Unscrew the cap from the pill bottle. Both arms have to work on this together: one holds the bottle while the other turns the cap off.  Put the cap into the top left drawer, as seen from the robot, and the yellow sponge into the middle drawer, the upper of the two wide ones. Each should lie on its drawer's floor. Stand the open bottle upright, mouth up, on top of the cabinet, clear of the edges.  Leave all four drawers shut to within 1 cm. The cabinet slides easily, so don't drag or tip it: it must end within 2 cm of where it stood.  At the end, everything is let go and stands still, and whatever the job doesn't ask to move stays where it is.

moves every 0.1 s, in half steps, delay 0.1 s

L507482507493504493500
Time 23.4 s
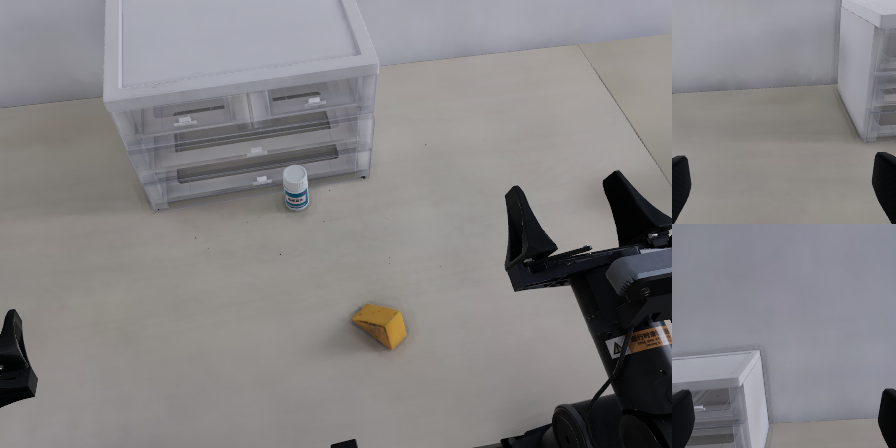C556 R559602331478483596597509524099 L413630306476521595597504523099

L515466517486508485500
L520450526481510480494
L523444532480510478494
L526446547476510475491
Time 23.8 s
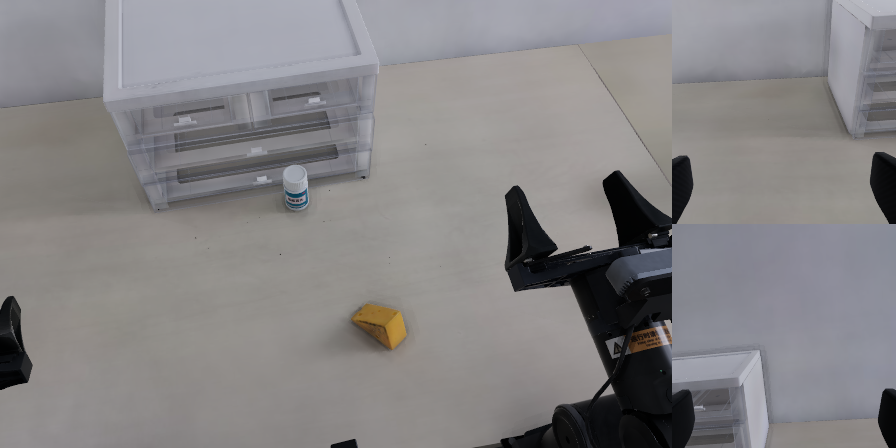C556 R559602331478483596597509524099 L415625308481530593598501520095

L530446558472508475494
L539448578470506474493
L544450593468504474495
L551462611465498480493
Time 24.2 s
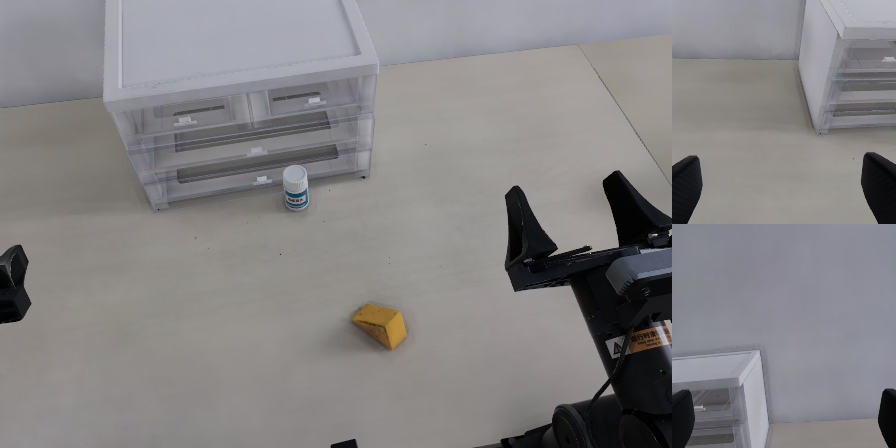C556 R559602331478483596597509524099 L422614321493549587598489514084

L558472620464496484495
L572492622468494488494
L578504621471494491500
L587522615472492495495
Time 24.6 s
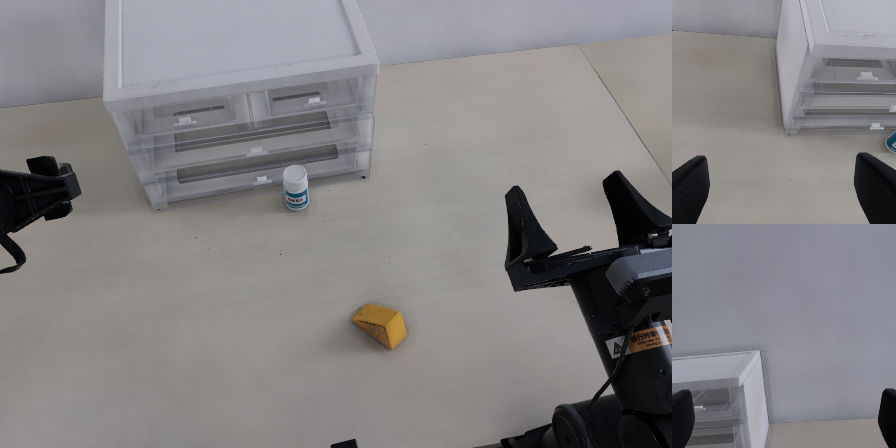C556 R559602331478483596597509524099 L431611338496564577597484518078

L592534610474490497500
L596542600480488500495
L599550593483488503500
L601560581487488504495
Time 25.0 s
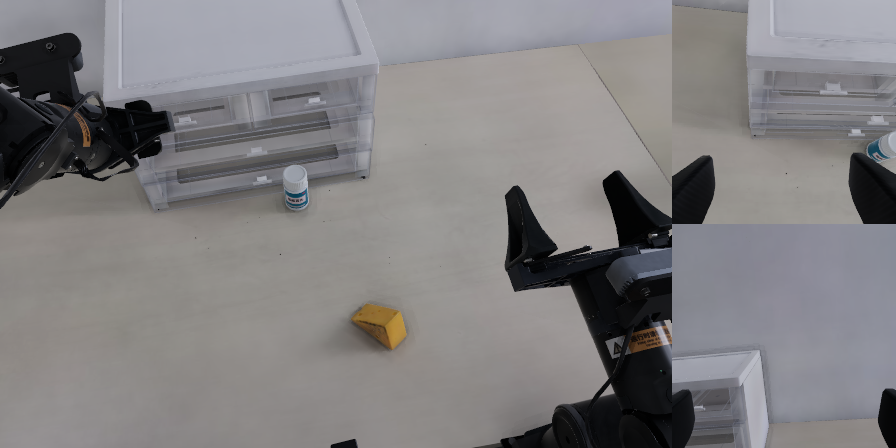C556 R559602331478483596597509524099 L447617357494575566596487524072

L605566573489488506500
L605574561491488506495
L606578553493486507500
L600582542495486507495
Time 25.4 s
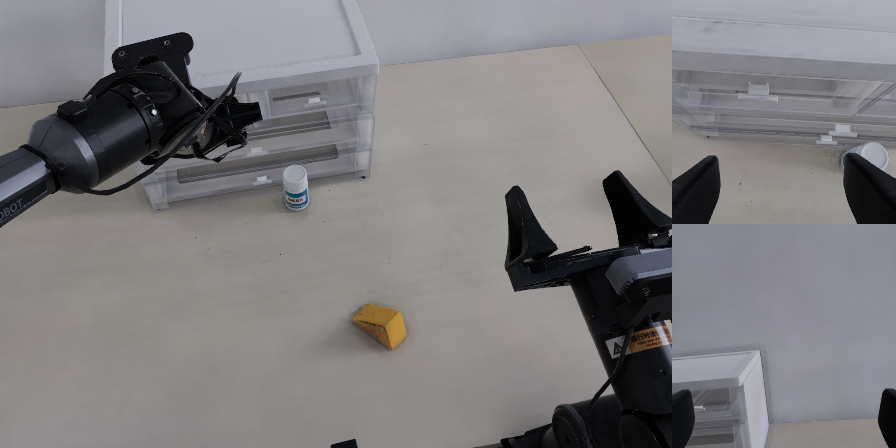C556 R559602331478483596597509524099 L465630369488579560595492530066

L596582533497488508500
L585578523501488508495
L576572516501490508500
L564562507503490507500
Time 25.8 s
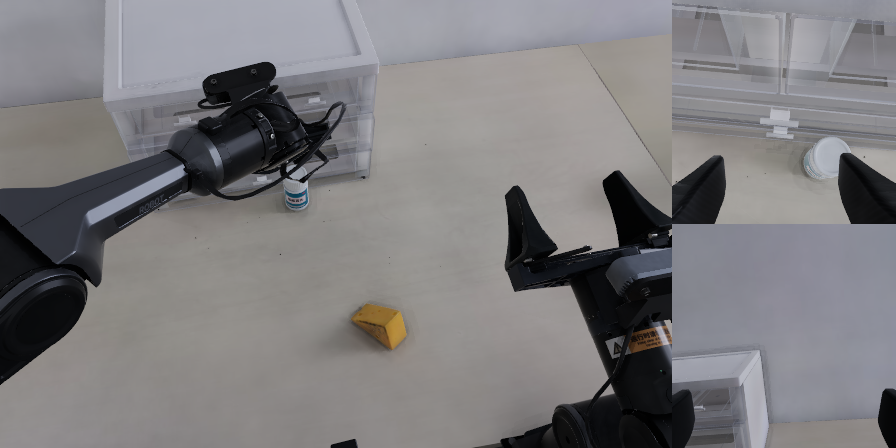C556 R559602331478483596597509524099 L484647375481580557594497535059

L554554505503492507500
L546548502505492505500
L543546499505492505500
L527528499503494505500
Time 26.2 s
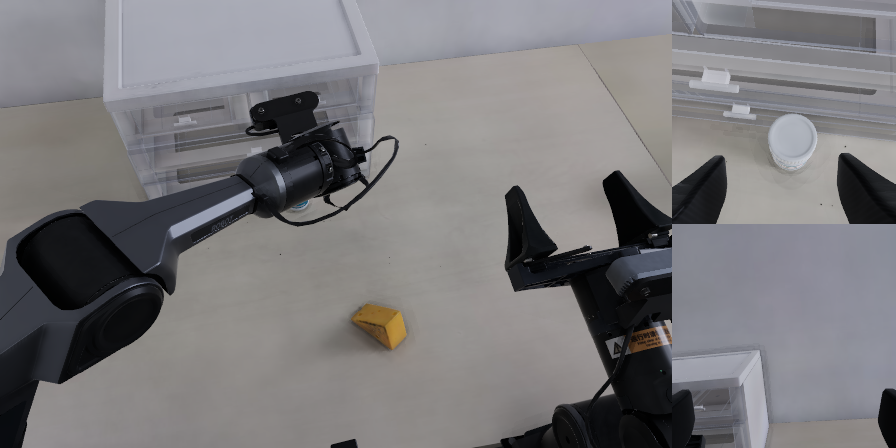C556 R559602331478483596597509524099 L493657375477579557593500538059

L512512500
hold
L497494504
L497494504
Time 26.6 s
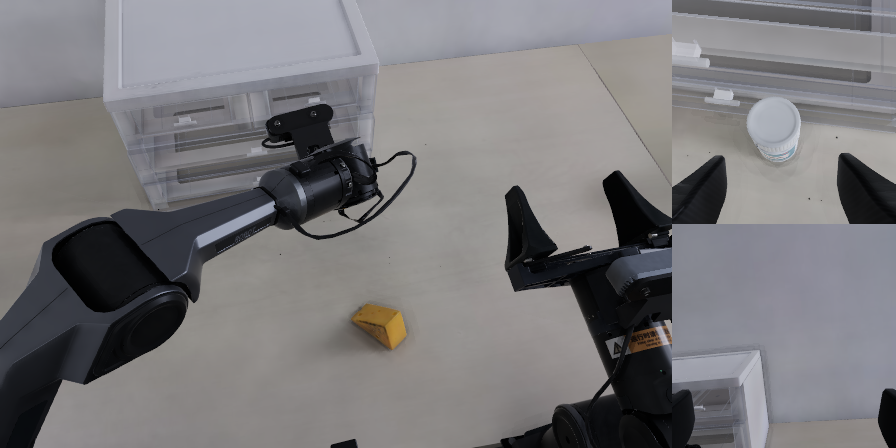C556 R559602331478483596597509524099 L495659375476578557592500538059

L498496502
L498496502
L496496501
L496496501
L498496502
L496496501
L496496501
L498496502
L498498502
L498496502
L492504511
L486514520
L483524529
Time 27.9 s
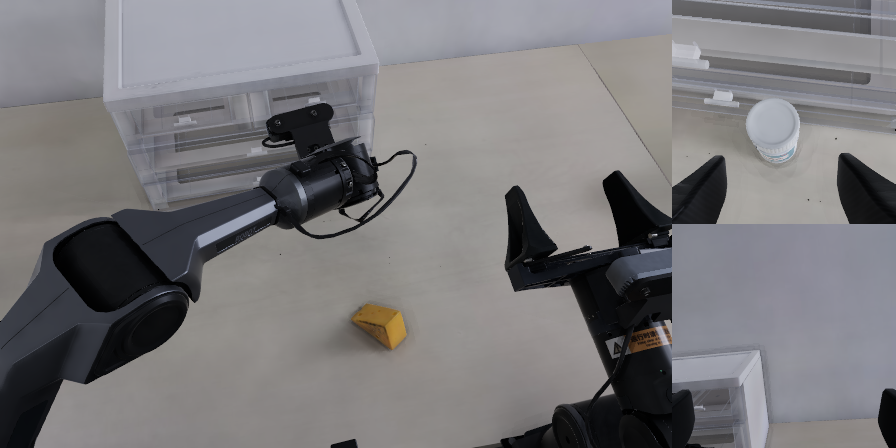C556 R559602331478483596597509524099 L495659375476578557592501538059

L479530539
L479530541
L483530540
L488522532
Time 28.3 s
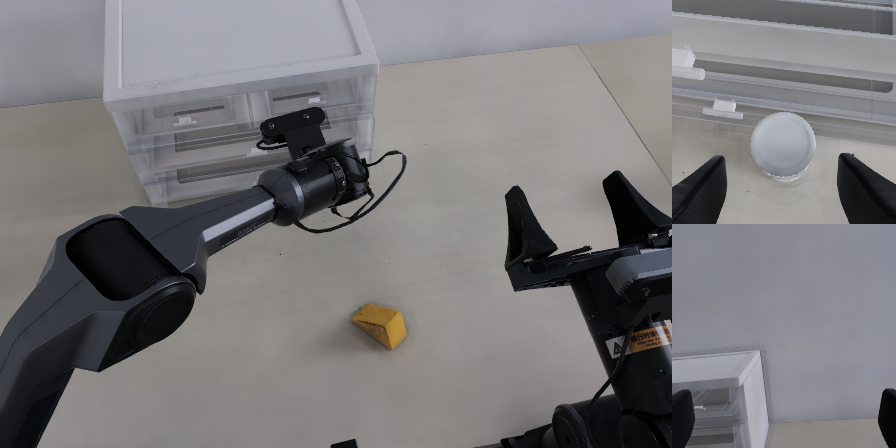C556 R559602331478483596597509524099 L491665379474578556592502540059

L493516525
L497506518
L500498514
L498496510504500501461
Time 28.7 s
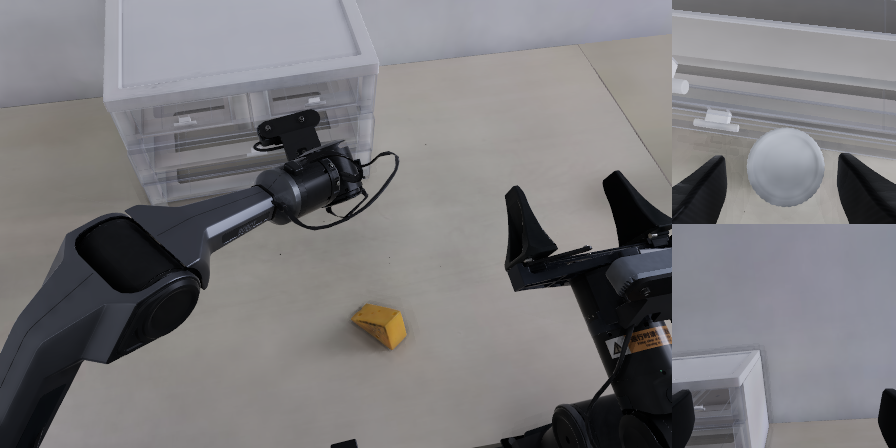C556 R559602331478483596597509524099 L490668382474578556592502540059

L498494510502500500461
L498496510502500500477
L499496508502500500486
L497496508502500498486
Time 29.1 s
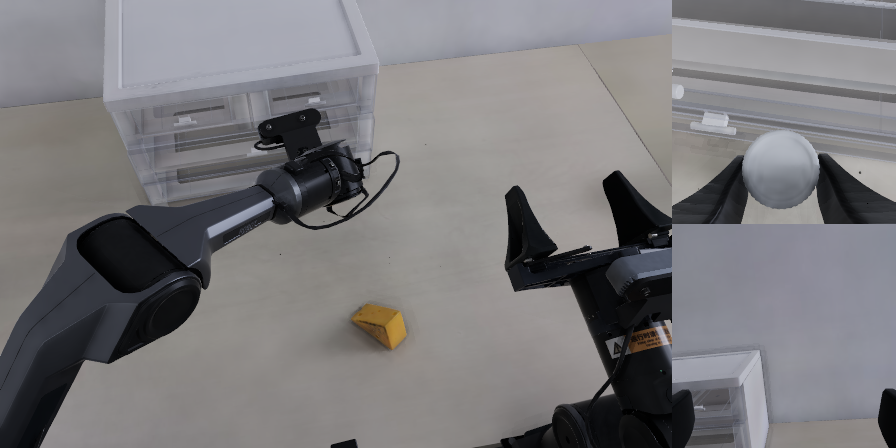C556 R559602331478483596597509524099 L490668382474578557592501540036

L497496508502500500486
L497496506
L497496506
L497496508
L497496508
L497496508
L497496506
L497496506
L497496506
L497496506
L497496506
L497496506
L497496506
L499496506
L499496504
hold
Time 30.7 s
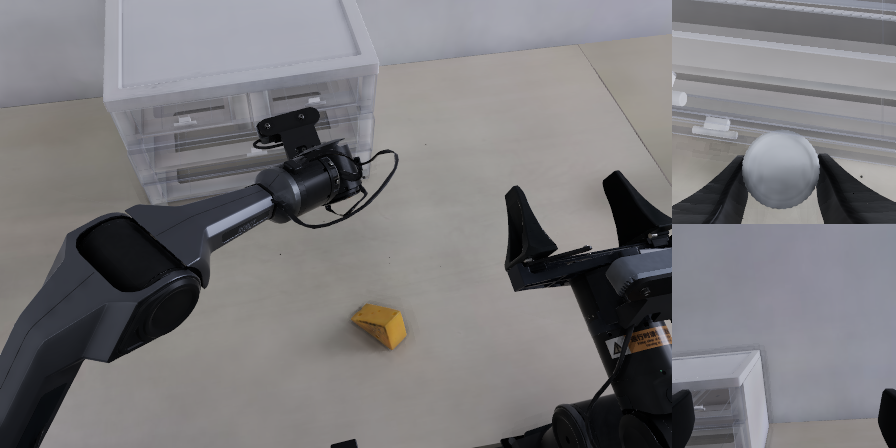C556 R559602331478483596597509524099 L490668383474578557592501540036

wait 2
L503484496
L506470491500502500490
L508448487502512498490
L511426482503522496490
R481502505496490497500 L513418474505538495490
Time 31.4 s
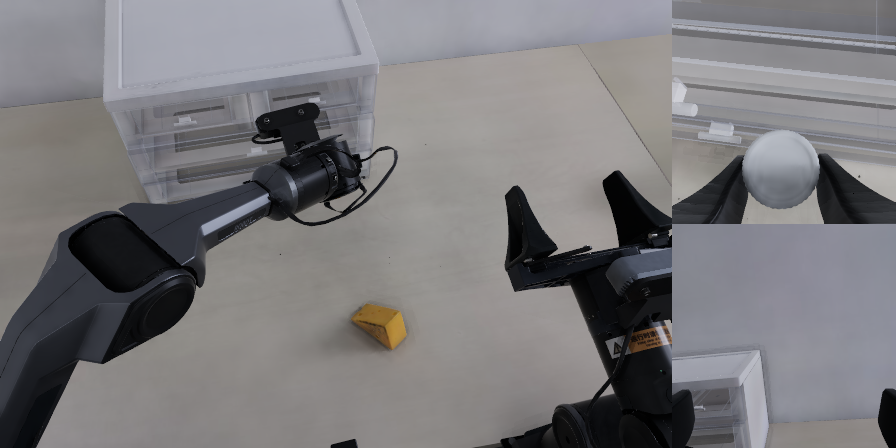C556 R559602331478483596597509524099 L490664382475577558593502537036

R464504510491482494500 L515418470507552495490
R447506511489474492492 L515428464509566495490
R441498510490472490492 L507436461513572494490
R430496508492468486490 L504452456519574495490
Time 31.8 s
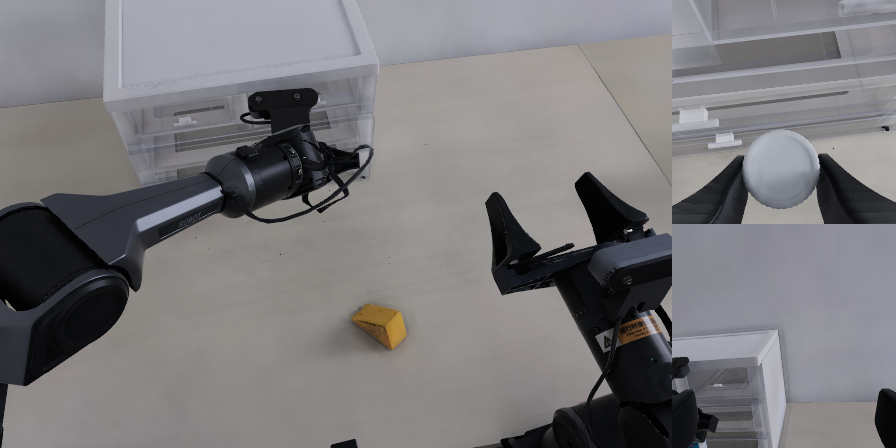C556 R552605333466493594593509535091 L490651376499576565600499503036

R419500508491466484493 L502462454523574494490
R404510503490462476490 L506476442524576492490
R394518500489460472493 L508484430522576490490
R386534490490454464491 L509492414521574485490
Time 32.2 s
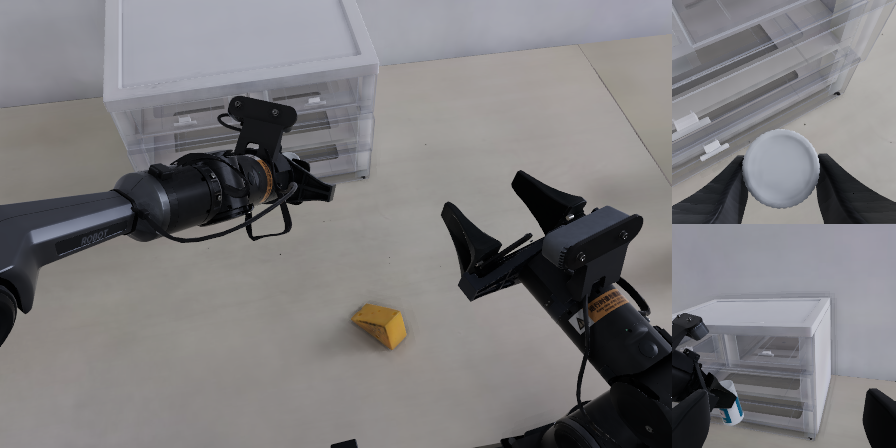C556 R537610334446509584584503554079 L489648367530568567592497462036

R419520490498474475494 L511490437514550488490
R418526483499476473500 L512490431515548484490
R411540474498474467494 L510488410516552480490
R403556464497472457494 L508488384517560475490
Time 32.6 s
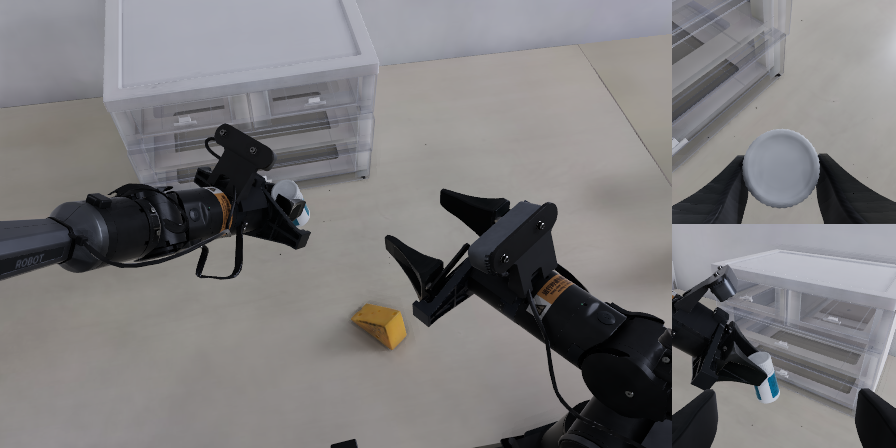C556 R523616331433522571572494569072 L489648357551562560579494439036

R416562461502474454492 L510480374515558472490
R428562459506474456494 L510472372514552468490
R442554459509478463500 L508466384511542470490
R452546461508480467500 L504464395510536469490
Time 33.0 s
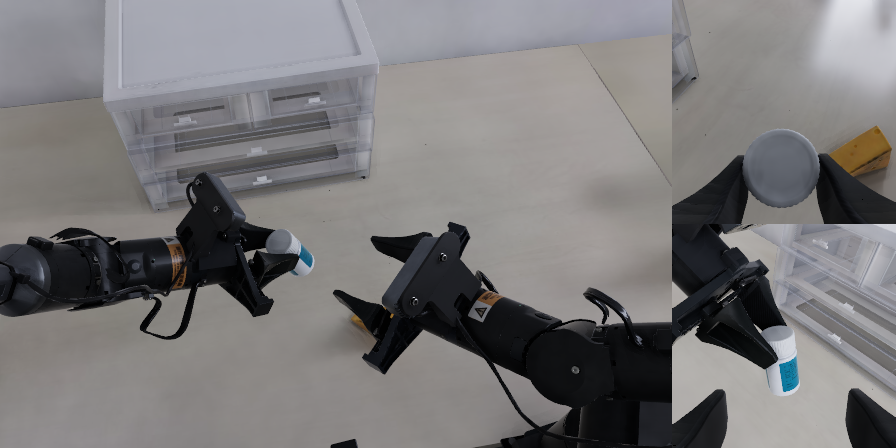C556 R509628323430542558554478581063 L489647337575549543555489417036

R462540463510482469500 L502464411507528473490
R468540464509482471500 L500466421507524475490
R478522478509488481500 L501474447505514483490
R485504493507496493500 L503480472504508489490
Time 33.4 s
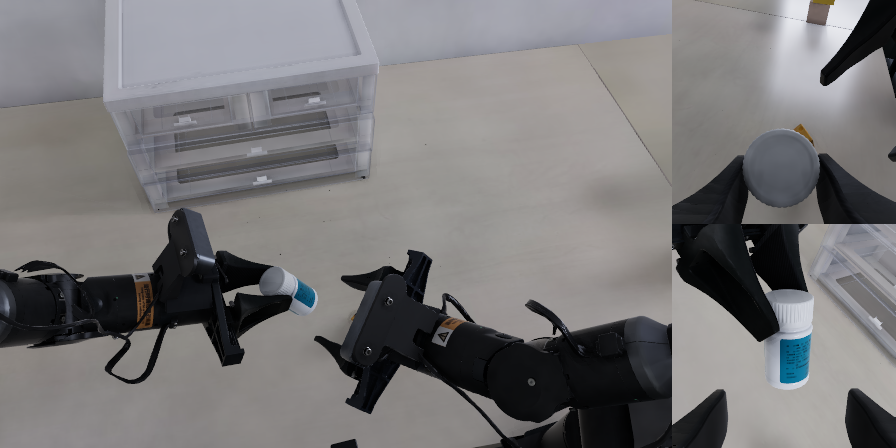C556 R502639315433554550537466586062 L488643322588536530538485409036

R491492503 L502486490503502494490
R493490505 L501490496
R493490505 L501490496
R493492505 L501492496
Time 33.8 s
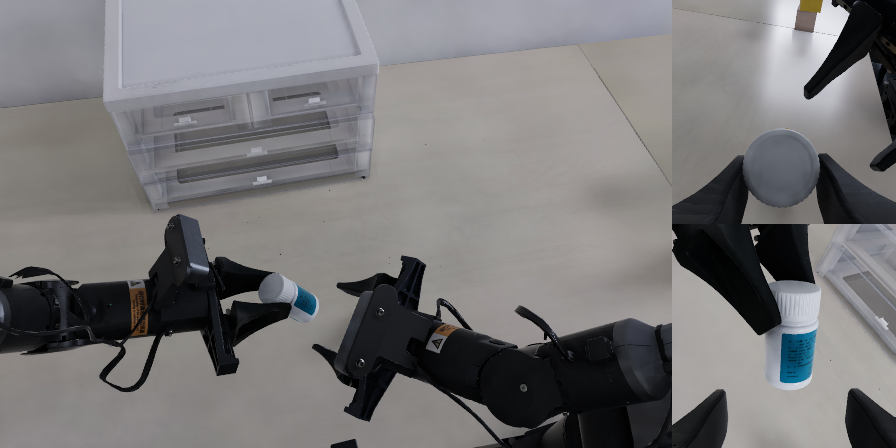C556 R502639315433554551537464586062 L489642321589535530537485408036

R493492505 L501492496
R493492505 L501492496
R493490505 L501492496
R493490505 L501492496
R491490503 L501492496
R491490503 L501494496
R491490505 L500494498
R493490505
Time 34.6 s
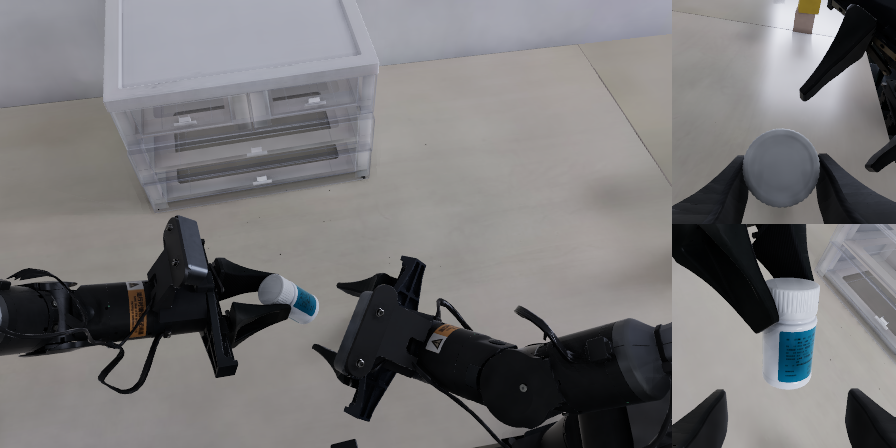C556 R502639315433554551537464586062 L489642321589535530536486408036

R493490505
R491490503
R491490503
R480490509
R469490515
R455492523
R446496527
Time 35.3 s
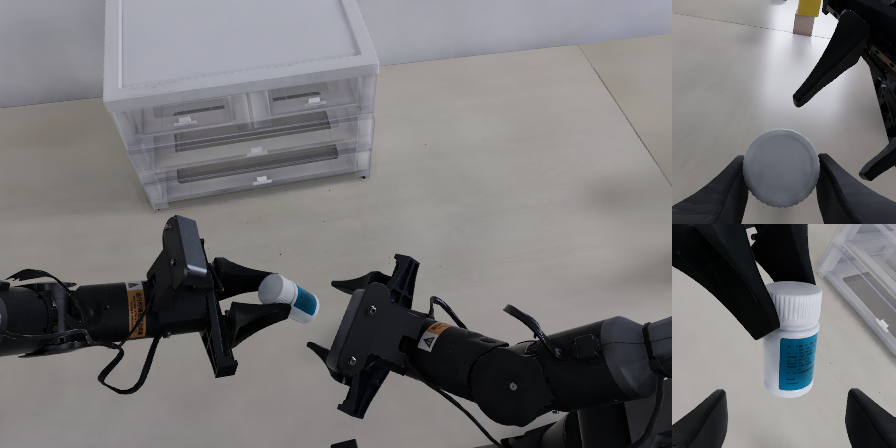C556 R499639317434554552537464585062 L489641321589534530536486408036

R446504527501498504500
R449508523
R460508519
R467504516
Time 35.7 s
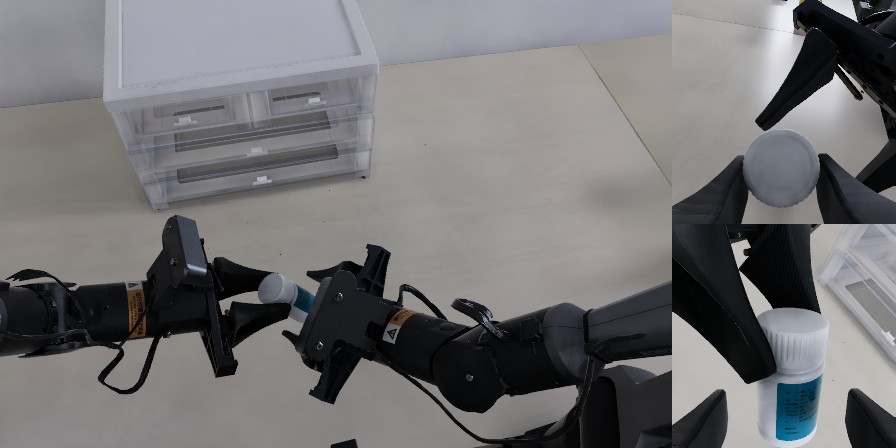C556 R493641320434555551536464586062 L489641321589534530537486408036

R478498512
R484492509
R488488508503500505460
R490488508503500505460
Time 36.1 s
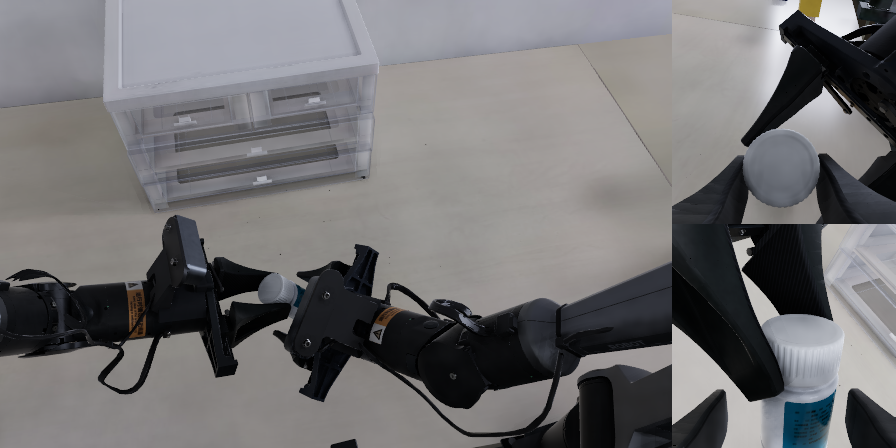C556 R491643321433555550536465586055 L489641321589534530537486408036

R490488508503502505475
R489488504501500504487
R489488502501500504488
R489488502501500504488
R489488502
R489488502
R489488502
R489488502
R489488502
R489490502
R489488502
R489490502
R489490502
R489490502
R489490502
R489490502
R489490502
R489490502 L502500500500500500522
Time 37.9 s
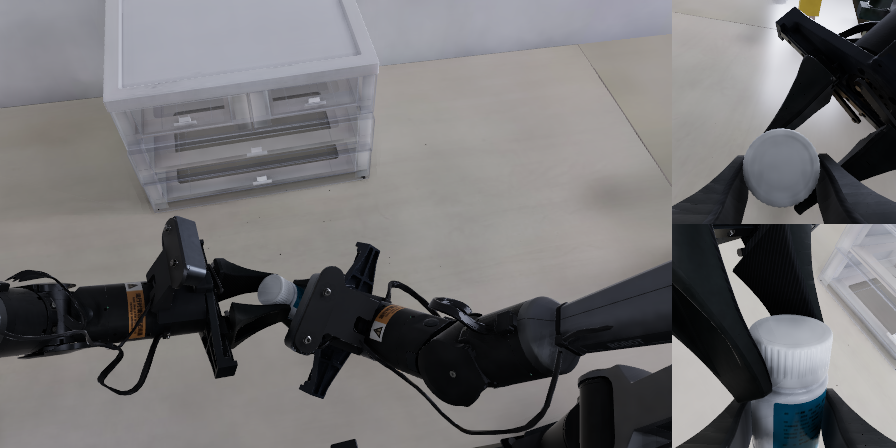C556 R491643322434555551537465586035 L489642320589534530537485408036

R489490502 L502500500500500500522
R492490501 L502500500500500500515
R496494501
R496496501 L498504498
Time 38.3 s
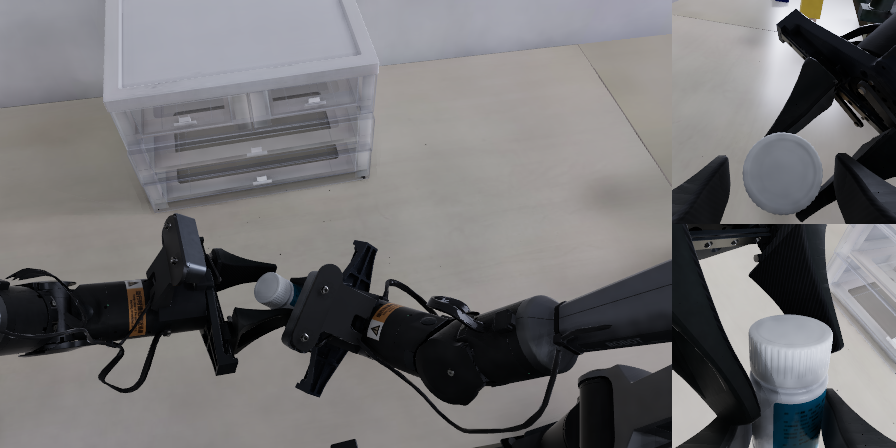C556 R490642322433554551537465586035 L489641321589533531537486408056

R496496501 L498504498
R496496501 L501504496
R498496502 L487500492
R498496502 L473494489
L460498495497496504500
R498496502 L453506500492494509500
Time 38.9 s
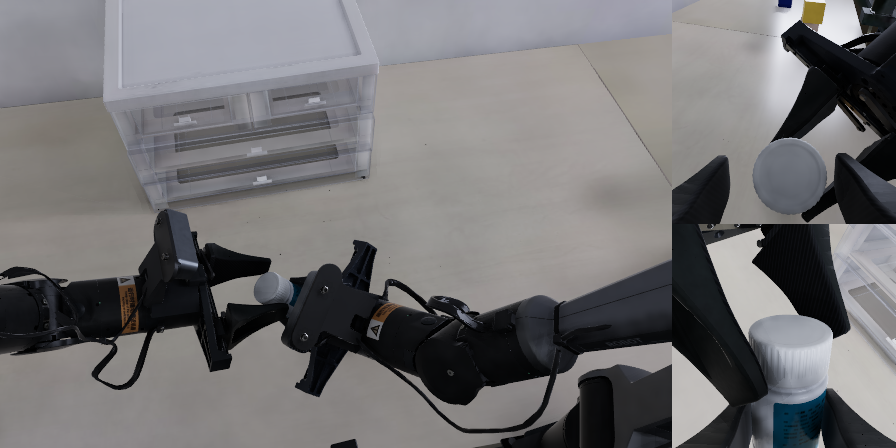C556 R490642322433554551537465586035 L486639322589532532538488408056

R498498502 L454520530489484516500
R498498500 L455530557488474524500
L450536599488458532500
L440542632487444538500
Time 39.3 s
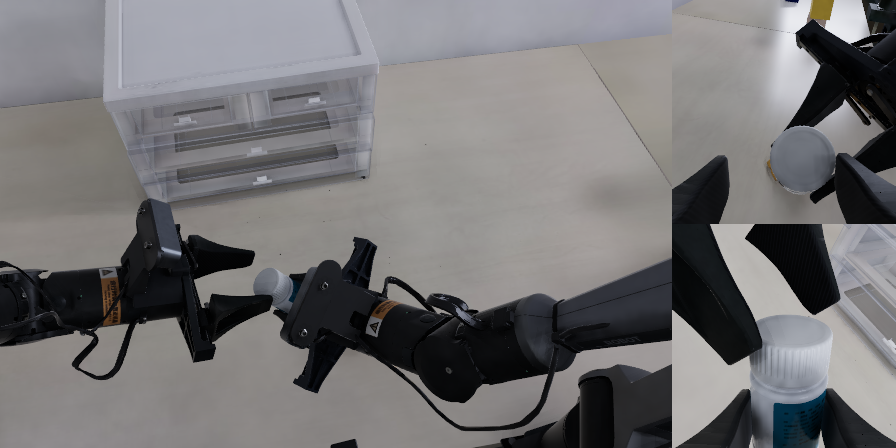C556 R490641324433553552540466585035 L483637324587536533540487409057

R496500487502492498490 L425542659485426540495
R489502472505484495490 L405542680482412542494
R482502454505476493490 L383540692481396539494
R471502434508466489490 L358538704479382539500
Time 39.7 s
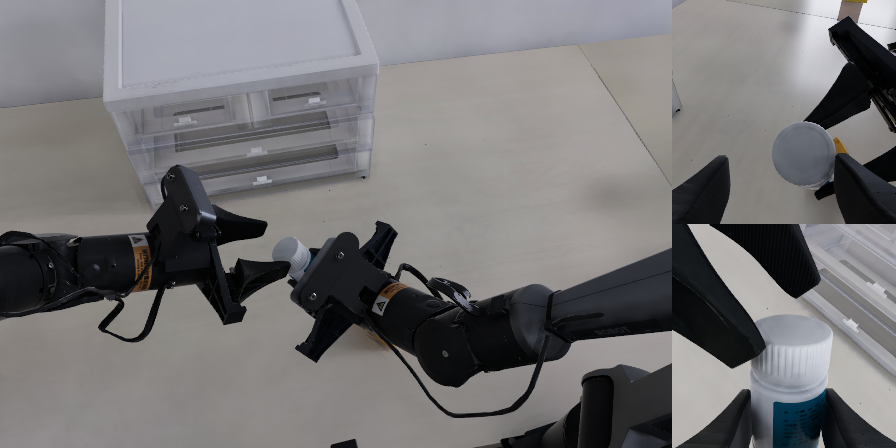C556 R495641333441551563557471577036 L487636335579545542550492414055

R458504415509454485490 L338532703476370534495
R445508399512442480490 L339514685475368526495
R461512422507454483490 L377492622480390511500
R491498480505486497490 L429498558483420505500
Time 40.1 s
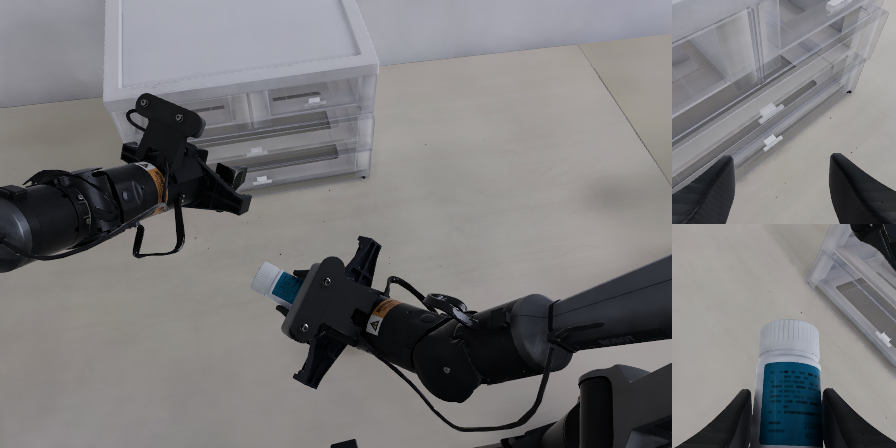C556 R490642324434553553540466585036 L467637366531560574593499462050

R499494494 L454502530483434503500
R501496496 L458500519485440505500
R501496496 L464502508487446504500
R501496496 L467504500487452504500
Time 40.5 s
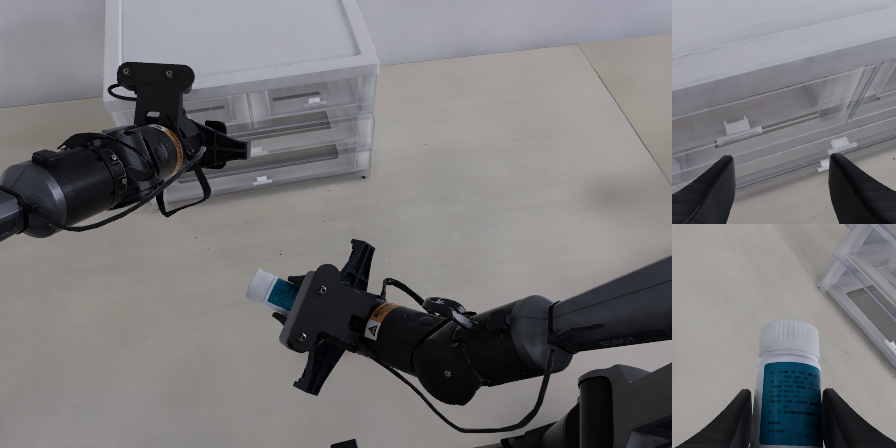C556 R489642323433553551537464586036 L461633373503564577600498498050

R503496496 L473506493487456502500
R502496498 L473506489487458502500
R502496498 L480510488489472504500
R502498498 L484514489493484507500
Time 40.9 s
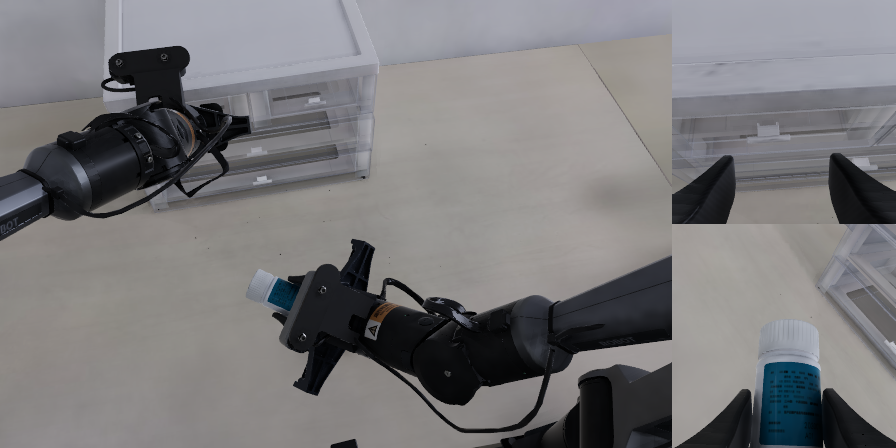C556 R489642323433553551537464586036 L459630374487567573598496522050

R501496496 L489518492493492507500
R503498496 L493520495495494505500
R502498498 L493518495495496505500
R502498498 L493518495495496505500
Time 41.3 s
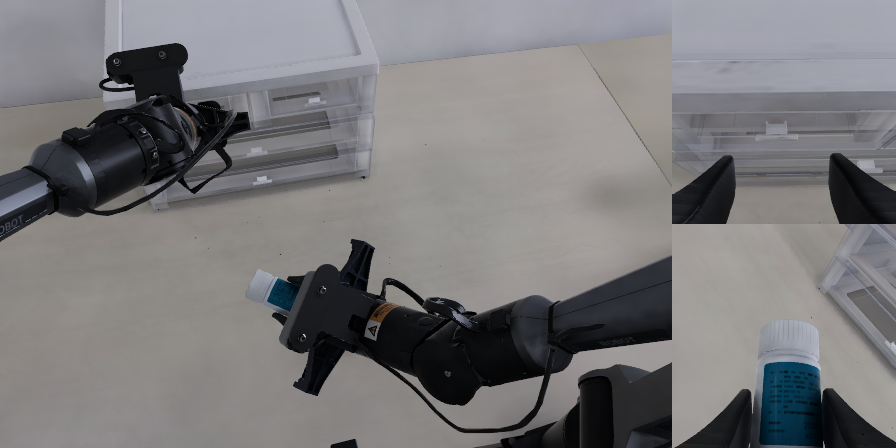C556 R489642322432553551537464586036 L458630373485567573597496523050

R502498498 L493518495495496507500
R502498498 L491518494495496507500
R502496498 L493518495495496507500
R502498498 L493518495495496507500
R502498498 L491516494495496507500
R502498498 L491516494495496507500
R502498498 L491516494495496507500
R502498498 L493516495495498505500
R502498498 L493518493495498505500
R502498498 L493516495497498506500
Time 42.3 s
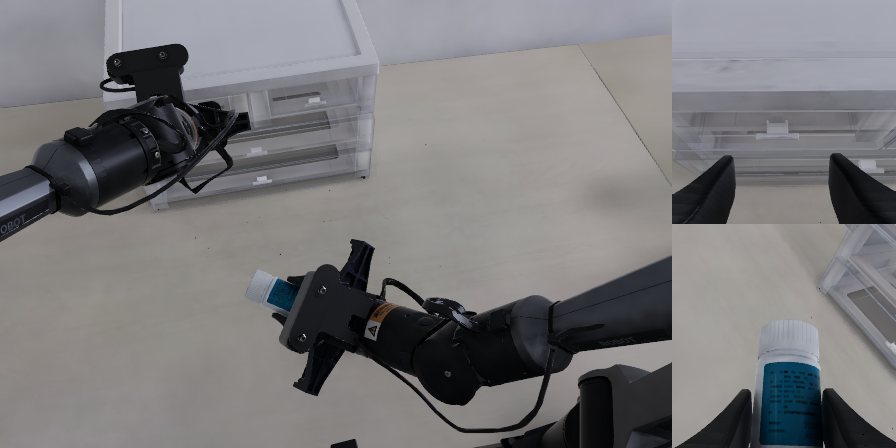C556 R489642322432553551537464586036 L458630373485567572597496524050

L493516495497498506500
L493516495495498505500
L493516495495498505500
L493514495497498508500
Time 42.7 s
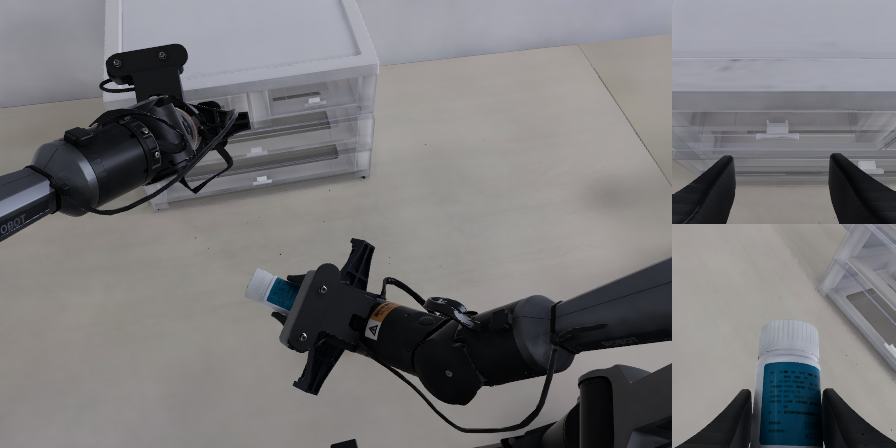C556 R489641322432553551537464586036 L458631373484568572597496525050

L493514495497498506500
L495514495497498506500
L493514495497498506500
L493514495497500506500
L493514495495500507500
L491522503497500508500
L488530510497498508500
L486536520497498506500
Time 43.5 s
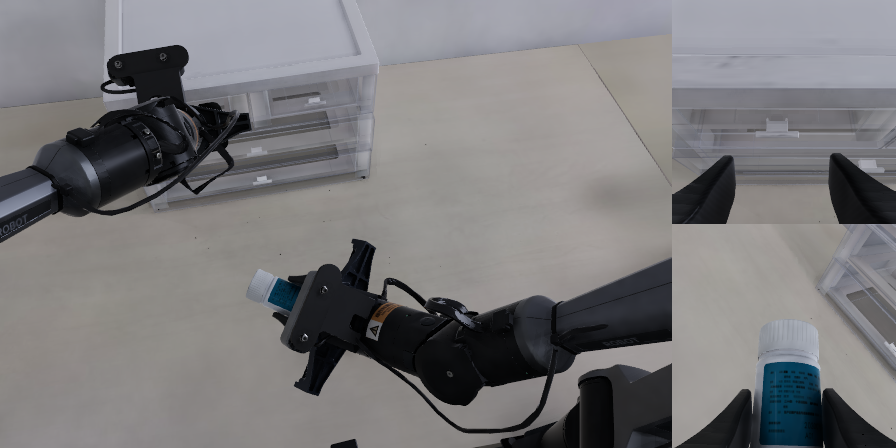C556 R490642322432553551537464586036 L458631374484568572597497525050

L485538526
L486532532
L486528534
L489522528
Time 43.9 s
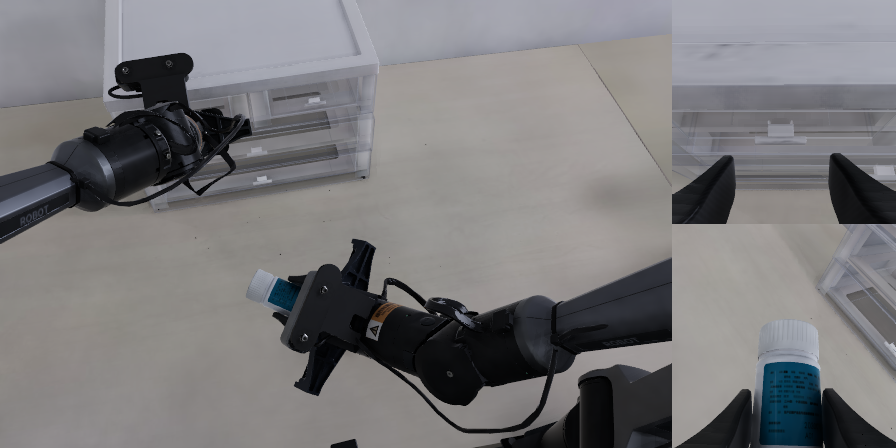C556 R490642322432553551537464586036 L457637378483569571597498525050

L490518523
L491514515
L492510509
L493506505500500502468
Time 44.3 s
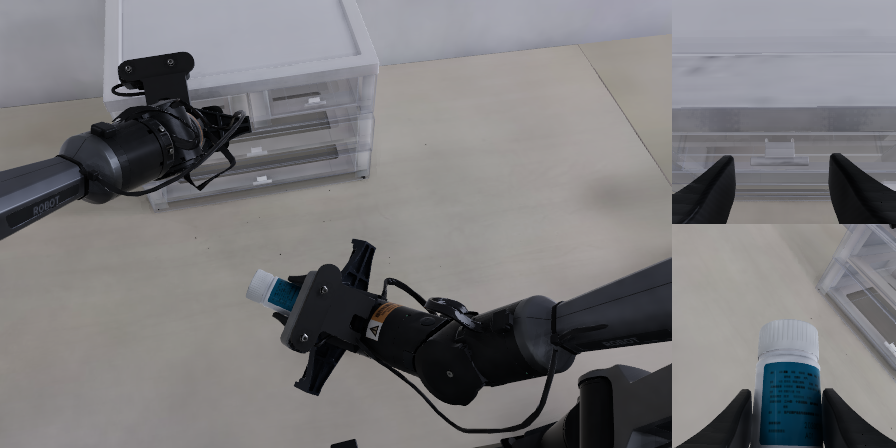C556 R490642322432553551537464586036 L456639380483569571597498525050

L493506503500500502468
L493506503499500504482
L495506503499500504490
L493506503499500504490
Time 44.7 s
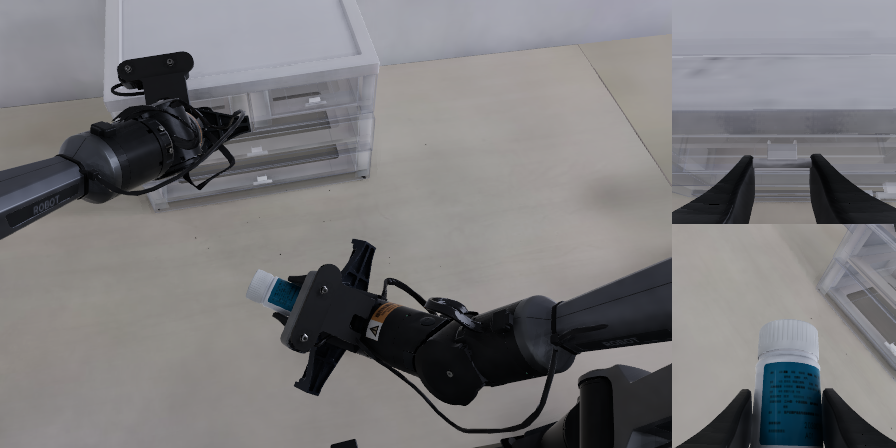C556 R490642322432553551537464586036 L456639380483569571597498525029

L493506503499500504490
L495506503
L493506503
L493506503
L495506503
L493506503
L493506503
L495506503
L495506503
L493506503
L493506503
L495506503
L495506503
L493506503
L499506486
L503506470
L507506448
L512506435
L517506418
L521504406
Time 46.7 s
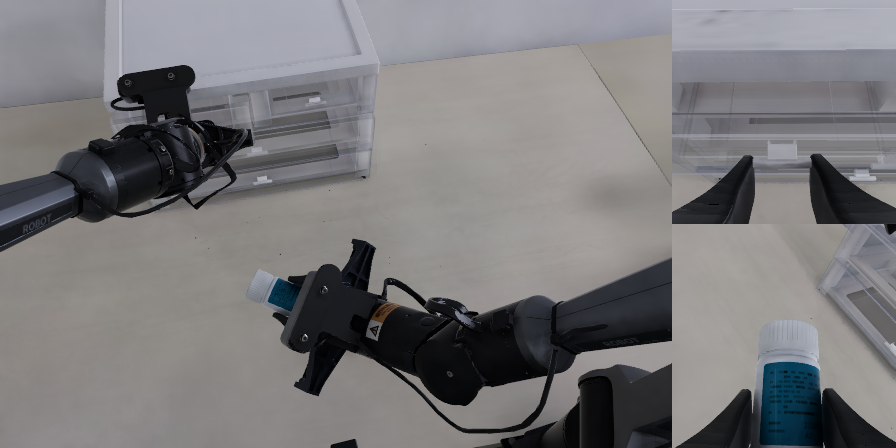C556 R490642322432553551537464586036 L458639373483568571597498525029

L520504400
L520504400
L516502409
L512502419
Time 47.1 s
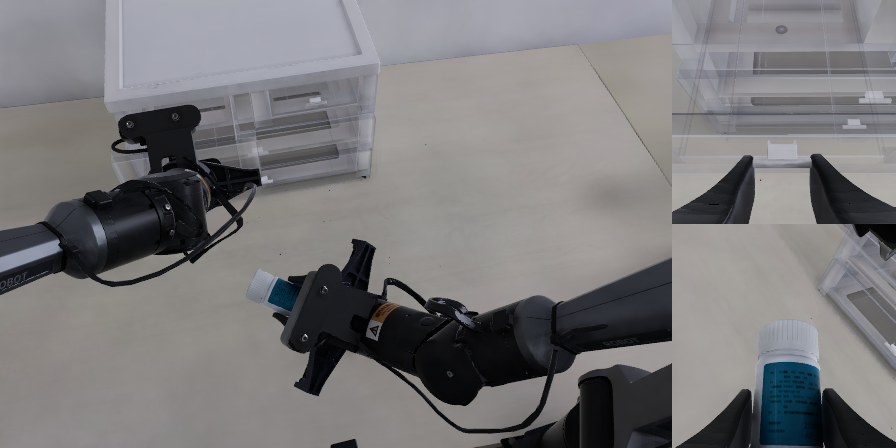C556 R490642322432553551537464586036 L461639358483569571597498526029

L508500432
L504500442
L501500462
L496500479
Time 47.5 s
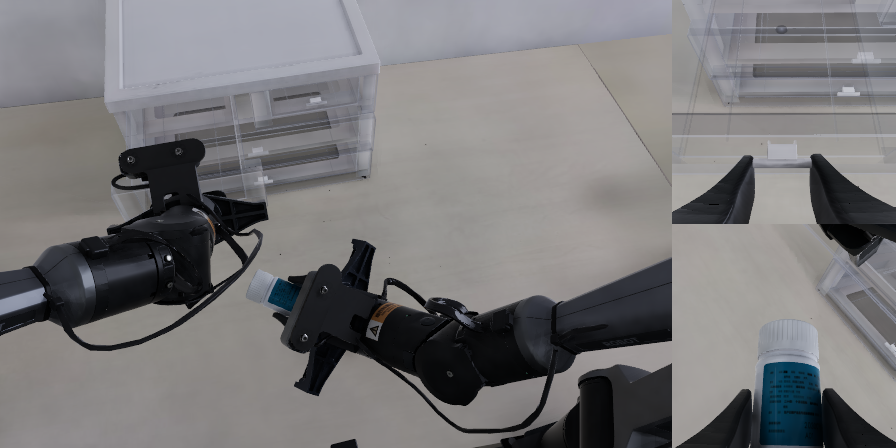C556 R490642322432553551537464586036 L464639347483569571597498526029

L494498491
L493498493
L493500495
L493500495
L493498495
L493498495
L493500495
L493498495
L493498495
L493498495
L493498495
L493498495501502504519
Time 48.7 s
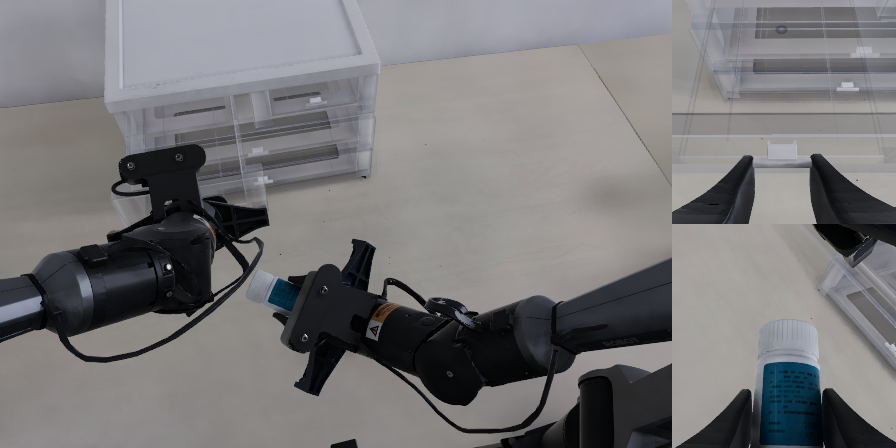C556 R490642322432553551537464586036 L464639346483569571597498526029

L493500495502502502519
L494500497502500502511
L496502499
hold
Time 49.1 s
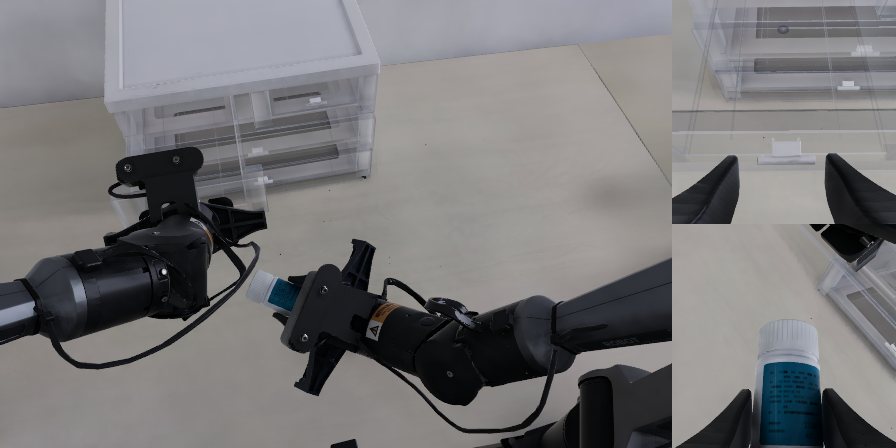C556 R490642322432553551537464586036 L464638345483568571597498525046

L496500501
L496496489499500504500
L496490475497498504500
L481496458488498508500
L463506445478494512500
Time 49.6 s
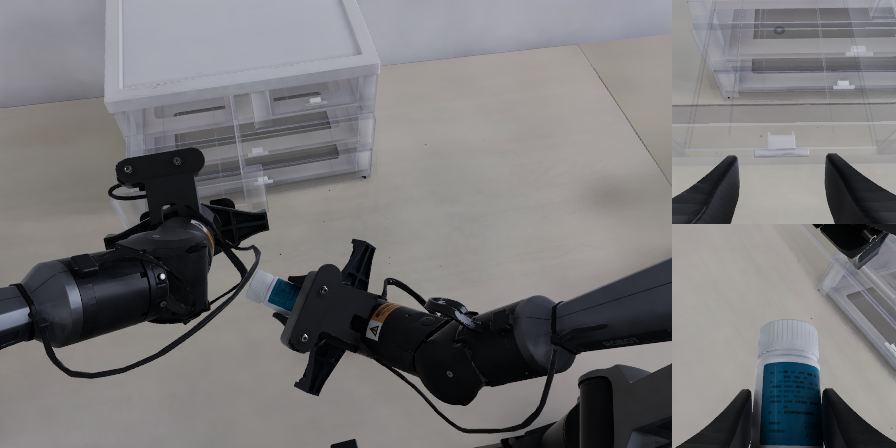C556 R490642322432553551537464586036 L464637343483568571597498524046

L443526431460496519500
L430542423446498521500
R500490512506500503490 L434554411434504517500
R499482526513498506490 L437558406429506510500
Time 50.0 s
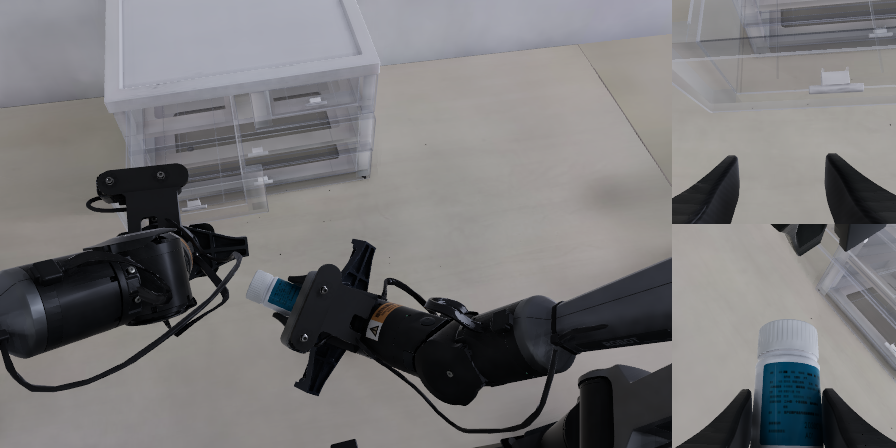C556 R490642322432553551537464586036 L457639333478580555597510524046

R498474534519496509490 L459554399429512500500
R495466538520494512490 L473550398429518489500
R494464535522490514490 L495540400433522478505
R494464533522486516490 L512532400438524469505
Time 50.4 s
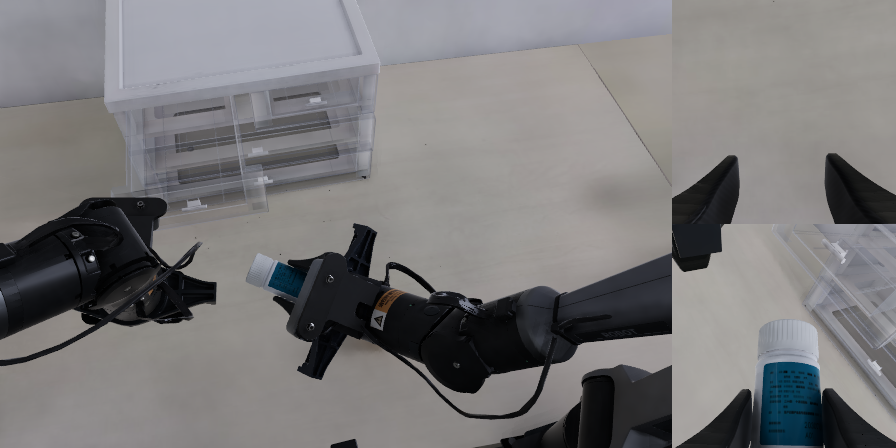C556 R490638327428545553536458584036 L451647316484597518598515510048

R494466523521478518490 L530520410446526460500
R494470511519474518490 L541512418454526451500
R495480493514466515490 L555500432463526443500
R498486479508462514490 L563492442470526438500
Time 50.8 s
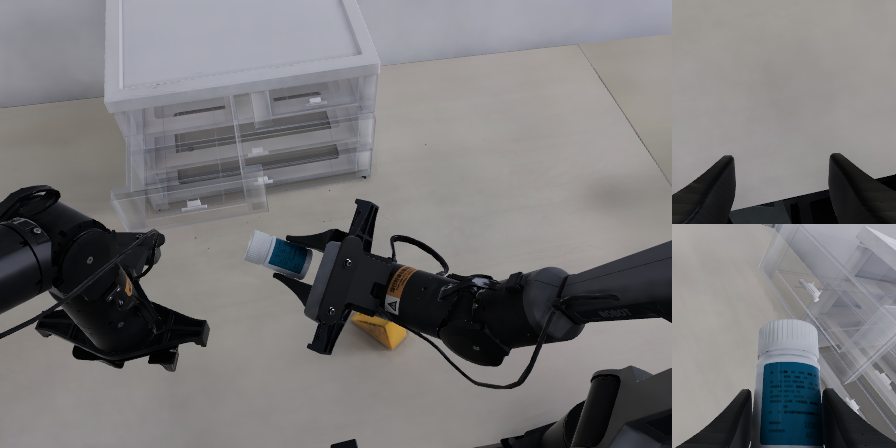C556 R490633330419533549530453583036 L455649304506600495600494496050

R502496466498462510490 L568480461483524434500
R505504458494462509490 L570472474492522432500
R508510455489466506490 L568464494504516430505
R510510455487468504490 L568458508513512429505
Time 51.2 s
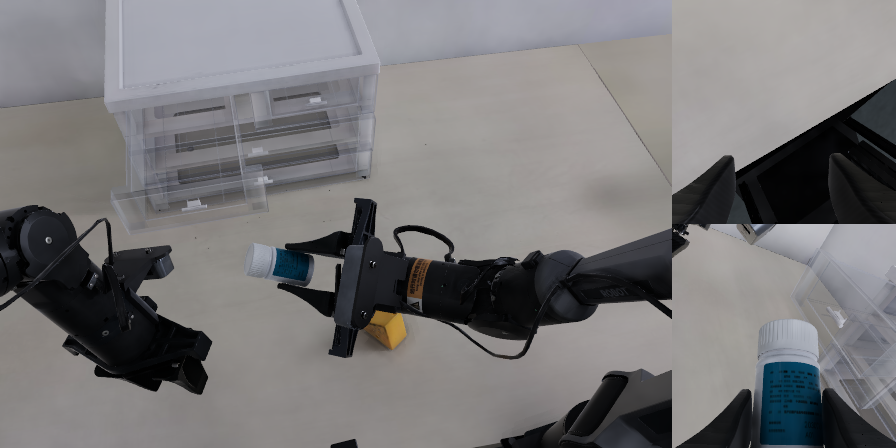C556 R492632325410529531515453587036 L465645298540590484590458486051

R512512455486472501490 L559454525522506433500
R514514456486474501490 L550450539530502436500
R510510469487482502490 L536452549534496445500
R505504485491490503490 L527456554537490452500
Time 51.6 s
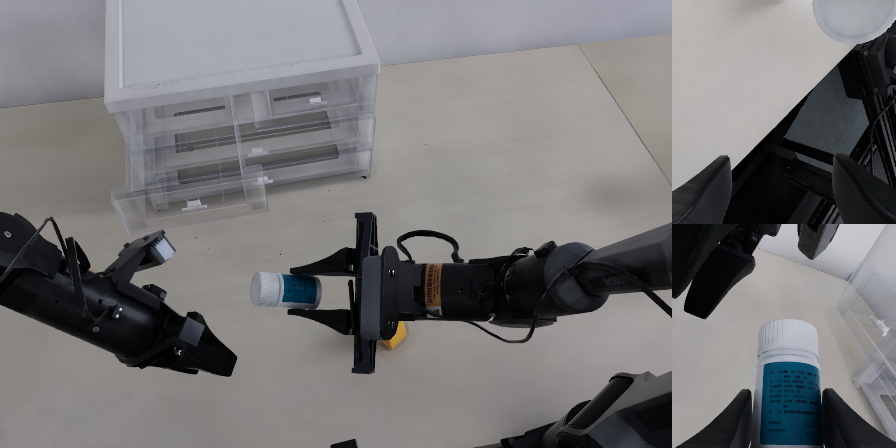C556 R494634319406530515502459591036 L474639302570571491568431476054

R501500494495496503490 L515464553535488462500
L507470554534486469500
L499474553530484477500
L493476552528482481500
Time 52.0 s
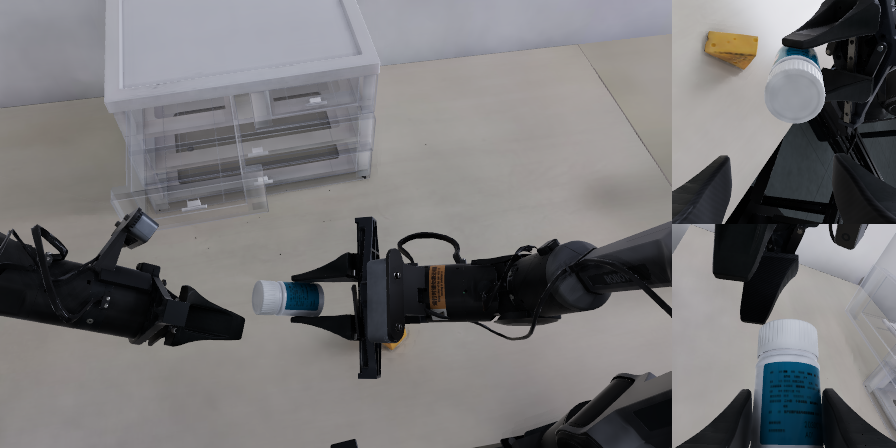C556 R495634318405530512499460592036 L477633309583555507554423465054

L494486535519488487500
L494492521510492492500
L496498509503496496500
L497502506
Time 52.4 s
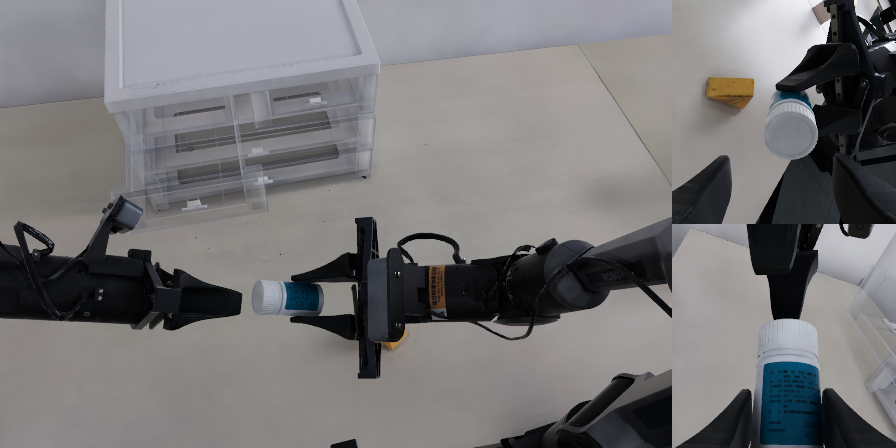C556 R494634318405529512500461592036 L476631314586548517551424459054

L497502506
L497502504
L497502504
L497502506
L497502504
L497502504
L497502506
L497502506
L497502504
L497502506
L497502504
L509504506
L519508507
L533512510
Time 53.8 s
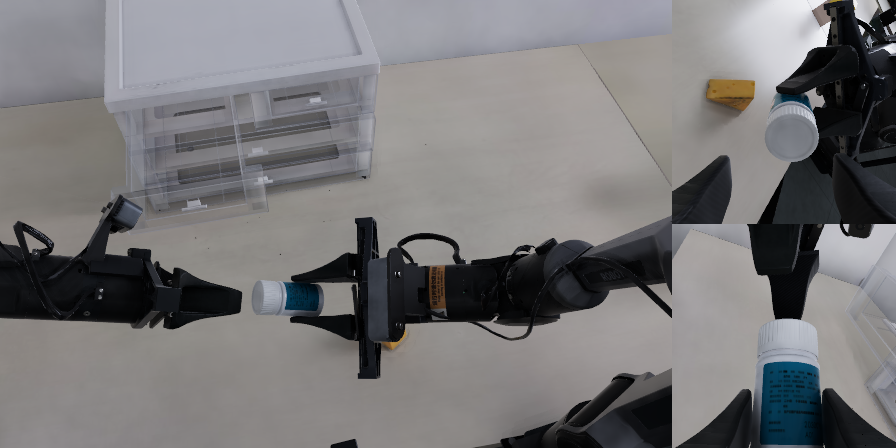C556 R494634318405529512500462592035 L477631314586548518551424459054

L543518512
L542522514
L540524513
L532520514
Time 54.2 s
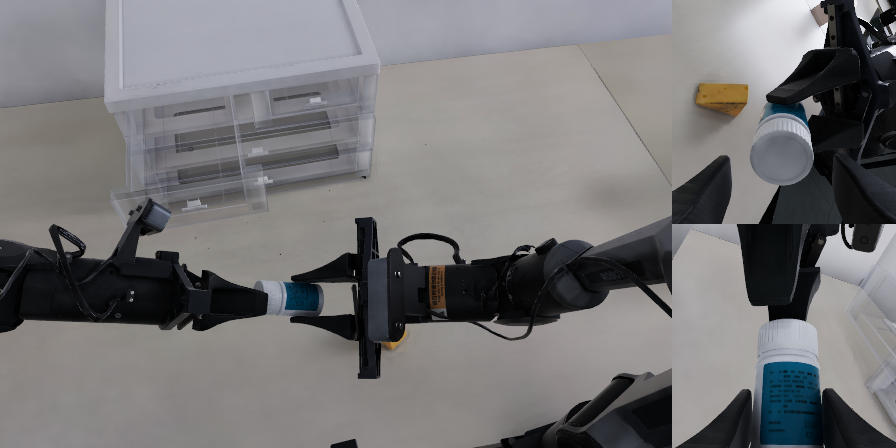C556 R494634318405529512500462592035 L483633315586548518551424459054

L524516512
L514512513
L506508511
L503506509500498500466
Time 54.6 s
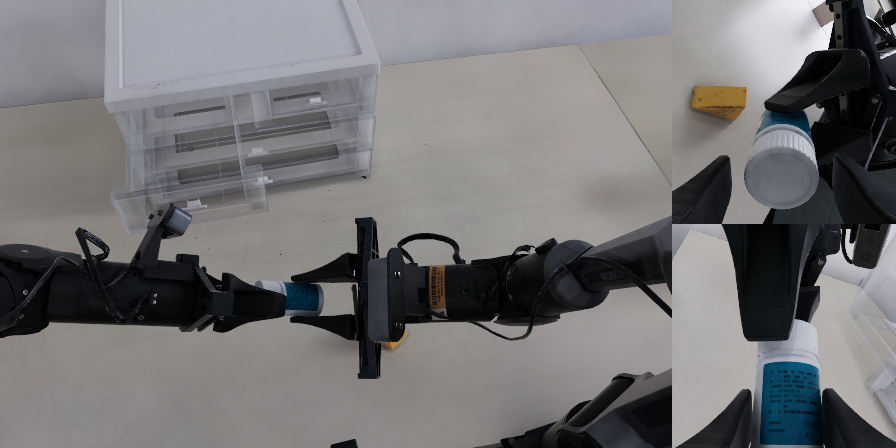C556 R494634318405529512500462592035 L487635315586548518551424460054

L503504509500498500466
L503504509498498500480
L501504506498498500486
L501504506498498500486
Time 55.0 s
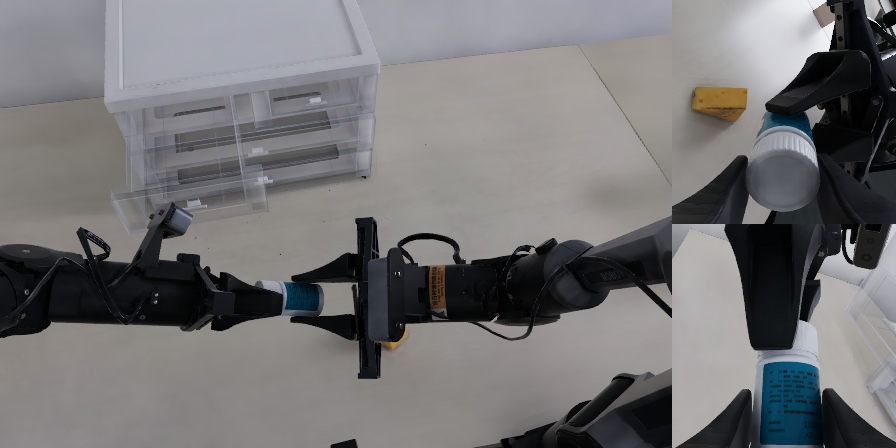C556 R495634318405529512500462592035 L487635316586548518551424460035

L503504507498498500486
L501504508
L501504506
L501504506
L501504506
L501504506
L501504508
L501504506
L501504506
L501502506
L501502506
L501504506
L501502506
L501502506
L501502504
L501502504
L501502506
R500500500500500500528 L501504506
R500500502500500500528 L501502504
R500500502500500500518 L501502504
hold
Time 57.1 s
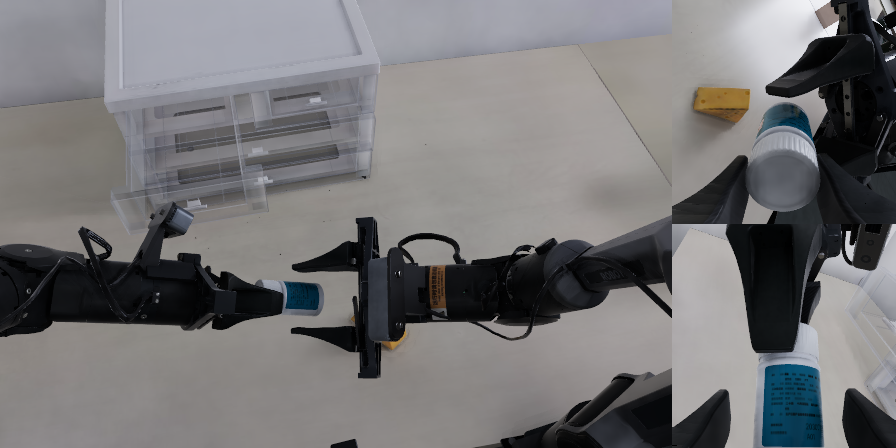C556 R495634318405529512500462592060 L487635316586548519552424460035

hold
hold
hold
R498504500502506490500
R494506501502510480500
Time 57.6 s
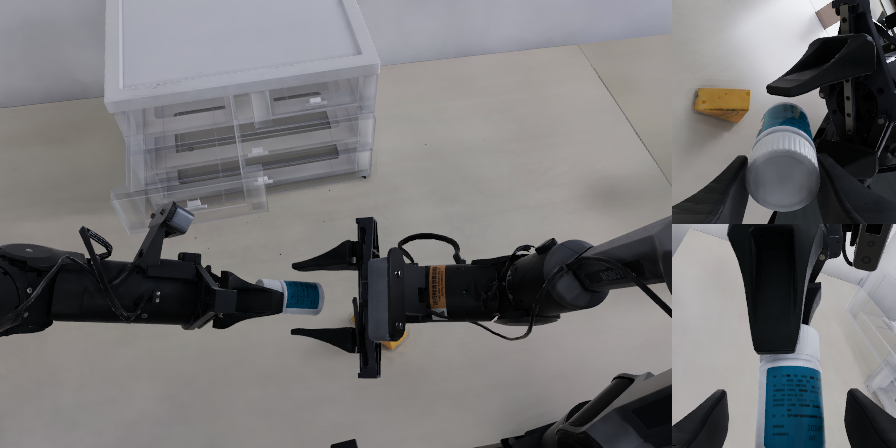C556 R495634318405529512500462592062 L487635316586548519552424460035

R495508507504520466500
R497506516503528458500
R502502523504534456500
R505498527506538454500
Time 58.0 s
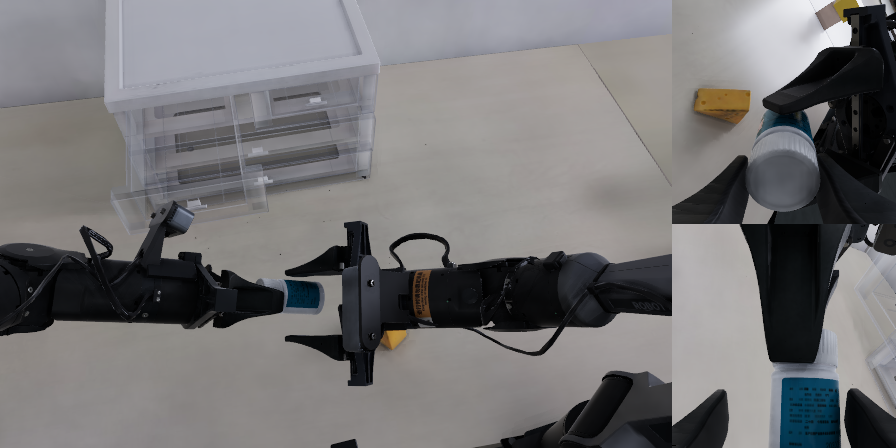C556 R492635317413545520499458591062 L487635317586548519552424461035

R508500526503538450500
R509502518500536445500
R511504508494530440500
R514504502491526437500
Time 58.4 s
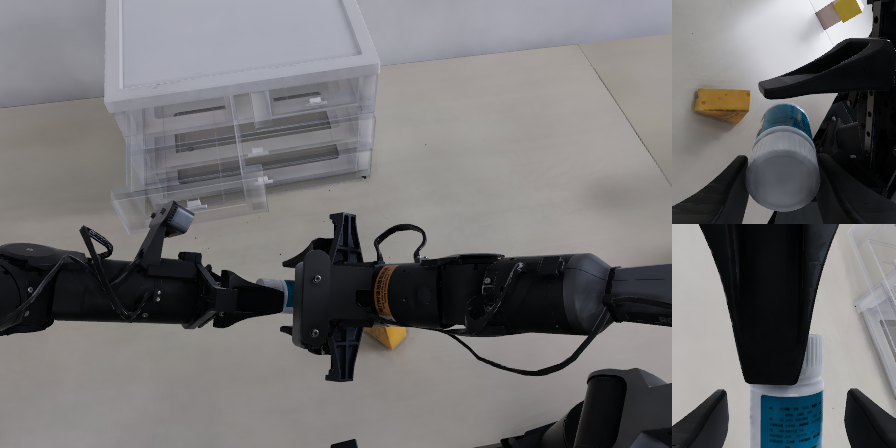C556 R490635319434566535502455589062 L487635317586548519552424461035

R515510497488520441500
R516512491487514447500
R516510493492508466500
R513506494495504481500
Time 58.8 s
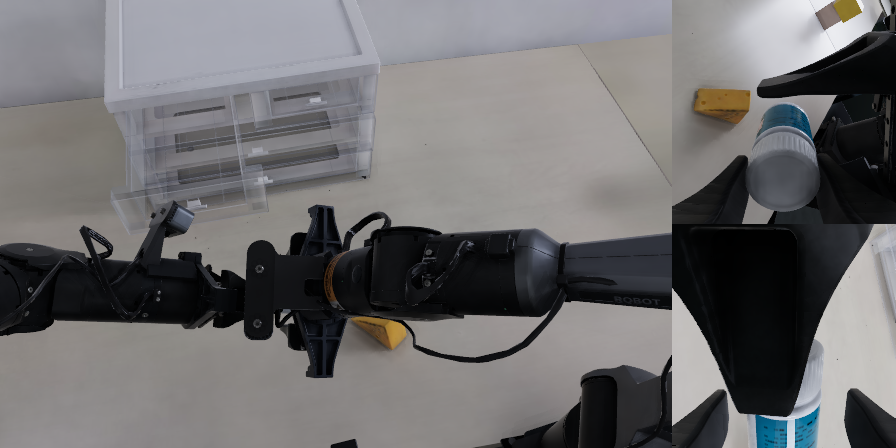C556 R489636320459584536499460592062 L487635317586548519552424461035

R509502497497502491500
R506500499
R504500499
R506500499
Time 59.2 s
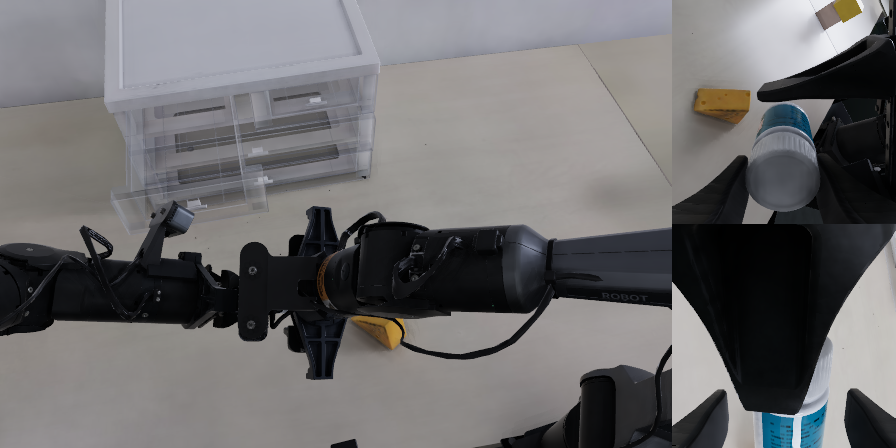C556 R490637319463586536498461592062 L487635317586548519552424461035

R506500501
R506500501
R506500499
R504500499
R506500499
R506500501
R506500501
R506500499
R504500499
R504500499499502496460
R506500501499504496460
R506500501498504498475
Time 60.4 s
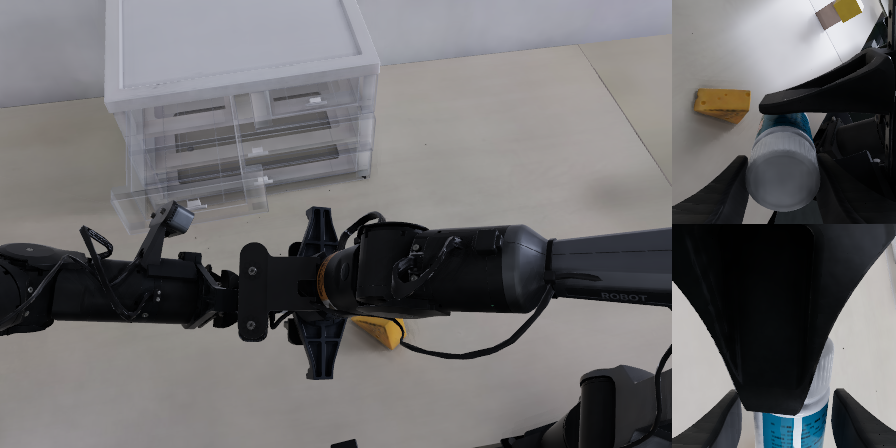C556 R490637319464586536498461592041 L487635316586548519552424461035

R504498499498502498487
R504498499498502498488
R504500499498502498488
R504498499 L500500502463480491490
R504498499 L500500500426460483490
R504498499 L498500500394444477490
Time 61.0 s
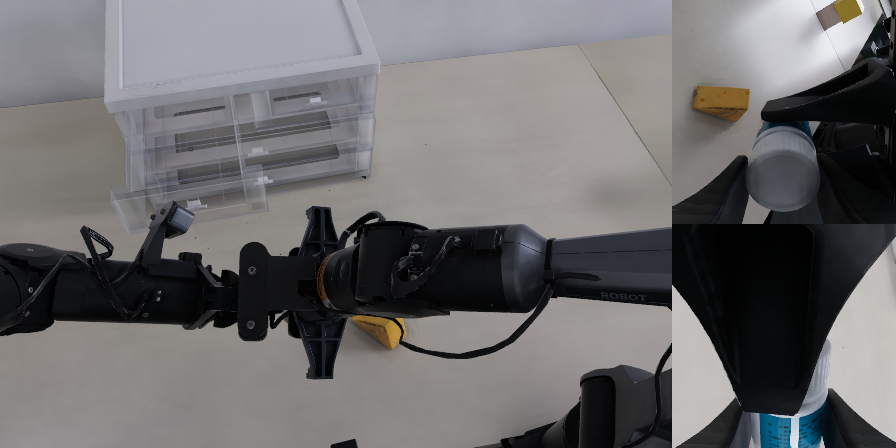C556 R490637319464586536498461592036 L487635316586548518552420468035

R504498501 L498500502383436475490
R504498501 L496500501381436475490
L494500501383436475490
L492500501385438475490
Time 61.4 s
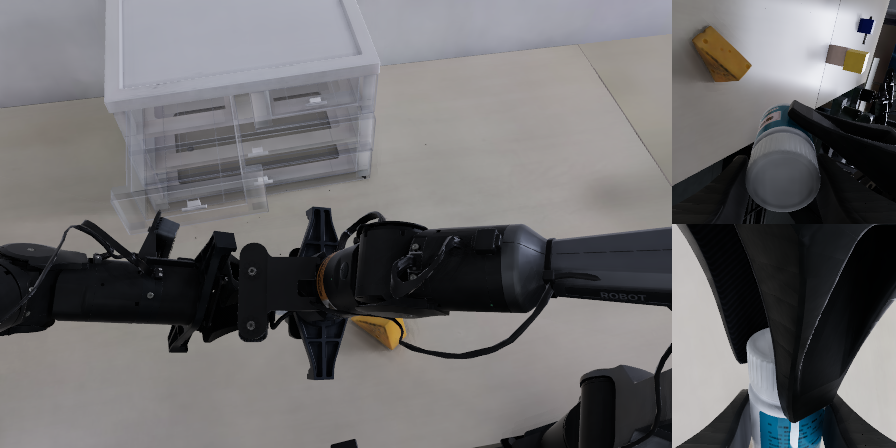C556 R490637319464586535497461592036 L488634317586548517538416539035

L492502501384438477490
L490502500386438478490
L490502500386438478490
R498496500 L488502500386438480490
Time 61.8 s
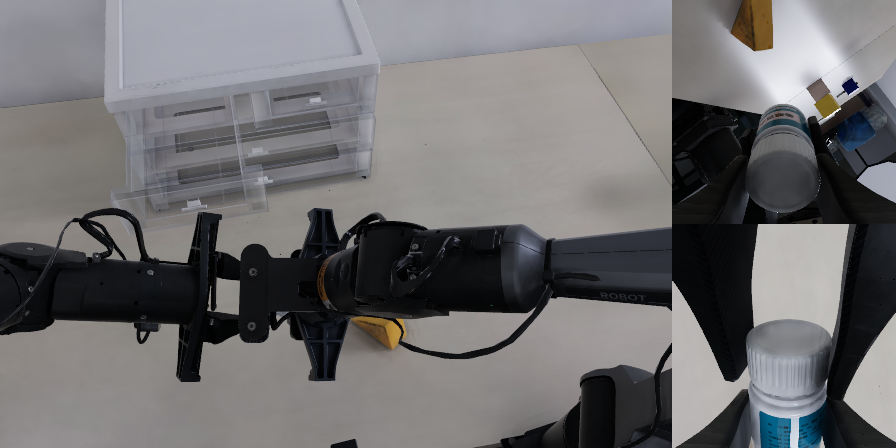C556 R491638319466587535497462592036 L488633318587547517501464593035

R496494499 L488502498384438479490
R494494501 L484500497421458486490
R496496501 L480500497460478495490
R496496501 L473496493490494500490
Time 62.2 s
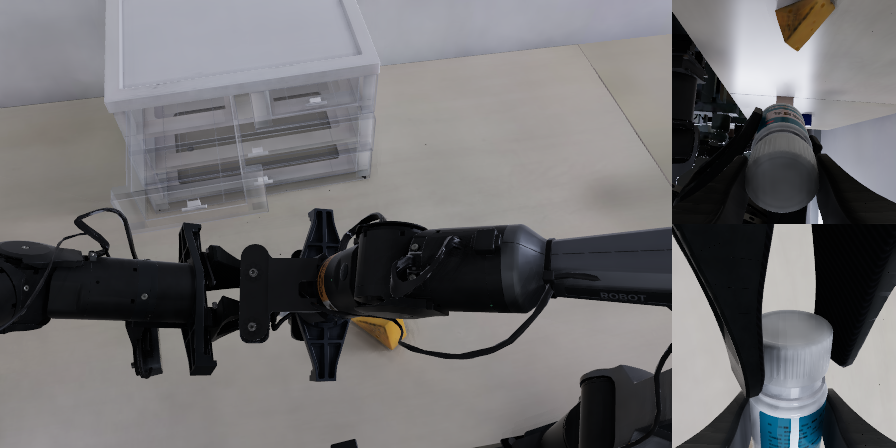C556 R491637319466587535497462592036 L487633319587546517474512596035

R496496501 L467492490
R496496501 L475496492
R498498502 L483502491
L492504490
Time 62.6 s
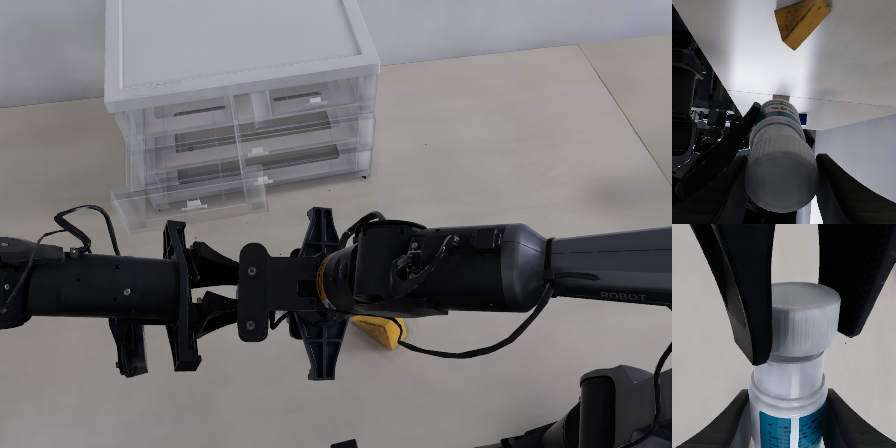C556 R490637319465587535497462592036 L484631319587546518473513595035

L494504491
L494504491
L494504491
L494504491
L494504491
L494504491
L495504493
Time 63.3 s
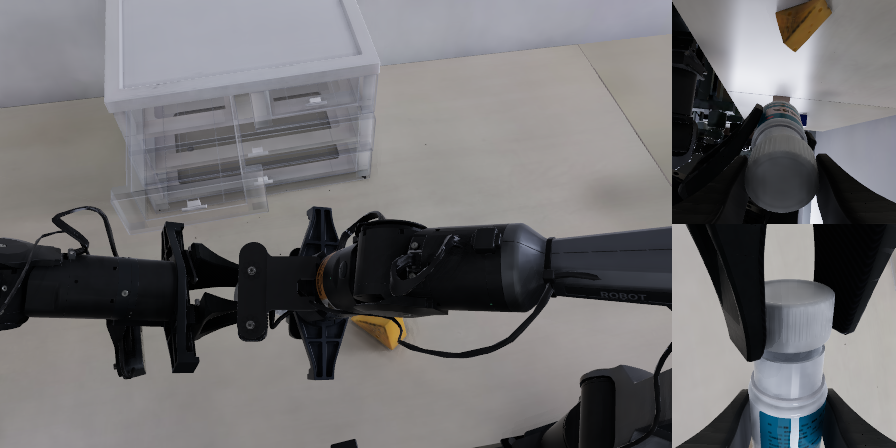C556 R490637319465587535498462592036 L483631319587547518473513595035

L497502495
hold
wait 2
L491494496502502502490
L483490493503504505490
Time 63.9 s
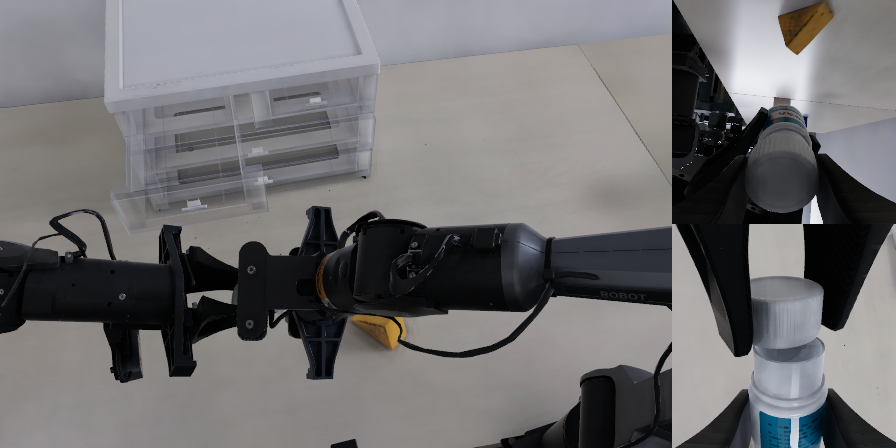C556 R490637319465587535498462592035 L482632318586547518473514595035

L480486484514516511490
L481484478525526519490
L486484473539542529490
L489486472553552536490
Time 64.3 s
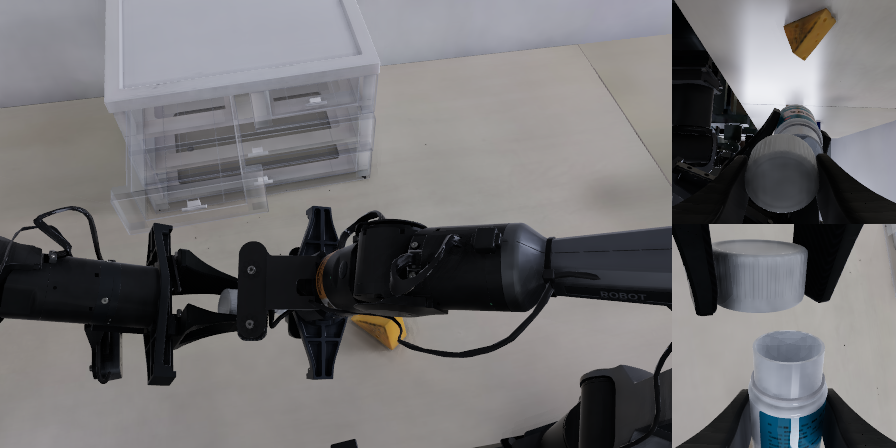C556 R490637319465587535498462592035 L479629314584553512484502599035

L490488478562558541490
L489488482567562544490
L489482504571564547490
L487476526571564547490
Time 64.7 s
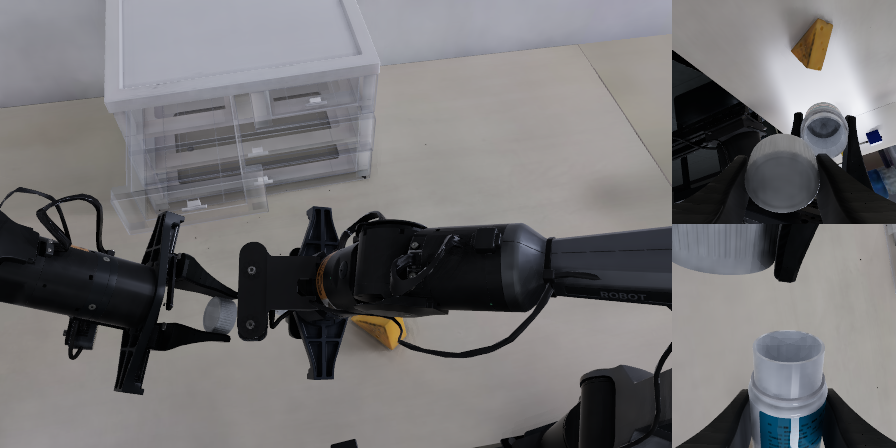C556 R490637319465587535498462592035 L478628310574567507516473595035

L486470554571564547490
L487468575569566547490
R507486497 L487474599566564550490
R511474496500502502490 L486478615564562550490
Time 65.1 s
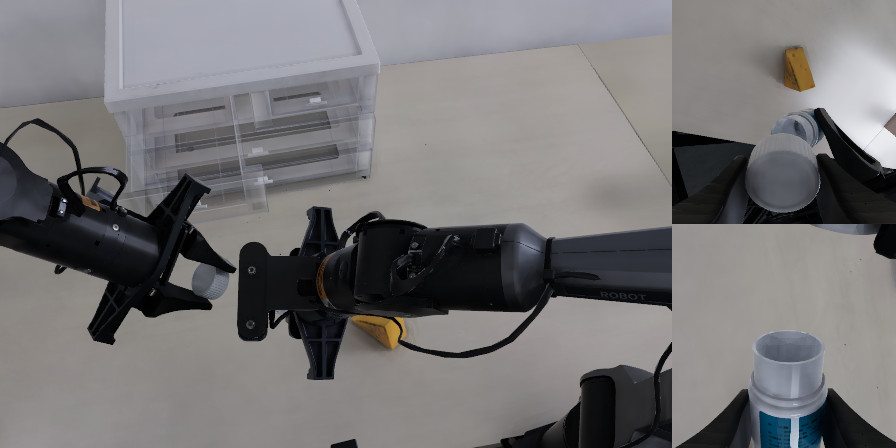C556 R490637319465587535498462592035 L476622318557581512556451567035

R511448506498508510490 L483484631562560552490
R511428516495514515490 L479488641562558554490
R504400535495522528490 L472494645559558555490
R500382549493526537490 L465498650557558555490
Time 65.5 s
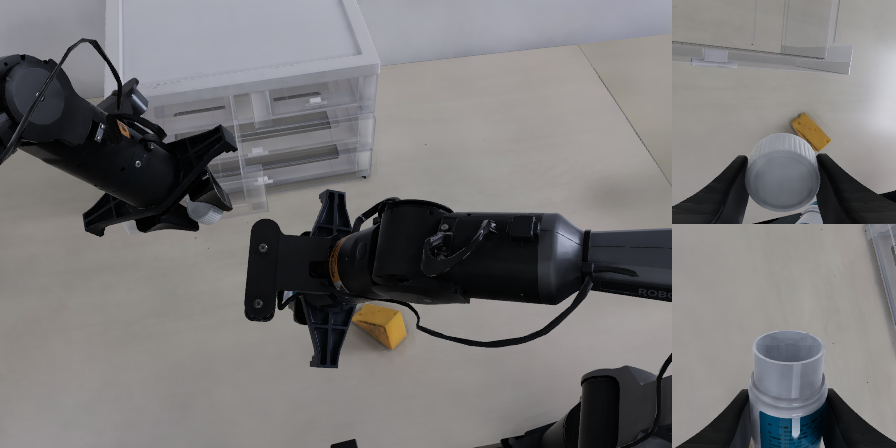C556 R492628321460584536506463593035 L472620338538589523586456527035

R493378564496528544490 L464504648551556554490
R489382573498528546490 L464508646544552552490
R478402588502528545490 L467522628532544546490
R468414600506528548490 L470534611523536541490
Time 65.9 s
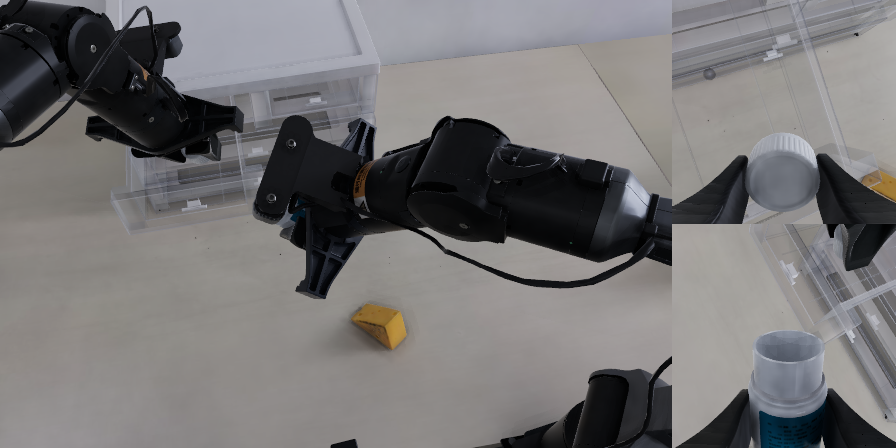C556 R492610333449575542531470590035 L466623359521591535598482490035

R459438619508528548490 L479548582511526528490
R454462634508530546490 L487556563505518519490
R462478646510532544490 L495554542502510511490
R469484651512532545490 L501548531503506505490
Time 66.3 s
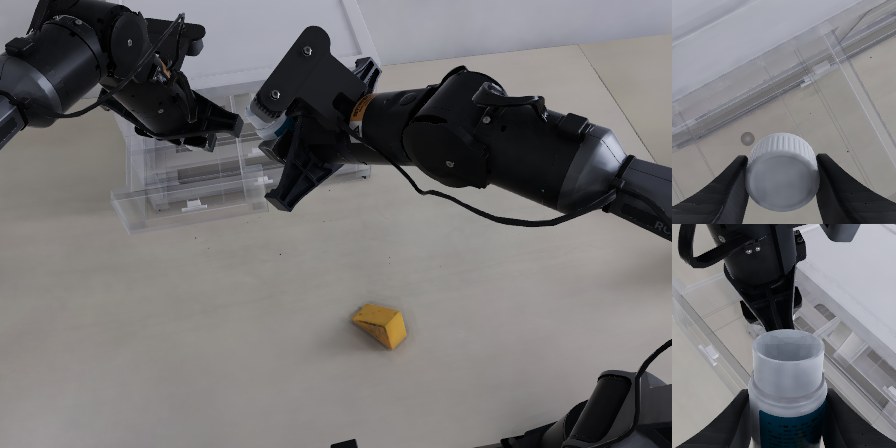C556 R488602352440558555553477582035 L461632369511593534597497476035

R487484652514532547490 L504534523506504501490
R499484654516532548490 L505526517506504501490
R510484652517530544490 L505516515506504501490
R512486648517528540490 L503510515506504501490
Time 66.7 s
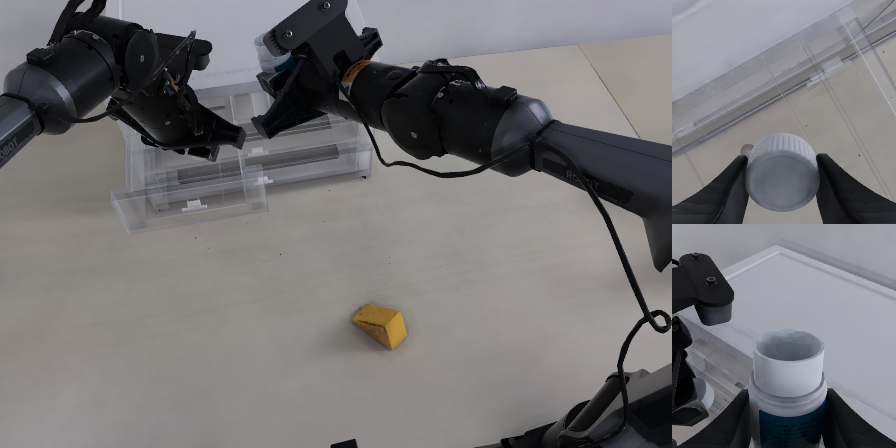C556 R488602380441538572574489566035 L461637370510594533597498475035

R507494635514522533490 L505506515506504499490
R498502624514518527490 L505504515506502499490
R486512601511512520490 L505504515506502499490
R475518583508506512490 L503504515506502501490
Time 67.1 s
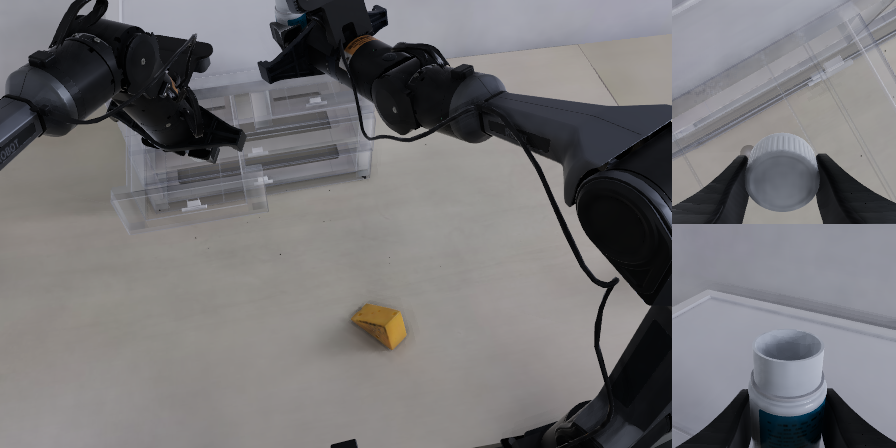C556 R490605401446524580582496557035 L461638370510594534597498475035

R476520557505502507490 L505504515506502499490
R477520539503500505490 L505504515506502499490
R484514524 L505504515506502499490
R487510514 L506502513506502499490
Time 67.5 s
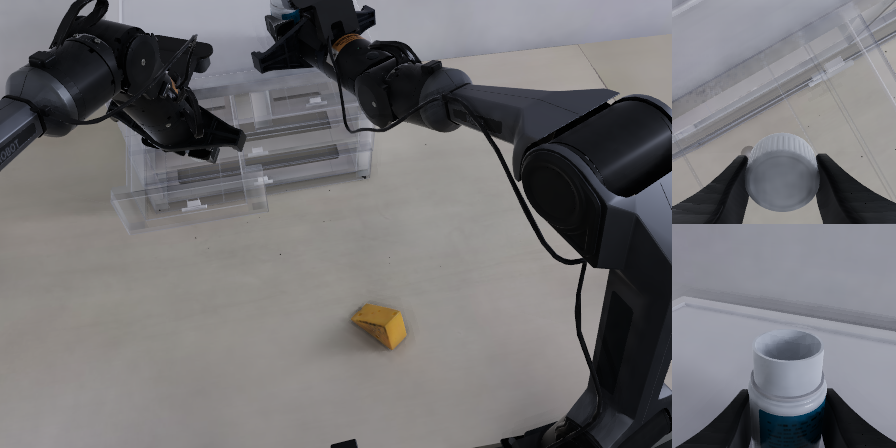C556 R487610408446523581583499555035 L461638370510593534597498475035

R492500509 L506502513506502499490
R493496507 L506502513506502501490
R493496505504500501535 L505500515506504499514
R495494505504500501536 L505500515506504499514
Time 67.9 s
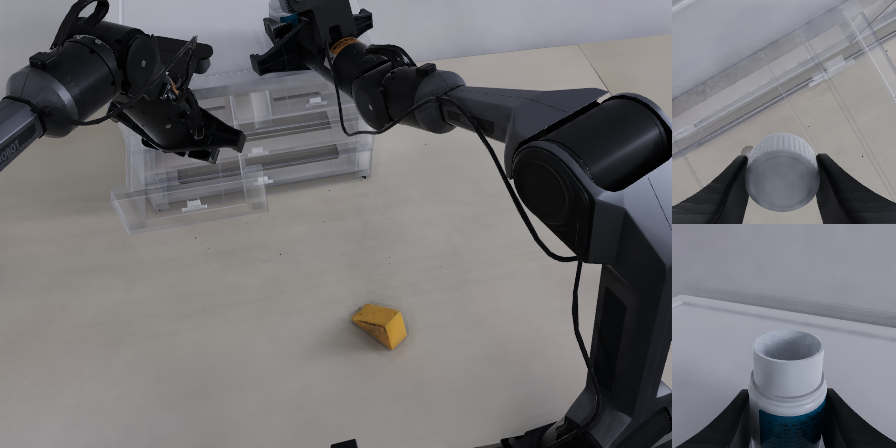C556 R487611408446522581583499555040 L461638370510594534597499475036

R495496505504500501524 L506500513506502499509
R493498503504500499506 L506500513
R493498503 L505500515
R493500503 L506500513506502499500
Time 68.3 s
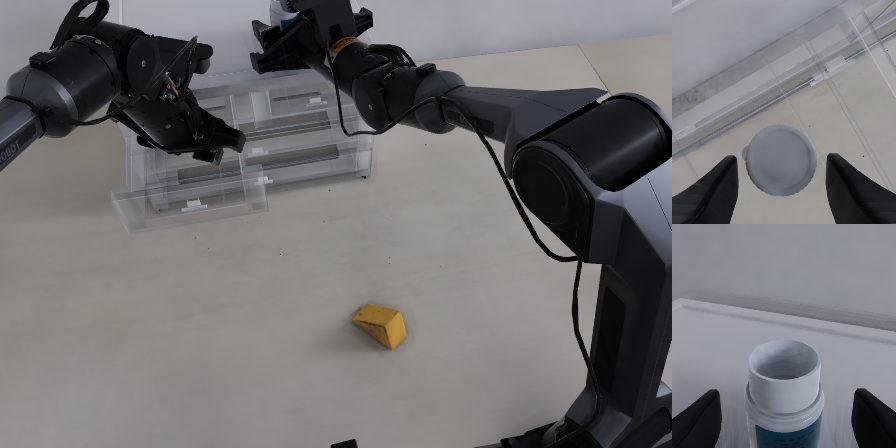C556 R487610409447521582584499555070 L461638370510594534597499475047

R491500503 L508500514506502499500
R491500503 L506500513506502499500
R491500503 L508500514506502499500
R491500503 L505500515506502499500
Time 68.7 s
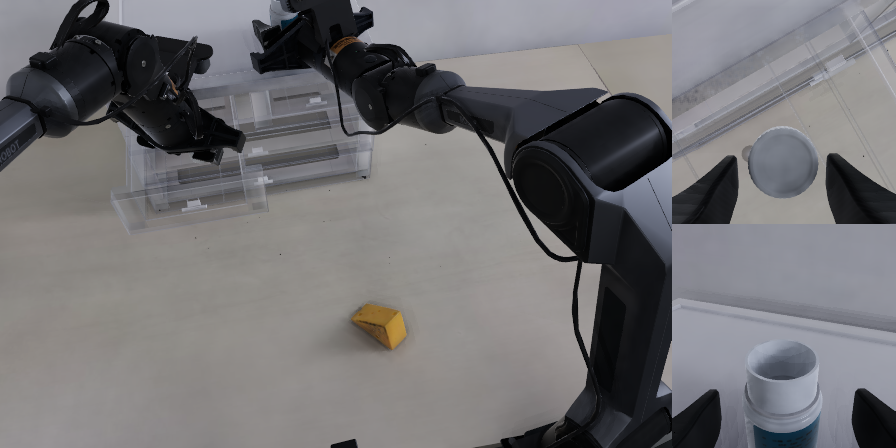C556 R487610409447521582584498555070 L461638370510594534597499475047

R491500503 L508500514506502499500
R491500503 L506500513506502499500
R494500501 L506500513506502499500
R494498499 L505500515506502499500
R496498499 L507500516506502499500
L507500516506502499500
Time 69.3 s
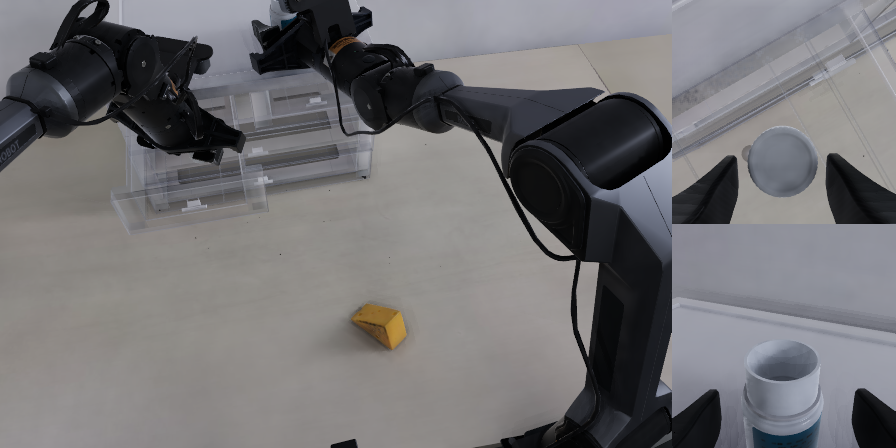C556 R487611409447521582584498555070 L461638370510594534597499475047

L507500516506502499500
L505500515506502499500
L507500516506502499500
L506500511
L504500511
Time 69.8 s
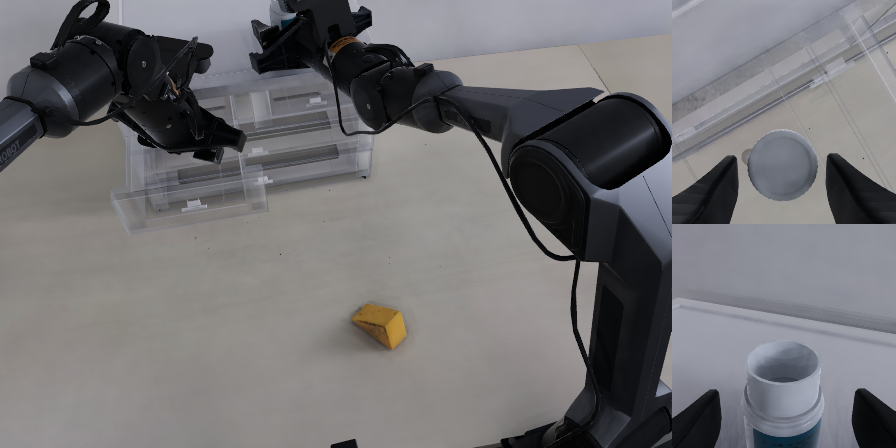C556 R486611409447521582584498555070 L461638371510593535597499475047

L504500511
L505500509
L505500509
L504500511
L505500509
L505500509
L505500509
L505500509
L505500509
L505500509
L503500505
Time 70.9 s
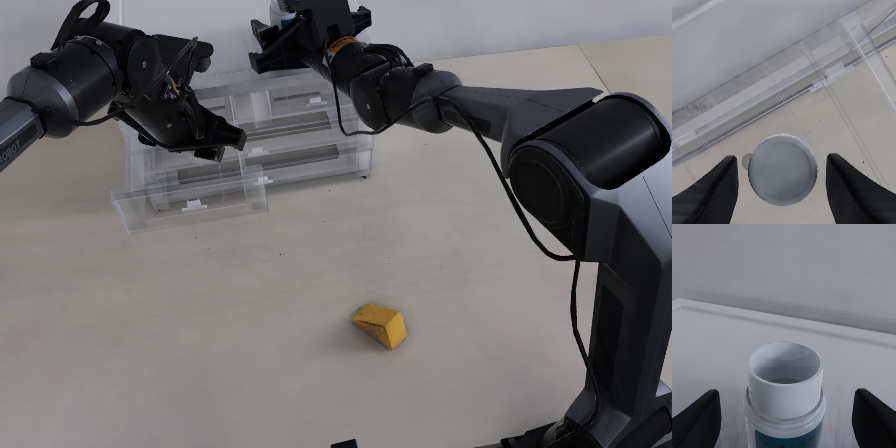C556 R486610409447521582584498555070 L461638371511593536597499475047

L501500504
L502498502
L504498503
L504500503
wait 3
L502482502
L502464502
L505442493507502497500
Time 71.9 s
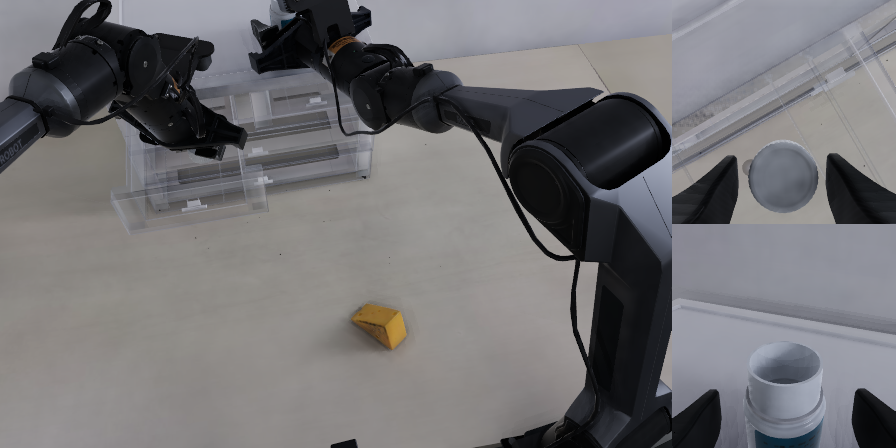C556 R486610409447521582584498555070 L461637372511592537597499475047

L509430483509502495500
L532422469518506489500
L556418459524510482500
L587428444529514473491
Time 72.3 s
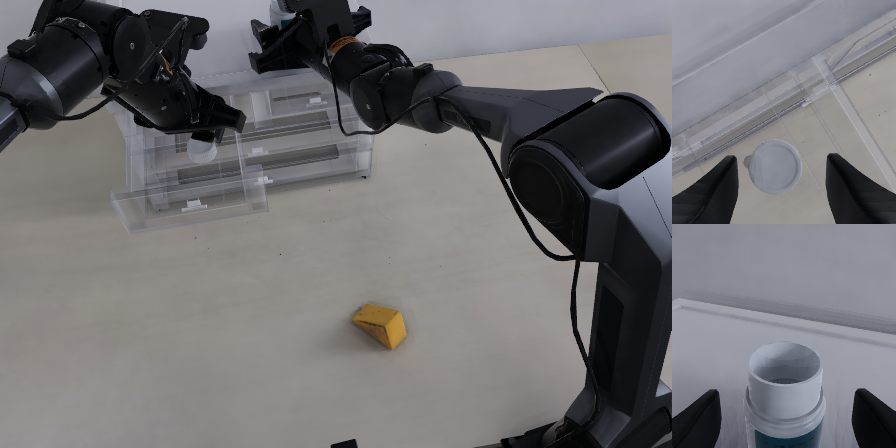C556 R486610409447521582584498555070 L463628371514589543596498472047

L609440436529516464491
L625446427528518456491
L632446420525520450495
L626442421526522448493
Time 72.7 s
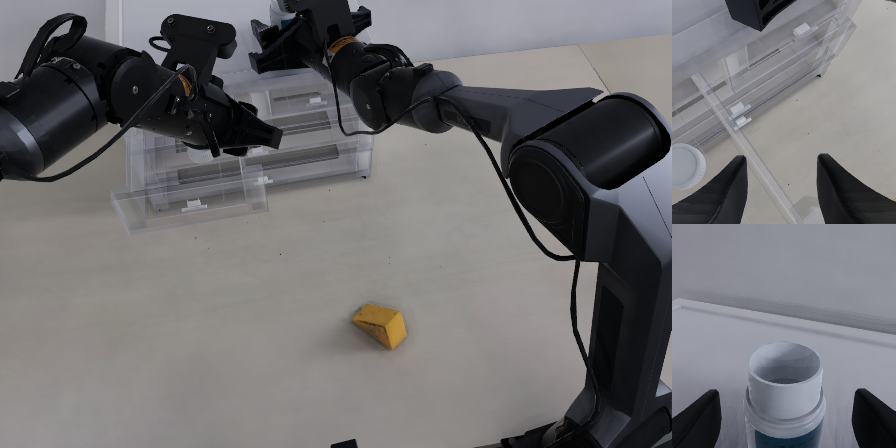C556 R486610409447521582584498555070 L483619359537576554590484460035

L619440424526522446495
R508496489 L594436437529516448493
R514492480 L576432450533508449495
R527486460 L530452471531488463493
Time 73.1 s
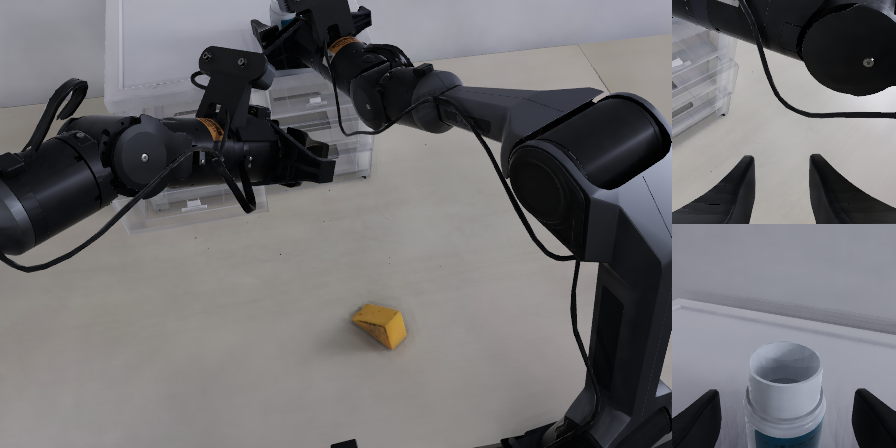C556 R487610409447521582584498555070 L499613349560556557580468448027

R536478443 L488474488527472476495
R544486423493500495500 L446512495514458492494
R547500409488500490500 L422538494508454503500
R545524396480498484500 L398568490498450520494
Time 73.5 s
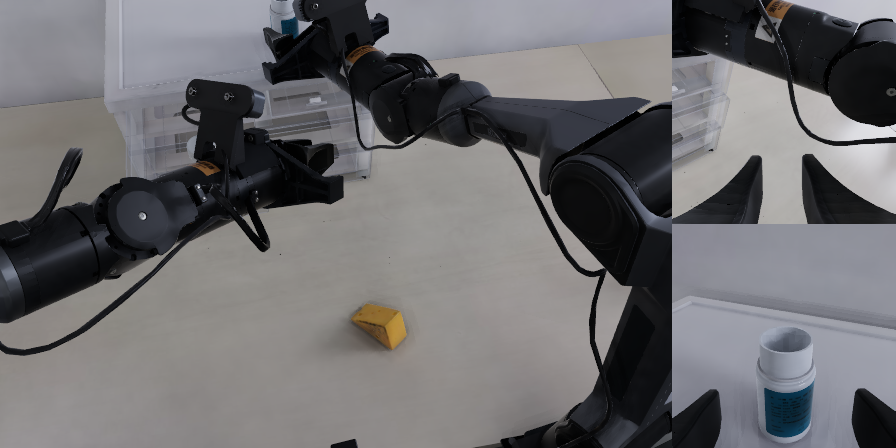C556 R493607398447523582584497555070 L497613346554540574584466457019

R542548388475496479500 L383588485491448527495
R536566376468492476500 L373592484493452529494
R531574369466486476500 L369590483495454530495
R530580363462482473500 L373574486503458527495
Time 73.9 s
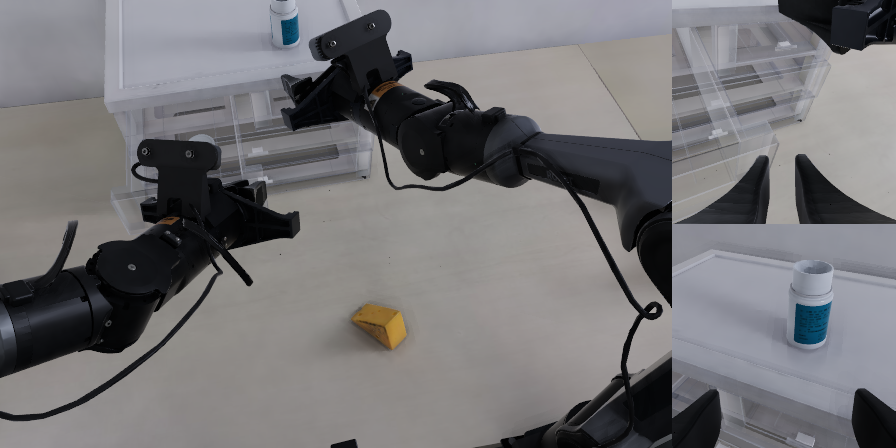C556 R498612382447536577582496558070 L480627344527549583596480481012

R533586360462480473500 L377560486510460524500
R543590361461482471495 L394540500513470519500
R550592365461482469495 L413526511514476515500
R565592373463486467500 L439516536510486510500
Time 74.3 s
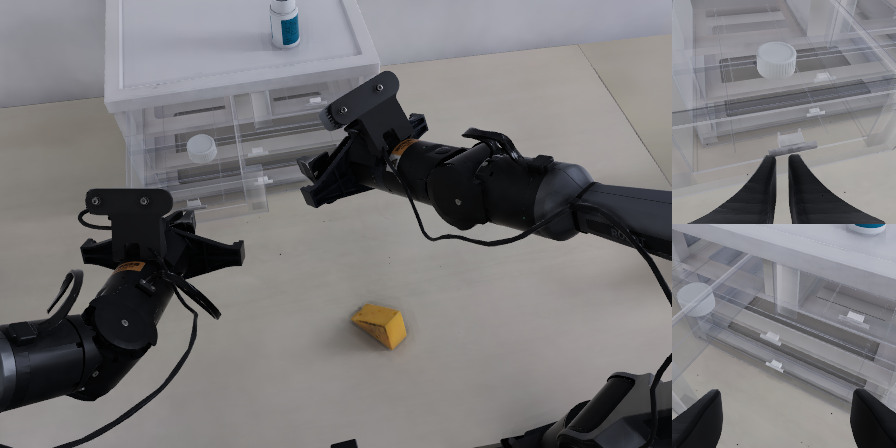C556 R502623361446557562575498566067 L460636343502548588600494501006

R574594379464488463500 L454510553507490505500
R585590389468492462500 L467506573504496503500
R589588398468494462500 L476502589
R589580408472496465500 L480500600
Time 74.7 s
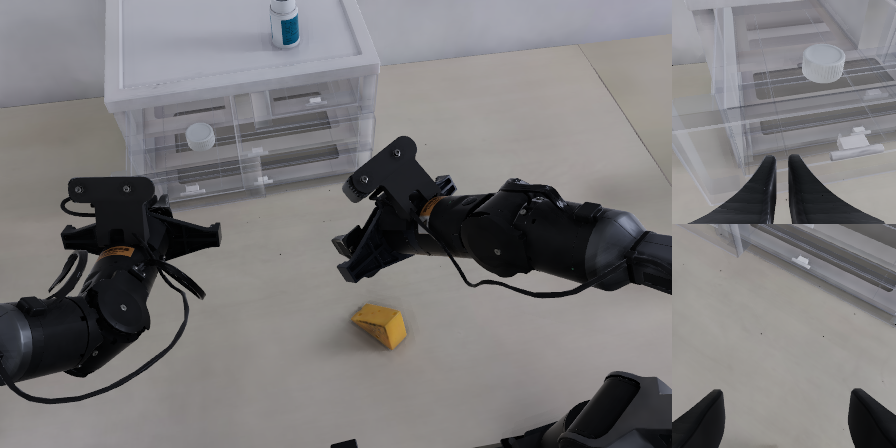C556 R513637341456578545569497572065 L452638354494544590600499507006

R584572415473494467500 L480502604
R574562424477494470500 L481502596
R565556430478492474500 L482504588
R559550433478490478500 L485506571
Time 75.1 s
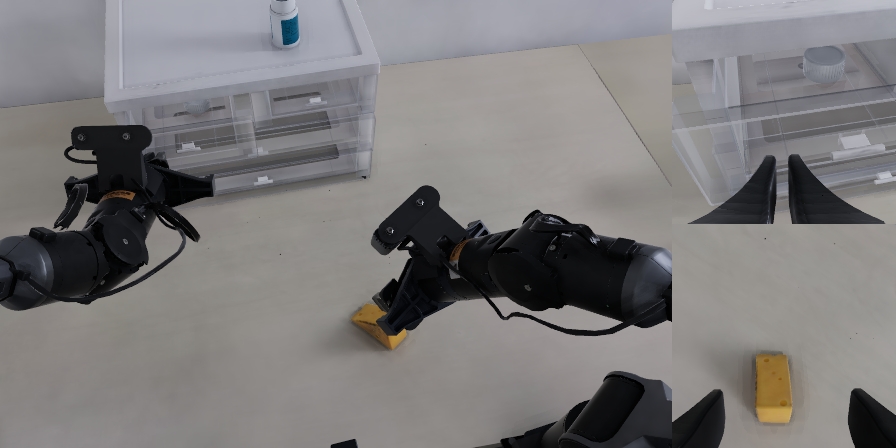C556 R522646331466587535567496574065 L448638369494544590600499507006

R553546432477490480500 L488506559
R539534450482494485500 L491504539
R526522468488498490500 L493504527
R518514481493500495500 L497502516
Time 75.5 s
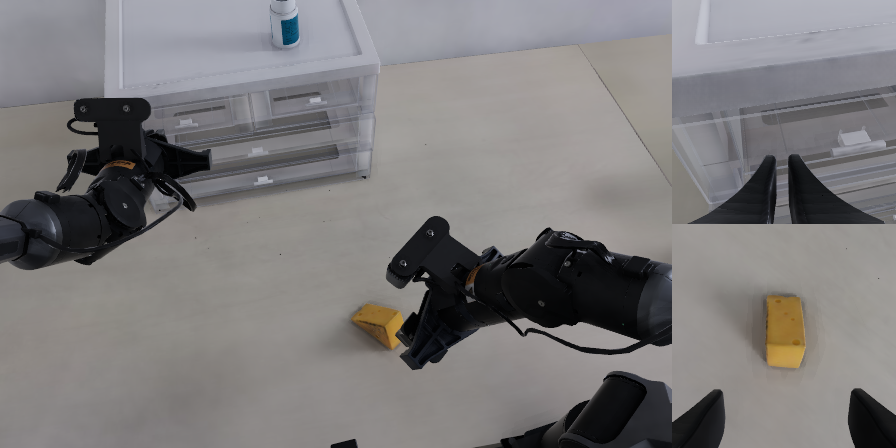C556 R527651324471592526563497578065 L446639378495544590600499506006

R515512484495500495500 L499502508
R515510486495500495500 L505502493
R515512486495500495500 L512500480499502496500
R515512486495500495500 L537502472495512493507
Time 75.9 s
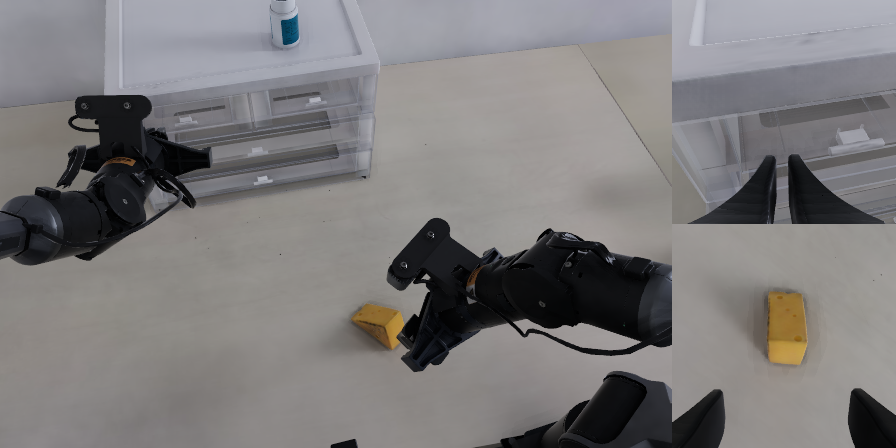C556 R528651324471592526563498578065 L446640378495545589600499506006

R515510486495500495500 L559500468492520490507
R515510486495500495500 L593500468484536487514
R515512486495500495500 L618504466478546486510
R515512486495500495500 L621512460467552492516
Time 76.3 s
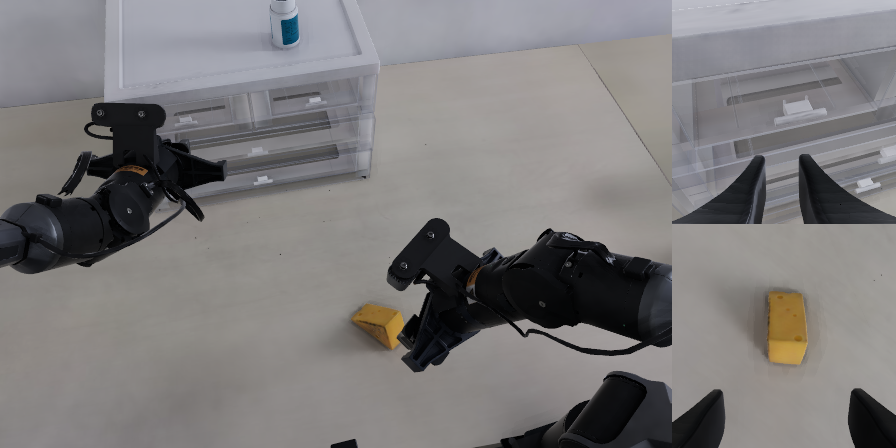C556 R528651324471592526563498578065 L455641374508550586600495494019

R515512486495500495500 L616514455462554497512
R515512486495500495500 L588516451460546505517
R515512486495500495500 L564520446461540511512
R515512486495502495500 L531522453464526518508
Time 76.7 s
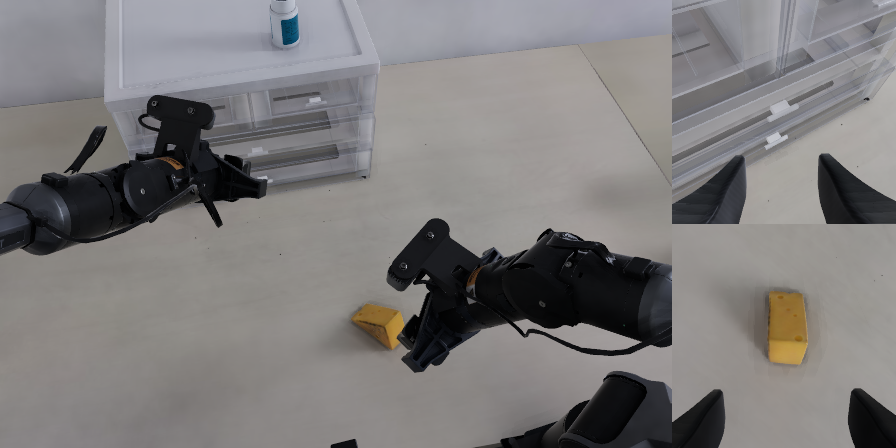C556 R528651324471592526562498578065 L472643368530565569594490469040

R515510486495502495500 L507522459468516523500
R512508488495502495500 L490522466473508526500
R512508490 L481520470475504526500
R512508492 L485514479483502517500
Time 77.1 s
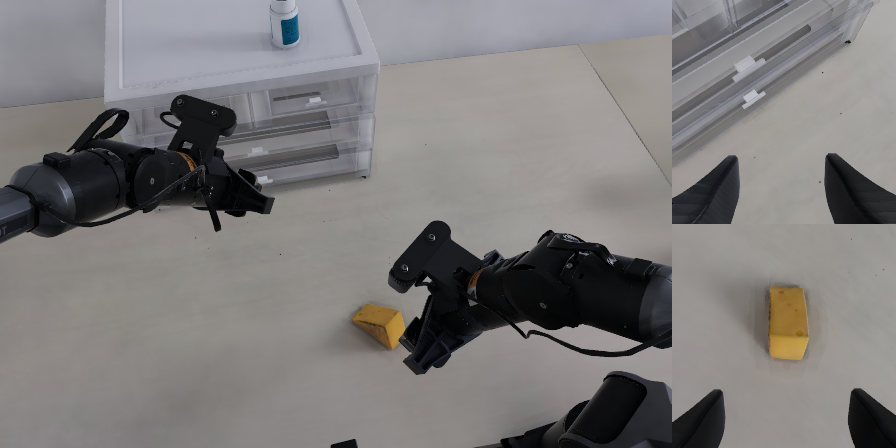C556 R528651323472593525563498578065 L472646361526580554591497460045

R509506494 L492508486488500508500
R509506494 L499504492493500503500
R509506494 L503502494
R510506492 L503502496
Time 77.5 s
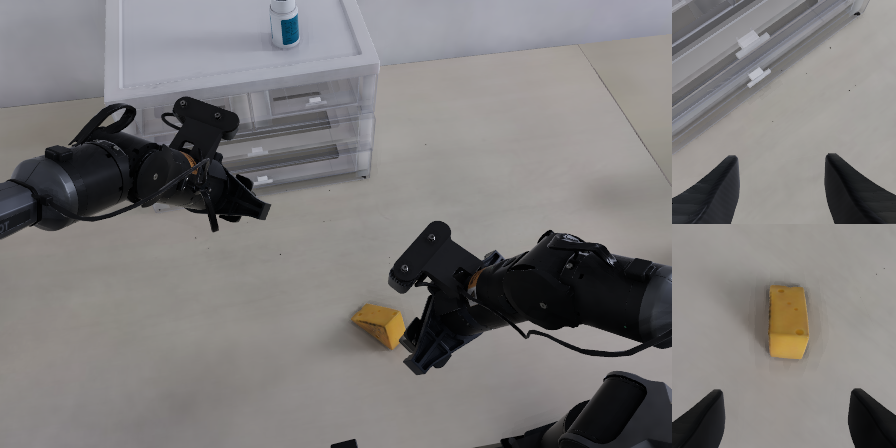C556 R528651323472593525563498578065 L471647360524583551591499459045

R510506492 L503502496
R509506494 L503502494
R509506494 L503500494
R509506494 L503500496
R509506494 L503502496
R509506494 L503500496
R509506494 L503502494
R509506494 L503502494
R507506493 L503502494
R507506495 L503500494
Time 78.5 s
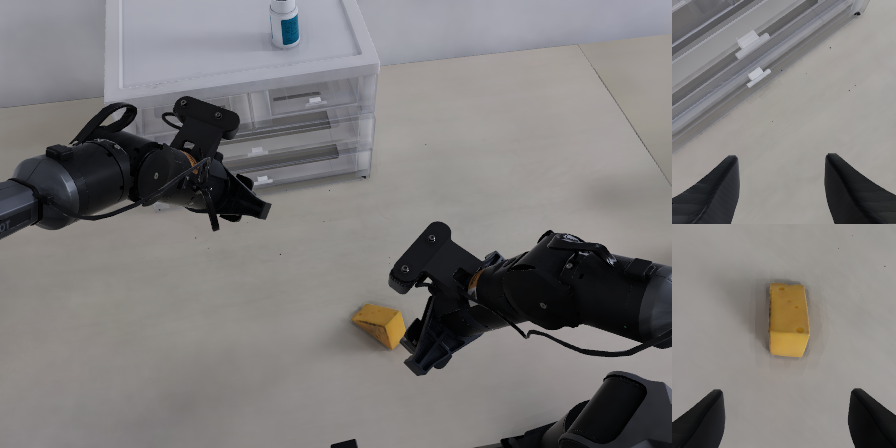C556 R528652323473593524563498578065 L471647360524583550591499459045

R507506495 L503500494
R507506495 L501502496
R507506495
R507506495
R507506495
R507506493
R507506493
R507504495
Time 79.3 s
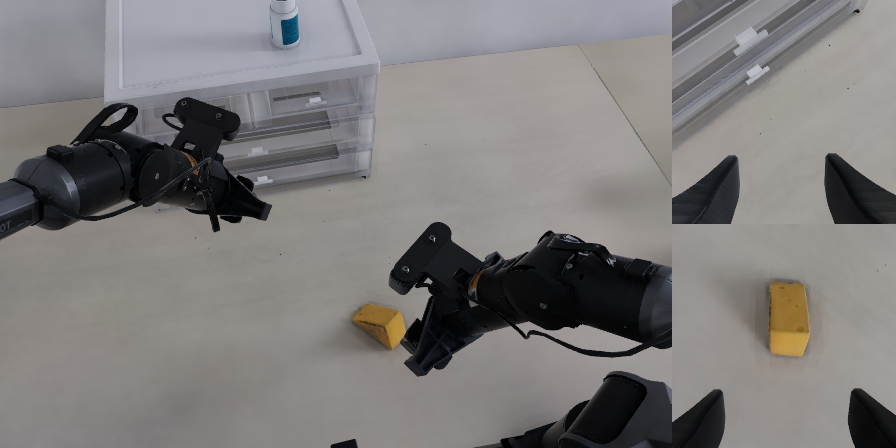C556 R529652322473593524563498578065 L471647360523584550591498460045

R505502497
R505502497
R505502497
R505502497
R505502497
R504502499
R504502499
R505502497
R505502497
R505502497
R495508507
R483512517
R468522531500502500500
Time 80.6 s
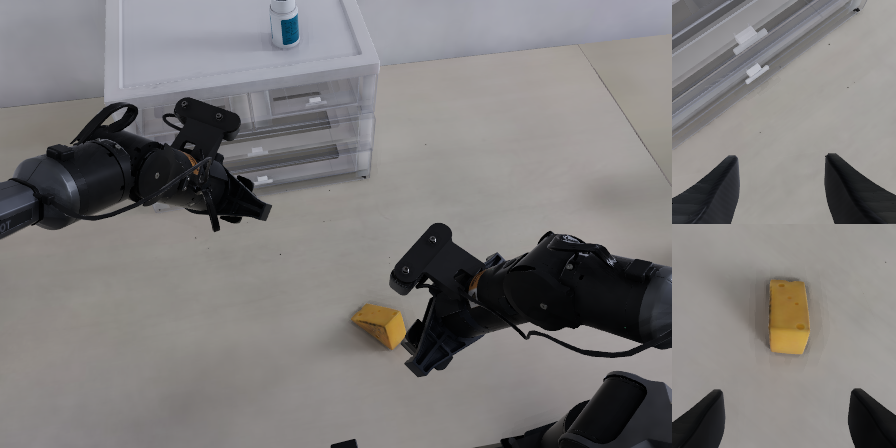C556 R529653323474594523563498578065 L471647360523584549591498459045

R454524543
R445532549503504505500
R440540550503504505500
R448548544503504505500
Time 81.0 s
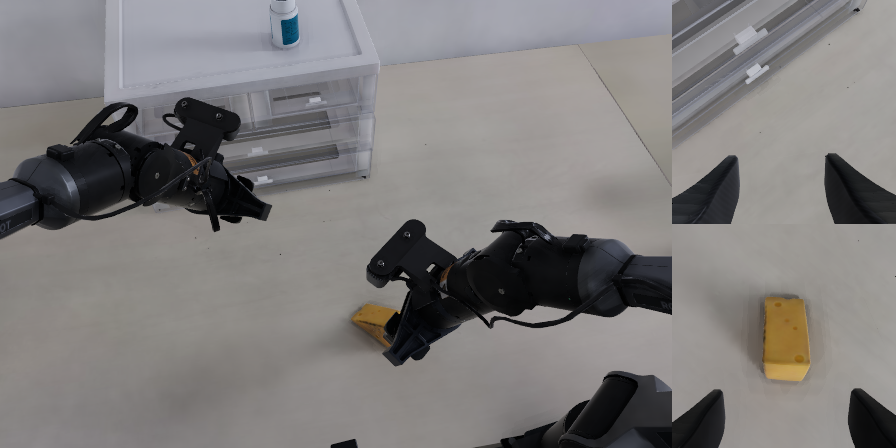C556 R523659328476594522563498577065 L471647360523584549591498460045

R455550539503502505500
R465546528503502505500
R471540523
R478528519
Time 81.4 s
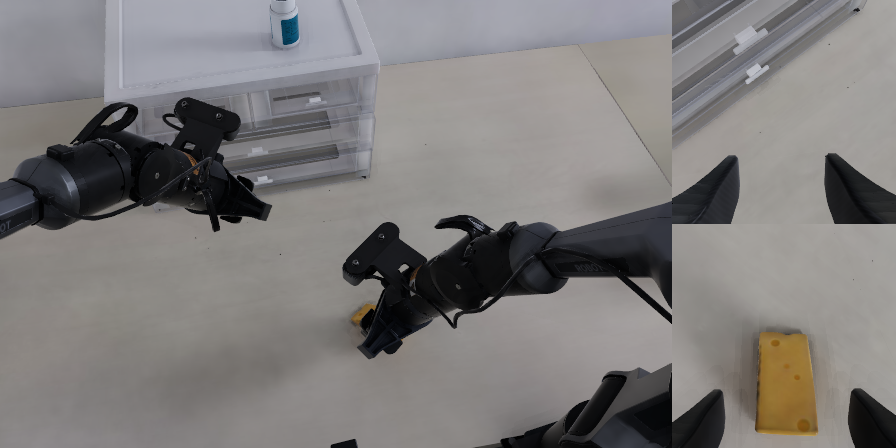C556 R517668333475594523565499576065 L471647360523584549591498460045

R483520517
R488510512
R490504510
R490500508504500503460
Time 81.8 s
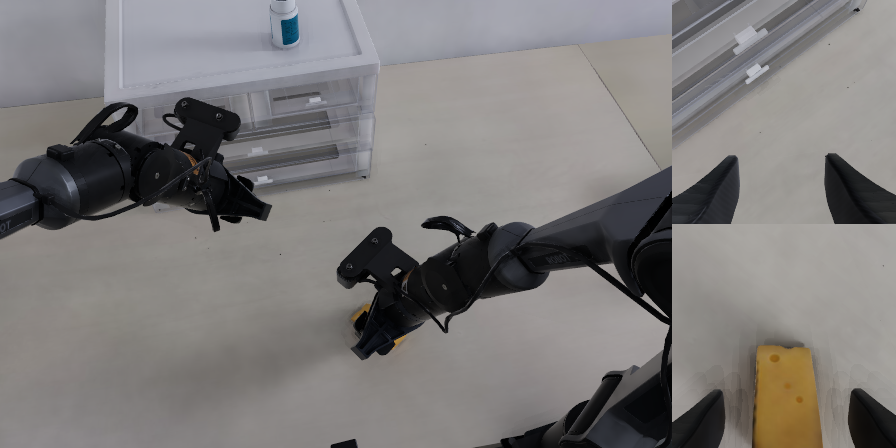C556 R516671333475594523564499576065 L471647360523584549591498460045

R492500509504500501460
R493500507502500500463
R495500507502502500482
R495500507502500500490
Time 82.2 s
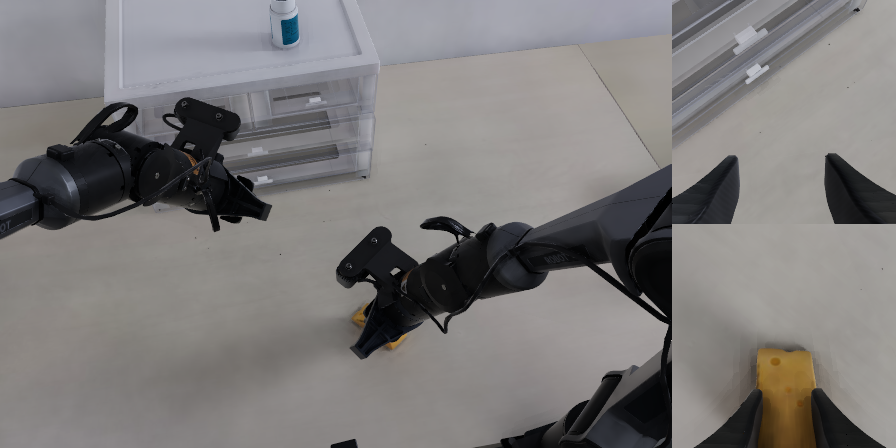C556 R516671334475594523565498576024 L471647360523584549591498460045

R493498505502500500490
R493498505502500500490
R493498505
R493500505
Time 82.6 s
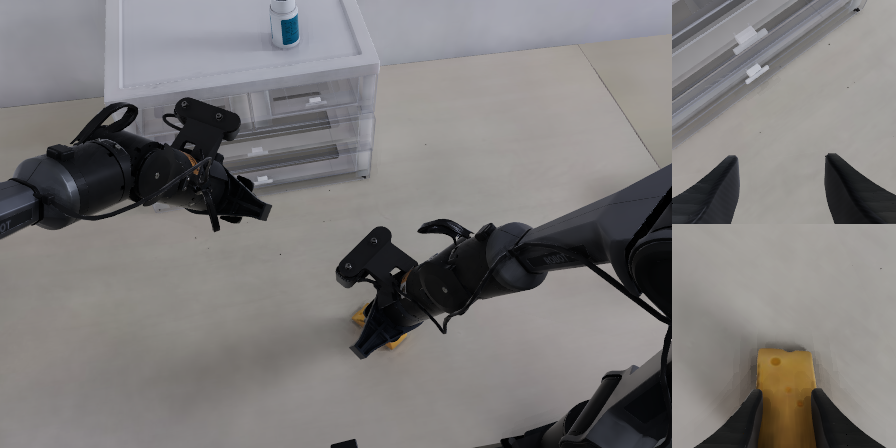C556 R516671334475594524565498576024 L471647360523584549591498460045

R493500505
R493498507
R493498507
R493500505
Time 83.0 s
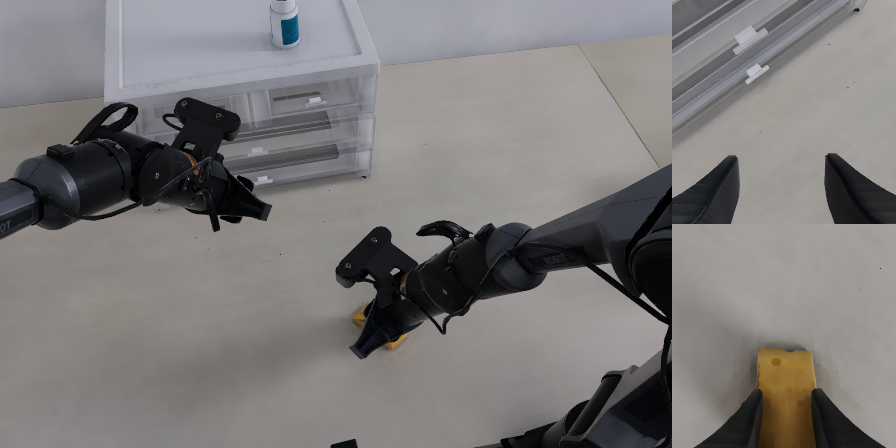C556 R516671334475594524565498576024 L471647360523584549591498460045

R495500505
R495500505
R495500505
R493500505
R493500505
R495500505
R495498503
R495498503
R495498503
R495500503
R495484503 L502506500498494502500
R493466503500498502490 L504514501495488503500
R495444507500500502490 L504520503493482505500
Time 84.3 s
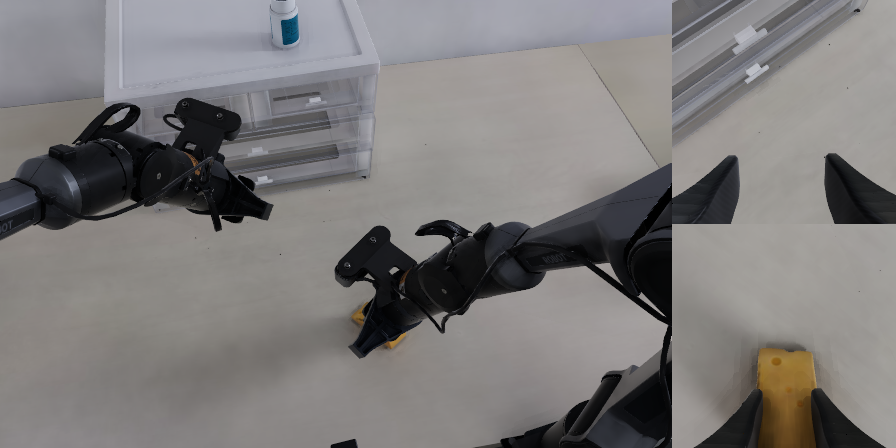C556 R516670334475594524565498576024 L472648360522584549593498462045

R494428511500502502490 L501522504493478507500
R492418533500514500490 L499524508495474507500
R491414553498522500490 L498524512497470508500
R492410580498532500490 L497522518501464508500
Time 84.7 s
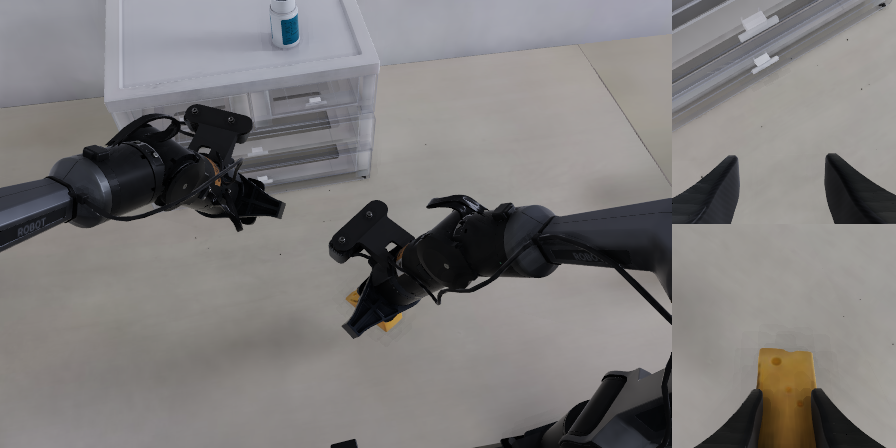C556 R513658339475594525569499573024 L473652361512587549597501475045

R493410594498538500490 L498520522505460509500
R502412604498544498490 L501512531513456506500
R511418608497548495490 L502506535519456505500
R521428599497546495490 L504498537524460502500
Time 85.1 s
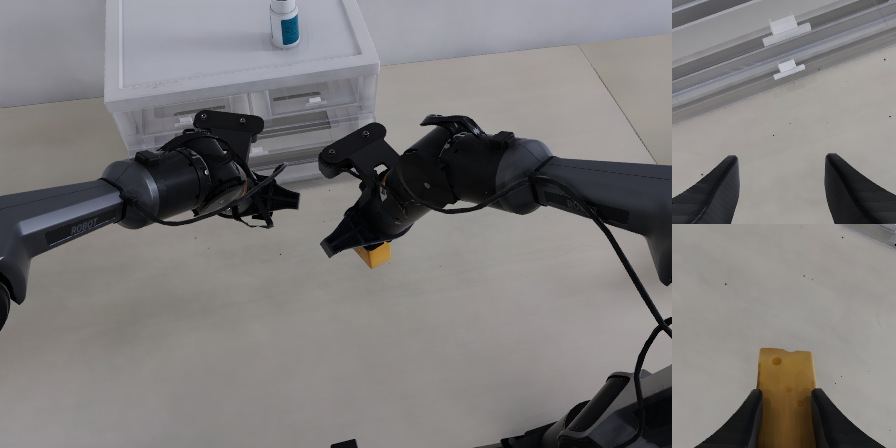C556 R511642356480593530583500556024 L474655365496584554600506498045

R527434590497544495490 L506492538526464501500
R531442575499540496490 L508488534525468498500
R533448565499536496490 L509486530525472496500
R533454555501532496490 L510484526525478496500
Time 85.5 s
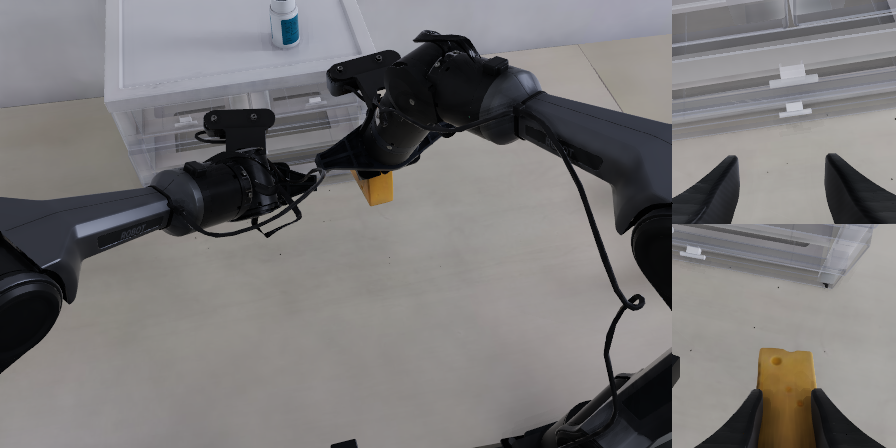C556 R514632369487594533593499538024 L477654371487577563599504515045

R534458551501530496490 L510484526525480496500
R525474533501522496490 L505488517517488497500
R517488517498512498490 L498492510508494499500
R511498506498506498490 L495494503
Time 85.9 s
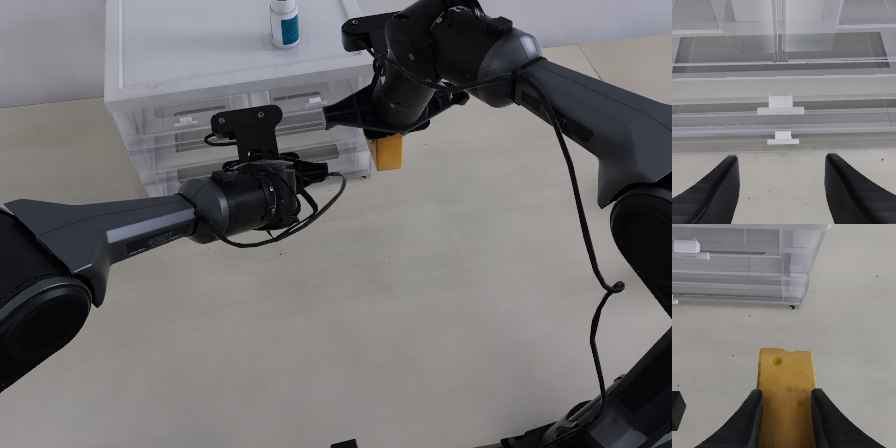C556 R518626376493593535597498525024 L480653374484569570597499524045

R509500504 L494496501
R508498503 L494498501
R508498503 L494498501
R508498503 L494498501
R506498503 L494498501
R506498503 L494498501
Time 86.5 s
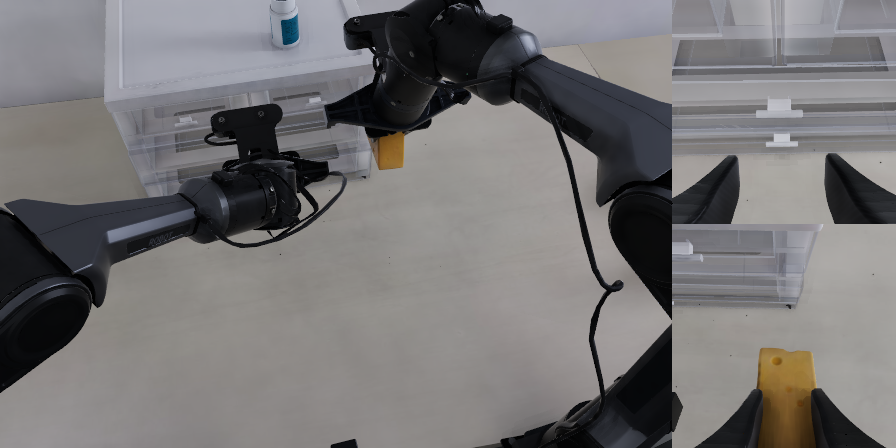C556 R518626377494594535597498524024 L480653375484569570597498524045

R506500503 L494498501
R506500503 L494498501
R506500503 L496498501
R504500503
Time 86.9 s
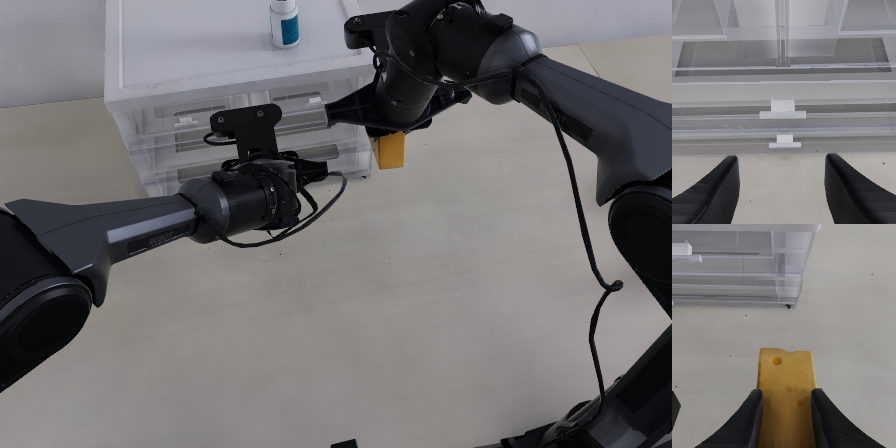C556 R519626377494594535597498524024 L479653375483569570597499524045

R504500503
R504500503
R504498503
R504498503
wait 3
L498502510
L497504520
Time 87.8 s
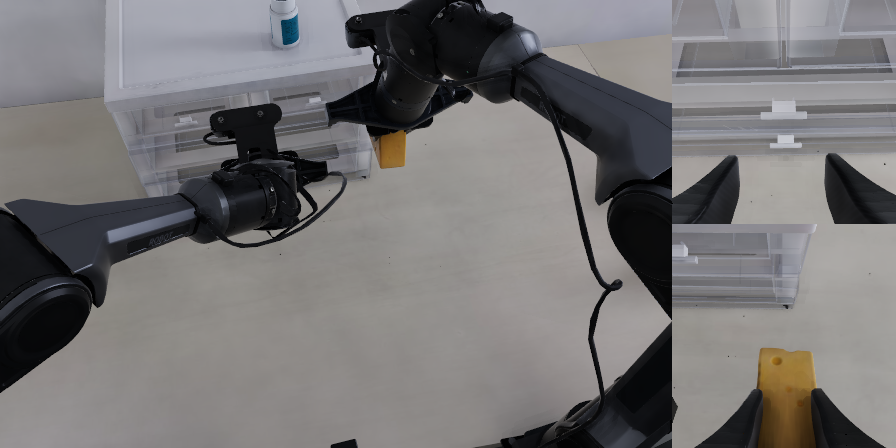C556 R519626377494594535597497523024 L479653375483569571597499524045

L495508530
L492512535
L491516537
L494516533
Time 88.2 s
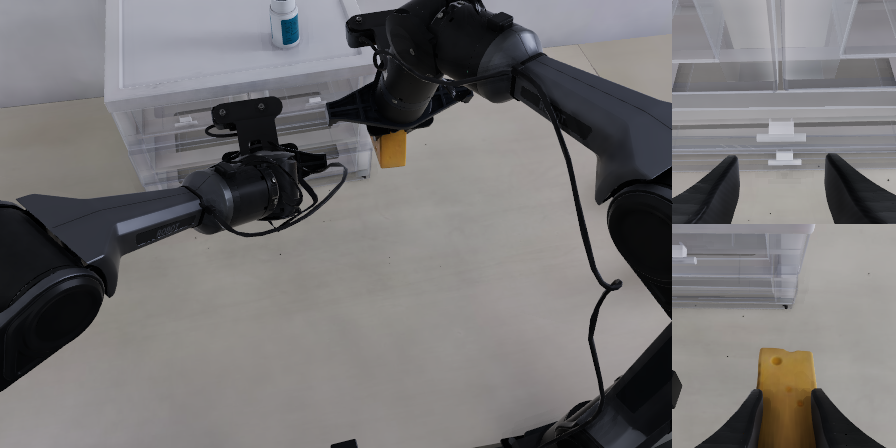C556 R519626377495594535597497523024 L478653379481568571597500525045

L497516526
L500514520
L504510511
L503506505
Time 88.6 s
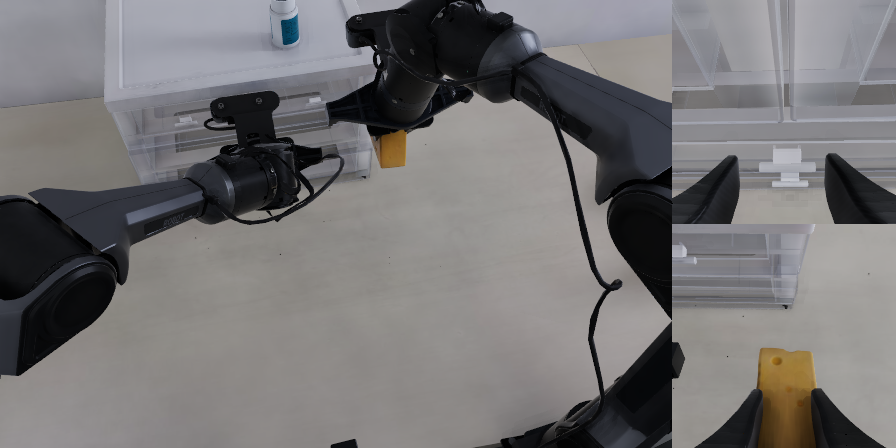C556 R519626377495594535597497523024 L477656383480568571597502525045

L504504503499500496472
L504504503499500496472
L504504503499500496485
L504504503499500496490
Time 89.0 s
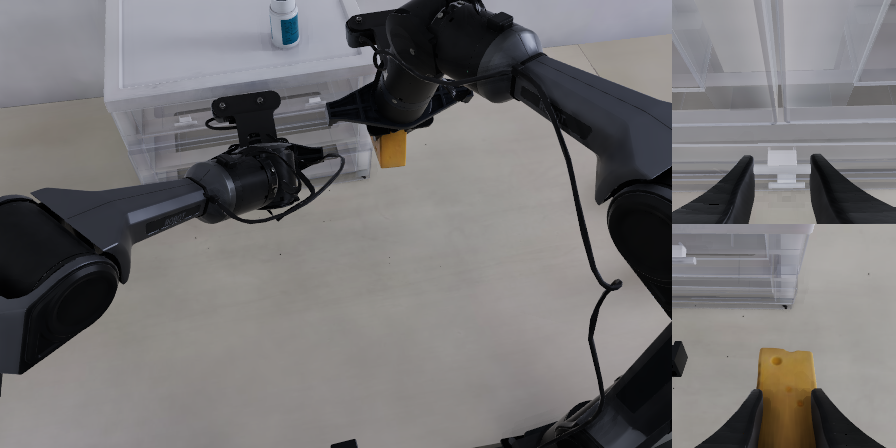C556 R519626377495594535597497523024 L477656384481568571597501525029

L504504503499500496490
L504504503499500496490
L504504503
L504504503
L502504502
L500504500
hold
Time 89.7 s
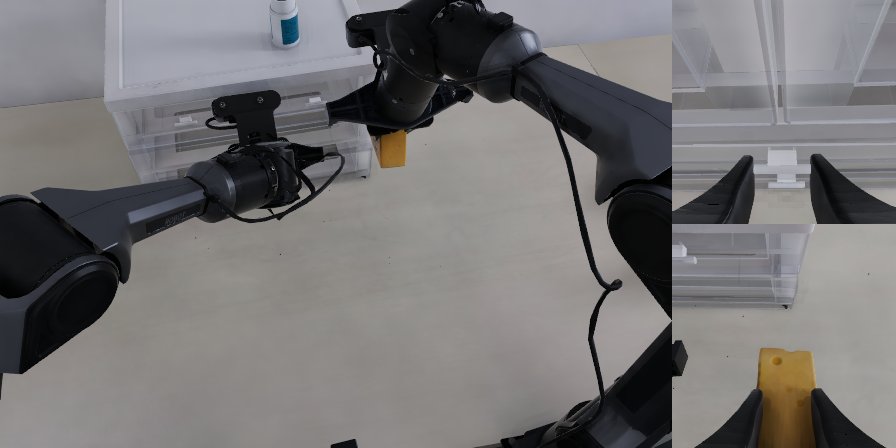C556 R519626377495594535597497523024 L477656384481568571597501525029

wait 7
L505502485
L510502469
L515504448496500497490
L518504432
L519502414494498499490
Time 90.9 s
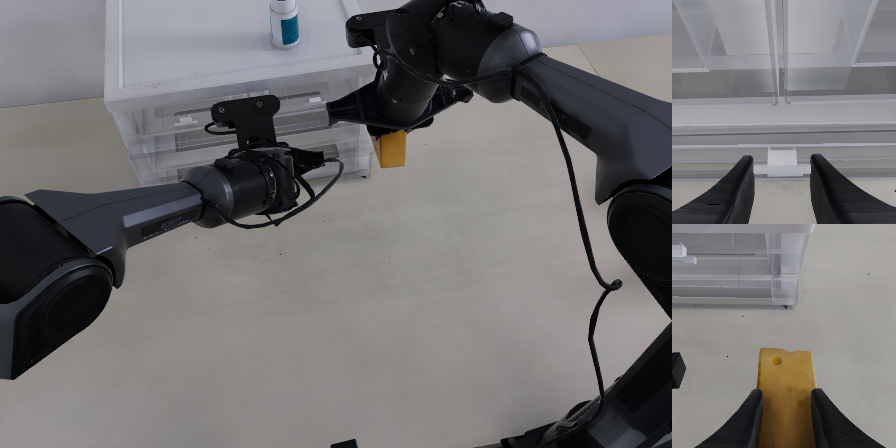C556 R519626377495594535597497523024 L478656380483569570597500524029

L523502403494498499490
L527502393
L527500391494500501490
R477506504 L524500401
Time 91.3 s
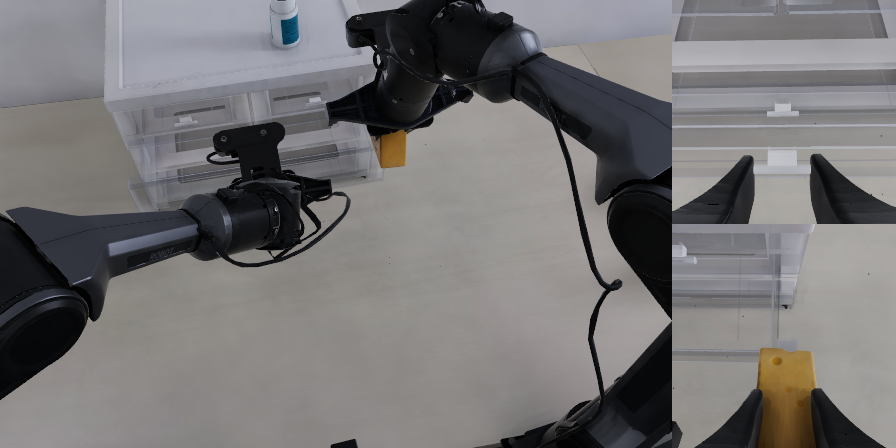C556 R519626377495594535597497523024 L482655365484571568597499525029

R454510510 L520498410
R435524513 L516498422495500503490
R425534511 L515498429
R427550509 L511496451
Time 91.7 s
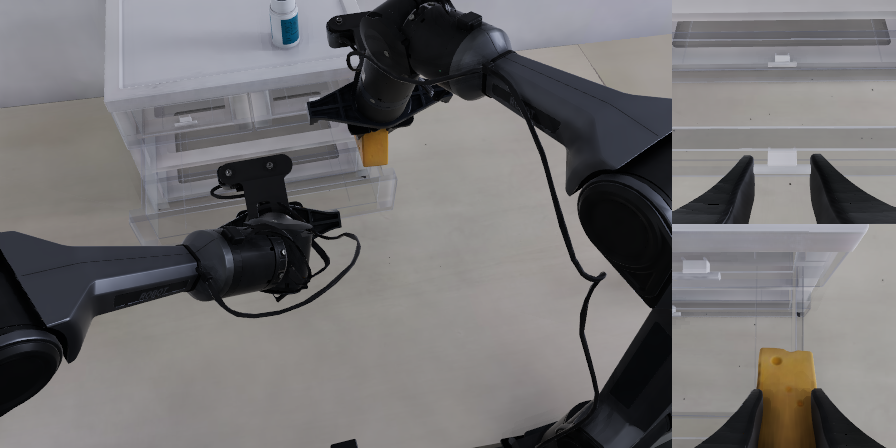C556 R511630379496594534597497522024 L484655354484573567597498525029

R429560512 L506496467
R445566511 L504496478
R460566509 L501496482
R477558506 L501496482
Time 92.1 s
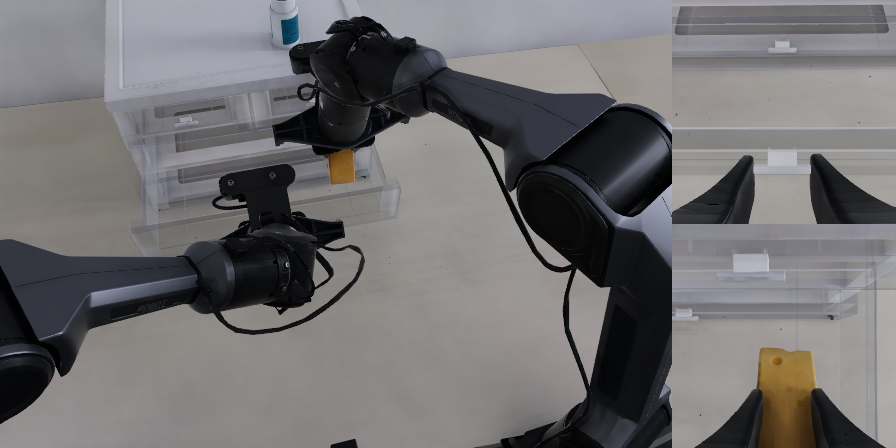C556 R503639380496594534597496522024 L485655352484573567597498525029

R489554502 L501496482
R494542499 L501496482
R494532497 L501496484
R495520495 L500496488
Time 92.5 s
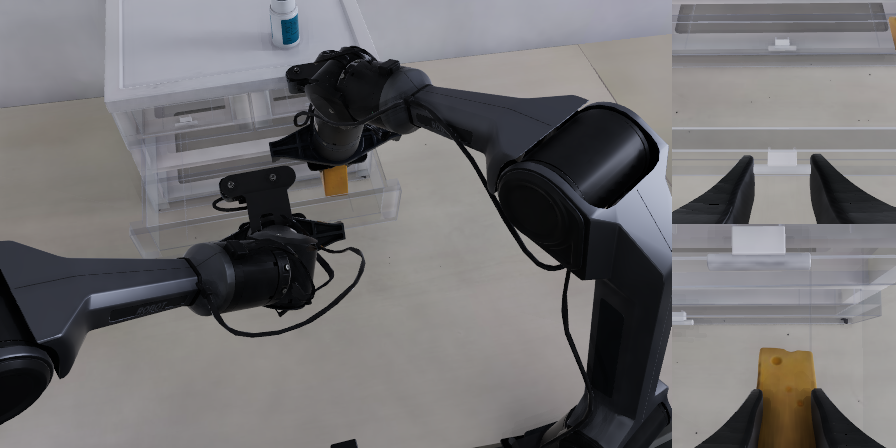C556 R502647381496594534598496522024 L485655351484573567597498525029

R495512495 L499496494
R495506495502498500527 L499496496
R495506495500498500527 L499496496
R495506495500498500517 L499496496
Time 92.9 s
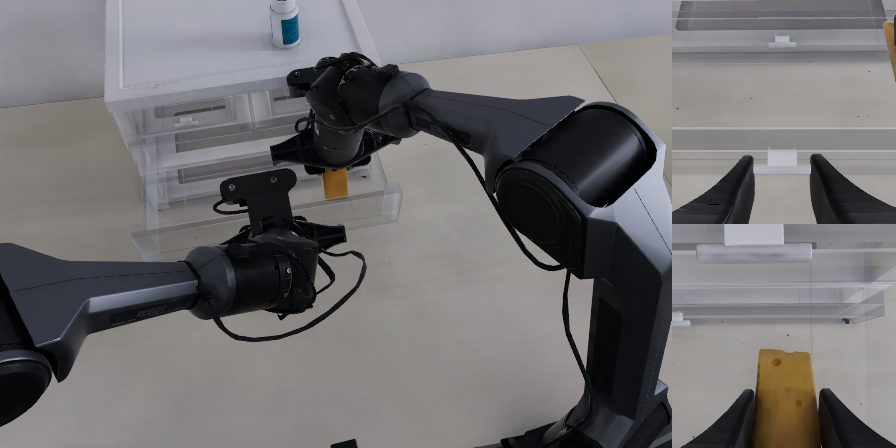C556 R502648381496594535598496521040 L485655350484573566597498525029

R495506495 L499496496
R495504495 L498496498
R495504495 L496498499
R495504495 L496498501
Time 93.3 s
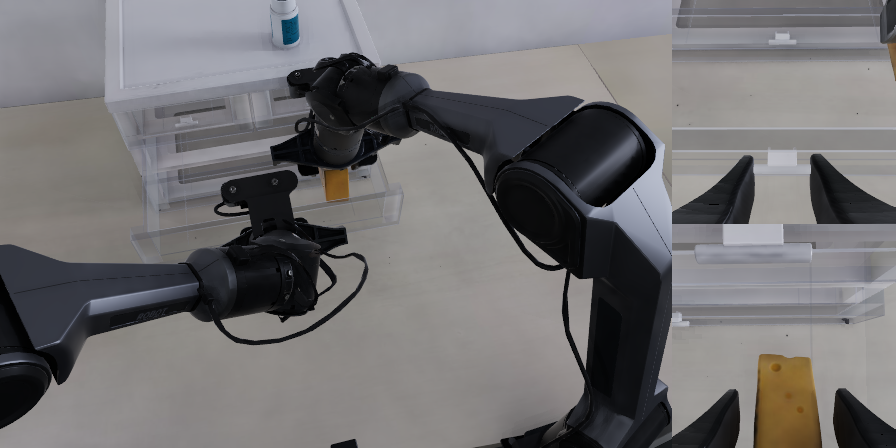C556 R502649381496594535598496521049 L485655350484573566597499526029

R495488495 L496498501
R495472495 L496498501
R501450494502498500500 L496498501
R510430492504498503500 L496498501
R525412486509498506500 L496498501
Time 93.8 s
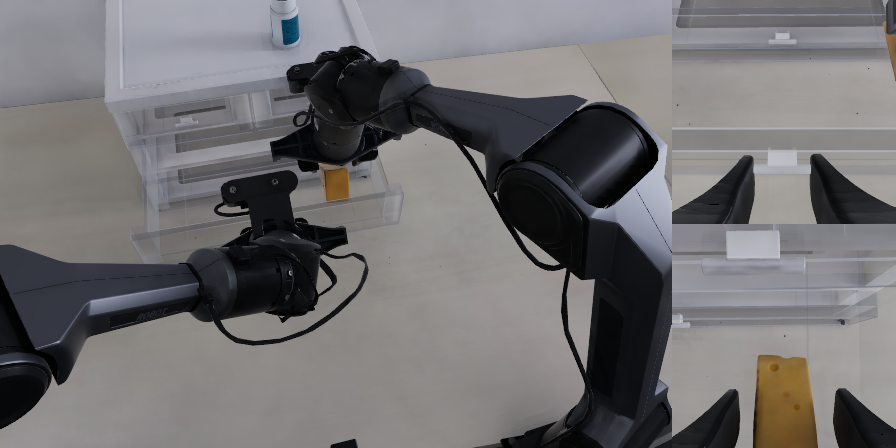C556 R503644381497593535598495521049 L485655350484573566597499526029

R537404484513496506500 L496498501
R552412483515498505500
R563428479514500502500
R567448475514500500500 L495498519
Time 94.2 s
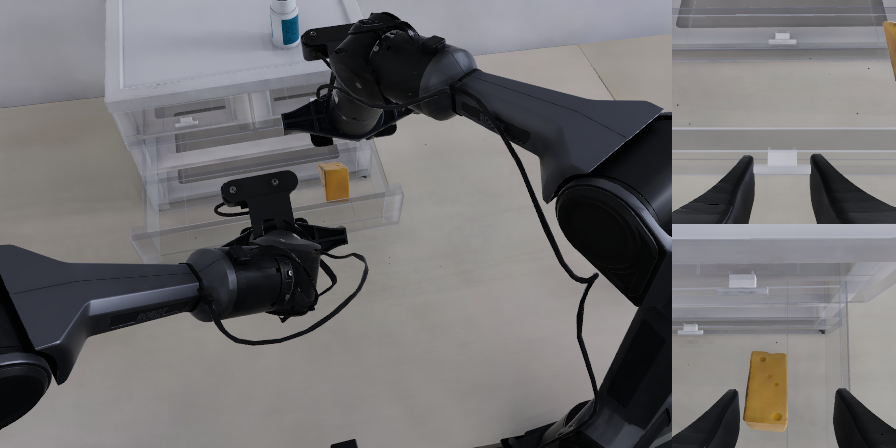C556 R507630379493590542598498521049 L485655350484573566597499526029

R567460475516498501500 L491498537502500502490
R545474486512496500500 L489498563504502503490
R521484496508496501500 L482498588506502503490
R504490501506496501500 L479498608508502503490
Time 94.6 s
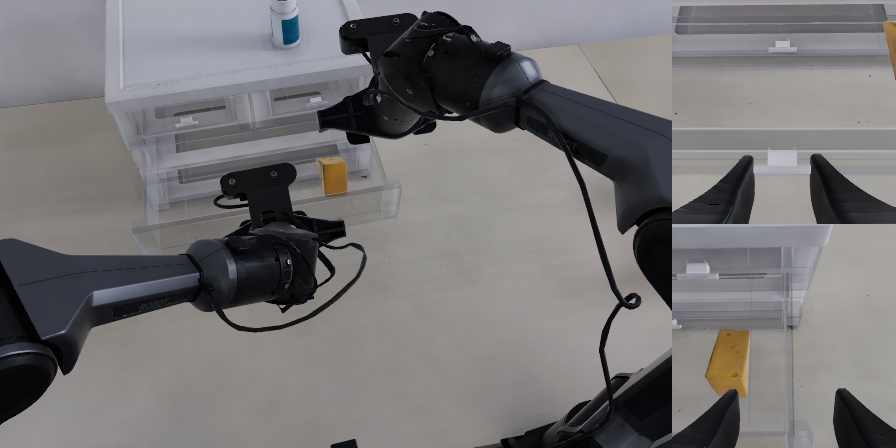C556 R517624376493588547598497521049 L485655354483573566597499526029

R500494500 L474498621509502504490
R500494500 L475500619510502502490
R500494498 L476500614510502502490
R500494498 L479502596508502501490
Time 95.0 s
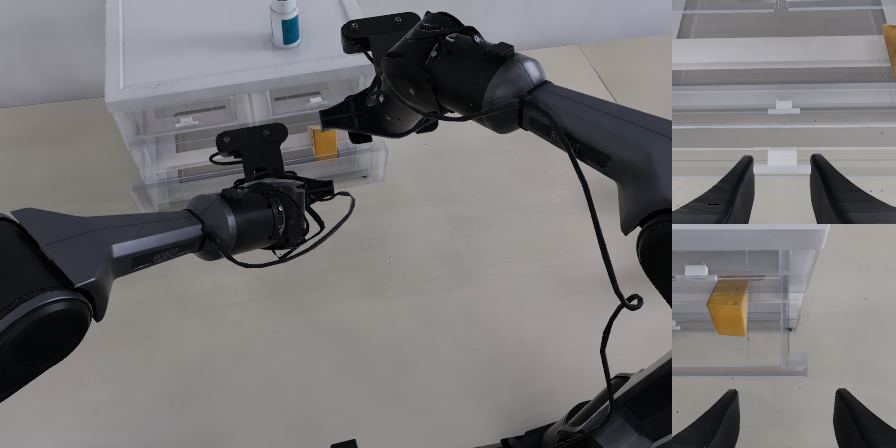C556 R517624376493587548598496521049 L481655370482571568597500525029

R500494498 L483502582506502499490
R500494498 L487502561
R500494498 L492502547
R500494500 L494504532
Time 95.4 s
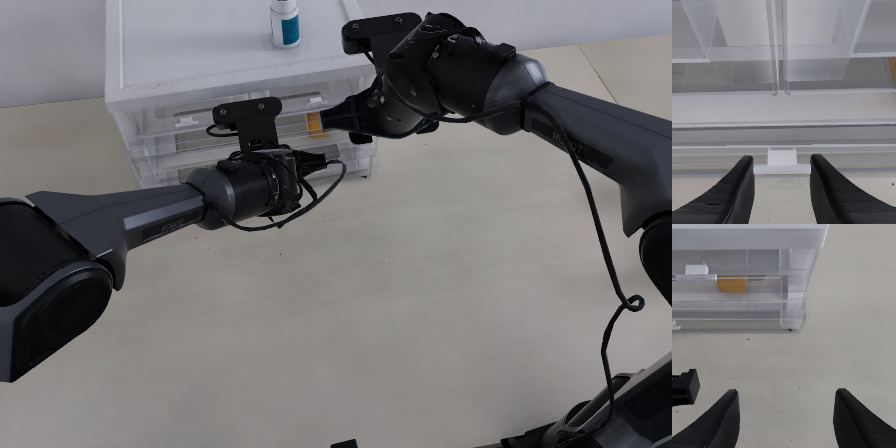C556 R517624376493587548598496521049 L478656381482569570597500525029

R500496500 L496504524
L497504518
R500496500 L497504518
R500496500 L497504518
L497504518
L497504518
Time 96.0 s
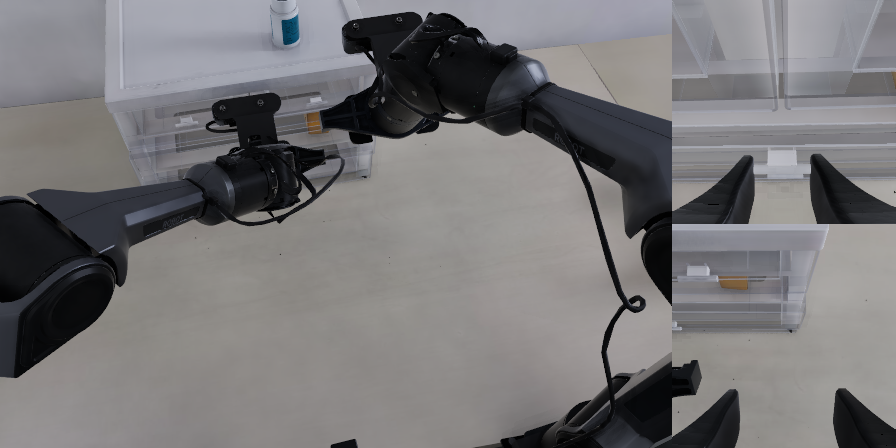C556 R517624376492587549598497522049 L478656382482569570597500525029

L500504514
L498504510
L499504506
L499504504
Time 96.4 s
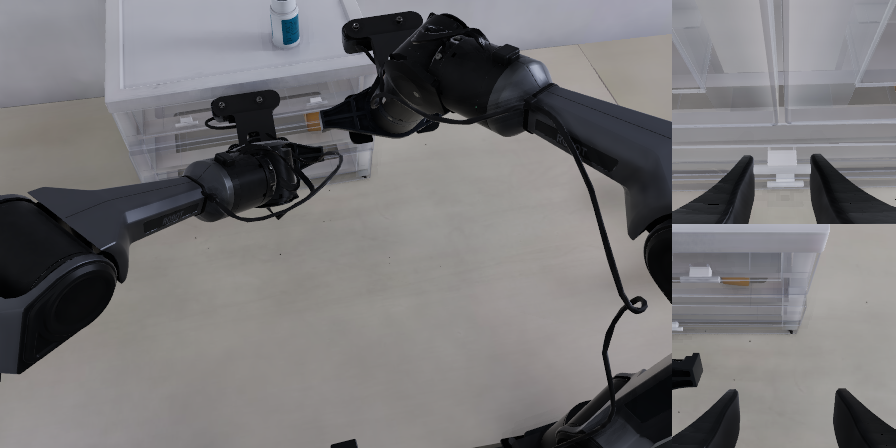C556 R517623376492587549597497522049 L478656384482569570597500525029

L499504504
L499502504
L499504504
L499504504
L499504504
L499504504
L499504504
L499504504
L499504504502498498519
L499502504502498498519
L497502504500498498511
L498498502
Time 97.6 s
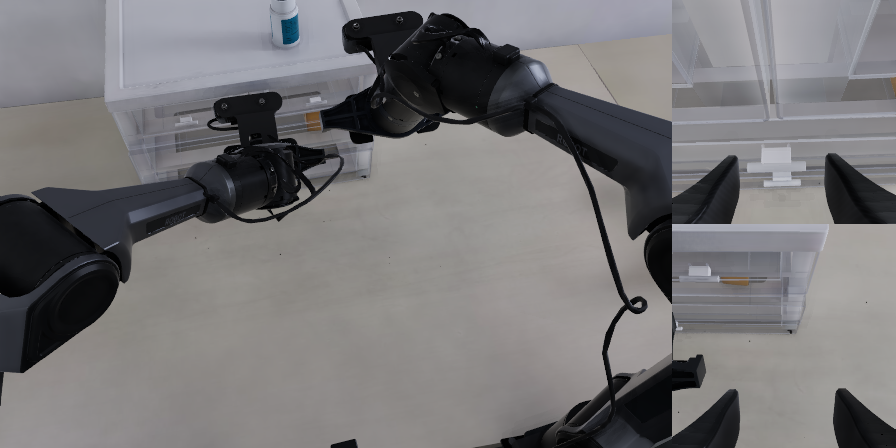C556 R517623376492587549597497522049 L478656384483569571597500523046

L498496502
L498496502
L500492490
L504486478
L506482467
L514474456
L517466452503496494500
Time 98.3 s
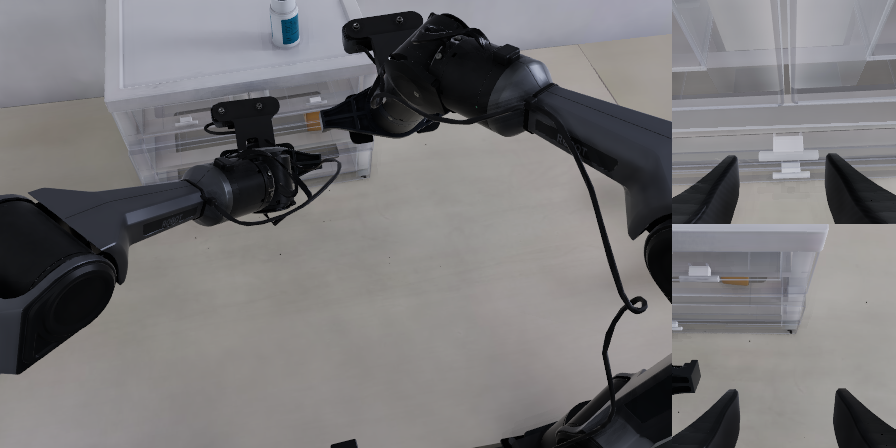C556 R517623376492587549597497522049 L477657381482569570597502524046

L521466449505496495500
L519468451503496494500
L517470452503496496500
L512474466
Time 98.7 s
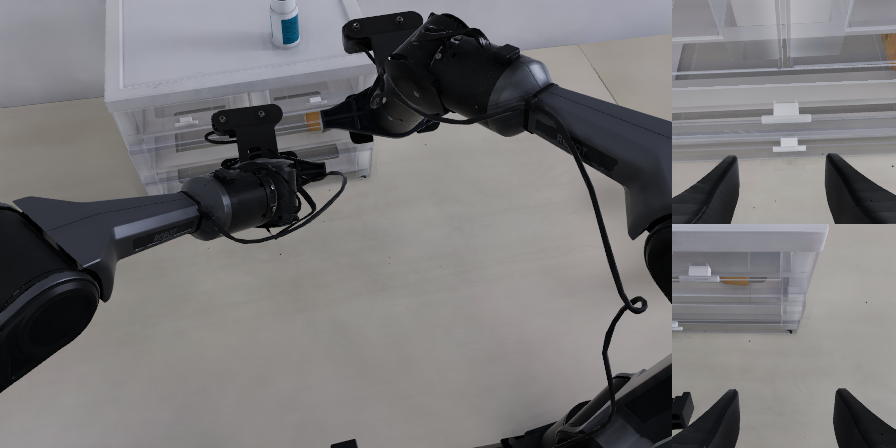C556 R517623376492587549597497522049 L479654375482569570597502523046

L510480477503496494500
L509484483503496494500
L507486485503496494500
L508484487503496494500
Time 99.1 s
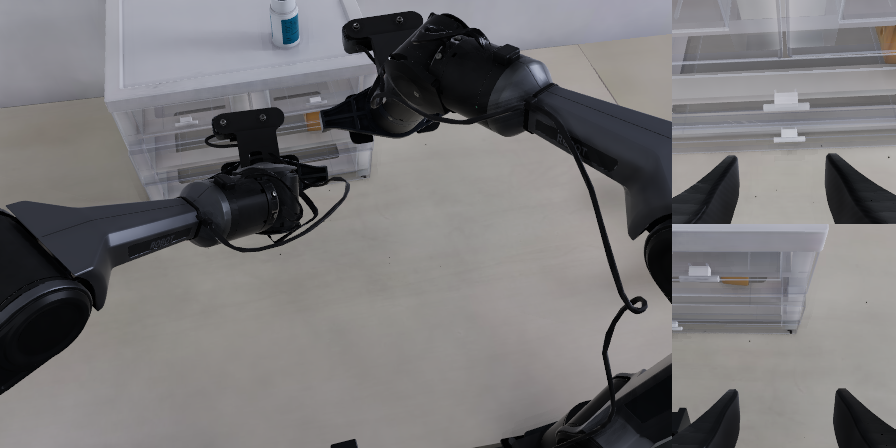C556 R517623376492587549597497522049 L479653373481569570597502524046

L508484487503498494500
L508484487503498494500
L510484490503498494500
L510484490503498494500
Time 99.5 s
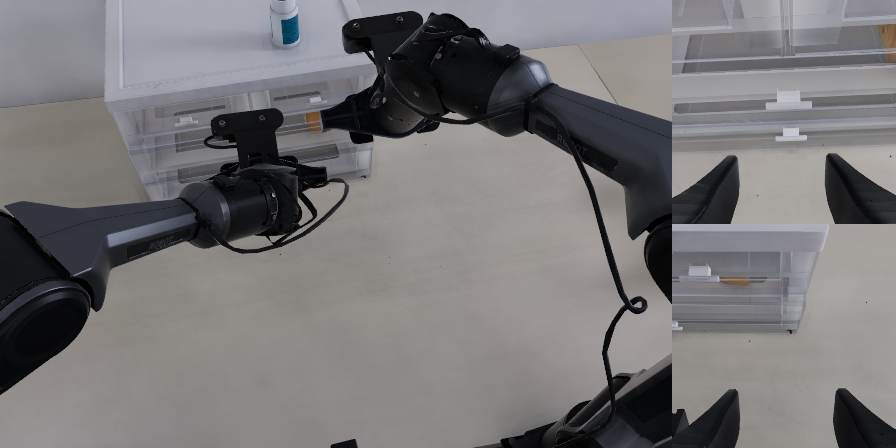C556 R517623376492587549597497522049 L479653373481569570597502524046

L510484490501498494500
L510484490501496494500
L510484490503498494500
L510484490503496494500
L510484490503496494500
L510484490503498494500
L512484490503498494500
L510484490503498494500
L510484490503498494500
L510484490503498494500
L510484490501498494500
L510484490501498494500
L510488490501498494500
L510492490
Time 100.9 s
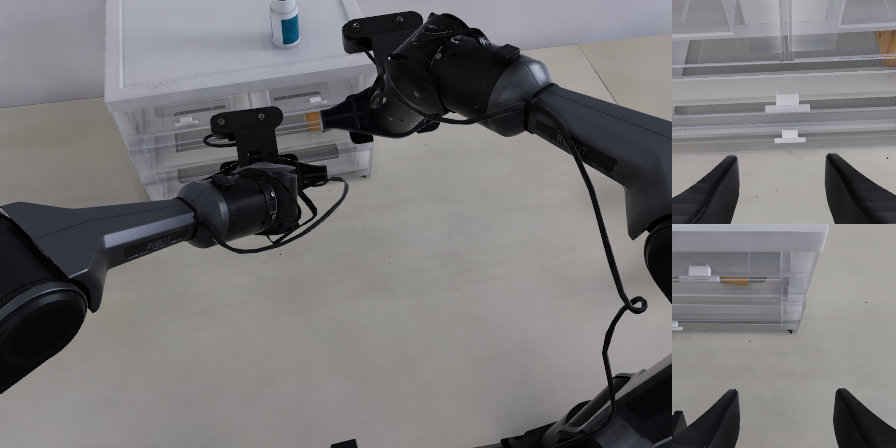C556 R517623376492587549597497522049 L479652373482568571597502523046

done
